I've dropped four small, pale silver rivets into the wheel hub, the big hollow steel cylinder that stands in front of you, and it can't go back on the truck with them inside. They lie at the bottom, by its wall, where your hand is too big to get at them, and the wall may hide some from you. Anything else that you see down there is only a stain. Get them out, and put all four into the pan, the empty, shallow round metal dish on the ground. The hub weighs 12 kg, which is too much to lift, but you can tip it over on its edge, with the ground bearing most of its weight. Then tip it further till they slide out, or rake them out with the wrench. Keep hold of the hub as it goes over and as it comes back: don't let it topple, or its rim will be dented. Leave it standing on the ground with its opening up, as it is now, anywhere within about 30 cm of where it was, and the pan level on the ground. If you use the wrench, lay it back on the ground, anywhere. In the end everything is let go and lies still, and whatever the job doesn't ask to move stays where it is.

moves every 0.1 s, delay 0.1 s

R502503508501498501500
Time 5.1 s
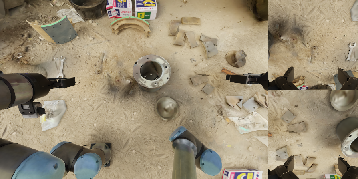C572 R611601298500587550400502496087 L431603294501587550400502498087

R509512530503491503500
R517526558506482506500
R525541580510475509500
R528552589515472510500
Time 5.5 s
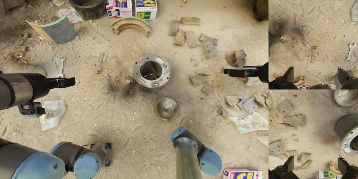C572 R615607311488584554402498481087 L431603294501587550400502498087

R529560587519472510500
R527562577522475509500
R523559562522480508500
R518548545519486506500
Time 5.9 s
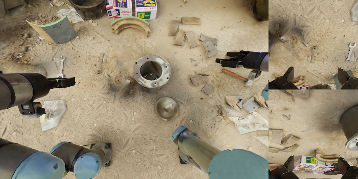C572 R625628342459566563414496449087 L431603294501587550400502498087

R511532526512491504500
R505514510505496502500
R501503502
hold
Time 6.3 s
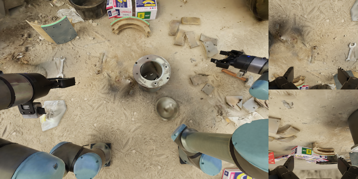C572 R629639351449555566421500439087 L431603294501587550400502498087

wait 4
L498502501498499502500
L496503502495498504500
L494505504491496506500
L493505504489495508500
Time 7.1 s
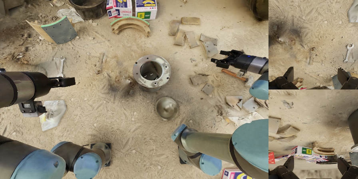C572 R629639351449555567420500439087 L430604294498589546400499496087

L491505505488495511500
L490503505487495514500
L488501506486495516500
L488498507485495518500
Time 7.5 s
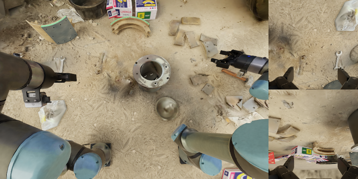C572 R629639351449555567420500439087 L426605296481593531402483491087

L488494509485495521500
L489488511486496523500
L490483514487498525500
L492478517488501526500
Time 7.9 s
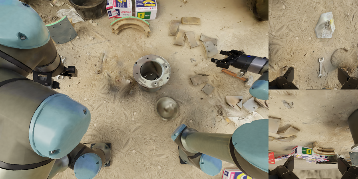C572 R629639351449555567420500439087 L422603299455588512411456491087

L495474522488503528500
L500469526490505528500
L505467531491507528500
L511465535492509527500
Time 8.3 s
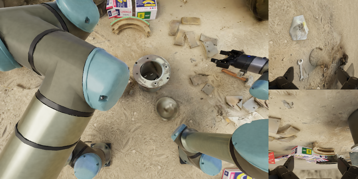C572 R629639351449555567420500439087 L420593307427568503432427503087

L517466539493510526500
L523467542494512525500
L528470543495513523500
L532473543495514521500
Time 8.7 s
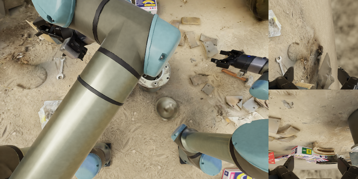C572 R629639351449555567420500439087 L427580321409541510461410518087

L534477541495514519500
L535481538495514516500
L534485534496513514500
L531489530497511511500
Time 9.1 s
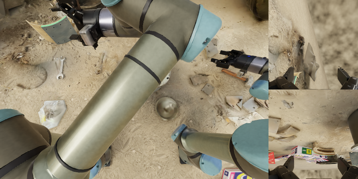C572 R629639351449555567420500439087 L439571336405520525487405528087

L527493524497509509500
L521495518498507506500
L513497510499505504500
L506499505
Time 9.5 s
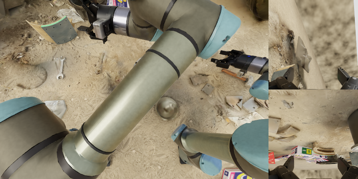C572 R629639351449555567420500439087 L448569344407511535501405532087

L502500501
hold
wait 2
L502500503
L507499509498503503500
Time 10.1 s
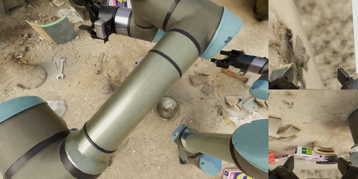C572 R629639351449555567420500439087 L449568345407510536502405532087

L514497518496508506500
L524496527495513509500
L534497535493516511500
L545501542491520513500
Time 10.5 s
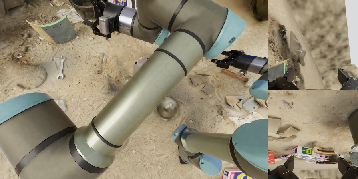C572 R629639351449555567420500439087 L455567352411504546514408536087

L555508547489523514500
L566516549486526514500
L576526548484528514500
L583537544480530514500
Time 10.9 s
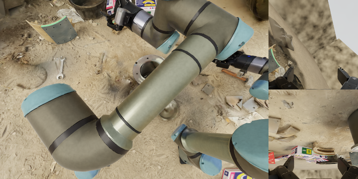C572 R629639351449555567420500439087 L476571369429499570541418541087

L589550537478530512500
L591563527474529510500
L591572515473528509500
L586580502470526509500
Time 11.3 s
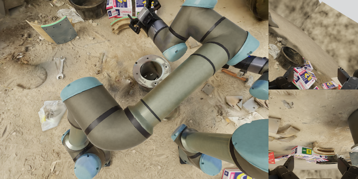C572 R629639351449555567420500439087 L509590381459514590568439541087

L580584489469524508500
L571585476468520507500
L561582466469517506500
L551577459470514506500
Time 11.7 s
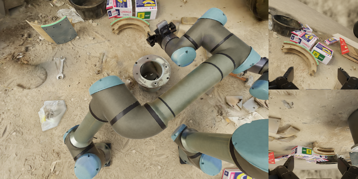C572 R629639351449555567420500439087 L538621376483547586585463537087

L541569455471511505500
L532558454473508505500
L523548457477505504500
L517537462482504504500
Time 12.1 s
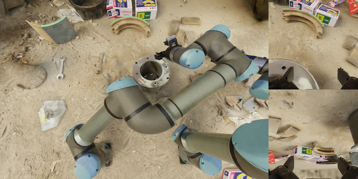C572 R629639351449555567420500439087 L552645360489575566592482536087

L511526471487502503500
L507515482492502502500
L503507493496500500500
L501502498
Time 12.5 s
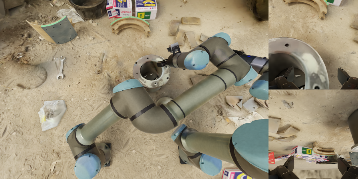C572 R629639351449555567420500439087 L556654350488584554593491535087

hold
hold
hold
L502515498
L505542494
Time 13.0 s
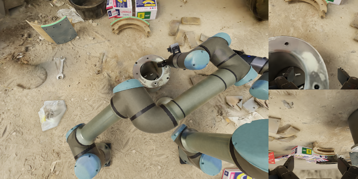C572 R629639351449555567420500439087 L556655350488584553593491535087

L506551491
L503530493
L501506498
L500497500
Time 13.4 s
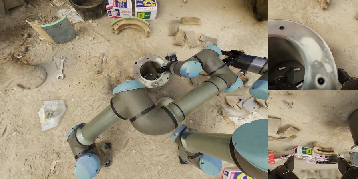C572 R629639351449555567420500439087 L558669348488584553593491535087

L500498500
hold
L501498500
hold
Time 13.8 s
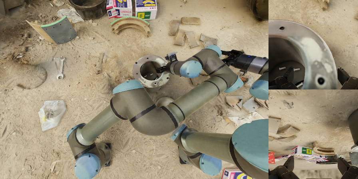C572 R629639351449555567420500439087 L557668348488584553593491535087

hold
hold
hold
R500500500500500500460 L500499500500500500483
R500500500500500500460 L500498500500500500483
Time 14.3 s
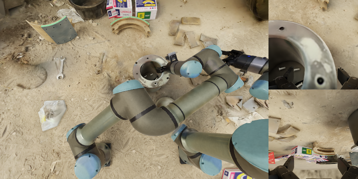C572 R629639351449555567420500439087 L558668348488584553593491535087

R501500500500500500460 L500499500500500500484
R500500500500500500460
R500500500500500500460
R500501500500500500460
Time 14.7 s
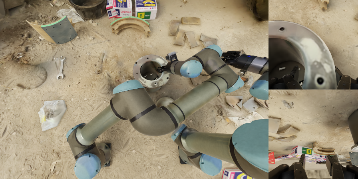C572 R629638351449555567420500439038 L558668348488584553593491535071

R500501500500500500470
R500501500500500500485
R500501500500500500495
hold
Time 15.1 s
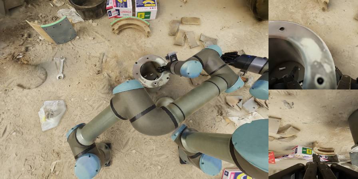C572 R629639351449555567420500439000 L558668348488584553593491535071

hold
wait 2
L500500500500500500489
L500499500500500500489
L500499500500500500490
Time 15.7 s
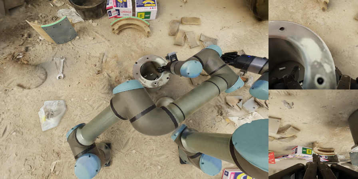C572 R629639351449555567420500439000 L558668348488584553593491535065

hold
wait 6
L500500500500500500491
L500500500500500500491
L500500500500500500493
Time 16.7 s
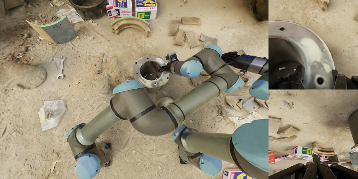C572 R629639351449555567420500439000 L558668348488584553593491535056

hold
hold
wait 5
L500501501500500500460
L500501501500500500460
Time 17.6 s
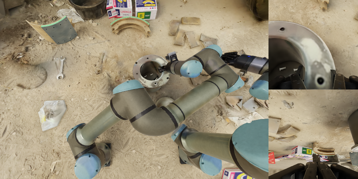C572 R629639351449555567420500439000 L558668348488584553593491535053

L500500501500500500460
hold
hold
L500500501
L500500501
L500501501
L500500501
L500500501
L500500501
L500500501
L500500501
hold
L499499500
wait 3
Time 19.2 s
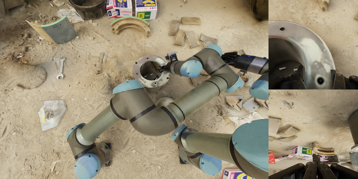C572 R629639351449555567420500439000 L558668348488584553593491535053

hold
L499499500
L498498501
L498498501
L498498500
L498498500
L498498500
L498498500
L498498500
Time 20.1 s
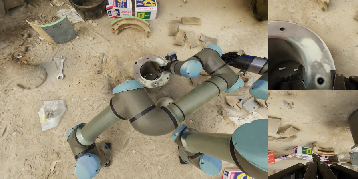C572 R629639351449555567420500439000 L558668348488584553593491535053

L498498500
L498498500
L498498500
L498498500
L498498500
L498498500
L498498500
L498498501
L498497501501499500490
L498497501
L498497501
L498497500
L498498500
L498498500
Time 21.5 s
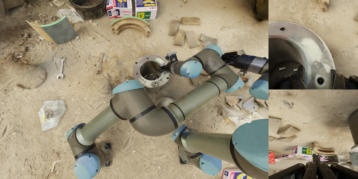C572 R629639351449555567420500439000 L558668348488584553593490536053

L498498500
L498498500
L498498500
L498498500
L498498500
L498498500
L498498500
L498498500
L497497501
L497497501
L497497501
L497497501
L497497501
L497497501
L497497501
L497497501
L497497501
L497497501
L497497501
L497497501
L497497501
L497497501
L497497501
L497496501
L496496501
L496496501
L496496501
L497496501
L497496501
L496496501
L497496501
L497496501
L497496501
L497496501
L497496501
L497496501
L497496501
L497496501
L496496501
L496496501
L496496501
L496496501
L496496501
L496496501
L496496501
L496496501
L496496501
L496496501
L496496501
L496496501
L496496501
L496496501
L496496501
L496496501
L496495501
L496495501
L496495501
L496495501
L496495501
L496495501
L496495501
L496495501
L496495501
L496495501
L496495501
L496495501
L496495501
L496495501
L495495501501500500490
L495495501
L495495501
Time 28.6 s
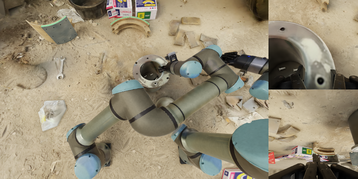C572 R629639351449555567420500439000 L557667348489584554593489535053

L496496502
L496496502
L496496502
L496496502
L496496502
L496496502
L496496502
L496496502
L496496502
L496496502
L496496502
L496496502
L496496502
L495495502
L495495501500499500490
L495494501
L494494501501499499490
L494494501
L494493501
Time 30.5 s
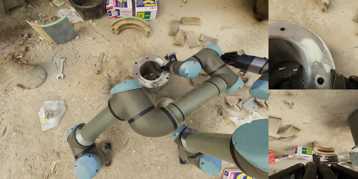C572 R629639351449555567420500439000 L557667347490583554593488535053

L494494501500500499490
L493493501
L493493501501500499490
L493493501501499499490
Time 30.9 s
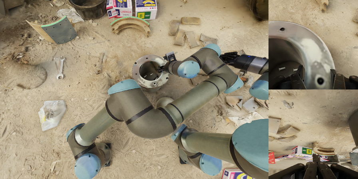C572 R629639351449555567420500439000 L556666347492584554593487535053

L493493501
L493493501501499499490
L493493501
L493493500502499498490
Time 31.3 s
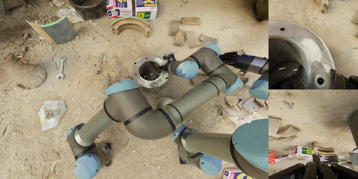C572 R629639351449555567420500439000 L555665347493583555592485535054

L493493500
L492493500501500498490
L493494500
L493494500501500498490
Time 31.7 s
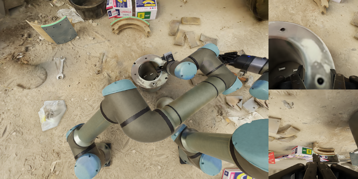C572 R629639351449555567420500439000 L554664347495583556592482535054

L493494500
L492494500
L500500500500500500490
L500500500
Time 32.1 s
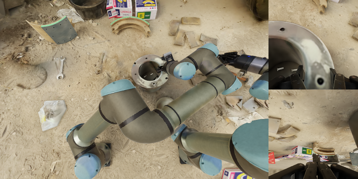C572 R629639351449555567420500439000 L556664347497582557592480534054

L493496498
L495499500
L494497499
L495498500
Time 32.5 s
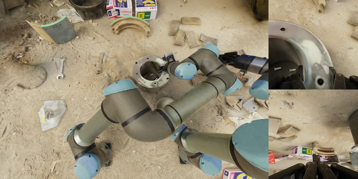C572 R629639351449555567420500439000 L558665347497583556592480534054

L494498499
L498501500
L500501501
L503504503
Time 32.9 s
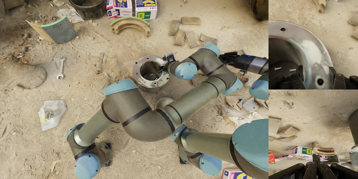C572 R629639351449555567420500439000 L557665347497583556592480534054

L503504502
L503504502
L503504502
L503504502
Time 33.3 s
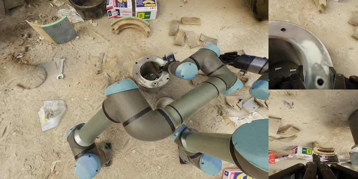C572 R629639351449555567420500439000 L558665347496582556592481534054

L503504502500500499534
L503504502501500498534
L503504502500500499534
L500504500500500501525
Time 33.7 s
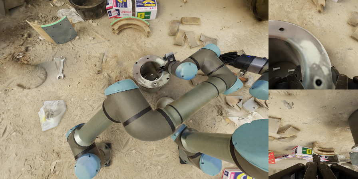C572 R629639351449555567420500439000 L558666348497582557592479534069

L500502500499500501512
L500503500
L500502500
hold
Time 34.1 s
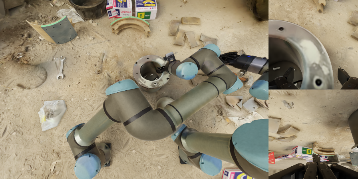C572 R629639351449555567420500439000 L558666348497583556592480534088

hold
hold
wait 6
L500502499499501503500
L499505496497501508500
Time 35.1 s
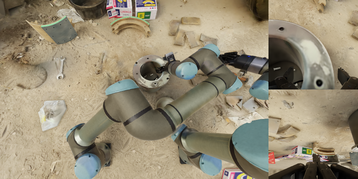C572 R629639351449555567420500439000 L558666348496583556592481534088

L499506495496502511500
L500504496497501507500
L501501499
hold
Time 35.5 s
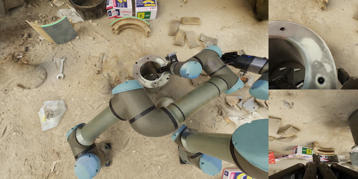C572 R629639351449555567420500439000 L558668347489584553594491533088

hold
hold
hold
L500501499500500500483
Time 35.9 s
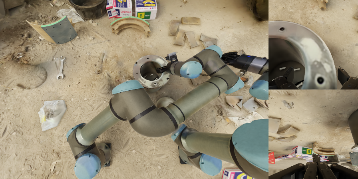C572 R629639351449555567420500439000 L558668347489584553594491534088

L500501499500500500483
L500501500500500500484
L501499500
hold
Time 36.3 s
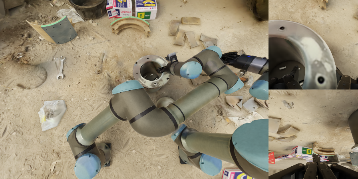C572 R629639351449555567420500439000 L558668347489584553594491534070

hold
hold
L500500500500500500489
L500500500500500500489
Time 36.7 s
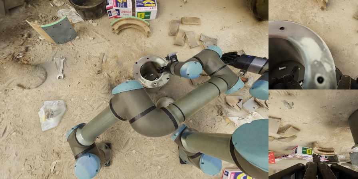C572 R629639351449555567420500439000 L558668347489584553594491534070

L500500500500500500490
hold
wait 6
L500500500500500500491
L500500500500500500491
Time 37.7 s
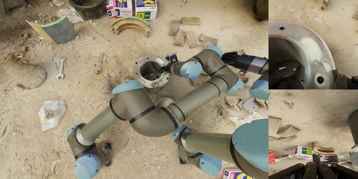C572 R629639351449555567420500439000 L558668347489584553594491534059

L500500500500500500492
hold
hold
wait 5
L500500500500500500460
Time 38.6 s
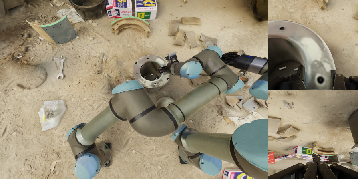C572 R629639351449555567420500439000 L558668347489584553594491534053

L500500500500500500460
L500500500500500500460
hold
hold
hold
hold
hold
hold
hold
hold
hold
hold
L499499500
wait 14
L498498501
L498497501501500500490
L498498501
L498497501
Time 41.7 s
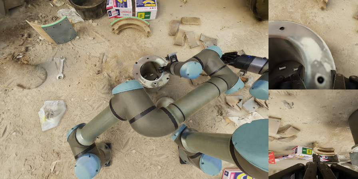C572 R629639351449555567420500439000 L558668347489584553594491533053

L498498500
L498498500
L498498500
L498497500
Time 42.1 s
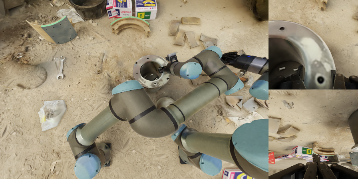C572 R629639351449555567420500439000 L558668347489584554594491533053

L498497500
L498498500
L498498500
L498498500
L498497500
L498497500
L498498500
L497497500
L497497501
L497497501
L497497501
L497497501
L497497501
L497497501
L497497501
L497497501
L497497501
L497497501
L497497501
L497497501
L497497501
L497497501
L497496501
L496496501500499500490
L496496501
L496496501
L496496501
L496496501
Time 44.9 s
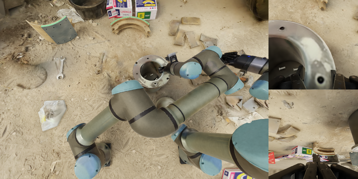C572 R629639351449555567420500439000 L558668347489584554594490534053

L496496501
L496496501
L496496501
L496496501
L496496501
L496496501
L496496501
L496496501
L496496501
L496495501
L496495501
L496495501
L496495501
L496495501
L496495501
L496495501
L496495501
L496495501
L496495501
L496495501
L496495501
L496495501
L496495501
L496495501
L495495501
L495494501501500500490
L495494501
L495494501
L495494501
L495494501
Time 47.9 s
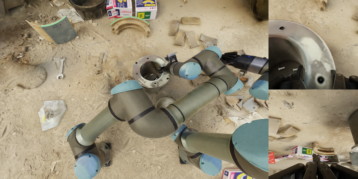C572 R629639351449555567420500439000 L558668347490584554594489533053

L495494501
L495494501
L495494501
L495494501
L495494501
L495494501
L495494501
L495494501
L495494501
L495494501
L494494501
L494494501
L494494501
L494494501
L494494501
L495494501
L494494501
L495494501
L495494501
L495494501
L494494501
L494494501
L495494501
L495494501
L494494501
L494493501
L494493501
L494493501
L494493501
L494493501
L494493501
L494493501
L494493501
L494493501
L494493501
L494493501
L494493501
L494493501
L494493501
L494493501
L494493501
L494493501
L494493501
L494493501
L494493501
L494493501
L494493501
L494493501
L494493501
L494493501
L494493501
L494493501
L494493501
L494493501
L494493501
L493493501
L493493501
L493493501
L494493501
L493493501
L494493501
L494493501
L494494501
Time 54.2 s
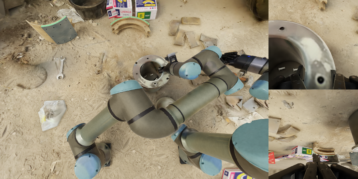C572 R629639351449555567420500439000 L558667346490584554594489533053

L494494501
L494494501
L494494501
L494494501
L494494501
L494494501
L494494501
L494494501
L494494501500499500490
L494494501
L494493501
L494493501
L493493501501499500490
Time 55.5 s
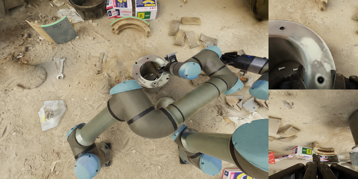C572 R629639351449555567420500439000 L558667346491584554594489533053

L493492501
L493492501501499499490
L493492501
L493492501
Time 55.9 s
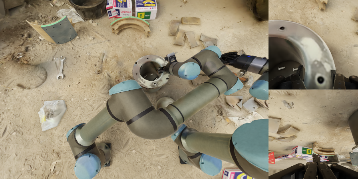C572 R629639351449555567420500439000 L557667346492583554593488534054

L493492501
L492492501501500499490
L492492501
L492492501
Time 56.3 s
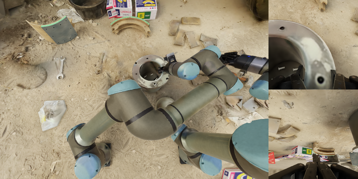C572 R629639351449555567420500439000 L557666346493583555593486533053

L493493501
L492492501501499500490
L492492501
L492492500
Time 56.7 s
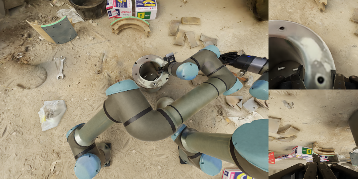C572 R629639351449555567420500439000 L556666346494583555593485533053

L492492500500499500490
L492492500
L492492500500499499490
L492492501
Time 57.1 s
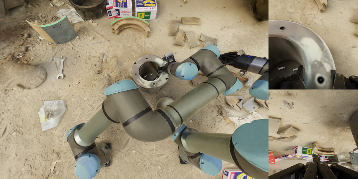C572 R629639351449555567420500439000 L556665346494583555593484533054

L492493501
L493494501
L494494501
L494494501
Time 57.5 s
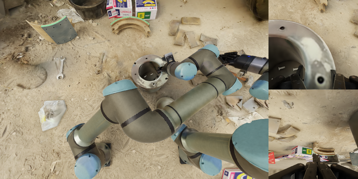C572 R629639351449555567420500439000 L555665346495583555593483533053

L494494501
L494494501
L494494501
L494494501
L494494501
L494494501
L494494501
L494494501
L494494501
L494494501
L494494501501500500490
L494494501
L493493501
L493494501
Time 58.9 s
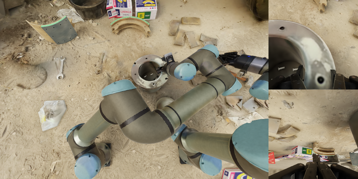C572 R629639351449555567420500439000 L555665346496583556593482533053

L493493501
L493493501501499500490
L493493501
L492493501
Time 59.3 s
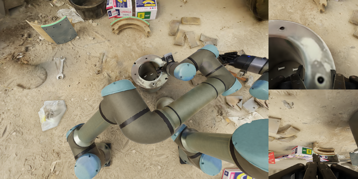C572 R629639351449555567420500439000 L555665346496583556593482533053

L493493501
L492493501500499500490
L492493500
L492492500501500499490
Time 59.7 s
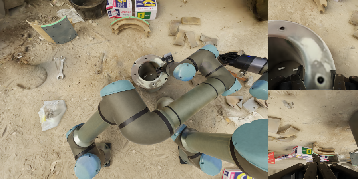C572 R629639351449555567420500439000 L555664345497583556592481533053

L492493500
L492493501
L493494501500499500490
L492493501
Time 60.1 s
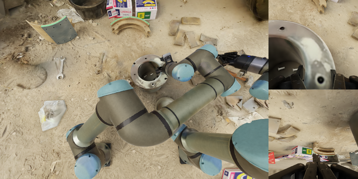C572 R629639351449555567420500439000 L554664345498582557592479532053

L492493500500499499490
L491493500
L492493501
L492494501501499500490
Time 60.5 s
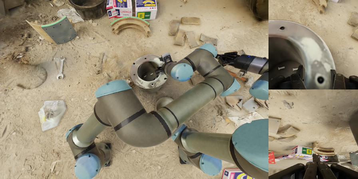C572 R629639351449555567420500439000 L553663345499582557592478533054

L492493501
L492493500
L492493501501499500490
L492493500
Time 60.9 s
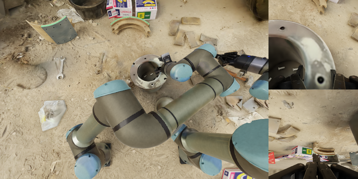C572 R629639351449555567420500439000 L553663345500582557592477533054

L492493500501500499490
L492494500
L492494500
L492494501500499500490
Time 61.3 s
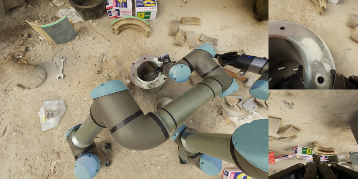C572 R629639351449555567420500439000 L552662344502582558591475532053

L492494500501499499490
L492494500
L492494500
L492494500
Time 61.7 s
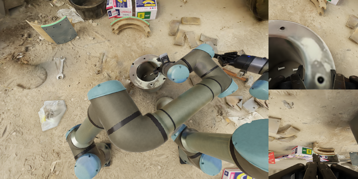C572 R629639351449555567420500439000 L551661344503581558591474532054

L492494500500499499490
L491494500
L492494500
L492494500501499500490
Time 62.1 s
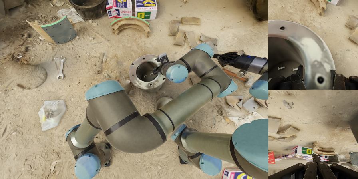C572 R629639351449555567420500439000 L551661344504581558590472533054

L492494500
L491494500501500499490
L492494500
L492494500
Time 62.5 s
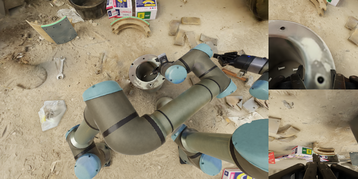C572 R629639351449555567420500439000 L550660344505581559590471532054

L492494500501499500490
L491494500
L491494500501499499490
L492494500
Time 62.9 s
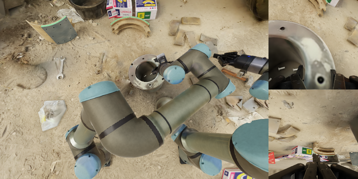C572 R629639351449555567420500439000 L549659343506580560590469532053

L492494500500499499490
L492495500500499499490
L492495500
L493496500
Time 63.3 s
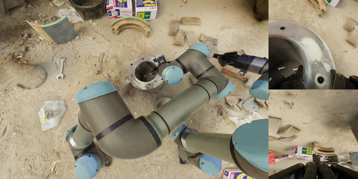C572 R629639351449555567420500439000 L548659343508580560589468532054

L494496501
L494496501
L494497501
L494497501
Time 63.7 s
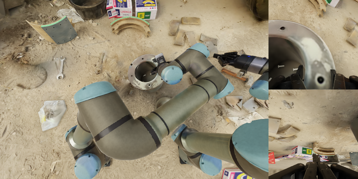C572 R629639351449555567420500439000 L548659343508580560589467532053

L494496501
L495496501
L495496501
L494497501
L495497501
L495497501
L495497501
L494496501
L494496501501500500490
L493496500
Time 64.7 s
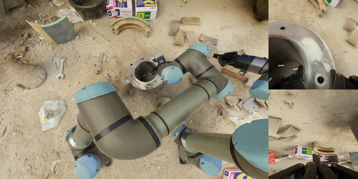C572 R629639351449555567420500439000 L548658343508580560589467532054

L492495500
L492495500501499499490
L492495500
L491495499
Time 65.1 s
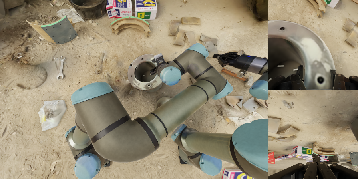C572 R629639351449555567420500439000 L547658343509579561588465531054

L492495500500499499490
L491495499
L492495499500499499490
L492495500501499499490
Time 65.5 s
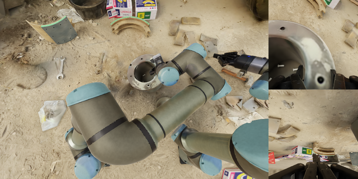C572 R629639351449555567420500439000 L546657342511579561588464532054

L492495500
L492495499501500499490
L492496499
L491495499501500499490
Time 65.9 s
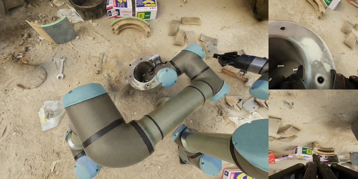C572 R629639351449555567420500439000 L545657342512578562587462531054

L492496499500500499490
L491496499500499498490
L492496499
L491496499501499499490
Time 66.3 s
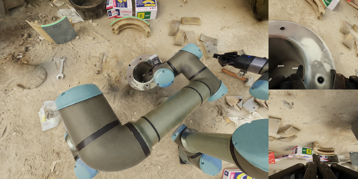C572 R629639351449555567420500439000 L544656342514577562586459531054

L491496499501500499490
L491495499
L491496499500500499490
L491496499501499499490
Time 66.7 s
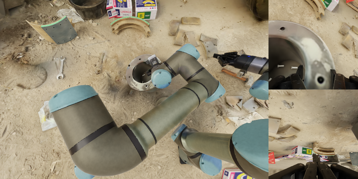C572 R629639351449555567420500439000 L543655341516576563585457530054

L491496498501499498490
L491496499
L491496498500500498490
L491496498501500498490
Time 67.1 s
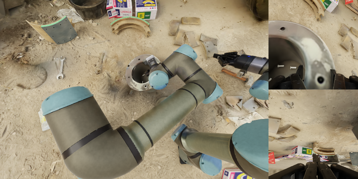C572 R629639351449555567420500439000 L541654341518575564584454530054

L491496498
L492496499501499499490
L491496498500499498490
L490496498501500498490
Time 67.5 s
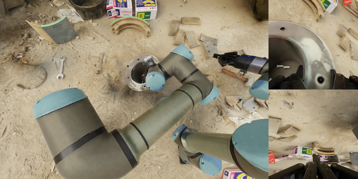C572 R629639351449555567420500439000 L539653340520574565582452529054

L490496498501500498490
L491497498501500498490
L491497498
L491497498501499498490
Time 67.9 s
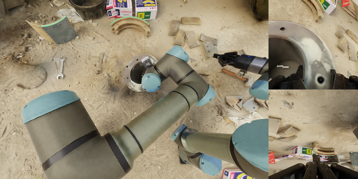C572 R629639351449555567420500439000 L537652339523572565581448529054

L491497498501499498490
L490496497501499497490
L491497497500500497490
L490497497500500497490
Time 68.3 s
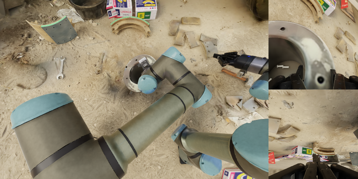C572 R629639351449555567420500439000 L535652339525570567579445528054

L491497497501500498490
L491497497501500498490
L491497497501500498490
L491497497501500498490
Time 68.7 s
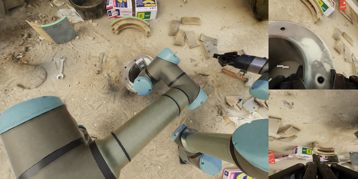C572 R629639351449555567420500439000 L533651338528569567577442528054

L490497497501500498490
L491497497501500498490
L491498497500500498490
L493498498500500498490
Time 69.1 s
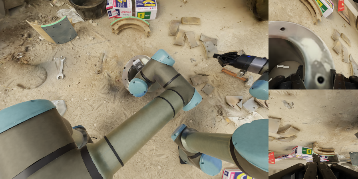C572 R629639351449555567420500439000 L531650337530567568575439527054

L493498498
L493498498501500498490
L493498498
L494498498
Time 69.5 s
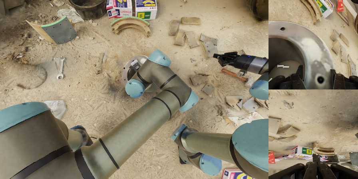C572 R629639351449555567420500439000 L529650337532565569573437526054

L495499498500500499490
L495499498
L495499498
L496499498500500499490
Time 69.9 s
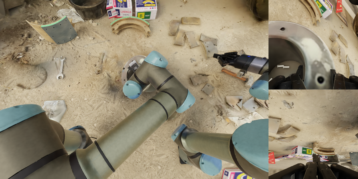C572 R629639351449555567420500439000 L528649336533564569572435526053

L495499498
L495499498
L496499499
L496499498500500499490
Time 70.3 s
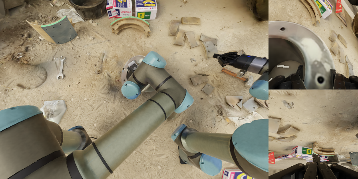C572 R629639351449555567420500439000 L527649336534564569571434525053

L495499498
L496499498
L496499499500500500490
L496499498
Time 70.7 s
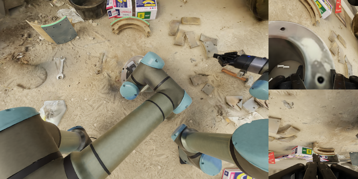C572 R629639351449555567420500439000 L526649336535563569570434525053

L496499498501500500490
L496499498501499499490
L496499498
L497499499
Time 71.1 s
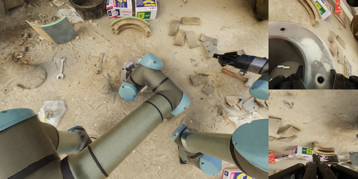C572 R629639351449555567420500439000 L525649335535562570570433525054

L498500499
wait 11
L498499499
L497499499
L496499499500500499490
L495499498
L495499498500500498490
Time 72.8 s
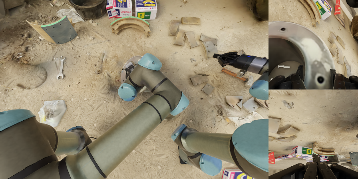C572 R629639351449555567420500439000 L525649335536562570569432525053

L495499498
L493499498501501498490
L492499497501500497490
L491499497502500497490
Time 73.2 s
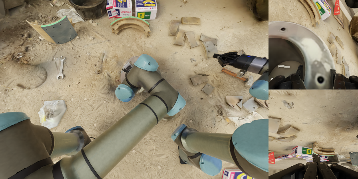C572 R629639351449555567420500439000 L523648334537560571567430524054

L492499497501500497490
L492499497501500497490
L492499497501501497490
L492499497501500497490
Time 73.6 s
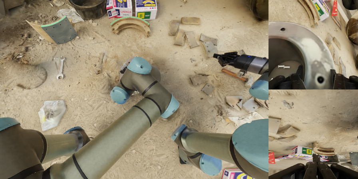C572 R629639351449555567420500439000 L520648333540557572564427523054

L492500497501500497490
L492500497501500497490
L492500497501500496490
L492500497501500497490
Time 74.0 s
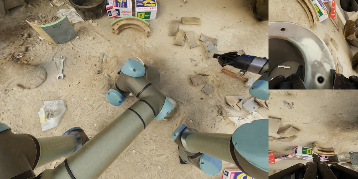C572 R629639351449555567420500439000 L517648332542555572561424522054

L493500497501500497490
L493500497501500497490
L492500497501500496490
L493500497501500497490
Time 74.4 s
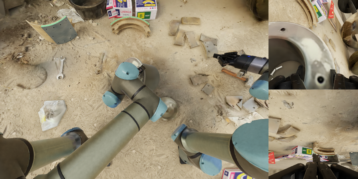C572 R629639351449555567420500439000 L515648332544552573558421521053

L493500497501501497490
L496500498
L496500497501501498490
L496499498
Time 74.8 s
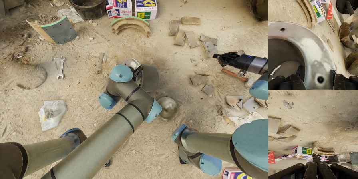C572 R629639351449555567420500439000 L512648331547549574555419519054

L496499498501500498490
L497499498500500498490
L497499498501500497490
L497499498
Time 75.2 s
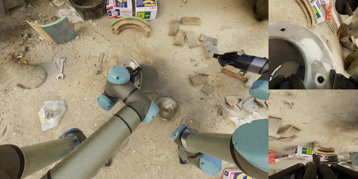C572 R629639351449555567420500439000 L511648330547548574553418519054

L498499499
L499499499501500499490
L499499499501500498490
L499499499
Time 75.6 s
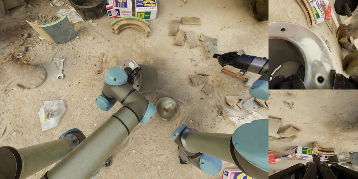C572 R629639351449555567420500439000 L510648330548546575552417518054

L499499499
L499499499500501498490
L499499499
L499499499
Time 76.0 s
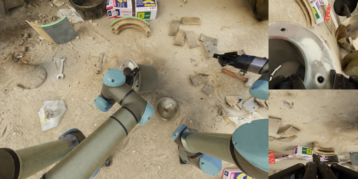C572 R629639351449555567420500439000 L509648329549545575550416518054

L500499499501500499490
L499499499
L499499499501500498490
L500498499
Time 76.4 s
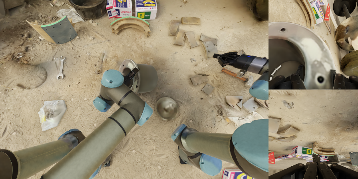C572 R629639351449555567420500439000 L508648329549544575550415518054

L500498499
L501498499
hold
L501498499
L501498500
L501498500
L502498500
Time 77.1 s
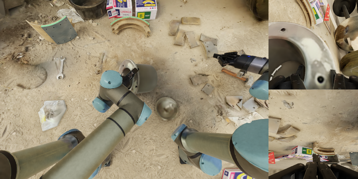C572 R629639351449555567420500439000 L507649329550544575549414518054

L502498500
L502498500
L502498500
L502498500
L502498500
L502498500
L502498500
L502498500
L501498500
L500498499
L499499499501501498490
L499499499
L499499499502501497490
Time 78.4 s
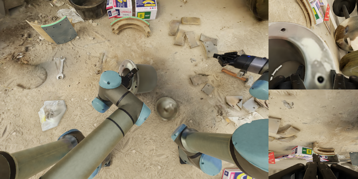C572 R629639351449555567420500439000 L506649329550543575548414517054

L498499499
L497499498501500497490
L497499498501500497490
L498499499
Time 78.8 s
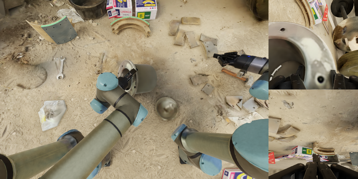C572 R629639351449555567420500439000 L505649328551541575546413516054

L499498499
L499498499501501498490
L498499499
L499499499501501497490
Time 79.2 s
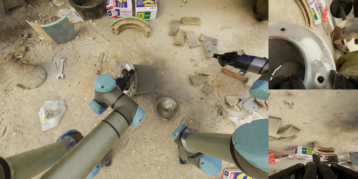C572 R629639351449555567420500439000 L504649328552539576544412516054

L500498499
L499498499
L500498500501500498490
L500498500
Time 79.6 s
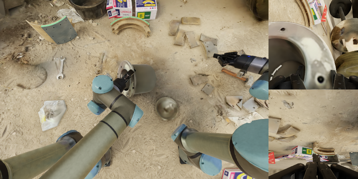C572 R629639351449555567420500439000 L503650327553538576542411515054

L500497500
L500498499501501498490
L500498499
L500497499
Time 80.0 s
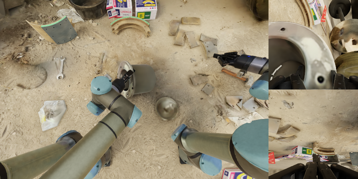C572 R629639351449555567420500439000 L502650327553537576541410515054

L501497500501501498490
L501497500
L501497500
L501497500502500498490
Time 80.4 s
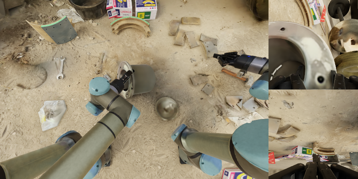C572 R629639351449555567420500439000 L501650327554536576540409514054

L501497500
L501497500
L502496500
L502496500
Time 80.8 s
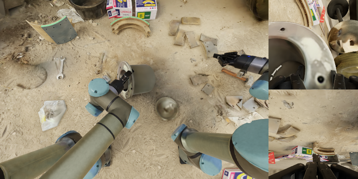C572 R629639351449555567420500439000 L500651327554535577539409514054

L503496500
L503496500
L503496500
L503496500
L503496500
L503496500
L503496500
L503496500
L503496500
L503496500
L503496500
L503496500
L502496500
L502497500
L501497500501501498490
L500497499501501497490
L499498499501501497490
L499498499501500497490
L501497500
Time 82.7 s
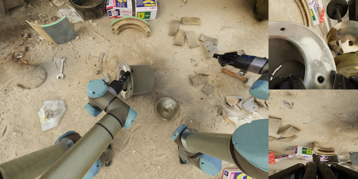C572 R629639351449555567420500439000 L499651326555533577537408513054

L501497500501501498490
L501497500502501498490
L501497499502501498490
L501497500
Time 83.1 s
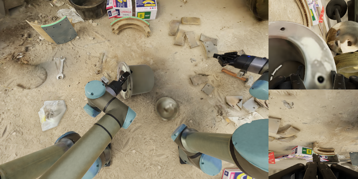C572 R629639351449555567420500439000 L498651326556532577535407513054

L501497500501501498490
L501497499
L501497499
L501497500501500498490
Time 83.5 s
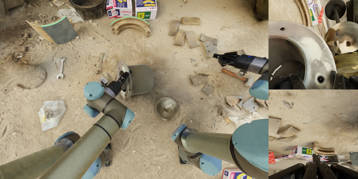C572 R629639351449555567420500439000 L498652326556531577534407512054

L501497500
L500497500502501497490
L500497499502501498490
L501497500
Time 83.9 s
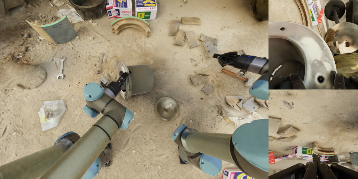C572 R629639351449555567420500439000 L497652325557529577533406512054

L502496500
L502496500501501498490
L501496500
L502496500
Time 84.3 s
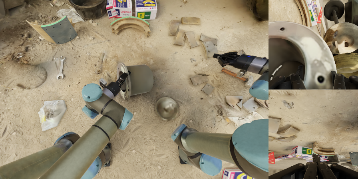C572 R629639351449555567420500439000 L496652325557529577532406511054

L503495500
L503495501
L503495501
L504495501
L504495501
L504495501
L504495501
L504495501
L504495501
L504495501
L504495501
L504495501
L503495500
L502496500502501498490
L501496500502501497490
L501497500502501497490
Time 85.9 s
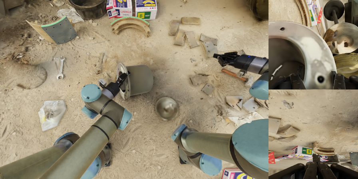C572 R629639351449555567420500439000 L495653325557528577531406511054

L501496500502500497490
L501496500
L500500500500500500490
L500500500500500500490
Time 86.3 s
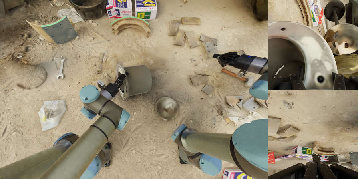C572 R629639351449555567420500439000 L493655324556529577531406513054

L509493503
L512489504
L522483509503501498460
L518485509502500499460
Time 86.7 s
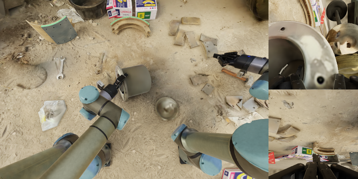C572 R629639351449555567420500439000 L491657323556531577532407515055

L520482508503502497460
L523480510503501498460
L522480509503502497460
L524476510503501498490
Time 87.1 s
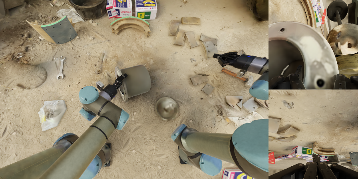C572 R629639351449555567420500439000 L491658323556531577532407515056

L528474513503501498490
L525476509503502497490
L531471512503501498490
L526473510504502497490
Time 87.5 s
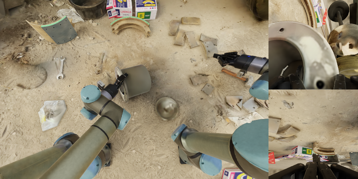C572 R629639351449555567420500439000 L491658323555532577533407515057

L532470513503501498460
L527472510503501497460
L521477508502501498460
L523471509503501497460
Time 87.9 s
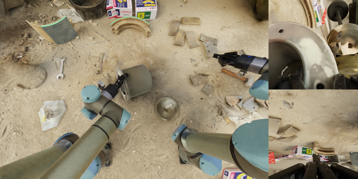C572 R629639351449555567420500439000 L492658324555532577533407516056

L522472508504502496532
L500500500500500500532
L500500500500500500532
L503493501499499501524
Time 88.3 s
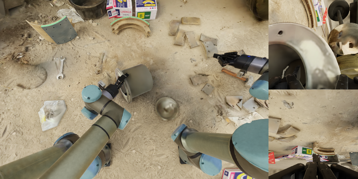C572 R629639351449555567420500439000 L492659323555533577533407516070

L507488503500499500513
L506490503
hold
hold
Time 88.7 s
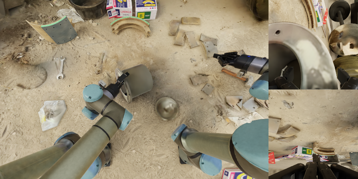C572 R629639351449555567420500439000 L494657324554534577533407517088

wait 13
L499500498500501499500
L498500497501502498500
L498499496501502497500
L498499496501501497500
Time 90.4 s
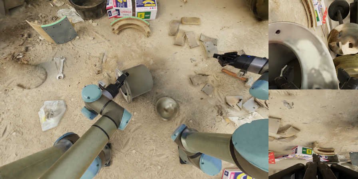C572 R629639351449555567420500439000 L493657323556532576532407516088

L499499497
L499500497501501498500
L499499498
L498499497501501498500
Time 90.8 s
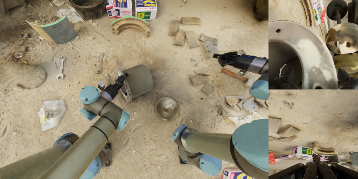C572 R629639351449555567420500439000 L493657322558530576530406515088

L498499497501501498500
L499499497
L499499497500501498500
L499499498
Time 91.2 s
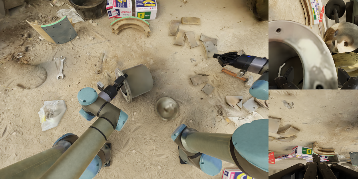C572 R629639351449555567420500439000 L493656321559528576528405513088

L499500497501502496500
L500499497502503494500
L500500497503504492500
L501500497502504492500
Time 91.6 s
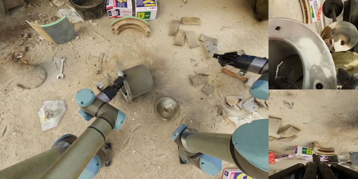C572 R629639351449555567420500439000 L493656320563523574523403511088

L500500497502504492500
L501500497502504493500
L500500498502503496500
hold
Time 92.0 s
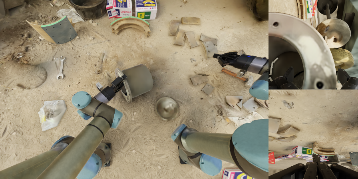C572 R629639351449555567420500439000 L493656320568515571514401507088

hold
hold
hold
R489503502500498500500
R460512508500491500500
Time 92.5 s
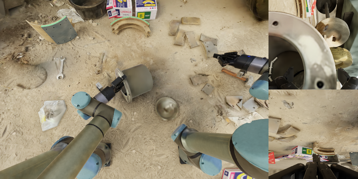C572 R629639351449555567421500439000 L493656319569514571513401506088

R419525512500481500500
R382537510500471500500
R358544500500466500500
R346548486500464500500
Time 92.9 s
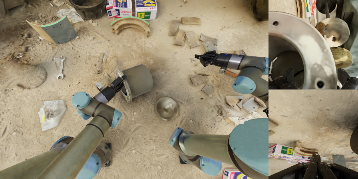C572 R597648355434555551439500421000 L493656319569514571513401506088

R401531486500477500500
R407529477500478500500
R408529468500477500500
R392534459500473500500
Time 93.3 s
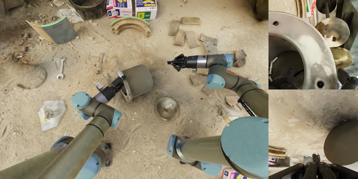C572 R556661348420555526469500405000 L493656319569514571513401506088

R434523470500483500500
R470511485500493500500
R493503496
hold
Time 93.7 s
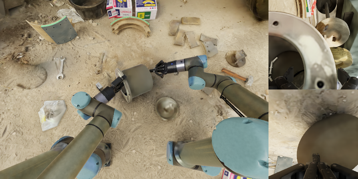C572 R533669339417555510488500401000 L493656319569514571513401506088

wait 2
R499500500
R498499499
R498499499
R498499498
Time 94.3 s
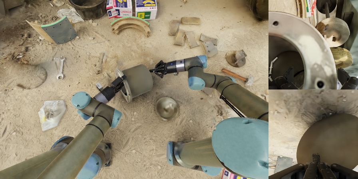C572 R532668339417555510488500401000 L493656319569514571513401506088

R498500499
R498500499
R498500499
R498500498
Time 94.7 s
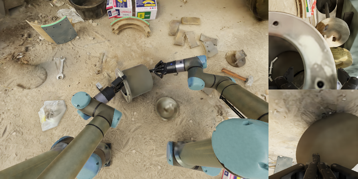C572 R532668339417555510488501401000 L493656319569514571513401506088

R498499499
R498499499
R498499499
hold
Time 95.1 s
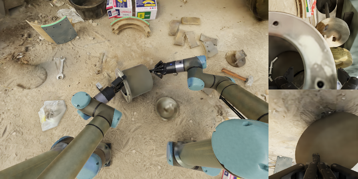C572 R531668338417555510488500401000 L493656319569514571513401506088

hold
R499500499
R498500499
hold
hold
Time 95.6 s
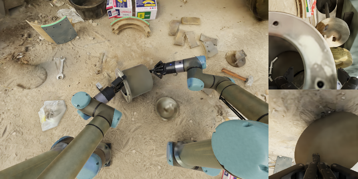C572 R531668338417555510488500401000 L493656319569514571513401506088

hold
hold
hold
hold
R499499500
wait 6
R500500500
R499500499
hold
hold
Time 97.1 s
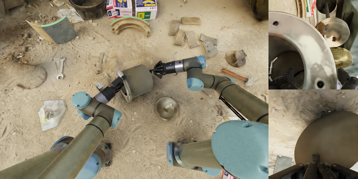C572 R530668338417555510488501401000 L493656319569514571513401506088

hold
hold
hold
hold
R499500500
hold
R499499500
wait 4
R500500500
R499500499
hold
hold
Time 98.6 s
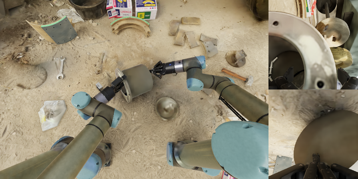C572 R529668337417555510488500401000 L493656319569514571513401506088

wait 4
R499500500
hold
hold
R499500499
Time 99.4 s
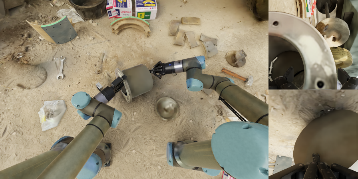C572 R529668337417555510488501401000 L493656319569514571513401506088

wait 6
R499499500
hold
hold
hold
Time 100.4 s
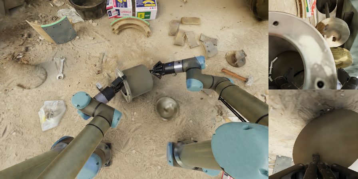C572 R529667337417555510488500401000 L493656319569514571513401506088

hold
hold
hold
R499500499
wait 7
R499500500
hold
R499499500
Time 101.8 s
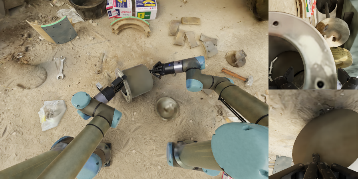C572 R528667337417555510488500401000 L493656319569514571513401506088

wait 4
R499500500
hold
R499500499
hold
hold
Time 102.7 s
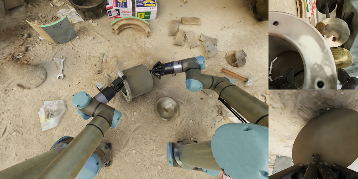C572 R528667336417555510488500401000 L493656319569514571513401506088

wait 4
R499500500
R499499500
R499499499
hold
hold
hold
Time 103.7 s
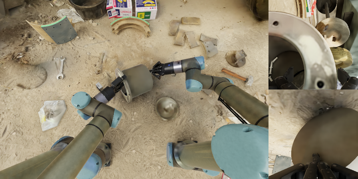C572 R528667336417555510488500401000 L493656319569514571513401506088

hold
hold
R499500500
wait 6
R499500500
hold
R499500499
hold
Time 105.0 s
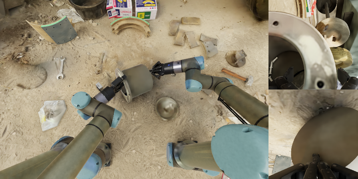C572 R527667336417555510488501401000 L493656319569514571513401506088

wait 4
R499500500
R499500500
R499500499
R499500499
hold
hold
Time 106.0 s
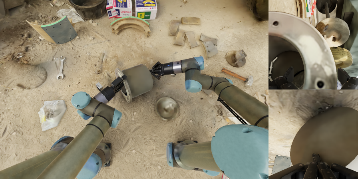C572 R527667336417555510488500401000 L493656319569514571513401506088

hold
hold
hold
hold
R499499500
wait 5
R500500500
R499500499
hold
hold
hold
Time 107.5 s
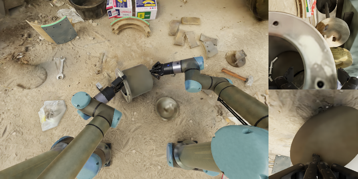C572 R526667336417555510488501401000 L493656319569514571513401506088

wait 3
R499500499
hold
R498500499
R498500499
R498500499
R498500499
R498500499
R498500499
R498500499
R498500499
R498500499
R498500499
R498500499
R498500499
R498500499
R498500499
R498500499
R498499499
R498498499
R498498499
R498498499
R498498499
R498498499
R498498500
R498498500
R498498500
R498498500
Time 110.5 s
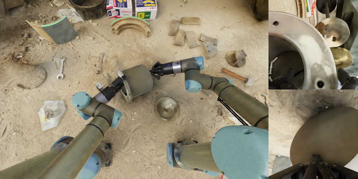C572 R526667336417555510488500401000 L493656319569514571513401506088

R498498500
R498498500
R498498500
R498498500
R498498500
R498498499
R498498499
R498498499
R498498500
R498498500
R498498499
R498498499
R498498499
R498498500
R498498500
R498498500
R498498499
R498498499
R498498500
R498498500
R497498500
R497498499
R497498499
R497498499
R497498499
R497498499
R497498499
R497498499
R497498499
R497498499
R497498499
R497498499
R497498499
R497498499
R497498499
R497498499 L500501500500500500483
R497498499 L500501500500500500483
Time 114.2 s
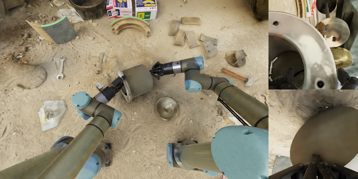C572 R526667336417555510488500401000 L493656319569514571513401506087

R497498499 L500501500499500500484
R497498499
R497498499
R497498499
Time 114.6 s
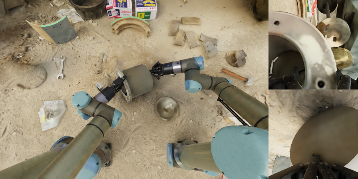C572 R526667336417555510488500401000 L493656319569515571513401507071

R497498499
R497498499
R497498499
R497498499
R497498499
R497498499
R497498499
R497498499
R497498499
R497498499 L500500500500500500489
R497498499 L500500500500500500489
R497498499 L500500500500500500490
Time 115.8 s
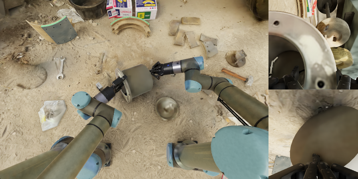C572 R526667336417555510488500401000 L493656319569515571513401507065

R497498499
R497498499
R497498499
R497498499
R497498499
R497498499
R497498499
R497498499 L500500500500500500491
R497498499 L500500500500500500491
R497498499 L500500500500500500492
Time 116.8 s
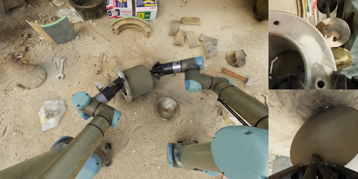C572 R526667336417555510488500401000 L493656319569515571513401507056

R497498499
R497498499
R497498499
R497498499
R497498499
R497498499
R497498499
R497498499 L500500500500500500460
R497498499 L500500500501500500460
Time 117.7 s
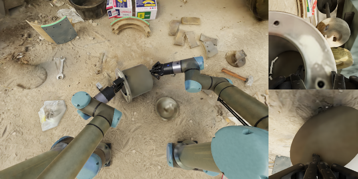C572 R526667336417555510488500401000 L493656319569515571513401507053

R497498499 L500500500501500500460
R497498499
R497498499
R497498499
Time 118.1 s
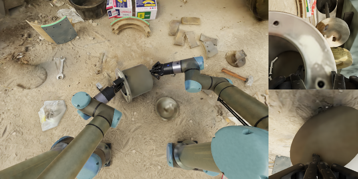C572 R526667336417555510488500401000 L493656319569514571513401506053

R497498499
R497498499
R497498499
R497498499
R497498499
R497498499
R497498499
R497498499
R497498499
R497498499
R497498499
R497498499
R497498499
R497498499
R497498499
R497498499
R497497499 L499501500
R497497499 L499502499499499499490
R497497499 L499502499
R497497499 L499502499
R497497500 L499502499
R497497500 L499502499
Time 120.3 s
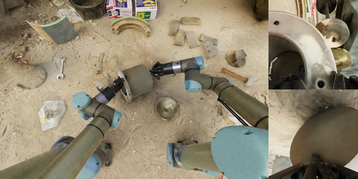C572 R526667335417555510488500401000 L493656319569513571512401507053

R497497500 L499502499
R497497500 L499502499
R497497500 L499502499
R497497500 L499502499
R497497500 L499502499
R497497499 L499502499
R497497500 L499502499
R497497500 L499502499
R497497500 L499502499
R497497499 L498502499
R497497499 L498503499
R497497499 L498503499
R497498500 L498503499
R497498500 L498503499
R497498500 L498503499
R497498500 L498503499
R497498500 L498503499
R497498500 L498503499
R497498500 L498503499
R497498500 L498503499
R497498500 L499503499
R497498500 L499503499
R497498500 L498503499
R497498500 L498503499
R497498499 L498504499
R497498499 L498504499
R497498499 L497504499
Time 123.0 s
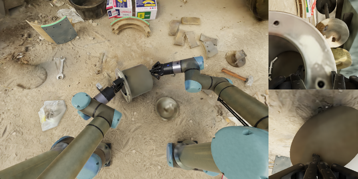C572 R526667335417555510488500401000 L493656319569513571512401506053

R497498499 L497504499
R497498499 L498504499
R497498500 L498504499
R497498500 L498504499
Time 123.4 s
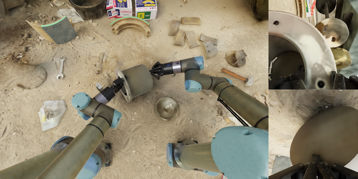C572 R526666335417555510488500401000 L493656319569513571512401506053

R497498499 L498504499
R497498499 L498504499
R497498499 L498504499
R497498500 L498504499
R497498500 L498504499
R497498499 L498504499
R497498499 L498504499
R497498499 L498504499
R497497499 L497504499
R497497499 L497504499
R497497499 L497504499
R497497500 L497504499
R497498500 L497504499
R497498500 L497504499
R497498500 L498504499
R497498500 L498504499
R497498500 L497504499
R497497500 L497504499
R497497500 L497504499
R497498499 L498504499
R497498499 L498504499
R497498500 L498504499
R497498499 L498504499
R497497500 L497504499
R497497500 L497504499
R497497500 L498504499
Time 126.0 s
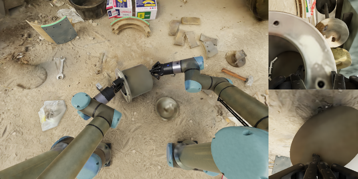C572 R526666335417555510488500401000 L492656319569513571512401506053

R497497500 L497504499
R497497499 L497504499
R497497499 L497504499
R497497499 L497504499
R497497500 L497504499
R497497500 L497504499
R497497500 L498504499
R497497500 L498504499
R497497500 L497504499
R497497500 L497504499
R497497500 L497504499
R497497500 L498504499
R497497500 L498504499
R497497500 L498504499
R497497500 L498504499
R497497499 L497504499
R497497499 L497504499
R497497499 L497504499
R497497500 L497504499
R497497500 L497504499
R497497500 L497504499
R497497500 L497504499
R497497500 L497504499
R497497500 L497504499
R497497500 L498504499
R497497500 L498504499
R497497500 L497504499
R497497500 L497504499
R497497500 L497504499
R497497500 L498504499
R497497499 L497504499
R497497499 L497504499
R497496499 L497504498
R496496499 L496504498
R496496499 L496504498499499499490
R496496499501499500500 L496504498
R496496499 L496504498
R496496499501499499500 L496504498500500500490
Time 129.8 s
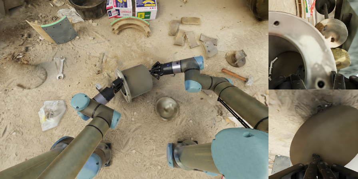C572 R525666335417555510488500401000 L492656319569512571511401506053

R495495498 L495504498500500499490
R495495498501500499500 L495504498
R495495498 L495504498
R495495499501500499500 L496504498499499499490
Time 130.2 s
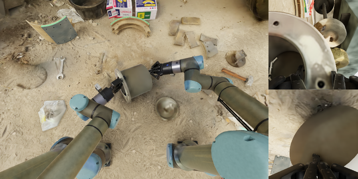C572 R525665335418557510488501401000 L491655319569510571510401505054

R495495498 L495504498
R495495498501499499500 L495504498499499498490
R495495498 L495504498
R495495499501500499500 L496504498
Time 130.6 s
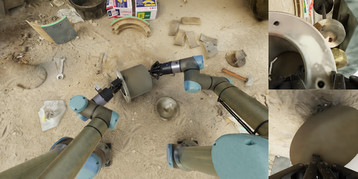C572 R524664334419558511488502401000 L490655318569509571508400504054

R496496499 L497504498
R495496499 L496504498500500500490
R500500500500500500500 L500500500
hold
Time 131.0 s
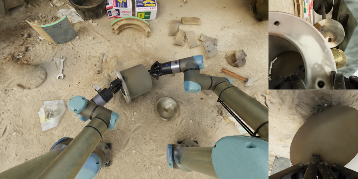C572 R524664334420559511488502401000 L490655318569508572507400504053

R501502501 L503500501
R499499501 L505501503
R499498501 L504501502
R500498501 L503501502
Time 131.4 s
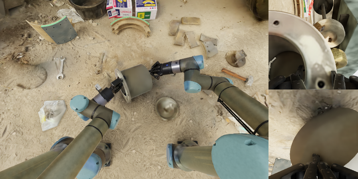C572 R526666335421560511488502401000 L491655319569508572508400504054

R499496501 L500500499
R501498502 L504500501
R504500504 L507501503
R506502505 L511501505
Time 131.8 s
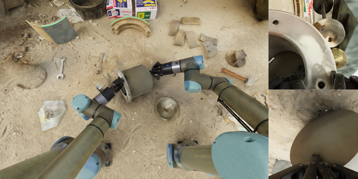C572 R526667335421560511487502401000 L492656319569508571508400504054

R506500504 L515502506
R508504506 L520503509
R504504502 L517502506
R504503502 L514501507
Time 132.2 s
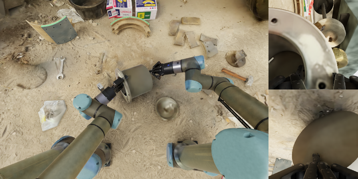C572 R528668336420559511488502401000 L494656320569509572508400504054

L514501506
L513501504
L517501508
L517501508500500498534
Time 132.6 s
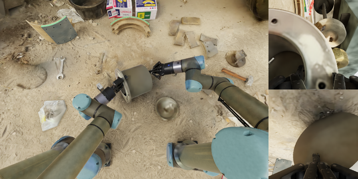C572 R528668336420559511488502401000 L494656320569510572509401505054

L513501503500501498534
L500500500500500500534
L500500500500500500525
L504499502500500499513
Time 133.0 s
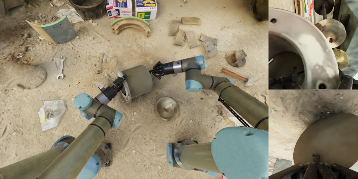C572 R529668336420559511488502401000 L494656321569509572509401505081

L501499501
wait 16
L499500499
L498500497500500501500
L497500496500501502500
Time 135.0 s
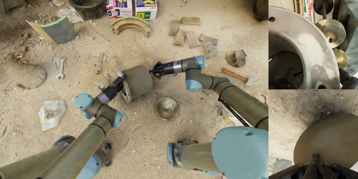C572 R529668336420559511488502401000 L495656321569509572508400505088

L497499497
L497499498
L498499498499500501500
L498499497
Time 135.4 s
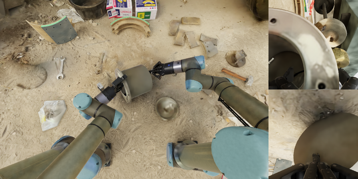C572 R529668336420559511488502401000 L494656320569510571510401505088

L498499498
L498499498
L498500498500500501500
L498500498
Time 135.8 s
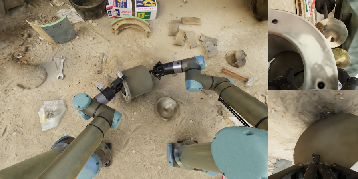C572 R529668336420559511488502401000 L493656319569512571511401506088

L498499498
L498499498500501501500
L498499497
L498500498
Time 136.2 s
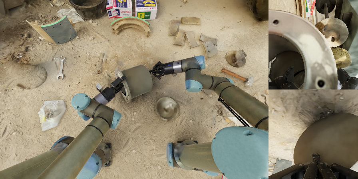C572 R529668336420559511488502401000 L492656319569513571512401506088

L499500498499500501500
L499500498
hold
hold
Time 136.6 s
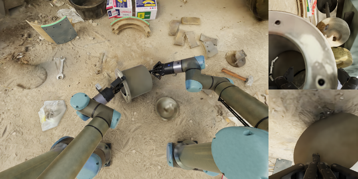C572 R529668336420559511488502401000 L492656318569514571513401507088

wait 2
R500501501500499500500
R500503502500496500500
R499505503499492499500
R499506504499489498500
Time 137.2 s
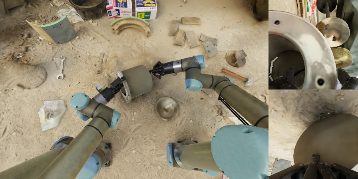C572 R529669337420559509491502400000 L492656318569514571513401507088

R498506503499486498500
R498505502499483500500
R497502499499482501500
R497500497498481502500
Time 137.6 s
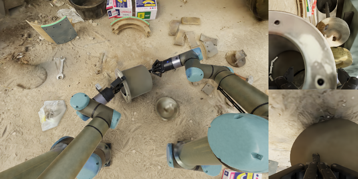C572 R528671338420560493509501400000 L492656318569514571513401507088

R497497495498482503500
R497495494498483504500
R497494493499486504500
R497495494499489503500
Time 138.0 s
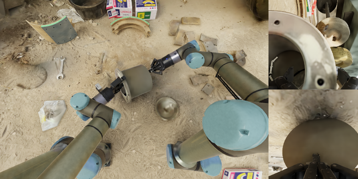C572 R528669336422557474531500405000 L492656318569514571513401507088

R498496496500493502500
R499498498500497501500
hold
hold
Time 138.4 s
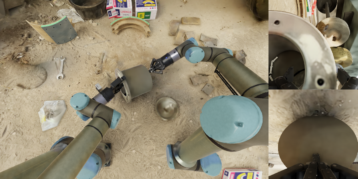C572 R527668335423555468539500408000 L492656318569514571513401507088

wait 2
R498500499
R498500499
R498500499
R498499499
R498499499
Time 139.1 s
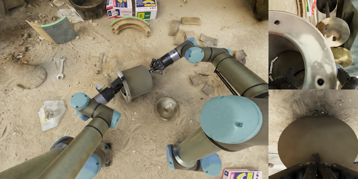C572 R527668335423555468539500408000 L492656318569514571513401507088

R498499499
R498499499
R498498499
R499498499
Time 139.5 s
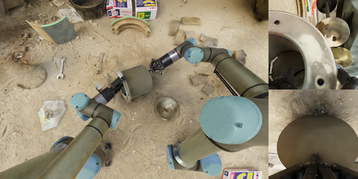C572 R526668335423554467539500408000 L492656318569514571513401507088

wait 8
R499500500
hold
R499500500
hold
hold
hold
hold
R499500499
hold
hold
R498499499
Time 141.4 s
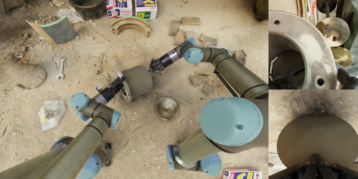C572 R525668334423555468539500408000 L492656318569514571513401507088

R498499499
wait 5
R498499499
R498498499
R498498499
R498499500
hold
hold
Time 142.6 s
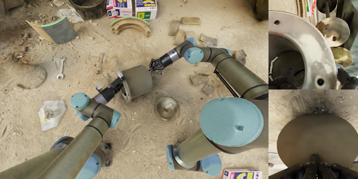C572 R525667334423555468539500408000 L492656318569514571513401507088

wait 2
R499500499
hold
R498499499
R498499500
R498498499
R498498499
R498498499
R498498499
R498498499
R498498499
R498498499
R498498499
R498498499
R498498499
R498498499
R498498499
R498498499
R498498499
R498498499
R497498499
R497498499
R497497499
R496497499
R496497499
R496497499
R496497499
R496497499
R496497499
R496497499
R496497499
R496497499
R496497499
R496497499
R496497499
R496497499
R496497499
R496497499
R496496499
R496496499
R496496499
R496496499
R496496499
R496496499
R496497499
R496497499
R496496499
R496496499
R496496499
R496497499
R496497499
R496496499
R496496499
R495496498
R495496498
R495496498
R496496499
R496496499
R496496499
R496496499
R496496499
R496496499
R496496499
R496496499
R496496499
R496496499
R496496499
R496496498
R495496498
R495496498
R496496499
R496496499
R496496499
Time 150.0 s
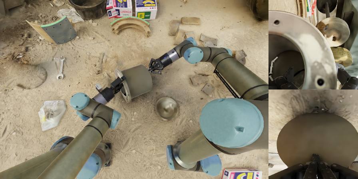C572 R524667334423555468539500408000 L492656318569514571513401507088

R496496499
R496496499
R496496499
R496496499
R496496499
R496496499
R496496499
R496496499
R496496499
R496496498
R495496498
R495496498
R495496499
R496496499
R496496499
R496496499
R496496499
R496496499
R496496499
R496496499
R496496499
R496496499
R496496499
R496496499
R495496499 L499500500
R495496498
R495495498 L499500500501500499500
R495495498 L499499500
R494495498500500500500 L498500499
R494495498 L498500499
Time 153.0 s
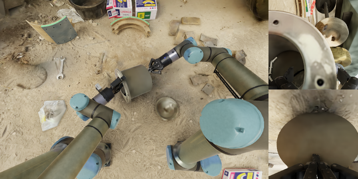C572 R524666334423555468539500408000 L492656318570513571512401506088

R494495498501500499500 L498499499501500499500
R494495498 L498499499
R494495498 L497499499501500498500
R494495498500500500500 L498499499
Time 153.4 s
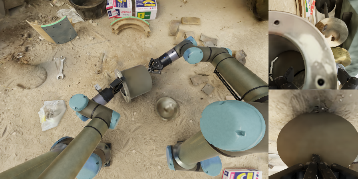C572 R524666334424557468539500408000 L491656317570512571512401506088

R494495498 L498499499
R494495498501500499500 L498499499500500499500
R494495498 L498499499
R494495498 L498499499501500498500
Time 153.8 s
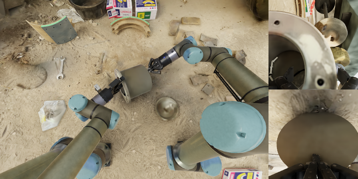C572 R523665334425558468538500408000 L490655317570511571511401506088

R494495498500500500500 L498499499
R494495498 L498500499
R494495497501500499500 L498500499
R494495497 L498500499501500499500
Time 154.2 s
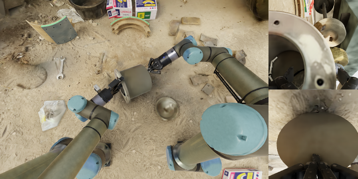C572 R523665333425558469538500408000 L490655317570510571509401505088

R493494497 L498499499
R494495498 L498500499501500498500
R494495498500499500500 L498500499
R494495498 L498500499
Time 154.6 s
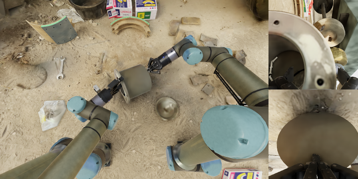C572 R522664333426559469538500408000 L489655317570508571508400504088

R494495497501500499500 L498500499
R494495497 L498499499501500499500
R493495497 L498499499
R494495498500499500500 L498499499501500498500
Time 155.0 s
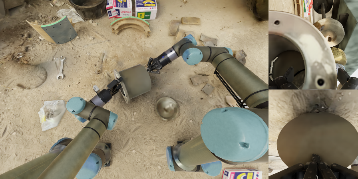C572 R522663333427561470538500408000 L488655316570508571507400504088

R494495498 L498500499
R494495497500500499500 L497500499
R494496498 L498500499501500499500
R494495498 L498500499
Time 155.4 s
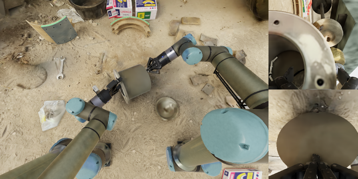C572 R521663333427562470539500408000 L488655316570506571506400503088

R494495498501499500500 L498500499
R494495497 L498500499500500498500
R494495497501500499500 L498500499
R494495497 L498500499
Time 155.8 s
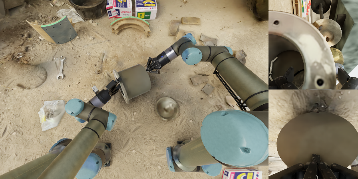C572 R521662332428563470539500408000 L487655316570505571504400502088

R494495497 L497500499
R494496498501499500500 L497500499501500499500
R494496498 L498500499
R494496497501499499500 L498500499
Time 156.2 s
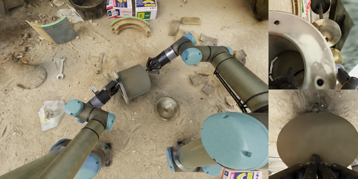C572 R520661332429564471539500408000 L486655315570504571503400502088

R494495497 L498500499501500499500
R493495497 L497500499
R494495497500500500500 L498500499501500498500
R493495497 L498500498
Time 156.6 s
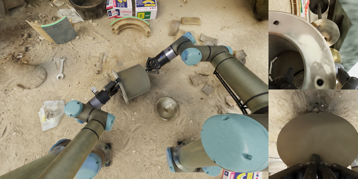C572 R519661332430565471539501408000 L486654315570502571502400501088

R493495497501500499500 L498500498
R493495497 L498500499501500499500
R494496497 L498500499
R494496497 L498500499
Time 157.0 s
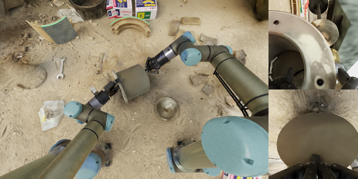C572 R519660331431566471539501408000 L485654315570501571500400500088

R494496498500500500500 L498500499500500499500
R494496497 L498500499
R493495497 L498500499501500498500
R493495497501500500500 L498500499
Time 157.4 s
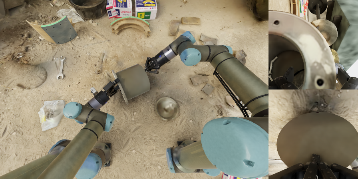C572 R518660331431567471539500408000 L484654314570500571499400500088

R493495497 L498500499
R494496497501500499500 L498500499
R493495497 L498499499501500499500
R493495497 L498499499
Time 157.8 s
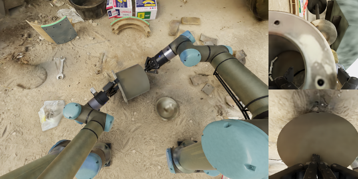C572 R518659331432568472538501408000 L484655314570499571498400500088

R493495497 L497499499501500498500
R493496497500499500500 L498500499
R494496497
R495497497
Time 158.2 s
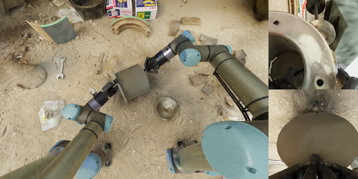C572 R517659331433569472539501408000 L483654314570497571497400499088

R495497498
R495497498
R495497498
R495497498
R495498498
R495498498
R495498498
R495497498
R495497498
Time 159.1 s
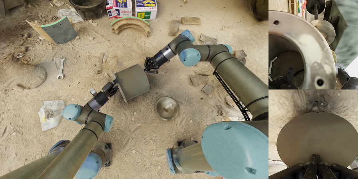C572 R517658331433569472539501408000 L483654314570497571497400499088

R495498498
R495498498
R495497498 L499500500
R494497498 L499500499
R494496497500500500500 L498500499
R493496497 L498500499500500499500
R493495497501500499500 L498500499
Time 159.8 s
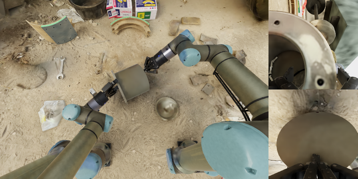C572 R517658330434569472539500408000 L483654313570497571496400499088

R493496497 L498500499501500499500
R493495497 L498500499
R493496497 L497500499501500499500
R493496497501500500500 L498500499
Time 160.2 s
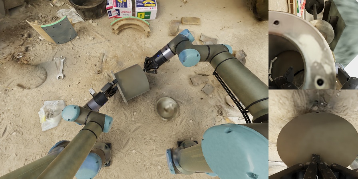C572 R516658330434570473539501408000 L482654313570495571495400498088

R493495496 L497500499
R492495496 L498500499500500499500
R493495496500500500500 L497500499
R493495496 L498500499501500498500
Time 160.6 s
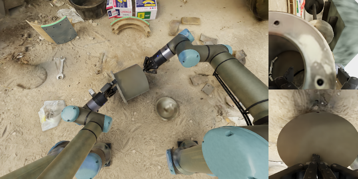C572 R515657330435571474538501408000 L481654313570494571494400497088

R493496496500499499500 L497500499
R493496496 L498501499
R493496497501499499500 L497500499500500499500
R494496497 L498500499
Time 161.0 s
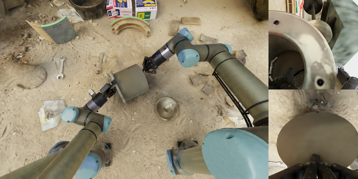C572 R515656329436572474539501408000 L480654312570492571492400496088

R493496497501500499500 L497500499500500498500
R493496496 L497500499
R493496497 L497501499501500499500
R493496497 L498500499
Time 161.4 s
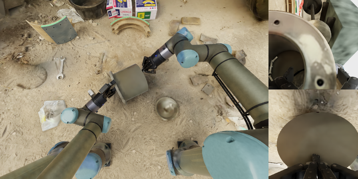C572 R514656329437574475539501408000 L480654312570491571491401496088

R493496496500500499500 L498500499501500499500
R493496496 L497500499
R493496496501500499500 L497500498501500498500
R493496496 L497500498
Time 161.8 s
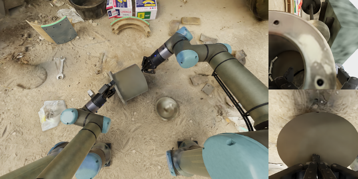C572 R513655329438575475538501408000 L479654312570489571489401495088

R493496496501499499500 L497500499
R493496496 L497500499500500499500
R493496496 L497500499
R493497496500500499500 L497500499501500498500
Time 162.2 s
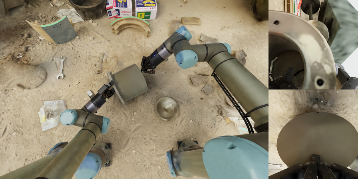C572 R512654328440576476539502408000 L478654311570488571488401495088

R493496496 L497501499
R493496496 L497501499501500498500
R493496496501500499500 L497500498
R492496496 L496500499501500498500
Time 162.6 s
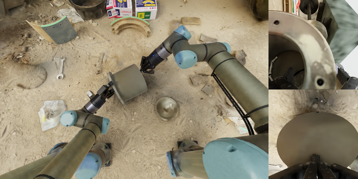C572 R511654328441577476539501408000 L477654311570485570486401494088

R492496496501499499500 L497500498
R493497496500499499500 L496501499501500498500
R493496496 L497501498
R493497496500500499500 L496500499501500498500
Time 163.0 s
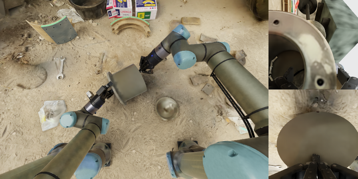C572 R510653327443579477539502408000 L476654310569483570484402492088

R493497496501500499500 L497500498
R492497496 L496500499501500498500
R493497496501500499500 L496501498
R493497496500500498500 L496501499501500498500
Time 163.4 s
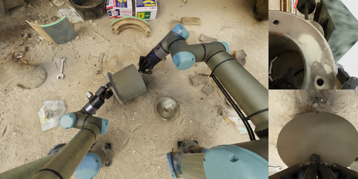C572 R509652327444580478539502408000 L475654310569481570482402491088

R492497496 L496501498
R492496496501499498500 L496501498501500498500
R492497496 L496501498
R492496496501499498500 L496501498501500498500
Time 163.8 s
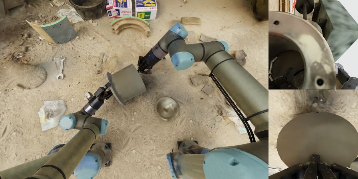C572 R507651326446582479539502408000 L473654309568479570480403490088

R492497496 L496500498501500498500
R492497496501500498500 L496501498501500497500
R492497496 L496501499
R492497496501500498500 L496502498501500498500
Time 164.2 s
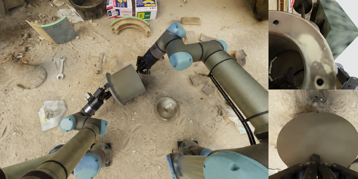C572 R506650325448583480539502408000 L472654308568476569477403489088

R493497496 L496501498501500498500
R494498497 L497501499
R494499497500500499500 L497500499
R494498497 L497500499500500499500
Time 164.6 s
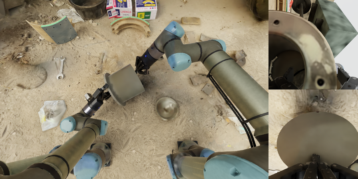C572 R504649325450584481539502408000 L471655308567474569475404488088

R494498497501499499500 L497500499501500498500
R495499497 L498501499
R495499497 L498501499
R496499497500500499500 L497501499
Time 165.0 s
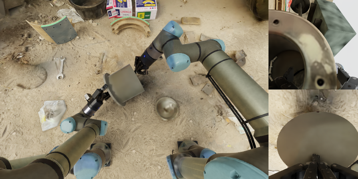C572 R503649324451585481539502408000 L470655307567472569473405487088

R495499497 L497501499500500499500
R495499497 L498500499
R496499497 L498500500
R496499497500500499500 L498500500501499499500
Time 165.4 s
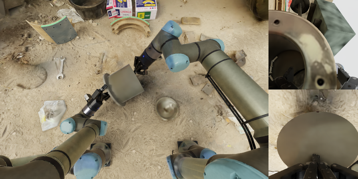C572 R503648324452586482539502408000 L469655307567471569472405487088

R496499497 L498500500
R495499497 L498501499
R497500498
R496500498500499499500 L498501499500500499500
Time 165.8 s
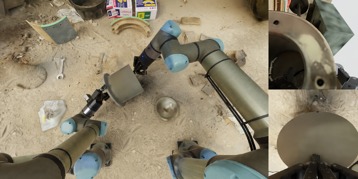C572 R502648323453587482539502408000 L469655307566470569471405486088

R496500497
R496499497 L498501499
R497500498500500500500 L498500500501500499500
R497500498
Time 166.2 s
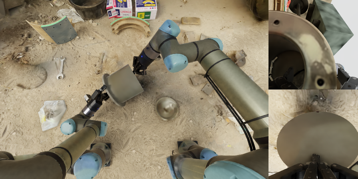C572 R501648323454587482539502408000 L468655306566469569470406486088

R497500498
R497500498
R498500498
R498500498
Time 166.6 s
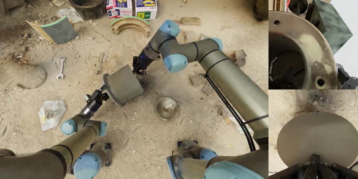C572 R501648323454587483539502408000 L468655306565469569470406486088

R498500498
R498500498
R498501498
R498501498
R498500498
R498500498
R498500498
R498501498
R498501498
R498500498 L499501499500500500482
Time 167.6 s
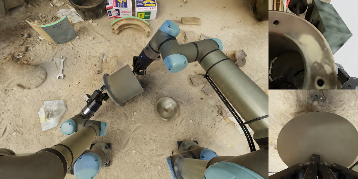C572 R501648323454587483539502408000 L468655307565468569470406486088

R498500498 L498501499500500500482
R498500498 L499501499500500500484
R498501498
R498501498
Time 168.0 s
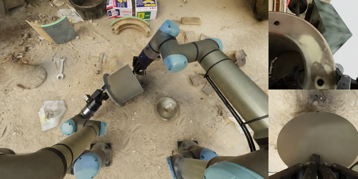C572 R501648323454587483539502408000 L467656306565468569470406485070

R498500498
R498500498
R498500498
R498500498
R498500498
R498501498
R498501498
R498500498
R498500498
R498500498
R498501498 L500500500500500500489
R498501498 L500500500500500500489
R498500498 L500500500500500500490
R498500498
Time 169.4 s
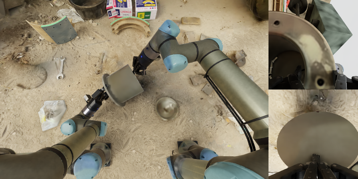C572 R501648323454587483539502408000 L467656306565468569470406485059

R498500498
R498501498
R498501498
R498500498
R498500498
R498500498
R498501498 L500500500500500500491
R498501498 L500500500500500500491
R498500498 L500500500500500500492
R498500498
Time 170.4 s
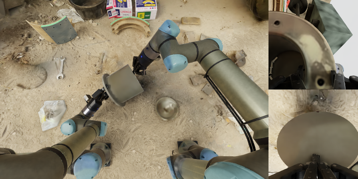C572 R501648323454587483539502408000 L467656306565468569470406486053

R498500498
R498501498
R498500498
R498500498
R498501498
R498501498
R498500498 L500500500500500500460
R498500498 L500500500500500500460
R498500498 L500500500500500500460
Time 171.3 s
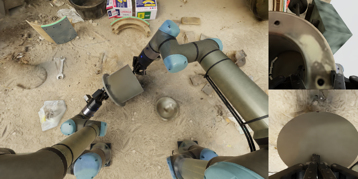C572 R501648323454587483539502408000 L467656306565468569470406486053

R498501498
R498501498
R498500498
R498500498
R498501498
R498501498
R498500498
R498500498
R498501498
R498501498
R498500498
R498500498
R498500498
R498501498
R498501498
R498500498
R498500498
R498501498
R498501498
R498500498 L499500500
R498500498 L498501500
R498501498 L497501499
R498501499 L497501499500500499490
L496501499500500498490
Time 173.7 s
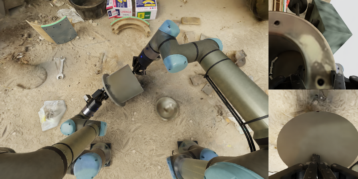C572 R501647323454587483539502408000 L467656306566468568469406485054

L495502498
L494502498501499498490
R501502500 L494502498501499497490
R502502500 L492503497501499497490
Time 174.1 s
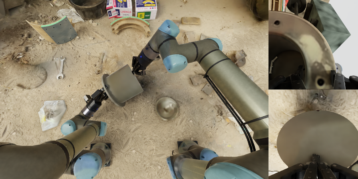C572 R500647323454587483539503408000 L466656306565466568467407484053

R503503500 L500500500500500500490
L500500500
L504499501
L508497504
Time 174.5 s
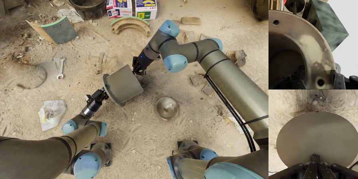C572 R501648323455587483539502408000 L467656306565464567466407483054

R497500499 L506498502
R498500499 L510496504
R497500499 L508497504
R497500499 L512495505
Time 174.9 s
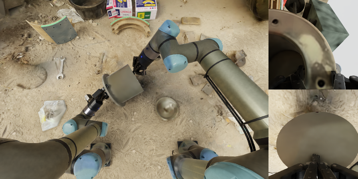C572 R501648323455587483539502408000 L468655306565464568466407483054

L518493509
R497499498 L514494505
R497500498 L514494507
R494498497 L509495503
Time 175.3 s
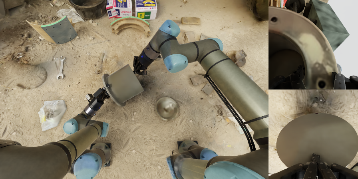C572 R503648324455588483539502408000 L470655307565465568467407484054

R491498496 L510495505
R496499498 L509495503
R495499498 L508495503
R490497495 L502497501
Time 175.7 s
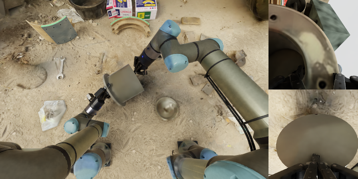C572 R503648324455588483539502408000 L471654308564465568467407484055

R494499497 L506494499
R497499498 L506495501
R498499499 L507495502
L508494502
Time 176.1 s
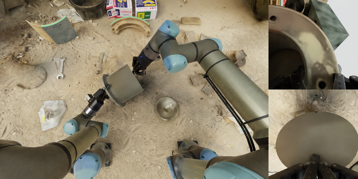C572 R501648323455587483539502408000 L470654307564465568467407483054

R498499499 L507495501
R496499498 L503496501
R497499498 L504496501
R496499498 L502496501
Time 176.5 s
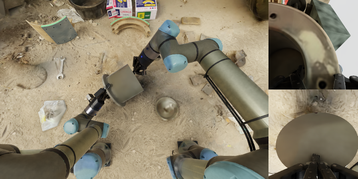C572 R502648323455588483539502408000 L471654307564466569467407485054

R496499498 L502496500
R496499498 L502496500
R496499498 L502496500
R496499498 L502496500
R496499498 L502496500
R496499498 L502496500
R496499498 L502496500
R496499498 L502496500
R496499498 L502496500
R496499498 L502496500
R496499498 L502496500
R496499498 L502496500
R496499498 L502496500
R496499498 L502496500
R496499498 L502496500
R496499498 L502496500
R496499498 L502496500502501500534
R496499498 L502496500502501500534
R496499498 L502496500502501500534
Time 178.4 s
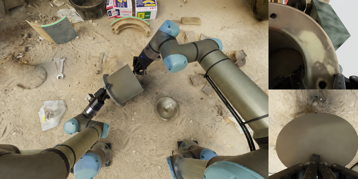C572 R501648323455588483539502408000 L471653307565465568467407484058

R497499498 L500501501500500500525
R498499498 L500501501500500500513
R498499498
R498499498
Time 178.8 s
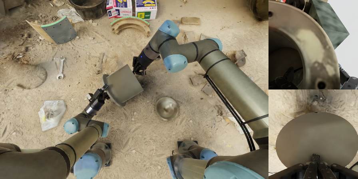C572 R501648323455587483539502408000 L472653308565465567467407483087

R498499498
R498499498
R498499498
R498499498
R498499498
R498499498
R498499498
R498499498
R498499498
R498499498
R498499498
R498499498
R498499498
R498499498
R498499498
R498499498
R498499498
R498499498
R497499498 L498501499
R497499498500499500500 L496501498499499500500
R496498498 L495502497
R496498497 L495502497
R496498497501499499500 L494503497
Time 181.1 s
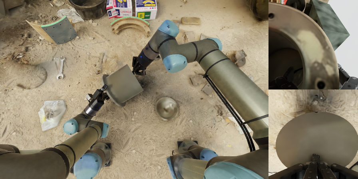C572 R501648323455588483540502408000 L470653307564465568467407484087

R495498497 L493504496499499500500
R494498497501499499500 L493504496
R494498497500499499500 L493503496500499499500
R493497496501499498500 L492503496
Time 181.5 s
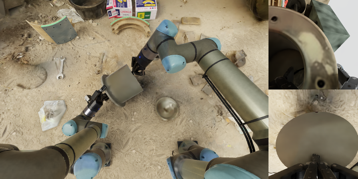C572 R500647322456588483540503409000 L468655306564465569467407484087

R494498496 L492504496500499498500
R495498497 L494503497
R496499497500499499500 L495502497
R495498497 L496502497500499499500
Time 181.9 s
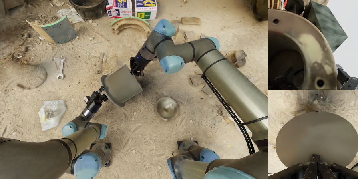C572 R498646321458589484541503409000 L465656305562464569465408483087

R495498497501499498500 L495503497
R496499498 L497502498
R496499498 L497501498500500499500
R496499498500500499500 L497501498
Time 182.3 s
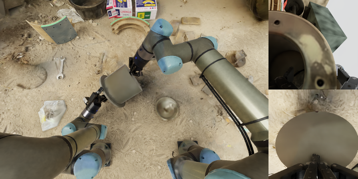C572 R497646321460590485542503409000 L464656304561463570465408483087

R495499498501500498500 L496502498501500498500
R496499498 L498501499
R497499499 L499501499
R497499498 L499501499
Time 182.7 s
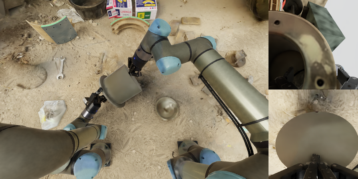C572 R496646320462591485542503409000 L463657304561462570463409482087

R496499498 L498501498501500499500
R497499498500500499500 L498501498
R497499498 L498501499
R497500498 L498501499
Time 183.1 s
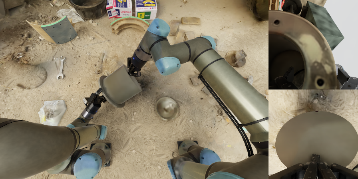C572 R495645320462592486542503409000 L462657303560460569462409481087

R497500499501499499500 L498501499
R497499499 L498501499
R497500499 L498501499
R497500499 L499501499
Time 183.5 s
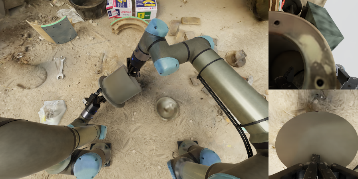C572 R494645319464592486542503410000 L462657303560460569462409481087

R497500499500500499500 L499501499
R497500499 L499501499
R498500499 L498501498
R498500499500500499500 L498501498
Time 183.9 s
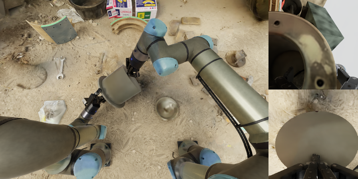C572 R493645319464592487542503410000 L461657303560460569462409481087

R498500499 L499501499
R498500499
hold
hold
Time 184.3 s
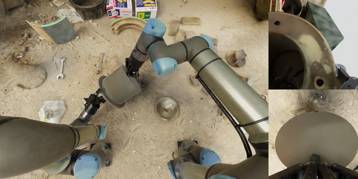C572 R493645319465593487542503409000 L461658302560460569462409481087

hold
hold
hold
hold
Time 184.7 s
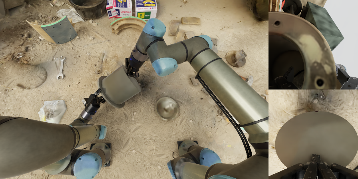C572 R493645319465593487542503409000 L461658302560460569462409481087

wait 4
R500500500
R501501501 L501499500
R502501501500500501500
R503501502 L502498501
R503501502499500502500 L502499501
R503501502 L503498502
R504502502499500502500 L504498502
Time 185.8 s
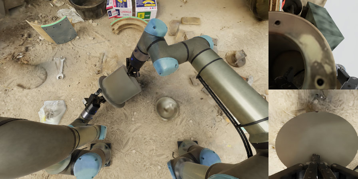C572 R494645319464592486542503410000 L462657303560461569462409481087

R505502503499500503500 L504497503
R505502503499500503500 L505498503499500501500
R505502502498500503500 L505498503499500502500
R505502502498500503500 L505497502499500503500
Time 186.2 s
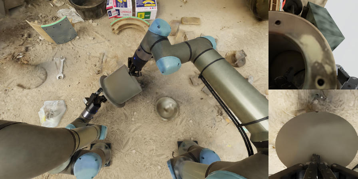C572 R496646320461591485542503409000 L463657303561462570463409482087

R506502503498500503500 L504497502499500503500
R505502503499500503500 L505497502
R504502502499500503500 L505498503499500502500
R504502502499500503500 L505498503499500503500
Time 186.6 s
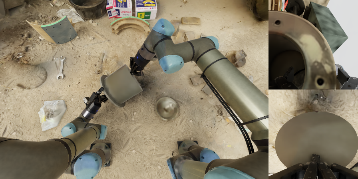C572 R498646321459589483542503409000 L465656304562465570466407484087

R504502502498500503500 L505497503499500503500
R504502502498500503500 L506497502499500503500
R505502502498500503500 L505498503
R504502502 L504497503499500502500
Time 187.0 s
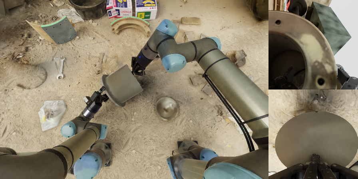C572 R500647322456588482542502409000 L467656305563468571469406485087

R504502502499500503500 L505498503499500502500
R503502502499500503500 L505498503499500503500
R504502502498500503500 L505498503499500503500
R503502502498500503500 L504498503
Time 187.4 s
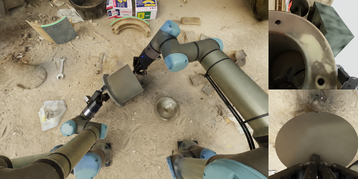C572 R502648323453586481542503409000 L468656306564471571472405487087

R504502502498500503500 L505498502499500502500
R503502502499500503500 L505499502499500502500
R503502502499500503500 L505498502499500503500
R503501502499500503500 L505498503
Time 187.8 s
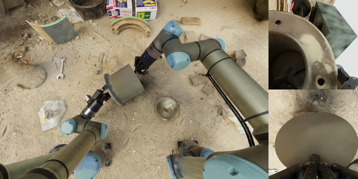C572 R504649324451584479542502409000 L470655307565474572475404488087

R503501502499500503500 L504498503499500502500
R503501502499500503500 L504498503499500502500
R503501502499500503500 L504498502499500502500
R502501501498500503500 L505498502499500502500
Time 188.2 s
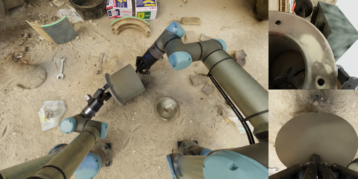C572 R505650325448583478542502409000 L471655308565477572478403490087

R500500501 L503499502
R500500500 L502498502
R501500501 L502499501500500501500
R501501501500500502500 L503499501
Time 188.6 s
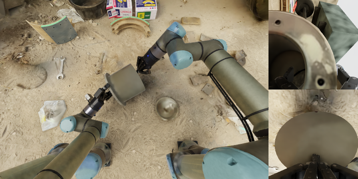C572 R506651325447582477542502409000 L472655308566479572479403491087

R501500501 L503498501500500502500
R500500500499500503500 L502499502
R500500500 L502498502499500501500
L502499501
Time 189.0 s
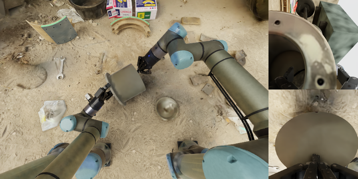C572 R507651326446581477542502409000 L473655308566480573481402491087

R499499500 L502499501
R500500500499500502500 L502499501500500501500
R500500501 L502499502
L502499501
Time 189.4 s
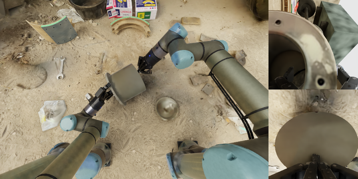C572 R508652326445580476542502409000 L474655309566482573482402492087

R499499500 L502499501500500501500
R500500500500500502500 L502500501
L502499501
R499499500 L502499501500500501500
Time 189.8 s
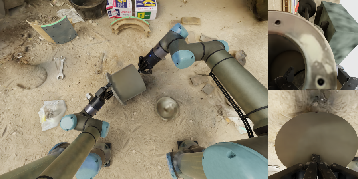C572 R509652327444579476542502409000 L474655309566483573483402492087

R499499500499500502500 L502499501
L502499501
hold
R497498499
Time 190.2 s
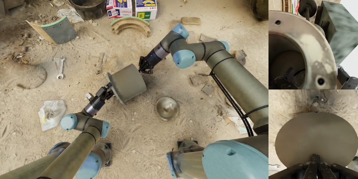C572 R509653327443578476542502409000 L475655309566483573484402492087

R497498499
R497498499
R497498499
R497498499
R497498499
R497498499
R497498499
R497498499
R497498499
R497498499
R497498499
R498498499
R498499500 L500500501499500501500
R499499500 L501500501
R499499500499499502500 L501499501
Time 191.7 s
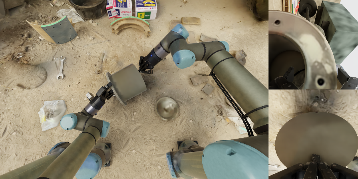C572 R509653327443578476542502409000 L475654310567484573484402493087

R500500500 L502500501499500501500
R500500500 L502501501
R501500501499500502500 L503500502499500502500
R501501501 L503500502
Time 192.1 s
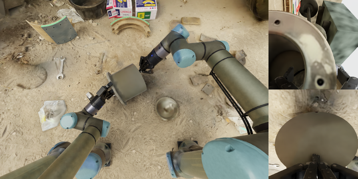C572 R510653327442578474542502409000 L476654310567485573485401494087

R501501501499501503500 L503500502499500502500
R500500500 L503500501
hold
R498499499499499502500 L502500501499500501500
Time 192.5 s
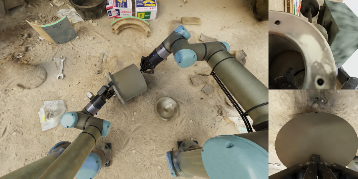C572 R511654328441576474542502409000 L477654310567487573487401494087

R499499500 L502500501
L502500501
R499499500 L501500501499500501500
R499500500499500502500 L501501501
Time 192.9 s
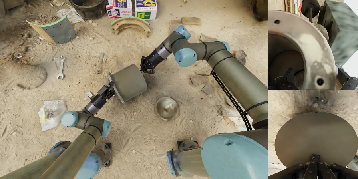C572 R512654328440576473542501409000 L477654311567488573488401495087

L502500501
R499500500 L502500501500500502500
R499499500499500502500 L502501501
hold
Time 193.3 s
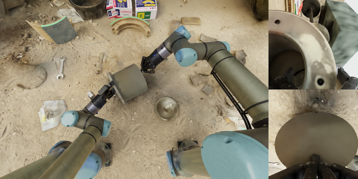C572 R512655328439575473542501409000 L478654311567489573489401495087

R499499500 L502500501
R498499500500500502500 L502500501499500501500
R498499500 L501501501
R499499500 L501500501
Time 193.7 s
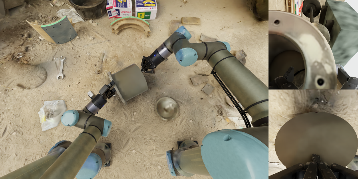C572 R513655329439574472542501409000 L479654311567490573490401496087

R499500500499501502500 L501500501499500501500
L502500501
R498499499
R497498499
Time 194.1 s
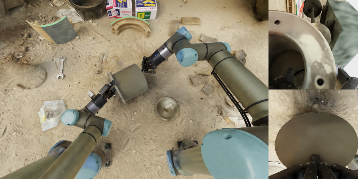C572 R513656329438573472542501409000 L479654312567491573491400496087

R497498499
R497498499
R497498499
R497498499
R497498499
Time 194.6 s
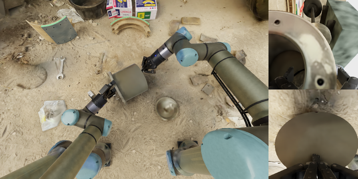C572 R513656329437573472542501409000 L479654312567491573491400496087

R497498499
R497498499
R497498499
R497498499
R497498499
R497498499
R497498499
R498499499 L500500501
R498499499 L501500501
R498499500 L501501501499500501500
R499500500499500502500 L501501501
L502500501
R499500500 L502500501500500501500
R499499500499500502500 L502500501
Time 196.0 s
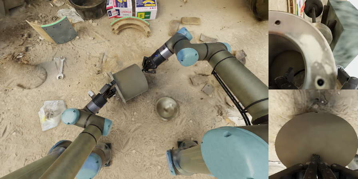C572 R514656329437572472542501409000 L480654312568493573492400497087

R499500500 L502500501
R499500500 L502499501499500501500
R499500500499500502500 L502500501
L502499501
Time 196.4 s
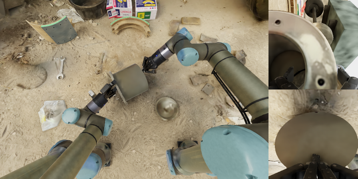C572 R515657329436571472542501409000 L480654312568494573494400498087

R499500500 L502500501500500501500
R498500500499500502500 L502501501
R499500500 L502500502499500502500
R499500500499500503500 L502500501
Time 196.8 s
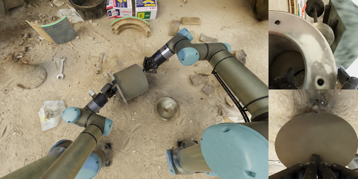C572 R515658330435570471542501409000 L481654313568496573495400499087

L502500501
R498499500 L502500501
R498499499
R498499500499500502500 L501501501500500501500
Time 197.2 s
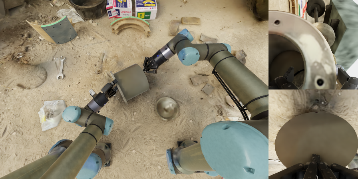C572 R516658330434569471542501409000 L482654313568497573496400499087

R498499500 L502501501
R498500500 L502501501499500502500
R498499500499500502500 L502500501
R498499500
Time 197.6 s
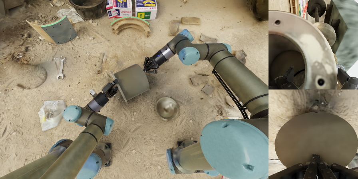C572 R516659330434569470542501409000 L482655313568498574498400500087

R497498499
R496498499
R496498499
R496498499
R496498499
R496498499
R496498499
R496498499
R497498499
R496498499
R496498499
R496498499
R497498499 L501500500
R497498499
R497498499 L501501501
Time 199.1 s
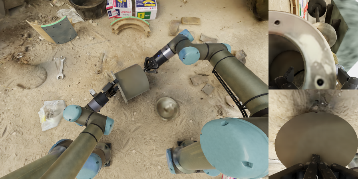C572 R517659331433568470542501409000 L483654314568499574498400500087

R498499500500500502500
L501501501499500501500
R499500500 L502501501
R498499500499500502500 L502500501
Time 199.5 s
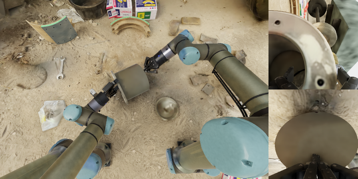C572 R517659331433568470542501409000 L483654314568499574498400501087

R498500500 L502500500500500501500
R498499500499500502500 L502501501
R498499500 L502501501
R498499500499501502500 L501501501499500501500
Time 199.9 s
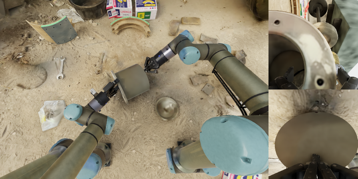C572 R517660331432567469542501409000 L484654314568500574499400501087

R499500500 L501500501
R499500500499500503500 L502500501
hold
R498499500 L502501500500500501500
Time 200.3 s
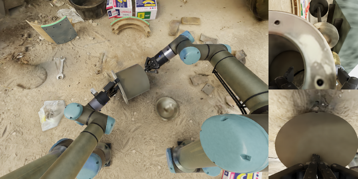C572 R518660331431566469542501409000 L484654314568501574500400502087

R498499500499500502500 L502501501
R499500500 L502501501499500502500
R499500500 L502500501
L502501501
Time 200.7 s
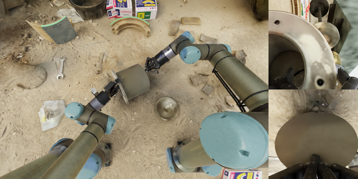C572 R518661332430564468542501409000 L485655315568503574502400502087

R499500500499501502500 L502500501
L501501501500500501500
L501501500
R497498499
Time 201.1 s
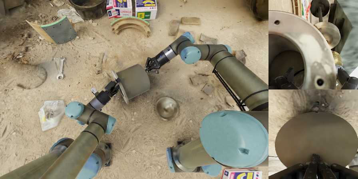C572 R519661332430564468542501409000 L485655315568504574503400502087

R497498499
R497498499
R497498499
R497498499
R497498499
R497498499
R497498499
R497498499
R497498499
R497498499
R497498499
R497498499
R498499500 L500500501
R498499500 L501500501
R498499500
R498499500 L501500501499500501500
R498499500499500502500 L501500501
R498499500 L502499501
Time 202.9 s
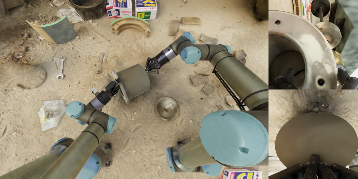C572 R519662332429563468542501409000 L486655315568505573504400503087

R498499500 L502499501
R498499500 L502500501500500501500
R499500500499500502500
L502501501
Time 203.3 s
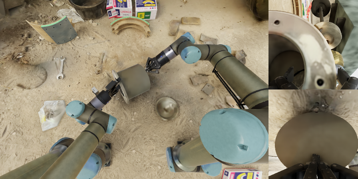C572 R520662332429563468542501409000 L486655315568505573504400503087

R499500500 L502501501499500501500
R498499500 L502501501
R498500500499500502500 L502501501
R498499500 L502500501499500501500
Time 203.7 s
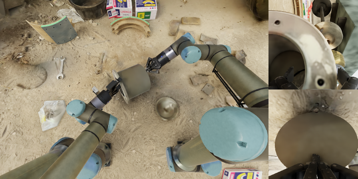C572 R520663332428562467542501409000 L487655316568506573505400504087

R498499500 L502500501
R498499500499500502500 L502500501499500502500
R498499500 L502500501
R498500500 L502500501
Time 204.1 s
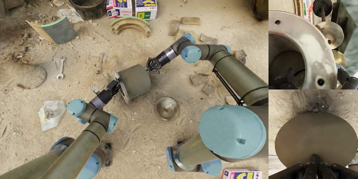C572 R521663333428561467542500409000 L487655316567508573507400504087

R498499500499500502500 L502500501
L502500501499500501500
R498499500 L502501501
R497498500
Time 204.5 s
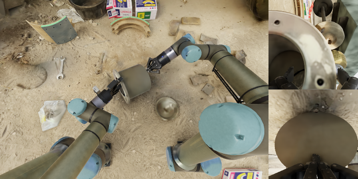C572 R521664333427559466542500409000 L488655316567509573507400505087

R497498500
R497498500
R497498500
R497498499
R497498499
R497498500
R496497499
R496497499
R496497499
R496497499
R496497499
R496497499
R496497499
R497498500
R497498500500501502500 L501500501
R497498500 L501500501500500501500
R497498500
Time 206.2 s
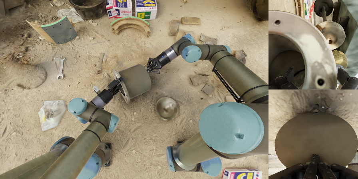C572 R522664333427559466542500409000 L488655317567509573508400505087

R497498500 L501500500
R497499500499500502500 L502499501499500501500
R498499500 L502500501
R498499500
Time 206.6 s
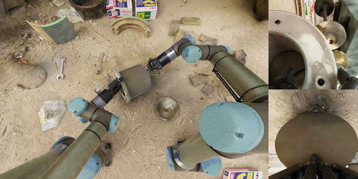C572 R522665333426558466542500409000 L489655317567511573509401506087

R497498500 L501500501
R497499500499500502500 L502501501
R498499500 L502501501500500501500
R498499500
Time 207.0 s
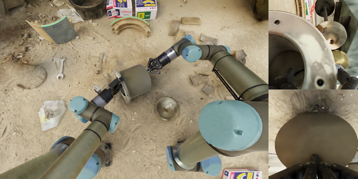C572 R522665334426557465542500409000 L489655317567511573509401506087

R497498500 L501500501499500502500
R497499500499500502500 L502500501
R498499500 L502500501
R498499500 L502500500
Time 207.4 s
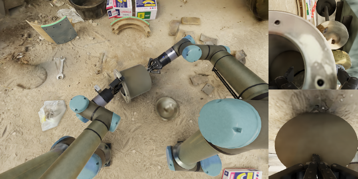C572 R523666334425556465542500409000 L490655317567513573511401507087

R497498500 L501501501
R498499500500501502500 L501501501499500501500
R498499500
R498499500 L501500500
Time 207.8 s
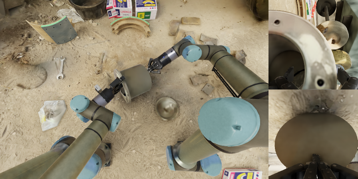C572 R523666334425556465542500409000 L490656318567513573512401508087

R497498500
R498499500
hold
R499499500
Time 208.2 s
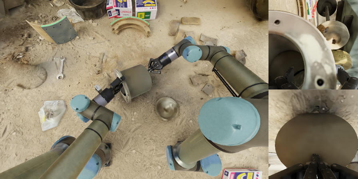C572 R523667334424555465542501409000 L491656318567514573512401508087

hold
R499500500
R500500501
R501500501
hold
R502501502
R503501502
R504501502
R504501502
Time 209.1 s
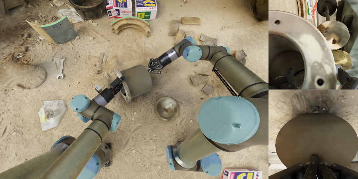C572 R524667334424555465542501409000 L491656318567514573512401508087

R503501502
R503501502
R504501502
R504501502
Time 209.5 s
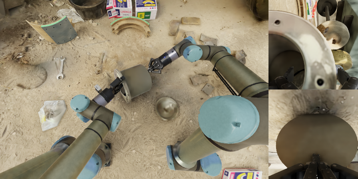C572 R524667335424554465542501409000 L491656318567514573512401508087

R504502502
R504502502
R503501502
R502500501
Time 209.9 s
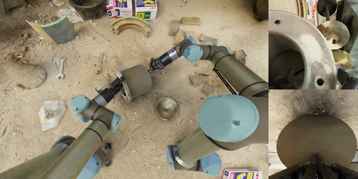C572 R525667335424554465542501409000 L491656318567514573512401508087

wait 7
R503495502501500499500 L496499498
R505490504502499498500 L492498495
R505488504503499497500 L491498494
R502487502503499497500 L491499493
R500485500504498496500 L491500493
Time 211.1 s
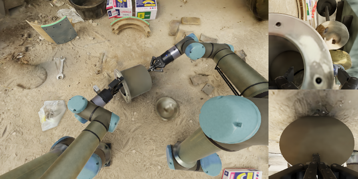C572 R527665336425557466543502410000 L488655316567514573512401508087

R499483499504497496500 L489500492
R500482498504497496500 L490500492
R500484498503498497500 L491499492
R498485497503497496500 L489500495500499501500
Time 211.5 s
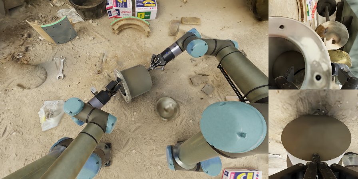C572 R528659336429562466545504411000 L485654314567514573512401508087

R495486495503496495500 L487500497
R494485494503496495500 L486501499500498500500
R494484493503496495500 L486500498500498500500
R494484494503496495500 L486500498500497500500
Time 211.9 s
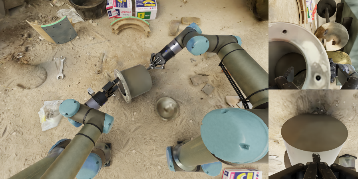C572 R526654334435567466550504413000 L481654313566514574512401508087

R494485493504496495500 L485500498
R496489495503498497500 L490500499
R496491495503498497500 L489501500500498500500
R495493494502497497500 L487501502500496500500
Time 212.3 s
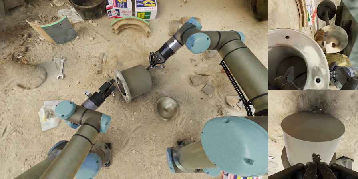C572 R525650332440572466553504415000 L476654312564514576512401508087

R494491493502496496500 L483501502500495500500
R494491493502496496500 L483500502499496500500
R494490493502496495500 L483500501499496500500
R494491493503496495500 L483500502500496500500
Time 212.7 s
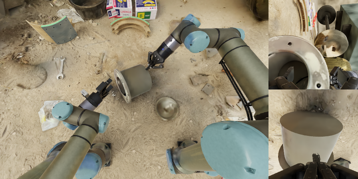C572 R523647330445576465557504418000 L471654313560514579512401509087

R494490493503496496500 L483500502500496500500
R496493495502498497500 L488501501
R496494495501498497500 L488501501500497500500
R496495495501497496500 L487501502500497500500
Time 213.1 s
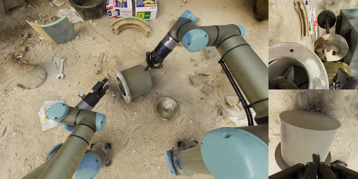C572 R521645328450579465561503421000 L465653314556514581512401509087

R495494493502496496500 L483501502500496500500
R495494493502496496500 L483501501500496500500
R495494493502496496500 L483501501500496500500
R495494494502496496500 L483501501500496500500
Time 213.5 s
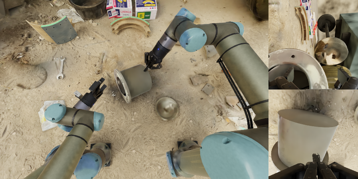C572 R520643326456582464564501423000 L460654314552514584511401509087

R495493494502496496500 L483500502500496500500
R496495495502498497500 L488500501500497500500
R496495495502497497514 L488500501500497500500
R497496495502497496506 L487501500500497500500
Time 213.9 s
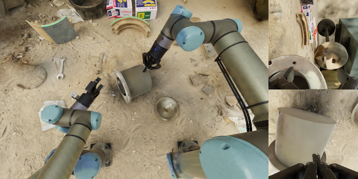C572 R518642324461585464567499426000 L454653315549514586511401510087

R496496494502496496505 L483501501500496500500
R496497494501496496493 L483500501500496500500
R496496494501496496500 L483501500499496500500
R496495495502496495500 L483500500500496500500
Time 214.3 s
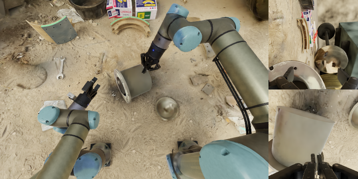C572 R517640322467587464571497429006 L449653315544514589510401510087

R496497495502496495500 L483500500500495500500
R497497496501497497494 L488500501500497500500
R497497496501497497521 L488501500499497500500
R497498496501497497522 L486501499500497500500
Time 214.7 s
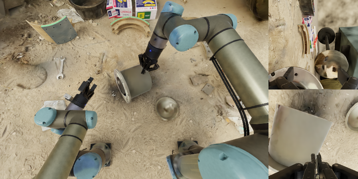C572 R516639320474590464574495433003 L443653315540514591510401511087

R496498496502496496526 L483501499500496500500
R497499496501496496513 L483500499500495500500
R497499495501496496500 L483500499500496500500
R497498495501496496500 L483500499500495500500
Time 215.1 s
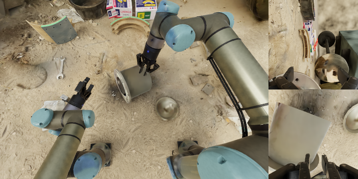C572 R515639319480591465576492436027 L438653315536514592509401511087

R496498495502496496500 L483501499500496500500
R497498497502497497500 L488501500500497500500
R497499497501497497522 L487501499500497500500
R497498497501497496522 L487500499500497500500
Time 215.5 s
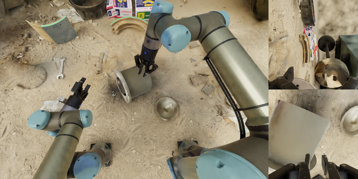C572 R515638317486593465579490439027 L432653315531514594509401512087

R496498496501496495521 L483500498500496500500
R497499496502496496508 L483500498500496500500
R497499496502496496500 L483501498500495500500
R497499496502496496500 L484501498500495500500
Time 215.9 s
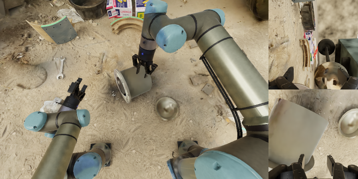C572 R514638316492594466581486443049 L427653314527514595508401512087

R496498496501496496500 L483501498500496500500
R497499498500497497500 L488500498
R497499498501497497521 L488500498500497500500
R497499497501497497521 L487500498500496500500
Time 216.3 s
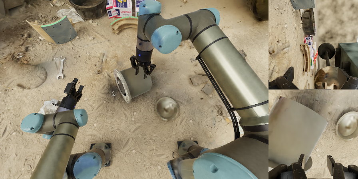C572 R513637315498594467583483447049 L421653314522513597508401512087

R496499496502496496520 L483501497500495500500
R496498497501496496508 L483501496500496500500
R496499497501496495500 L483500497500496500500
R497499497501496496500 L483500497500496500500
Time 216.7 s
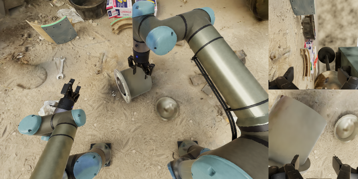C572 R512637314504595469584480450070 L416653313517513598507401512087

R496499496502496496500 L484500497500496500500
R497499497501497497500 L489501497500497500500
R497499498501497497517 L488501497500497500500
R497500498501497497517 L487501497500496500500
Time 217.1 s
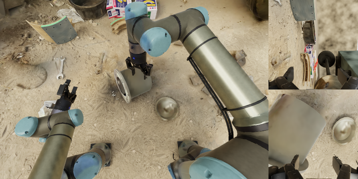C572 R511637313510595471585476454070 L411652312513513598507401512087

R496500497502496496517 L483501495500496499500
R495499497501496496500 L484500496500496500500
R496499497501496496500 L483500495500496500500
R496499498501496496500 L484500496500496500500
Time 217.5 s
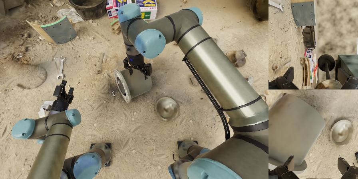C572 R510637312516595473586473457087 L405652310508513599506401513087

R496500497502495496500 L483500495500495499500
R497500498501497497500 L489501497500497500500
R497499498501497497500 L488501496500497500500
R496499498501497497500 L487501495500497500500
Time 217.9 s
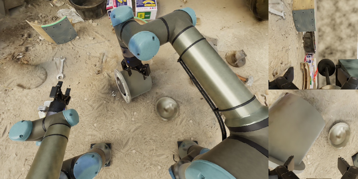C572 R509636311522594475587470461087 L400652309503513599505401513087

R495499497501496496500 L484501494500496500500
R495500497501496496500 L485500494500496500500
R496500498501496495500 L484500494500496500500
R495500498502496496500 L484500494500496500500
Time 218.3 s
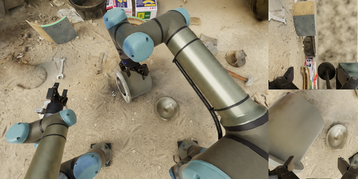C572 R507636310527593477587466465087 L395652307498513599505401513087

R495499498501496496500 L484501494500495500500
R496499498501497497500 L489501496500497500500
R497500498501497497500 L489501496500497500500
R496500498501496497500 L487500494500497500500
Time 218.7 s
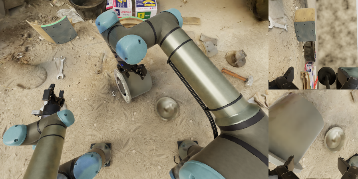C572 R506636310533592480587462468087 L390652305493513599504401513087

R495500498501496496500 L484500493500496500500
R495500498501496495500 L484500493500495500500
R495500497502496495500 L485501493499496500500
R495500497501496496500 L485500493500496500500
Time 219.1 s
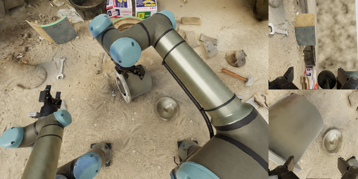C572 R505636309539591483586458472087 L384652303489512599504401513087

R495499498501496496500 L485500492500496500500
R497499499501497497500 L489501495500497500500
R496500498501497497500 L489502494500497500500
R496500498501497497500 L488501493500497500500
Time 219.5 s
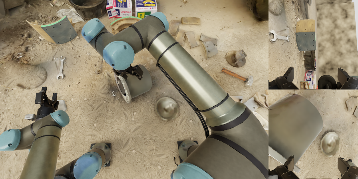C572 R504636308544589486585454475087 L380652301484512598503401513087

R494500498501496496500 L486500491500496500500
R495500498501496496500 L486501491499495499500
R495500498501496496500 L485500492500495500500
R495500498501496496500 L485500492500496500500
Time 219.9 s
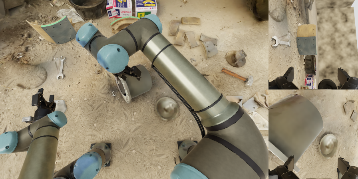C572 R502636308548587489584450479087 L375652298479513597503401514087

R495500498502496495500 L485500491500496500500
R496500498501497497500 L490501494
R496500498501497497500 L490501493500497500500
R495500499501497497500 L488500492500497500500
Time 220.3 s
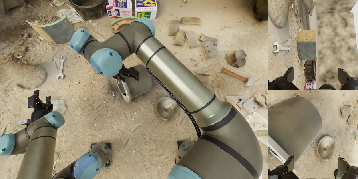C572 R501636307553584493583447482087 L370652295475513596502401514087

R495500498501496495500 L486500490500496500500
R495500498501496495500 L486501491500496500500
R495501498501496495500 L486501491500496500500
R494501499501496496500 L486501490500495500500
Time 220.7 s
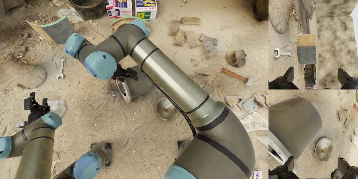C572 R499636307558581497580442485087 L365651292470512595502401513087

R495501498501496496500 L486500490500495500500
R496500498501497497500 L490500493500497500500
R496500498501497497500 L490500492500497500500
R496501499501497496500 L490501492500497500500
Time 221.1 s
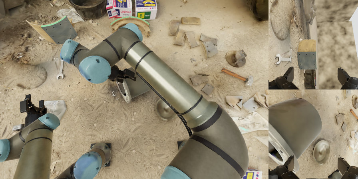C572 R498636306562579500578439488087 L361651289466512593501401513087

R495501499501496495500 L487501489500496500500
R495501499501497495500 L487501489500496500500
R495501499501497496500 L487500489500496500500
R495501499501497496500 L487500489500496500500
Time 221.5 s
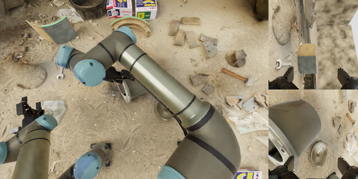C572 R496636306566575504575434490087 L357651285461512591501401513087

R495501498501496496500 L486500489500496500500
R496501499501497497500 L490501493500497500500
R496501499501497496500 L491501492500497500500
R496502499501497496500 L490501491500497500500
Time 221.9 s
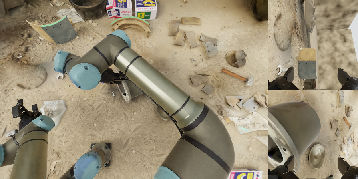C572 R495637306569572507572431493087 L352651282457512590500401513087

R495502499501496495500 L488501488500496500500
R496502499501497495500 L488500489500496500500
R496502499501497495500 L488500488500495500500
R495502499501497495500 L488500487500496500500
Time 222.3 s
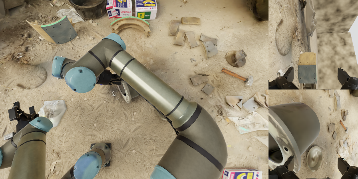C572 R494637305573567511568427495087 L348651278453512587500401513087

R495502499501496496500 L488500488500496500500
R496502500501497497500 L491501491
R497502500501497497500 L491501492500497500500
R497502500501497496500 L491501490500496500500
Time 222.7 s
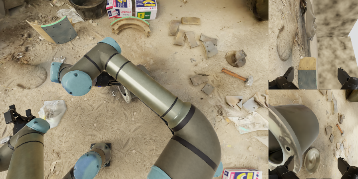C572 R492638305576563515564424497087 L344651275449512585499401513087

R496503499501497495500 L489500487500496500500
R496502500501497495500 L489500487500496500500
R495503500501497495500 L489500487500496500500
R495503500501496495500 L489501488500496500500
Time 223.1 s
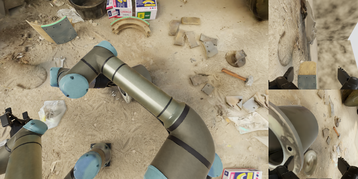C572 R491639305579558518560420498087 L341651270445511583499401513087

R495503500501496495500 L488500487500496500500
R497502500500497497500 L491500490500497499500
R497502500500498497500 L492500490500497499500
R497503500501498496500 L492501489501496500500
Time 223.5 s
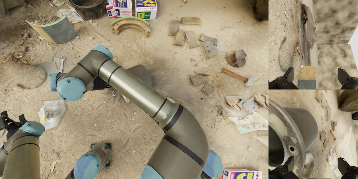C572 R490640306581554522555417500087 L337650266441512580498401513087

R496504501501497495500 L490501486501496500500
R496504501501496495500 L490501486500496500500
R496503501501496495500 L490501486500496500500
R496504501501496495500 L490501487500496500500
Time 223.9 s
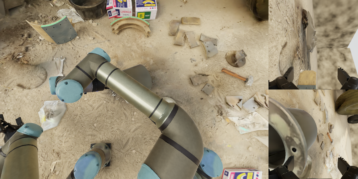C572 R489641306583549526550414501087 L334650262437511577498401512087

R496504501501497495500 L490501486500496500500
R497503500500498497500 L493501490
R495506502501496494500 L497501495
R493509504501493491500
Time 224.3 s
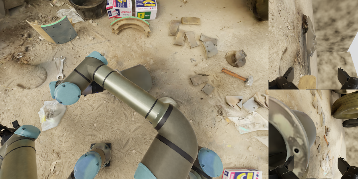C572 R488642307585544529545411502087 L331650258434511575498401512087

R492512505502492488500
R495507503501495493500
R496507503501496495500
R495507503500496495500
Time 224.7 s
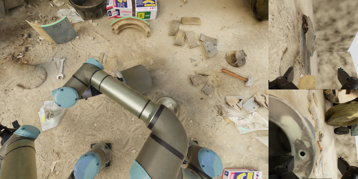C572 R486645308587533537534406504087 L330650257434511575497401512087

R494509503501495493500
R495509503500495494500
R496507503501495495500
R496506502500496495500
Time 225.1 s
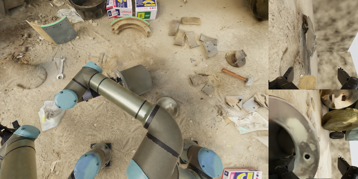C572 R485648310587527542527404505087 L330650257434511575497401512087

R496506502500497496500
R497506502500498497500
R497505502500498497500
R497505501500498497500
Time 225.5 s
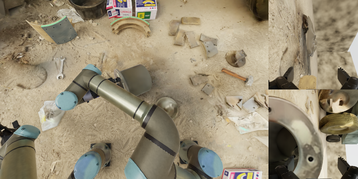C572 R484650311586523545522403506087 L330650257434511575497401512087

R497504501500498498500
R498504501500498498500
R498505501
R498504501500498498500
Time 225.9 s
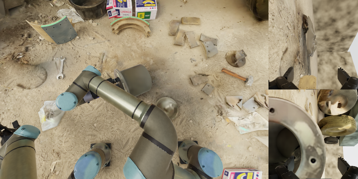C572 R483651311586520547519402507087 L330650257434511575497401512087

R498503501
R498503500501498498500
R498503500
R498503500500498498500
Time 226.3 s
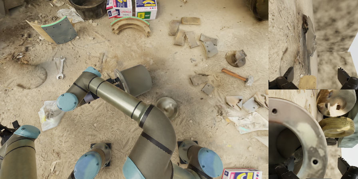C572 R483653312585518549517402507087 L330650257434511575497401512087

R498502501
R498503500
R498502500500499499500
R498503500
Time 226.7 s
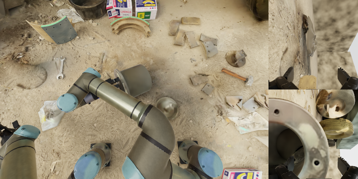C572 R482653312585517550515401507087 L330650257434511575497401512087

R498502501500498498500
R498503501
R498502501
R499503500
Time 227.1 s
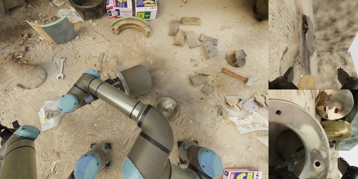C572 R482654313585515551513401508087 L330650257434511575497401512087

hold
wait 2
R508502505
R524504514
R532504517
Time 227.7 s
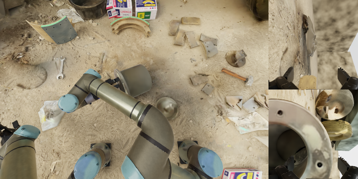C572 R483656314584515551513401508087 L330650257434511575497401512087

R521500511
R507499503
R500498501
hold
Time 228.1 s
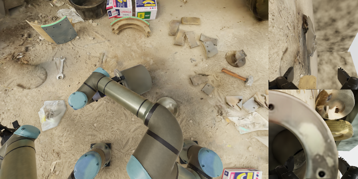C572 R490656317584515551513401508087 L330650257434511575497401512087

R500498500
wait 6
R500500500500500499472
R500500500500500499472
R500500500500500500473
R500502501500500500489
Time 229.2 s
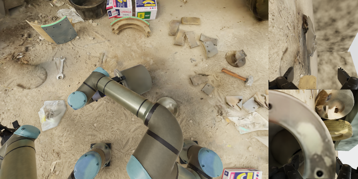C572 R490656317585515551513401508064 L330650257434511575497401512087

hold
hold
hold
hold
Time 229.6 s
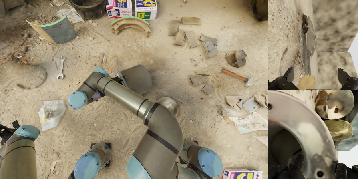C572 R490656317585515551513401508059 L330650257434511575497401512087

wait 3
R500500500500500500491
R500500500500500500491
R500500500500500500492
R499497499
R499497499
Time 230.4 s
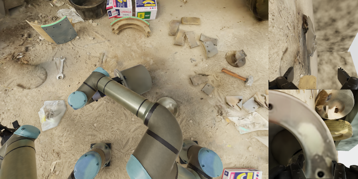C572 R490656317585515551512401508054 L330650257434511575497401512087

R499497499
R499497499
R499497499
R499497499
R499497499
R499497499500500500460
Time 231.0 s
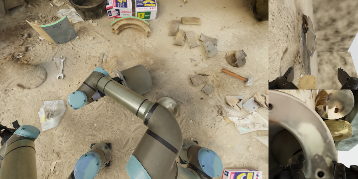C572 R490656317585515551512401508054 L330650257434511575497401512087

R499497499
R499497499
R499497499
R499497499
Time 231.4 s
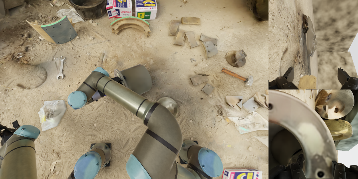C572 R490656317585514551512401508054 L330650257434511575497401512087

R499497499
R499497499
R499497499
R499497499
R499497499
R499497499
R499497499
R499497499
R499497499
R499497499
R499497499
R499497499
R499497499
R499497499
R499497499
R499497499
R499497499
R500497499
R500496500
R500496500500499501490
R501495500
R501495500
R501495500
R501495500
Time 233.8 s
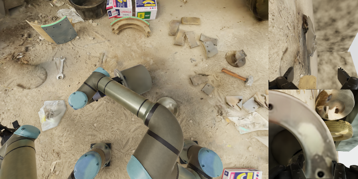C572 R490656318584515552513401508054 L330650257434511575497401512087

R501495500
R501495499
R501495499
R501495500
R501495500
R501495499
R501495499
R501495500
R501495500
R501495499
R501495500
R501494500500501501490
R501494500
R501495500
R501495500
R500495500
R500495500
R500495500
R501495500
R501495500
R500495500
R500495500
R500495500
R500495500
R501495500
R501494500
R501494501
R501494501
R501494501
R501494501
R501494501
R501494501
R501494501
R501494501
R501494501
R501494501
R501494501
R501494501
R501494501
R501494501
R501494501
R501494501
R501494501
R501494501
R501494501
R501494501
R501494501
R501494501
R501494501
R501494501
R501494501
R501494501
R501494501
R501494501
R501494501
R501493501500500501490
R502493501
R502493501
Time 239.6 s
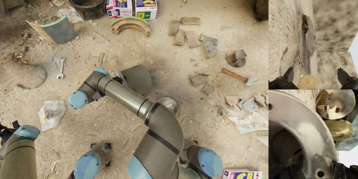C572 R490656318585516551513401509054 L330650257434511575497401512087

R502493501
R501493501
R501493501
R501493501
R501493501
R501493501
R501493501
R501493501
R501493501
R501493501
R501493501
R501493501
R502493501
R502493501
R502493501
R502493501
R502493501
R502493501
R502493501
R502493501
R502493501
R502493501
R502493501
R502493501
R502493501
R502493501
R502493501
R502493502
R502493502
R502493502
R502493502
R502493502
R502493502
R502493502
R502493502
R502493502
R502493502
R502493502
R502493502
R502493502
R502493502
R502493502
R502493502
R502493502
R502493502
R502493502
R502493502
R502493502
R502493502
R502493502
R502493502
R502493502
R502493502
R502493502
R502493502
R502493502
R502493502
R503492502
R503492502
R503492502
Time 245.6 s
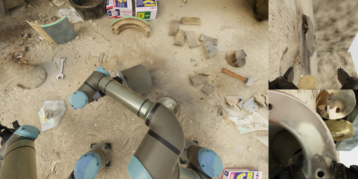C572 R491656318585516551514401509054 L330650257434511575497401512087

R502493501
R502493501
R502493501
R502493501
R502493501
R502493501
R501493501
R501493501
R502493501
R501494501
R501494501
R501494501
R502493501
R502493502500500501490
R502493502
R502493502500500502490
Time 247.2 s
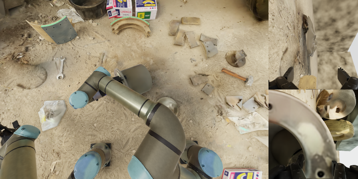C572 R491656318584517551514401509054 L330650257434511575497401512087

R503493502
R503492503500500502490
R504492503
R504492503499500502490
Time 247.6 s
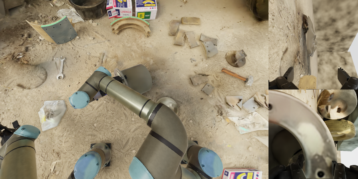C572 R491655318584518551515402509054 L330650257434511575497401512087

R504492503
R504492503499500502490
R504492503
R504492503500500503490
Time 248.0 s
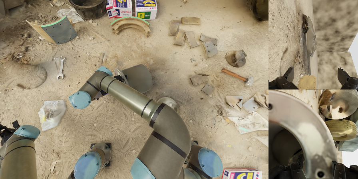C572 R492655319584520551517402511054 L330650257434511575497401512087

R504492503
R504492503
R504492503500500501490
R504492503
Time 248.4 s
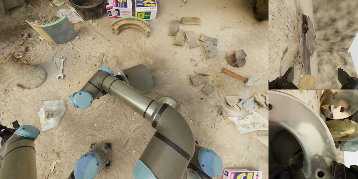C572 R493655319583522550519402511054 L330650257434511575497401512087

R504492503499500502490
R504492503
R504492503
R504492503500500502490
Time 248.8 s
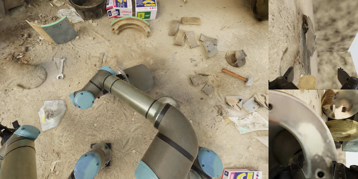C572 R494654319583524550520403513054 L330650257434511575497401512087

R504492503
R504492503
R504492503500500502490
R504492504
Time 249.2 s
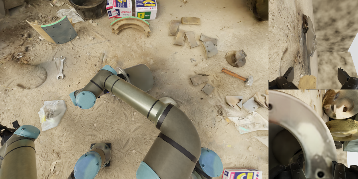C572 R495654320583526550522403513054 L330650257434511575497401512087

R503493503
R503493503
R503493503500499501490
R504493503
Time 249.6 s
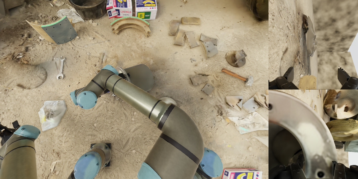C572 R495653320582527550523404514054 L330650257434511575497401512087

R503493503500500501490
R504493503
R504493503500500502490
R503493503
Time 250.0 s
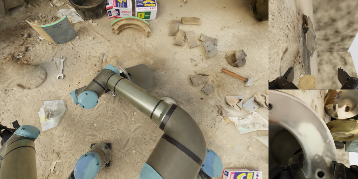C572 R496653321582528550524404515054 L330650257434511575497401512087

R503493503
R503493503
R503493503500500501490
R504493503
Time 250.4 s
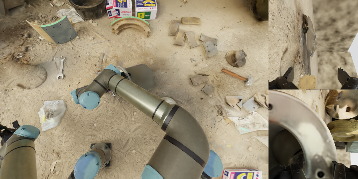C572 R496653321582529550525404515054 L330650257434511575497401512087

R503493503
R503493503501500501490
R503493502
R503493502
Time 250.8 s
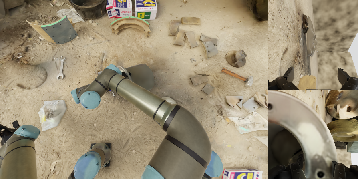C572 R497653321581530550526405516054 L330650257434511575497401512087

R502494502
R501494502
R501494502
R501494502
R501494502
R501494502
R501494502
R501494502
R501494502
R501494502
R501494502
R501494502
R502494502
R503494502500500501490
R503493503
R504493503500500502490
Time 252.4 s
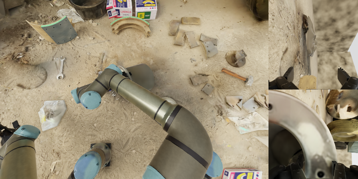C572 R497652322581531549526405516054 L330650257434511575497401512087

R504493503
R505493503500500502490
R505493504499500502490
R505493504
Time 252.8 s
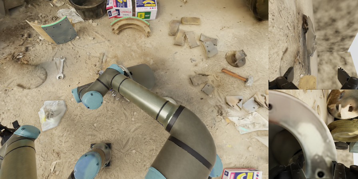C572 R498652322581533549528405517054 L330650257434511575497401512087

R505493504499500502490
R505493504500500502490
R506493504500500503490
R505493503
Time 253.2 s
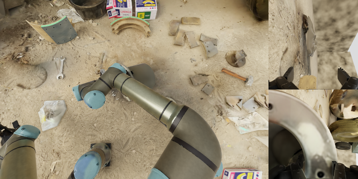C572 R500652323580535549530406519054 L330650257434511575497401512087

R505493504500500503490
R505494504
R506494504499500503490
R506493504
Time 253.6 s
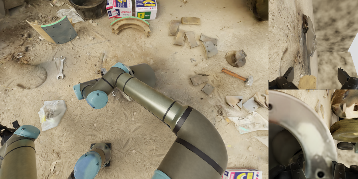C572 R501651324579538548533408519054 L330650257434511575497401512087

R506493504499500502490
R506494504499500502490
R506494504
R506494504500500503490
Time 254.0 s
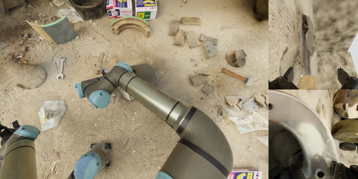C572 R503651325578541547535409521054 L330650257434511575497401512087

R506494504500500503490
R507494504499501503490
R506494504499501503490
R506494504
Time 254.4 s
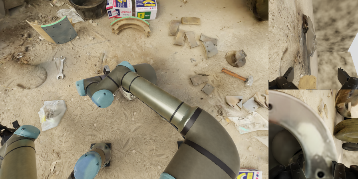C572 R504650325577544546538410522054 L330650257434511575497401512087

R507494504500500503490
R507494504499500503490
R507494505499500503490
R507495504499500503490
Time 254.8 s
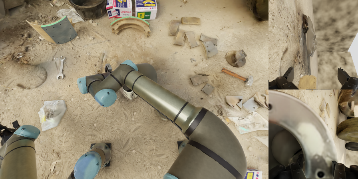C572 R506650327575547545541412524054 L330650257434511575497401512087

R507495504
R507495504499500503490
R507495504499500503490
R507495505499500503490
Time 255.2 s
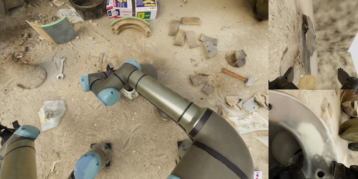C572 R508649328574550545544414525054 L330650257434511575497401512087

R507495504499500503490
R508496504
R508496505499500503490
R508496505499500503490
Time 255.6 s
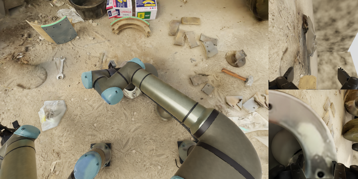C572 R510649329572554544546416527054 L330650257434511575497401512087

R508496505499500504490
R507496504499500503490
R508497504499500503490
R508497504499500503490
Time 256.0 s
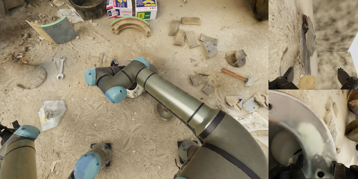C572 R513649330570558542550418529054 L330650257434511575497401512087

R508497505499500503490
R508497504498500503490
R508497504498500503490
R508498504499500504490
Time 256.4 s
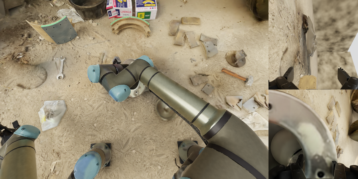C572 R516649332568561541553421531054 L330650257434511575497401512087

R507498504499500503490
R508498504499500504490
R507498504498500503490
R507498504499500503490
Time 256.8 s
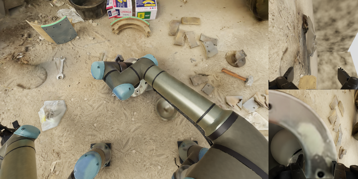C572 R518649333565565540556424532054 L330650257434511575497401512087

R504498502
R504498502499500502490
R505498502
R505499503499500503490
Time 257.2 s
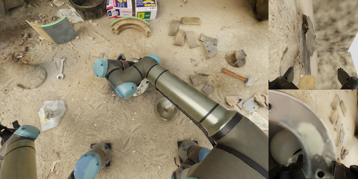C572 R520649334564567539558426534054 L330650257434511575497401512087

R504499502
R504499502499500502490
R503498502499500502490
R503499502
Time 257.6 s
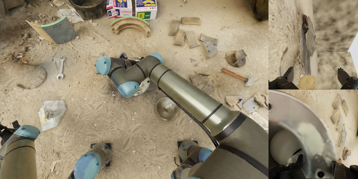C572 R521649335562569538560427534054 L330650257434511575497401512087

R502498501
R501498500
R502498501500500502490
R502499501
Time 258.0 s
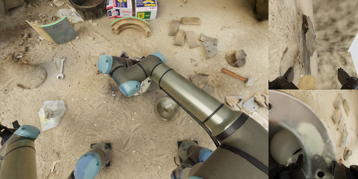C572 R522649336561570537560428535054 L330650257434511575497401512087

R503499501
R501498500
R502499501500500501490
R502499501
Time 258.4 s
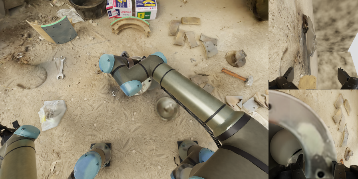C572 R523649336560571537561429535054 L330650257434511575497401512087

R502499501499500502490
R502499501
R502499501
hold
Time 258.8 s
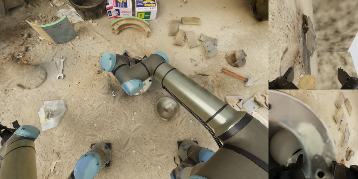C572 R524650337559572536562430536054 L330650257434511575497401512087

hold
R501498500500499501490
hold
hold
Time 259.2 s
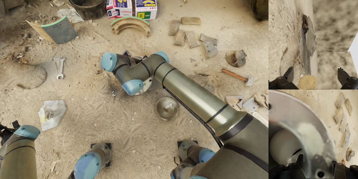C572 R524650337559572536563431536054 L330650257434511575497401512087

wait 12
R501499500
R502499501500500501490
R503499501
R503499502499500502490
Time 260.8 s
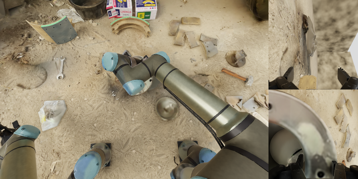C572 R525650337558573536563432537054 L330650257434511575497401512087

R504499502
R505499503498500503490
R506499503499500503490
R507500503498500503490
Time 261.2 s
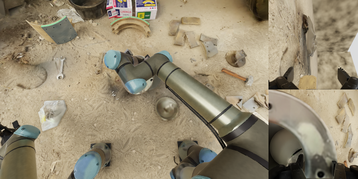C572 R526650338556575535565434538054 L330650257434511575497401512087

R506499503499500503490
R506500504498500503490
R506500504499500503490
R506500503499500503490
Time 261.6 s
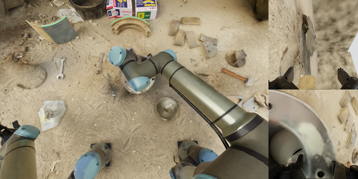C572 R528651339553578533567437539054 L330650257434511575497401512087

R505500503499500503490
R505500503499500503490
R505500503499500503490
R505500503
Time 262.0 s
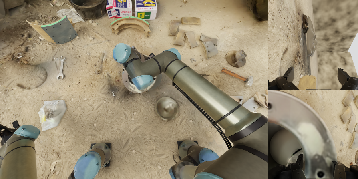C572 R531651340550580532569440540054 L330650257434511575497401512087

R505500503499500503490
R505500503
R505500503499500503490
R504500503499500503490
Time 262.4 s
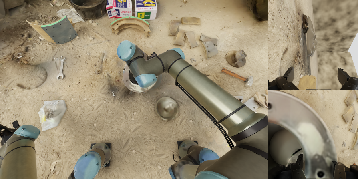C572 R532652341548582531571443541054 L330650257434511575497401512087

R504500503498500503490
R504500503499500503490
R503500503
R503500503499500503490
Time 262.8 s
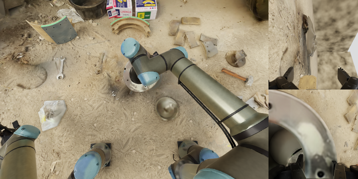C572 R534653342545584529573446542054 L330650257434511575497401512087

R503500503
R503500503499500503490
R502500502499500503490
R502500503499500503490
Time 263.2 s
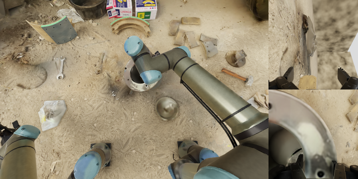C572 R536654343543586527575449543054 L330650257434511575497401512087

R502500502
hold
R500499502500500502490
R501500502
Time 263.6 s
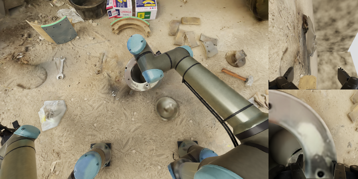C572 R537654344541587526576451544054 L330650257434511575497401512087

R501500502500500502490
R500499502500499502490
R500499502
R500499501
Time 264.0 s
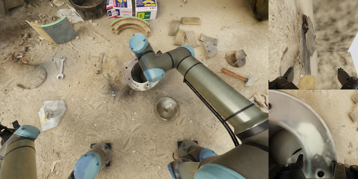C572 R538655344540588525576453544054 L330650257434511575497401512087

R500500500
R500500500500500500490
R496498498
R492496495
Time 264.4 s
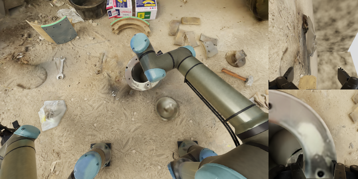C572 R539655345540588526576453544054 L330650257434511575497401512087

R488494493
R486493493
R486493493
R486494493
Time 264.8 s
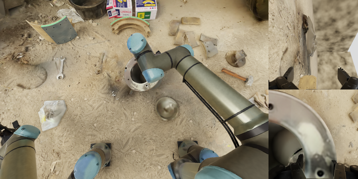C572 R536653343540588525576453544054 L330650257434511575497401512087

R486494493
R486493493
R486493493
R487493493
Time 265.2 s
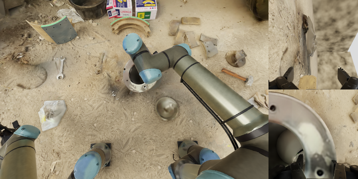C572 R532651340540588525576453544054 L330650257434511575497401512087

R487493493
R483491491
R483491491
R479490489
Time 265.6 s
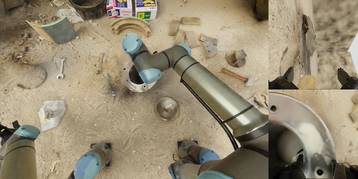C572 R533651341541588525576452544054 L330650257434511575497401512087

R474489487
R476491488
R500500500500500500490
R500500500
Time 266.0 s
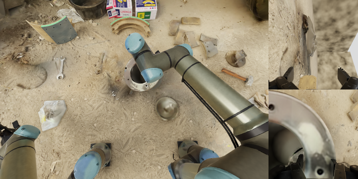C572 R536652342542587525576451543054 L330650257434511575497401512087

R496499498
R493498497
R493499496
R496500498
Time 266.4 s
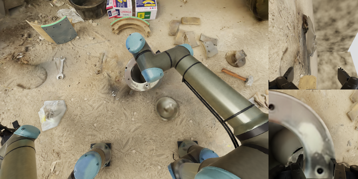C572 R536652343542587525576451543054 L330650257434511575497401512087

R497500499
R497501499
R497500499
R496500498
R496500498
R495500498501500500490
R495500498
R495500498
R496500498500499500490
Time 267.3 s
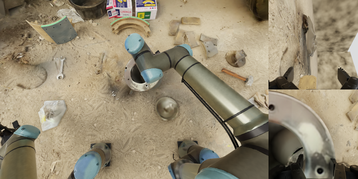C572 R536652342542587526576450542054 L330650257434511575497401512087

R495500498
R494499497501499499490
R494499497
R495500497
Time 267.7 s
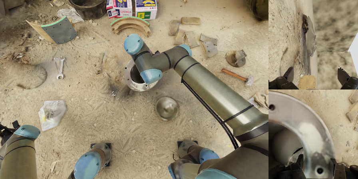C572 R535651342543586527575449542054 L330650257434511575497401512087

R496500498501499500490
R495500498
R495500498501499499490
R496500498
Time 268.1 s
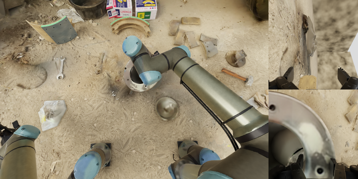C572 R534651342544585528574448542054 L330650257434511575497401512087

R496500498
R496500498500500499490
R495500497
R495500497500500498490
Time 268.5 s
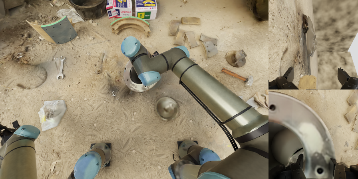C572 R533651341545585529574447542054 L330650257434511575497401512087

R496500498
R496500498
R497500498501500499490
R496500498
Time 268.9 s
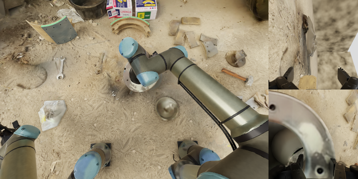C572 R533650341546584529573446542054 L330650257434511575497401512087

R496500498
R497501499
R497501499
R497501499
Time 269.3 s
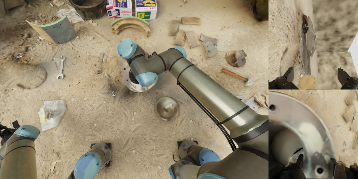C572 R532650340547583530572445541054 L330650257434511575497401512087

R497501499
R497501499
R497501499
R497501499
R498501499
R498501499
R498501499
R498501499
R498501499
R498501499
R498501499
R498501499
R498501499
R498501499
R497501499
R497501498500499499490
R496500498
R496500498
R496501498500500499490
R496500498
R495500498501500499490
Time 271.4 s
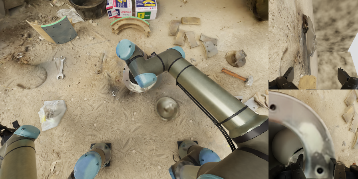C572 R531650340548582530572443541054 L330650257434511575497401512087

R496500498501500499490
R495500498
R496500498501500499490
R496500498501500498490
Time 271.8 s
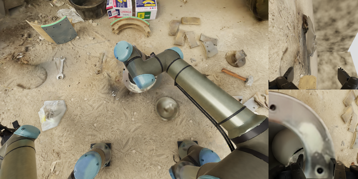C572 R530650339549581531571442540054 L330650257434511575497401512087

R495500498
R496500498
R496501498500500499490
R496500498
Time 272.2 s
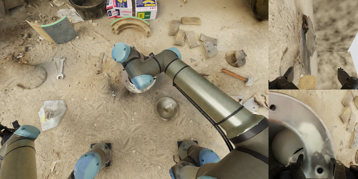C572 R529649339550580532570440540054 L330650257434511575497401512087

R495500497500500498490
R496500498
R495500497501500498490
R496501498
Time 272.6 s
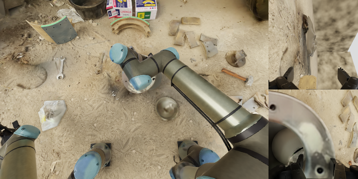C572 R528649338552579532569439539054 L330650257434511575497401512087

R496500498
R497501498500500499490
R496500498
R496501498
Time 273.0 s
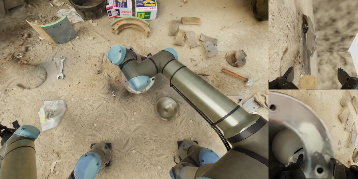C572 R527649338553578533568438539054 L330650257434511575497401512087

R497501498501500499490
R497501498
R497501499
R498501499
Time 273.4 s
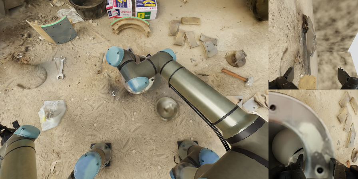C572 R526648337554577534567437538054 L330650257434511575497401512087

R497501498500500499490
R497501498
R496501498
R497501498500500499490
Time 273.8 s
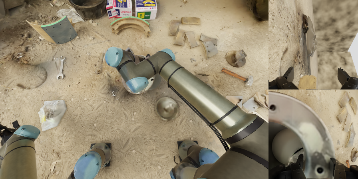C572 R526648337554577534567436538054 L330650257434511575497401512087

R496501498
R497501498
R497501499500500499490
R497501498
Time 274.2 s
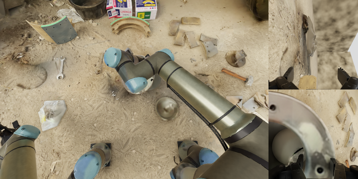C572 R525648337555576534566435537054 L330650257434511575497401512087

R497501498
R498501499
R498501499500499499490
R498501499
R498501499
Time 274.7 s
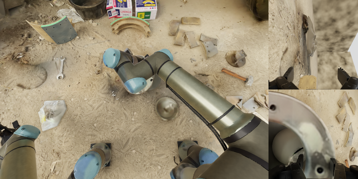C572 R525648336556575534566434537054 L330650257434511575497401512087

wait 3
R498501499
R498501499501500499490
R497501498
R496500498
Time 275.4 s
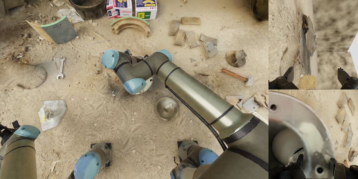C572 R524648336556575535565433537054 L330650257434511575497401512087

R497501498500501499490
R496500498501501498490
R496500498
R496500498
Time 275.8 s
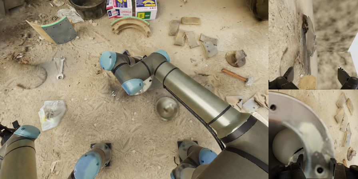C572 R523648335558573536564432536054 L330650257434511575497401512087

R497501498501500499490
R496500498
R496500498501500498490
R497501498
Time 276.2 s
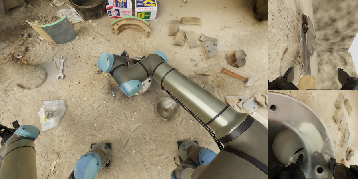C572 R522648335559572537563431536054 L330650257434511575497401512087

R496500498501500498490
R497501498
R497500498
R497501498501500499490
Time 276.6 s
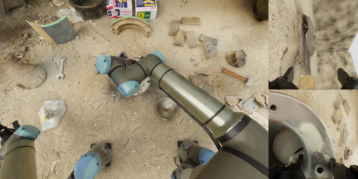C572 R520647334561570537561429535054 L330650257434511575497401512087

R496500498
R497500498
R499501499500500499490
R498501498
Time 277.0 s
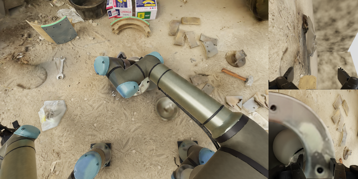C572 R519647333561569538560428534054 L330650257434511575497401512087

R498500499
R498500499500500498490
R498500498
R498500498
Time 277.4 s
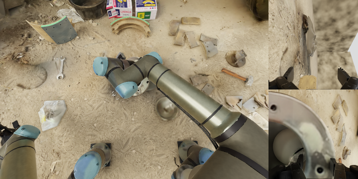C572 R518647333562568538559427534054 L330650257434511575497401512087

R499501499501500499490
R499501499
R498500499
R499500499500501499490
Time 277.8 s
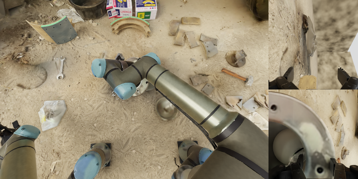C572 R518647332563567539558426534054 L330650257434511575497401512087

R499500499
R499500499
R499500499501500499490
hold
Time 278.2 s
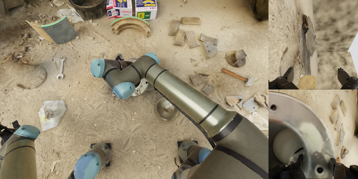C572 R517647332564567539558425533054 L330650257434511575497401512087

R499500499
hold
hold
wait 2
R501500500500500500514
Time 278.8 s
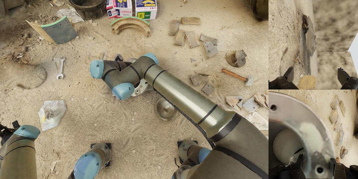C572 R517647332564566539557425533054 L330650257434511575497401512087

R501500500500500500509
R501500500500500500509
hold
hold
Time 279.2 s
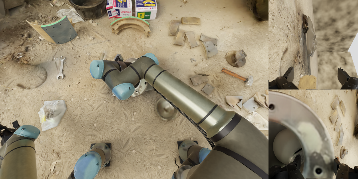C572 R517647332564566539557425533063 L330650257434511575497401512087

R499500500
hold
hold
hold
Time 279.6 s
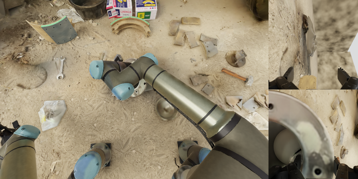C572 R516648331564566539557425533063 L330650257434511575497401512087

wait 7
R503501501501500499500
R506504503502500497500
R508506504502500497500
R505506501
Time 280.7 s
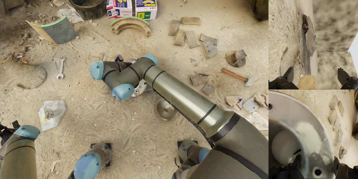C572 R517648332565564540556423532063 L330650257434511575497401512087

R502504499
R500502499
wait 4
R500500499500500499493
R500500499500500499493
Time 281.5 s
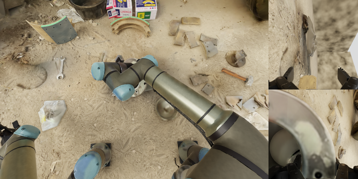C572 R518649333566563540555423531062 L330650257434511575497401512087

R500500500500500500494
hold
hold
hold
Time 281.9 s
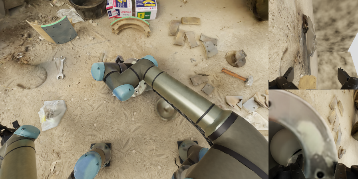C572 R518649332566563540555423532056 L330650257434511575497401512087

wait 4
R500499500501500500494
R500499500501500500494
R500499500501500500494
hold
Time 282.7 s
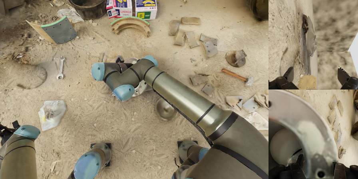C572 R518650333566563540555423531054 L330650257434511575497401512087

hold
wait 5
R499498500500500500460
hold
hold
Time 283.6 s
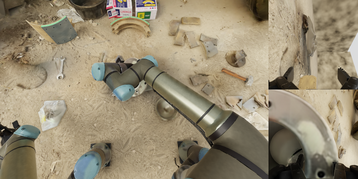C572 R518650332566563540555423531054 L330650257434511575497401512087

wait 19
R500499501
hold
R501499501
R502499501
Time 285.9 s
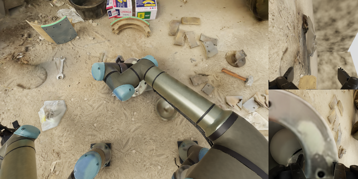C572 R518650332566563540555423531054 L330650257434511575497401512087

R503499502499500501490
R504500502
R504500502499500502490
R503500502
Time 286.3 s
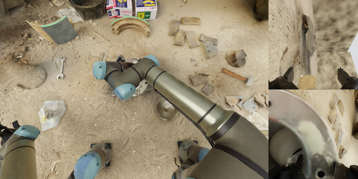C572 R519650333565564540556423532054 L330650257434511575497401512087

R504500502499500502490
R504500502
R504501502499500502490
R503501502
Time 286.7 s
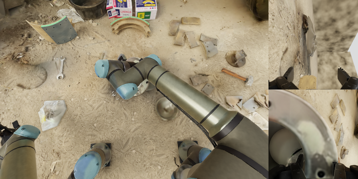C572 R521650334564566539558425532054 L330650257434511575497401512087

R503501502499500502490
R503501502
R504501502498500502490
R503501502
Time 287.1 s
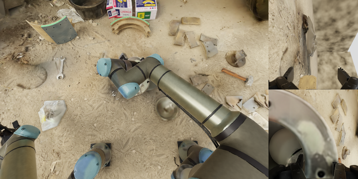C572 R522650334563568538559426533054 L330650257434511575497401512087

R503501502499500502490
R502501501
R503501502499500502490
R503501502
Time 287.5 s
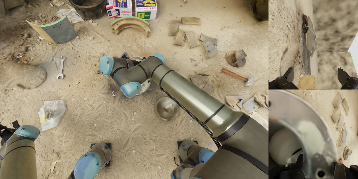C572 R523650335562569538560428534054 L330650257434511575497401512087

R503501502498499502490
R502501502
hold
R500501501500500501490
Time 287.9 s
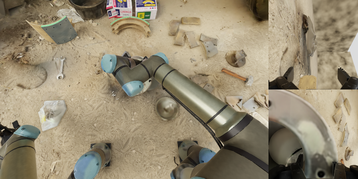C572 R525650336560571537561430535054 L330650257434511575497401512087

R501501501
R501501501499500502490
R501501501
R501501501
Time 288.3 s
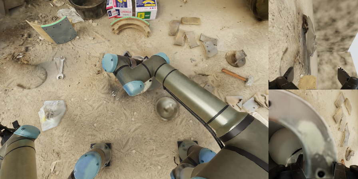C572 R526650336559572536562430536054 L330650257434511575497401512087

R500501501499500501490
R501501501
R501501501499500502490
R501501501
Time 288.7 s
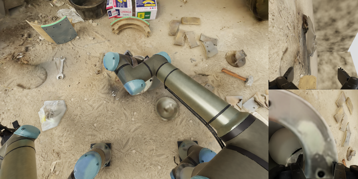C572 R526651337559573535563431536054 L330650257434511575497401512087

hold
R500501501500500502490
hold
R501501501
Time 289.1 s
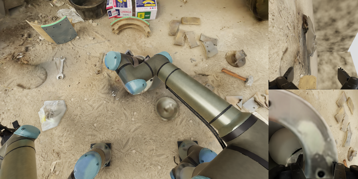C572 R527651337558574535564433536054 L330650257434511575497401512087

hold
hold
hold
hold
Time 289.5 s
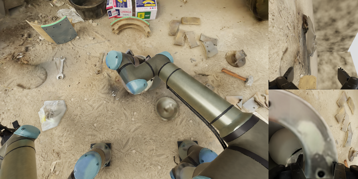C572 R527651337557574535565433536054 L330650257434511575497401512087

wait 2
R500501500499499501490
hold
R500501501
R500501501
R501501501499500501490
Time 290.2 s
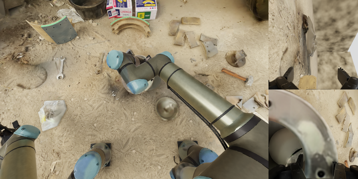C572 R528651338556575535565434537054 L330650257434511575497401512087

R501501501
R502501501
R501501501500500501490
R502501501499500502490
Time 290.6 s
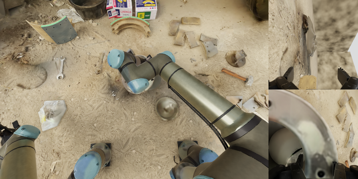C572 R528651338556576535566435538054 L330650257434511575497401512087

R502501501
R502501501
R501501501499500501490
R502501501
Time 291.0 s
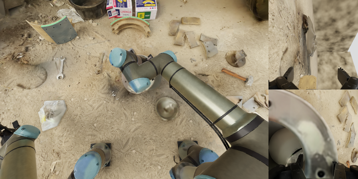C572 R529651338554577534567436538054 L330650257434511575497401512087

R502501501499500502490
R502501501
R502501501
R501501501
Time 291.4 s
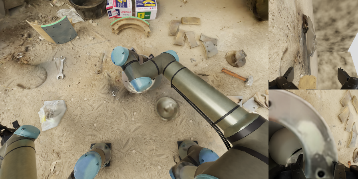C572 R530652339553578533568438539054 L330650257434511575497401512087

R502501501499500501490
R502501502
R502501502499500502490
hold
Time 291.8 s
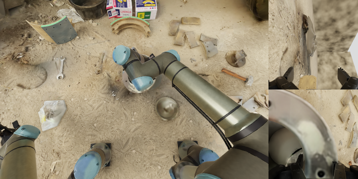C572 R531652339552579532569439539054 L330650257434511575497401512087

R500501501
R500501501
hold
R501501501499500502490
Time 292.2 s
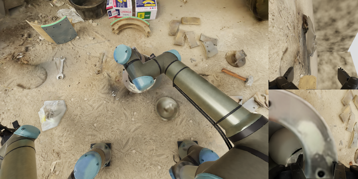C572 R532652340552579532569439539054 L330650257434511575497401512087

hold
hold
R499500500
R500501501
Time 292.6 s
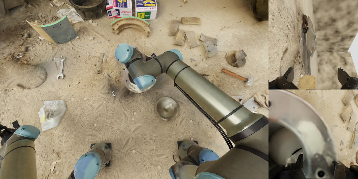C572 R532652340551580531570441540054 L330650257434511575497401512087

hold
R500501501500500501490
R500501501
R500501501499500501490
hold
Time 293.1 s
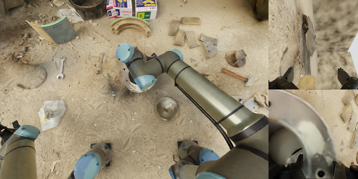C572 R533652340550581531570441540054 L330650257434511575497401512087

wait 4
R499500500
R500500500
R500501500500499501490
R500501501
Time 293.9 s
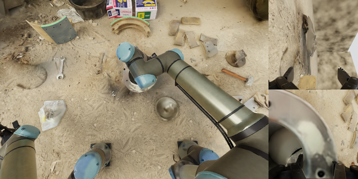C572 R533653341550581531571442540054 L330650257434511575497401512087

R500501501
R500501501499500501490
R501501501
hold
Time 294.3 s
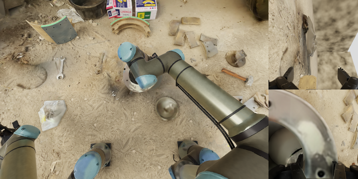C572 R534653341549582531571442540054 L330650257434511575497401512087

R500500500499500501490
R501501501
R501501501499500502490
R500501501
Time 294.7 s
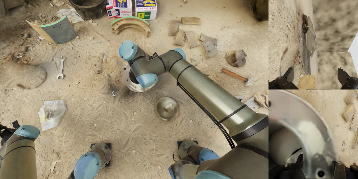C572 R534653341548583530572444541054 L330650257434511575497401512087

R500501501
R500500501499500501490
R501501501
R501501501499500502490
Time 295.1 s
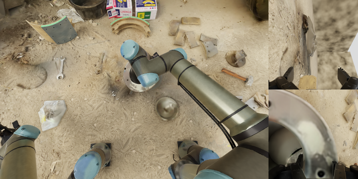C572 R535653342547583529573445541054 L330650257434511575497401512087

hold
R500501501
R500500501500499501490
R500501501499499502490
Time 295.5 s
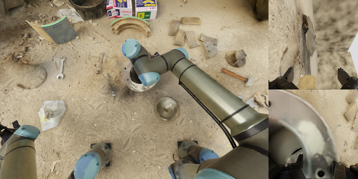C572 R536654342546584528573446541054 L330650257434511575497401512087

R500501501
R500501501
R500500500500500501490
R500500500
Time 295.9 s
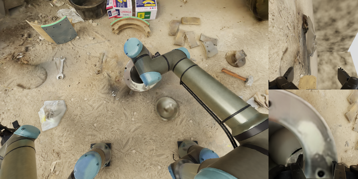C572 R536654342545585528574447542054 L330650257434511575497401512087

R500500500499500502490
R499500500
R499500500
R498500500
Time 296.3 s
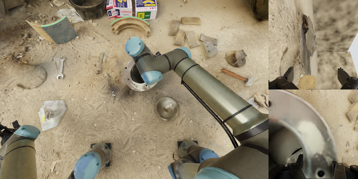C572 R537654343544586527575449542054 L330650257434511575497401512087

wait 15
R499500500
hold
R499500501
R499500501500500501490
R500501501
R500501501500500502490
hold
R499501501
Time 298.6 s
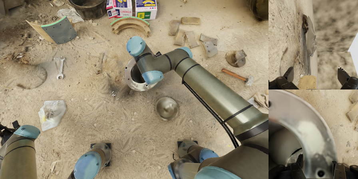C572 R538655343543586527575450542054 L330650257434511575497401512087

R499500500499499501490
R500501501
hold
R499501501499500502490
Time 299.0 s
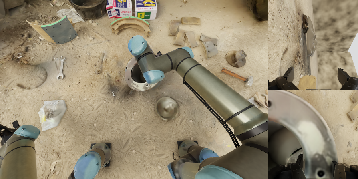C572 R538655343542587526576451543054 L330650257434511575497401512087

R500501501
hold
R499500500
R499500500
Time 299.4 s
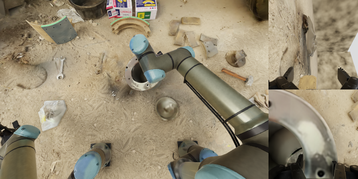C572 R539655344541588526576452543054 L330650257434511575497401512087

R499501501500500502490
R500501501
hold
R499500500499499501490
R499501500
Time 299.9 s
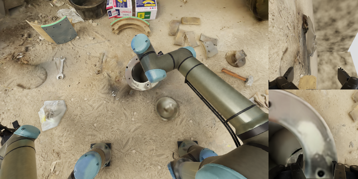C572 R540656344540588525577453543054 L330650257434511575497401512087

R499501500499499502490
R499500500
R499500500
R498500500
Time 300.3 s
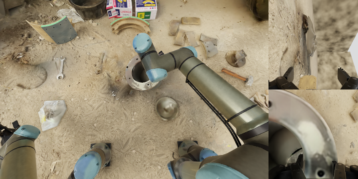C572 R540656344538589525577454544054 L330650257434511575497401512087

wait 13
R498500500
hold
R499500500499500501490
hold
R499500500
R499500501
R499501501500500501490
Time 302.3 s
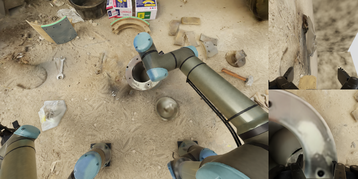C572 R541656345538590524578455544054 L330650257434511575497401512087

R500501501
R500501501500500502490
hold
R499500500
R498500500
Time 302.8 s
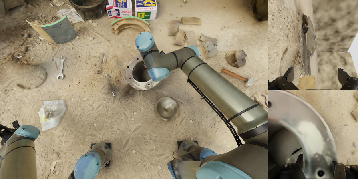C572 R541656345537590524579456544054 L330650257434511575497401512087

R499500501499499501490
hold
R499501501499499502490
R500500500500500500490
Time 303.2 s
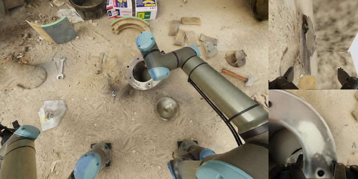C572 R542657345536590523579457544054 L330650257434511575497401512087

R500500500
R495497497
R492495495
R488493493
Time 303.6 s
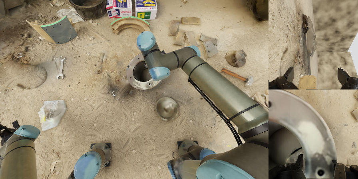C572 R542657345536590523579457544054 L330650257434511575497401512087

R487493492
R487493493
R477488487500500500460
R468484482500499501460
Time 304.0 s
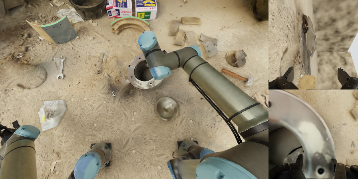C572 R545657347538590523579456543055 L330650257434511575497401512087

R467487482500498502460
R459485476499498502460
R449482471498497502460
R460486477499498502474
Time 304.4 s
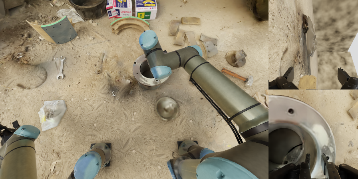C572 R542654345537590524579456543019 L330650257434511575497401512087

R498501499499500500487
R499502499
R499502499
R499503499
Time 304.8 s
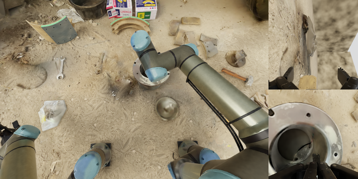C572 R536652342536590524579457544000 L330650257434511575497401512087

R499503499
R500503499
R500502500
hold
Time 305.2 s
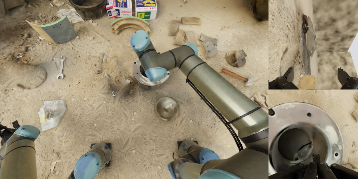C572 R536652342536590524579457544000 L330650257434511575497401512087

hold
hold
hold
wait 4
R500500500500500500531
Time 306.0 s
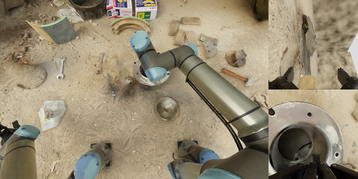C572 R536653342536590523579457544000 L330650257434511575497401512087

R500500500500500500531
R500500500500500500530
R500500500500500500518
R500500500500500500505
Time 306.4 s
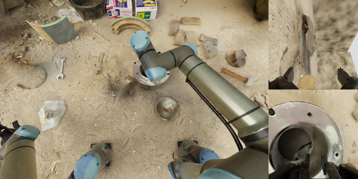C572 R536653342536590523579457544028 L330650257434511575497401512087

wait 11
R498500499500499500500
R493501498498496500500
R484503496496491500500
R476505493493485500500
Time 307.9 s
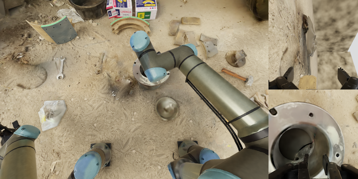C572 R535653341535591523577458547031 L330650257434511575497401512087

R468507490492480501500
R463508487490476501500
R457509485489473501500
R453509482488470501500
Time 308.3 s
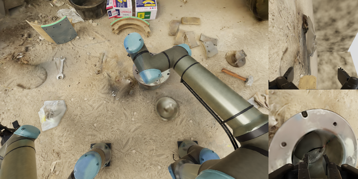C572 R523655338529593522562465570031 L330650257434511575497401512087

R450509479488468502500
R449508476488467502500
R448508474488466503500
R448508472488465503500
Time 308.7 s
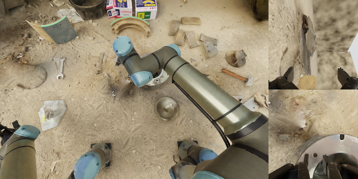C572 R505658330519597516529479593031 L330650257434511575497401512087

R449508470489465503500
R451506469490466503500
R454505470491468504500
R458505471492470504500
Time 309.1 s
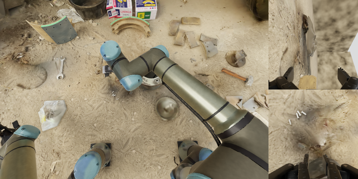C572 R486661319509599509486493599031 L330650257434511575497401512087

R463505473494473504500
R468503475495476503500
R474502479496481503500
R481502484497486502500
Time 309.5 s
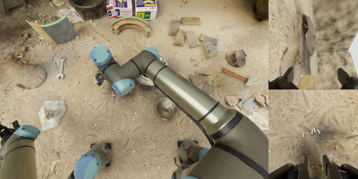C572 R473662310502600502454499589031 L330650257434511575497401512087

R489502490498491501500
R495501496499496501500
hold
hold
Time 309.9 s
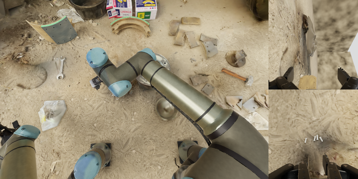C572 R469663306500600500445500584031 L330650257434511575497401512087

hold
hold
R500511499
R501541495500504500500
R504577489500507500500
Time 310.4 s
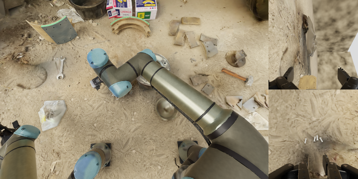C572 R469665306500600500446500584031 L330650257434511575497401512087

R509598480500509499500
R513592476500508499500
R512564480500506499500
R507530490
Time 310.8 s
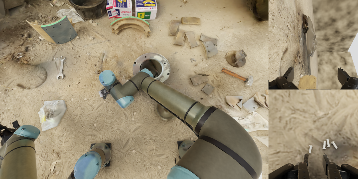C572 R473696300500600500455500589031 L330650257434511575497401512087

R502508497
hold
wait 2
R499505498499505500491
R497508498499510500491
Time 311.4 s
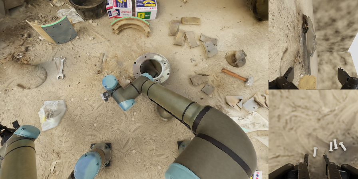C572 R474701298501600500457500590031 L330650257434511575497401512087

R496511497500513501491
R496510498500513501500
R497510498500508500500
R498510499500504500500
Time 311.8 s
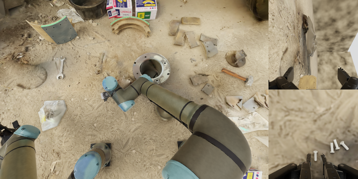C572 R473705297500600500470500596022 L330650257434511575497401512087

R499508500
R500506501
R500505501
R500504501
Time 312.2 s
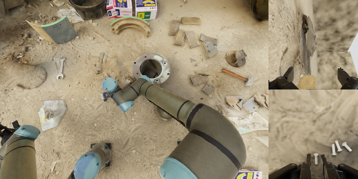C572 R472708297500600500472500596022 L330650257434511575497401512087

R500502501
R500501500
R500501500500500500478
R500501500500500500478
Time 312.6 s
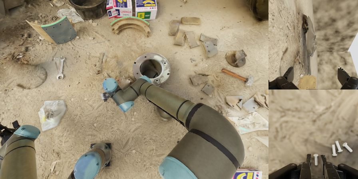C572 R472708297500600500472500596021 L330650257434511575497401512087

R500500500500500500479
R500500500500500500492
R500500500500500500492
R500500500500500500492
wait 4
R500498500
R500496500
R500491500
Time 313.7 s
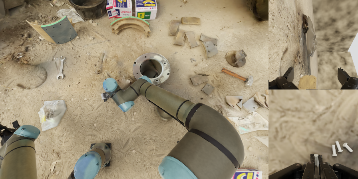C572 R472708297500600500472500596008 L330650257434511575497401512087

R500486501
R499483501
R499482501
R499482501
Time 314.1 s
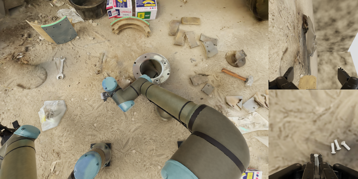C572 R473704297500600500472500596008 L330650257434511575497401512087

R500487501
R499494501
R499498501
R499498501
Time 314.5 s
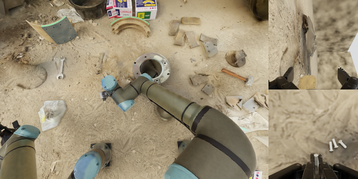C572 R473701297500600500472500596008 L330650257434511575497401512087

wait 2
R509496502500501500492
R535489504500505500492
R569482505500510500492
R596478500500515500492
R609480490500517500492
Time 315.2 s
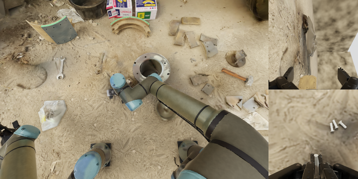C572 R489697298500600500480500598008 L330650257434511575497401512087

R609486479500518500492
R598493471501516500492
R576498471501513500492
R547501478500509500492
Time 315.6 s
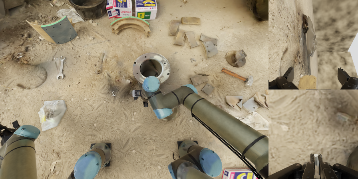C572 R526692290500600500502500600008 L330650257434511575497401512087

R520501490500504500492
R505501497
hold
hold
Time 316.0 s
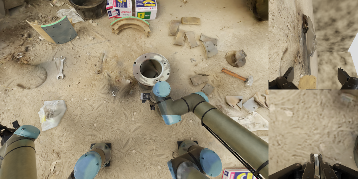C572 R535692286500600500507500600008 L330650257434511575497401512087

hold
R510500500500503500492
R533502498500511500492
R558504494500520500492
R571507487500525500492
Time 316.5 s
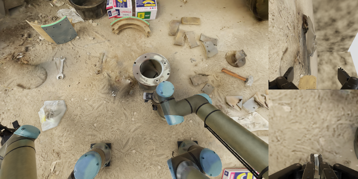C572 R542693285500600500515500599008 L330650257434511575497401512087

R565508484500524500492
R545507486500517500492
R520504493500508500492
R505501498
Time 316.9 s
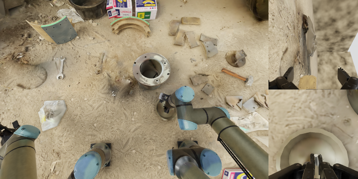C572 R563695280500600500540500592008 L330650257434511575497401512087

hold
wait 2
R500506500
R500512500
R500513500
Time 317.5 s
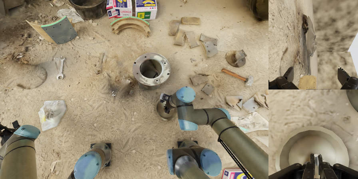C572 R563696280500600500541500591008 L330650257434511575497401512087

R500513499
R500513499
R500514499
R500512500
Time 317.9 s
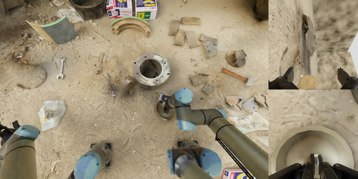C572 R563701280500600500541500591008 L330650257434511575497401512087

R500509500
R500506500
R500503500500500500523
R500502500500500500523
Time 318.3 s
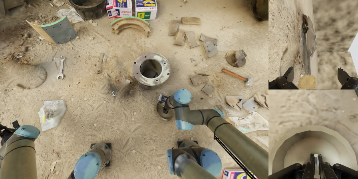C572 R563704280500600500541500591008 L330650257434511575497401512087

R500501500500500500523
R500500499500500500512
hold
hold
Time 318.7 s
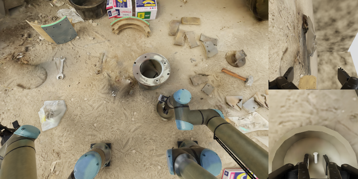C572 R563704280500600500541500591031 L330650257434511575497401512087

hold
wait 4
R500497500
R500492500
R500487501
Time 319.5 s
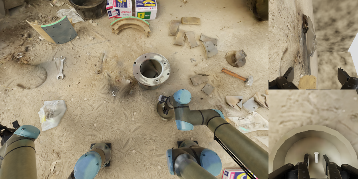C572 R563704280500600500541500591031 L330650257434511575497401512087

R500484502
R500487502
R500486501
R500486501
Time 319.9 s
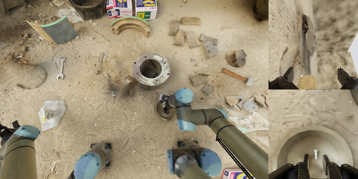C572 R563699280500600500541500591031 L330650257434511575497401512087

R500483501
R500489501
R500494501
hold
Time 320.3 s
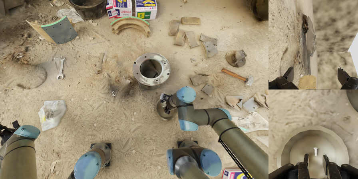C572 R563695280500600500541500591031 L330650257434511575497401512087

hold
R496499503500497500500
R485497507500487500500
R468495511500475500500
R453494513500464500500
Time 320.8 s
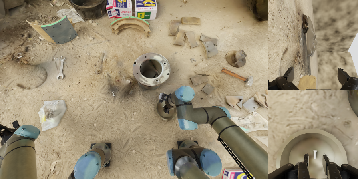C572 R560694282500600500532500595031 L330650257434511575497401512087

R442495513500458500500
R436497510500456500500
R437499505500459500500
R447500501500466500500
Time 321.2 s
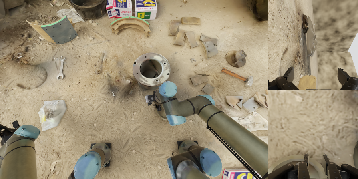C572 R539692286500600500481500598031 L330650257434511575497401512087

R465501499500478500500
R484501499500490500500
R496501499
hold
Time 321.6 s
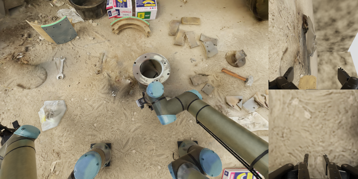C572 R528692286500600500456500590031 L330650257434511575497401512087

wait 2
R495499504500498500500
R483498514500493500500
R466496527499485500500
R448497538499477500500
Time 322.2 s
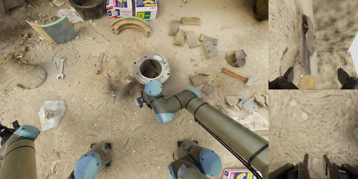C572 R524692289500600500451500587031 L330650257434511575497401512087

R433500544500472500500
R420505544500469500500
R413511540500467500500
R411516532500467500500
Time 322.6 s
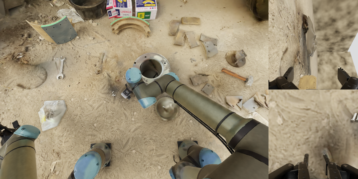C572 R499692305500600500424500565031 L330650257434511575497401512087

R416520524500469500500
R426521515499473499500
R442519509499479499500
R463514503500487500500
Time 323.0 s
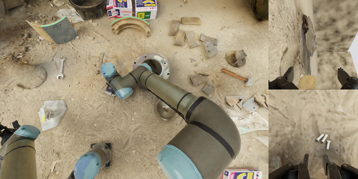C572 R469699314500600500405500532031 L330650257434511575497401512087

R485507501500495500500
R497502500
hold
hold
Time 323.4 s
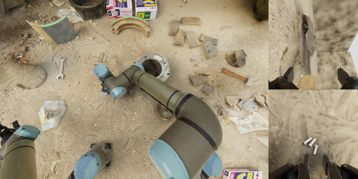C572 R462701314500600500403500524031 L330650257434511575497401512087

hold
R500504499500500500505
R499508497500500500505
R499511496
R499512495
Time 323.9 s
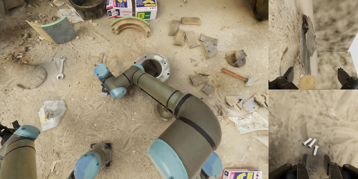C572 R462703314500600500403500524036 L330650257434511575497401512087

R499511497
R500511498
R500509499
R500507499
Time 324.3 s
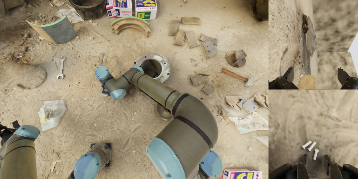C572 R462706313500600500403500524036 L330650257434511575497401512087

R500505500
R500504499
R500503499
R500502499
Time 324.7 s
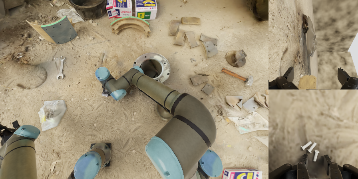C572 R462708313500600500403500524036 L330650257434511575497401512087

R500502500500500500464
R500501500500500500464
R500501500500500500465
R500500499500500500481
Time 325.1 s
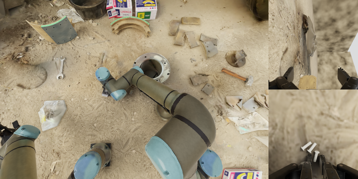C572 R462708313500600500403500524013 L330650257434511575497401512087

R500500499500500500493
R500500500500500500493
R500500500500500500493
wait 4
R500498500
R500496500
R500491499
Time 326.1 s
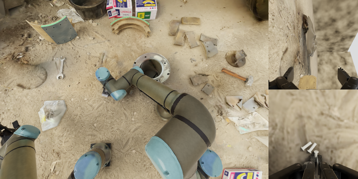C572 R462709313500600500403500524007 L330650257434511575497401512087

R500486500
R499482501
R499482502
R499481502
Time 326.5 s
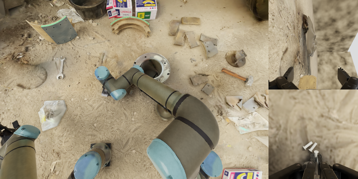C572 R462704313501600500403501524007 L330650257434511575497401512087

R500487501
R500493501
R499498501
R499498501
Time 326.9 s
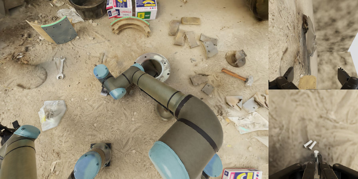C572 R462701313500600500403500524007 L330650257434511575497401512087

R499498501
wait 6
R506498500
R522494498500503500493
R544488496500506500493
R564483491500509500493
R578481484500511500493
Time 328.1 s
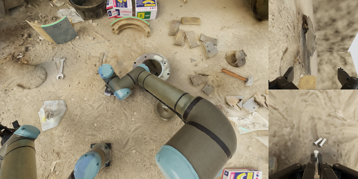C572 R472698312500600500404500529007 L330650257434511575497401512087

R587483475500513500493
R590487467500514500493
R587492460500513500493
R578497457500512500493
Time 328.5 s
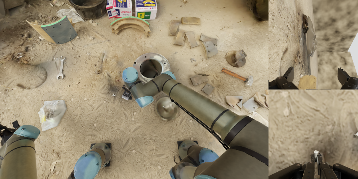C572 R503692302500600500410500544007 L330650257434511575497401512087

R565502458500511500493
R548504465500509500493
R529504477500505500493
R513502490
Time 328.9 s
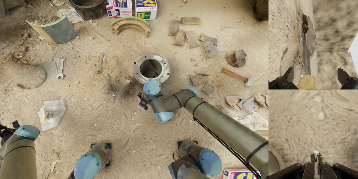C572 R525692287500600500416500555007 L330650257434511575497401512087

R504502498
hold
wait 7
R513499499500503500493
R544499493500511500493
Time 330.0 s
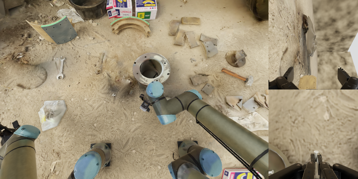C572 R528692286500600500417500556007 L330650257434511575497401512087

R577500483500519500493
R592505471500524500493
R581510465500523500493
R553510471500517500493
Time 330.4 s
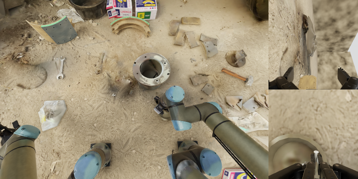C572 R554694278500600500432501573007 L330650257434511575497401512087

R523505486501508500493
R505501497
hold
hold
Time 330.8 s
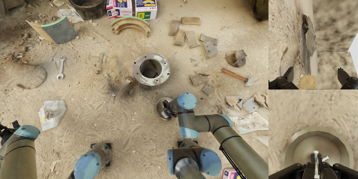C572 R564696273500600500441500580007 L330650257434511575497401512087

hold
R500503500
R500507500
R500509500
R500509500
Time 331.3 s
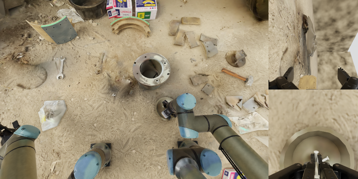C572 R564697273500600500441500580007 L330650257434511575497401512087

R500511500
R500514500
R500514500
R500512499
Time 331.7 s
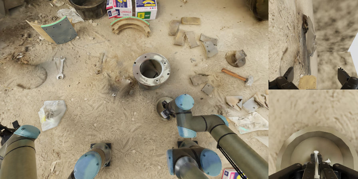C572 R564701273500600500441500580007 L330650257434511575497401512087

R500508499
R500506500
R500503500500500500524
R500502500499500500524
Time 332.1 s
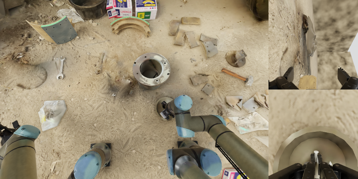C572 R564704273500600500441500580007 L330650257434511575497401512087

R500500500500500500524
R500500500500500500513
hold
hold
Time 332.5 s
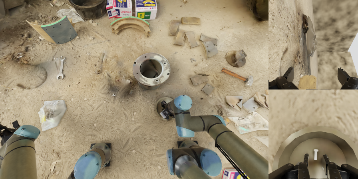C572 R564705273500600500441500580031 L330650257434511575497401512087

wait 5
R500496500
R500492500
R500486501
R500484501
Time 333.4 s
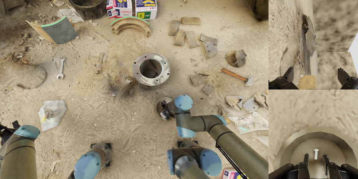C572 R564703273500600500441500580031 L330650257434511575497401512087

R500487501
R500488501
R500486501
R500483501
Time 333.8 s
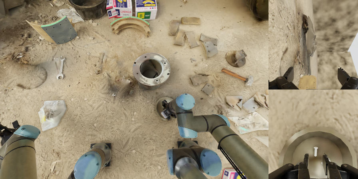C572 R564698273500600500441500580031 L330650257434511575497401512087

R500489501
R500496501
hold
hold
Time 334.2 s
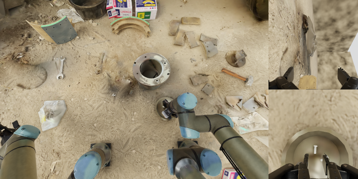C572 R564695273500600500441500580031 L330650257434511575497401512087

R494498504500495500500
R477494515500482500500
R453491526500465500500
R431492531500453500500
R419496527500449500500
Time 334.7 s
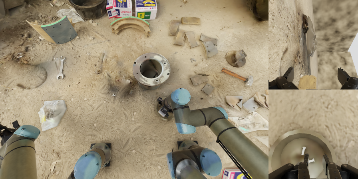C572 R553692279500600500420500561031 L330650257434511575497401512087

R422501519500455500500
R444503510500469500500
R473502503500486500500
R493500501500496500500
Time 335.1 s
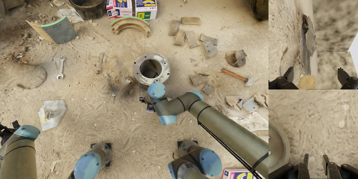C572 R529692286500600500401500515031 L330650257434511575497401512087

hold
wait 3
R496500503500498500500
R483498512500493500500
R465497524500486500500
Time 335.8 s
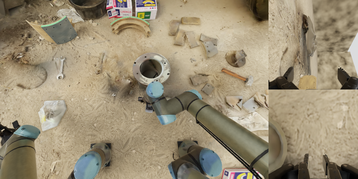C572 R527692287500600500401500511031 L330650257434511575497401512087

R446498534500480500500
R430501538500475500500
R418505537499471500500
R410511532499469500500
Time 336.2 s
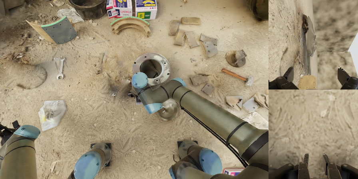C572 R506691299500600501401500485031 L330650257434511575497401512087

R409516524500469500500
R412520516500472500500
R423520508500475500500
R440518503500481499500
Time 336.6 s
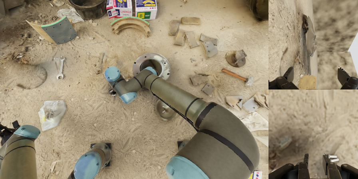C572 R474697308500600500414500449031 L330650257434511575497401512087

R462513499500488500500
R484507499500495500500
R496502499
hold
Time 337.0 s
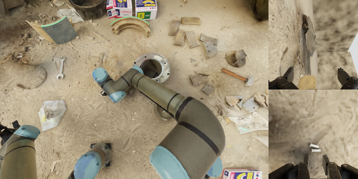C572 R461701309500600500422500438031 L330650257434511575497401512087

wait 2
R500504499500500500506
R501508498500500500506
R502512497500500500505
R502512496
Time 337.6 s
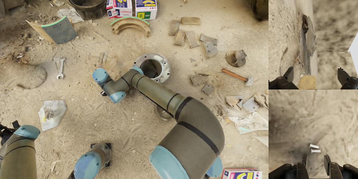C572 R461702309500600500422500438037 L330650257434511575497401512087

R501512497
R500511498
R500510499
R500508499
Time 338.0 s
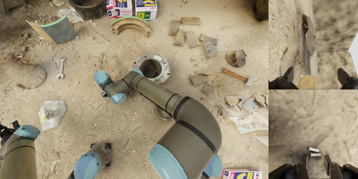C572 R461706308500600500422500437037 L330650257434511575497401512087

R501506500
R501505500
R501504500
R501503500
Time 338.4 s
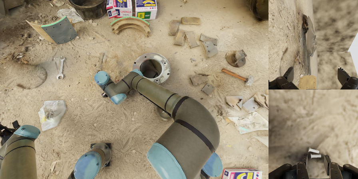C572 R461708308500600500422500437037 L330650257434511575497401512087

R501502500500500500463
R501501500500500500463
R500501500500500500464
R500500500500500500479
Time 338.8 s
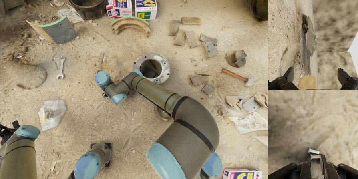C572 R461708308500600501422500437021 L330650257434511575497401512087

R500500500500500500479
R500500500500500500479
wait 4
R500498500
R500496500
R500491500
R500487500
R499482501
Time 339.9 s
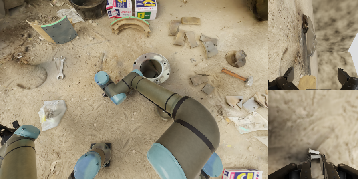C572 R461707307500600500422500437021 L330650257434511575497401512087

R499482501
R499480501
R499487500
R499493501
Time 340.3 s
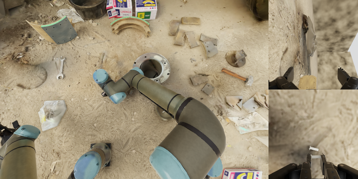C572 R461702307500600500422500437021 L330650257434511575497401512087

R499498501
R499498501
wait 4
R506497500500501500490
R522492500500504500490
R544487499500507500490
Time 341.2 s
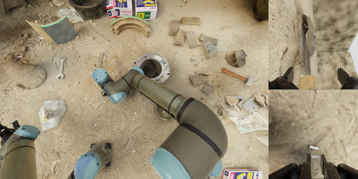C572 R462700308500600500422500438021 L330650257434511575497401512087

R565483496500511500490
R579481489500513500490
R588482482500515500490
R590486474500515500490
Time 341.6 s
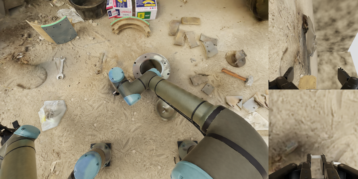C572 R486694305500600500414500449021 L330650257434511575497401512087

R587492467500515500490
R578497463500514500490
R566501464500513500490
R549503470500510500490
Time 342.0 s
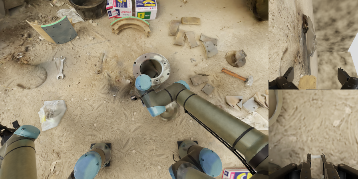C572 R517691293500600500406500466021 L330650257434511575497401512087

R530503480500506500490
R513502490
R504501497
hold
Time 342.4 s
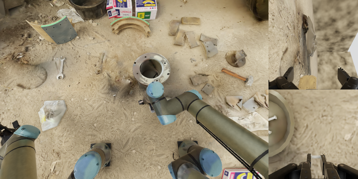C572 R528692286500600500404500473021 L330650257434511575497401512087

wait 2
R512499500500503500490
R541498498500510500490
R576499491500518500490
R596503480500524500490
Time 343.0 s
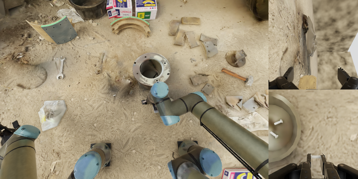C572 R537692286500600500402500481021 L330650257434511575497401512087

R594508470500525500490
R575511467500523500490
R547510474500516500490
R520505487500507500490
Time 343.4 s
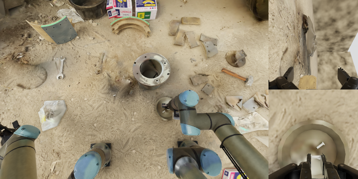C572 R568695275500600500401500510021 L330650257434511575497401512087

R505502497
hold
hold
hold
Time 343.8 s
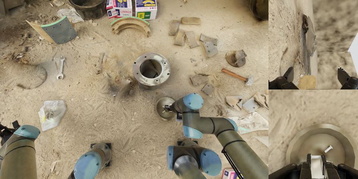C572 R571696273500600500401500514021 L330650257434511575497401512087

hold
R500506500
R500512500
R500513499
R500512499
R500512499
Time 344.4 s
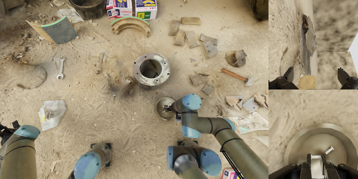C572 R571699273500600501401500514021 L330650257434511575497401512087

R500514499
R500512500
R500509500
R500506500
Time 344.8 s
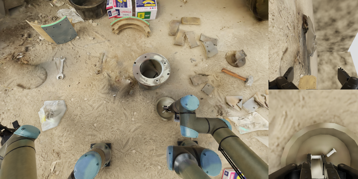C572 R571703274500600501401500514021 L330650257434511575497401512087

R500503499500500500514
R500501499500500500510
R500501499500500500510
hold
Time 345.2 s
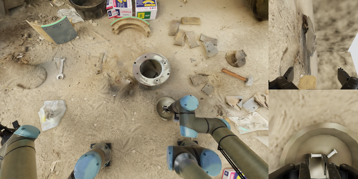C572 R571704273500600501401500514030 L330650257434511575497401512087

hold
hold
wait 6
R500496500
R500492500
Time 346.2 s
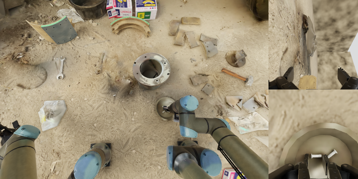C572 R571705273500600500401500514031 L330650257434511575497401512087

R500486501
R500484501
R500486501
R500487501
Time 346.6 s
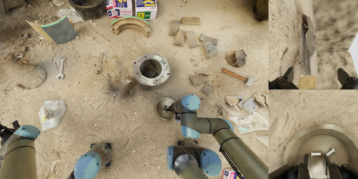C572 R571700273500600500401500514031 L330650257434511575497401512087

R500486501
R500483502
R500489501
R500495501
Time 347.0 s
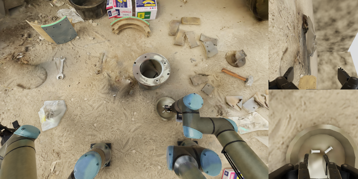C572 R571695273500600500401500514031 L330650257434511575497401512087

hold
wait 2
R498499502500501500500
R493498505500503500500
R486496509500506500500
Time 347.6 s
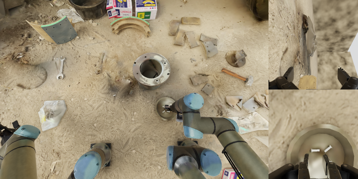C572 R571694274500600500401500515031 L330650257434511575497401512087

R479495512500508500500
R473494515500511500500
R466495517500512500500
R460495518500514500500
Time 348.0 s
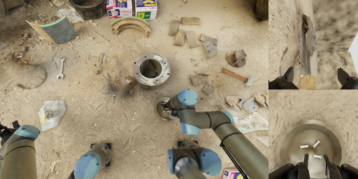C572 R563693278500600500403500526031 L330650257434511575497401512087

R456496516500514500500
R453498514500515500500
R452500511500514500500
R452501509500514500500
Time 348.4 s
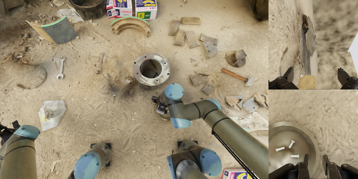C572 R546691284500600500410500543031 L330650257434511575497401512087

R456501506500512500500
R462502503500510500500
R470502501500508500500
R481502500500505500500
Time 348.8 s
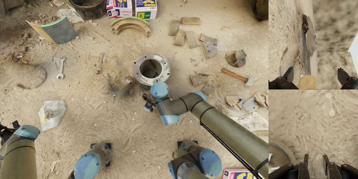C572 R531692286500600500417500556031 L330650257434511575497401512087

R491501500
R498500500
hold
hold
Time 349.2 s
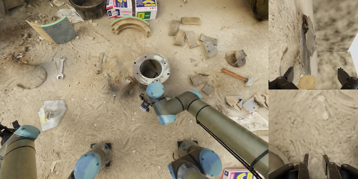C572 R528692286500600500419500559031 L330650257434511575497401512087

hold
R495499503500501500500
R484499511500504500500
R467499521500508500500
R450500529500513500500
R435502532500516500500
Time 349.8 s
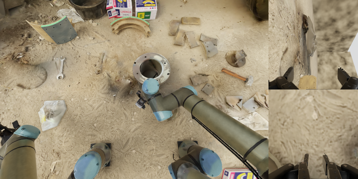C572 R520692291500600500423500564031 L330650257434511575497401512087

R425506531500518500500
R418511527499518500500
R417516521499518500500
R420519514499517500500
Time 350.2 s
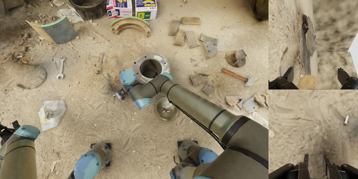C572 R492694302500600500439500580031 L330650257434511575497401512087

R430520507500515500500
R444517502500511500500
R465512499500507500500
R485506499
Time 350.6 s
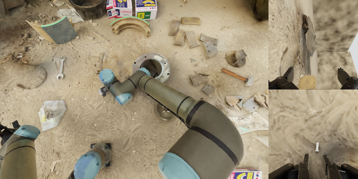C572 R468700305500600500454500589031 L330650257434511575497401512087

R497502499
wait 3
R499505499
R498509498
R497512497
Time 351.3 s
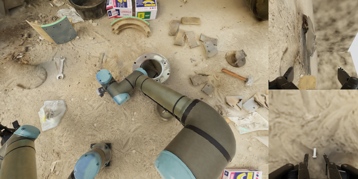C572 R466701305500600500456500590031 L330650257434511575497401512087

R498512497
R499512498
R500511499
R500509499
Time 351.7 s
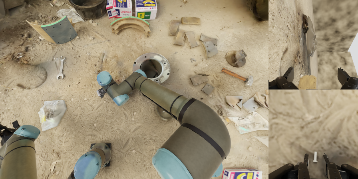C572 R465705305500600500456500590031 L330650257434511575497401512087

R500508499
R500506499
R500505499
R500503499
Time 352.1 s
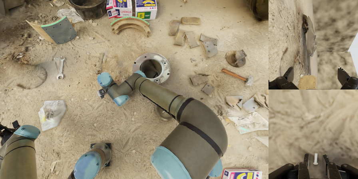C572 R465708305500600500456500590031 L330650257434511575497401512087

R500503499
R500502500500500500469
R500502500500500500469
R500501500500500500470
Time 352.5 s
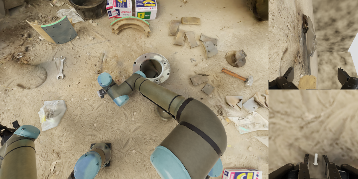C572 R465708304500600500456500590022 L330650257434511575497401512087

R500501499500500500486
R500501499500500500491
R500501499500500500491
R500501499500500499491
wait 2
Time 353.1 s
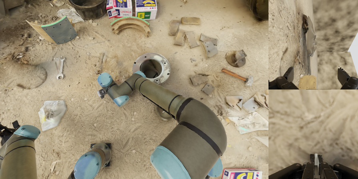C572 R465708304500600500456500590009 L330650257434511575497401512087

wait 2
R500499500
R500497500
R500492500
R500487500
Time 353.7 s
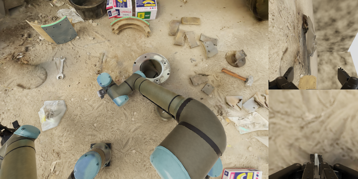C572 R465708304501600500456500590009 L330650257434511575497401512087

R499482501
R499481501
R499481501
R499487500
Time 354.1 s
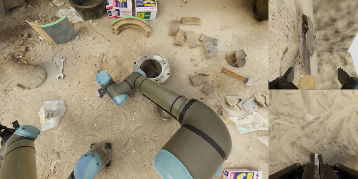C572 R465703304501600500456500590009 L330650257434511575497401512087

R499493501
R499498501
R500498501
hold
R500498501
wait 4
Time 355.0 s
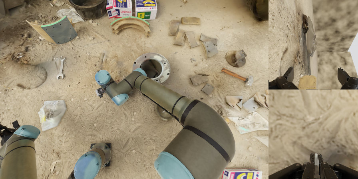C572 R465701304501600500456500590009 L330650257434511575497401512087

hold
R507497500500501500491
R528492500500505500491
R557485498500510500491
R582481492500514500491
R596480483500516500491
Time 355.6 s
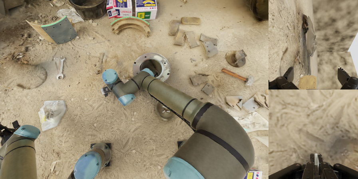C572 R478697304501600500463500593009 L330650257434511575497401512087

R600485473500518500491
R596491466500518500491
R583497462500516500491
R564501465500513500491
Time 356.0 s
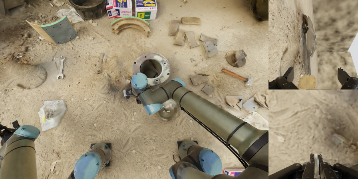C572 R514692294501600500484500599009 L330650257434511575497401512087

R539502475500509500491
R517502489500504500491
R504501497
hold
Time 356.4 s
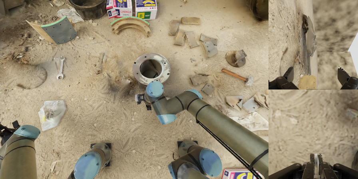C572 R527692286501600500494500600009 L330650257434511575497401512087

hold
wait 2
R511501501500503500491
R538501503500509500491
R571502503500517500491
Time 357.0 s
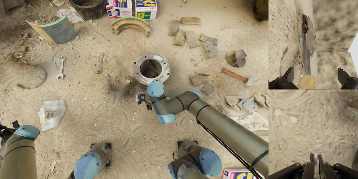C572 R530692286501600500497500600009 L330650257434511575497401512087

R592504496500523501491
R592507488500525501491
R576508482500522501491
R549507485500515500491
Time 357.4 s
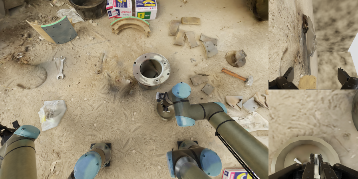C572 R561694284500600500524500597009 L330650257434511575497401512087

R522504492500507500491
R505501498
hold
hold
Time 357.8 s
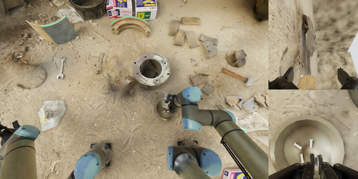C572 R570695281500600500533500594009 L330650257434511575497401512087

hold
R500504500
R500507500
R500510500
R500510499
R500512499
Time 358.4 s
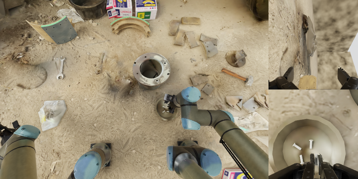C572 R570698281500600500533500594009 L330650257434511575497401512087

R500514499
R500514500
R500513500
R500509500
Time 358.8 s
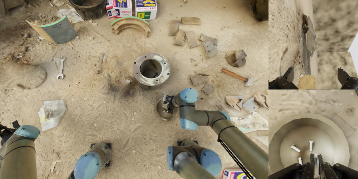C572 R570702281500600500533500594009 L330650257434511575497401512087

R500506499
R500503499500500500522
R500502499500500500522
R500501500500500500522
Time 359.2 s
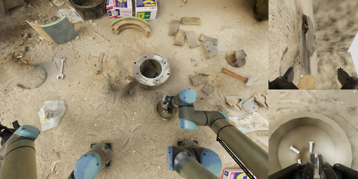C572 R570704281500600500533500594014 L330650257434511575497401512087

R500501500500500500512
hold
hold
hold
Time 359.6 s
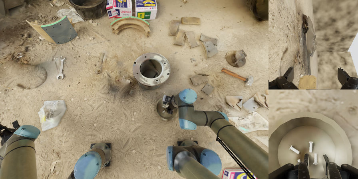C572 R570705281500600500533500594031 L330650257434511575497401512087

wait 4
R500496500
R500492500
R500486500
R500484501
R500486501
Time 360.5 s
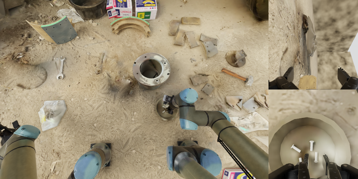C572 R570702280500600500533500594031 L330650257434511575497401512087

R500487501
R500486501
R500483501
R500488501
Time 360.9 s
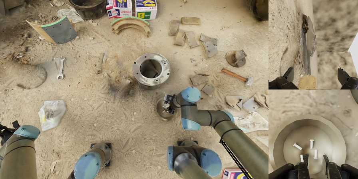C572 R570697281500600500533500594031 L330650257434511575497401512087

R500494501
hold
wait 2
R502493499
R509478495
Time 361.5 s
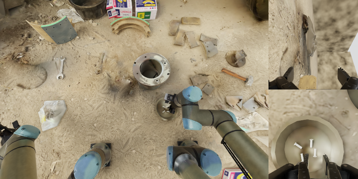C572 R570694281500600500533500594031 L330650257434511575497401512087

R516459490
R520447483
R518449479
R512465482
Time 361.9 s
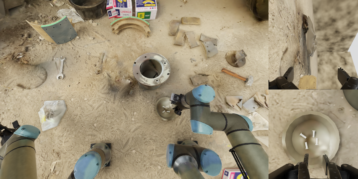C572 R575680276500600500533500594031 L330650257434511575497401512087

R505484491
R501496498
hold
hold
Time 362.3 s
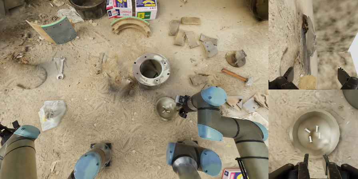C572 R577673273500600500533500594031 L330650257434511575497401512087

hold
hold
hold
hold
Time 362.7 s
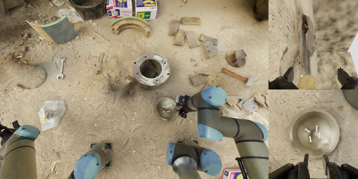C572 R577673273500600500533500594031 L330650257434511575497401512087

hold
hold
hold
hold
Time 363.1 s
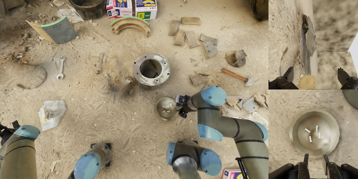C572 R577673273500600500533500594031 L330650257434511575497401512087

hold
hold
hold
hold
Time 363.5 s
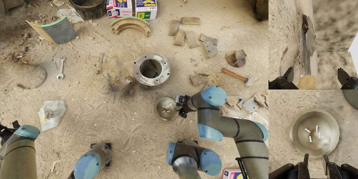C572 R577673273500600500533500594031 L330650257434511575497401512087

done
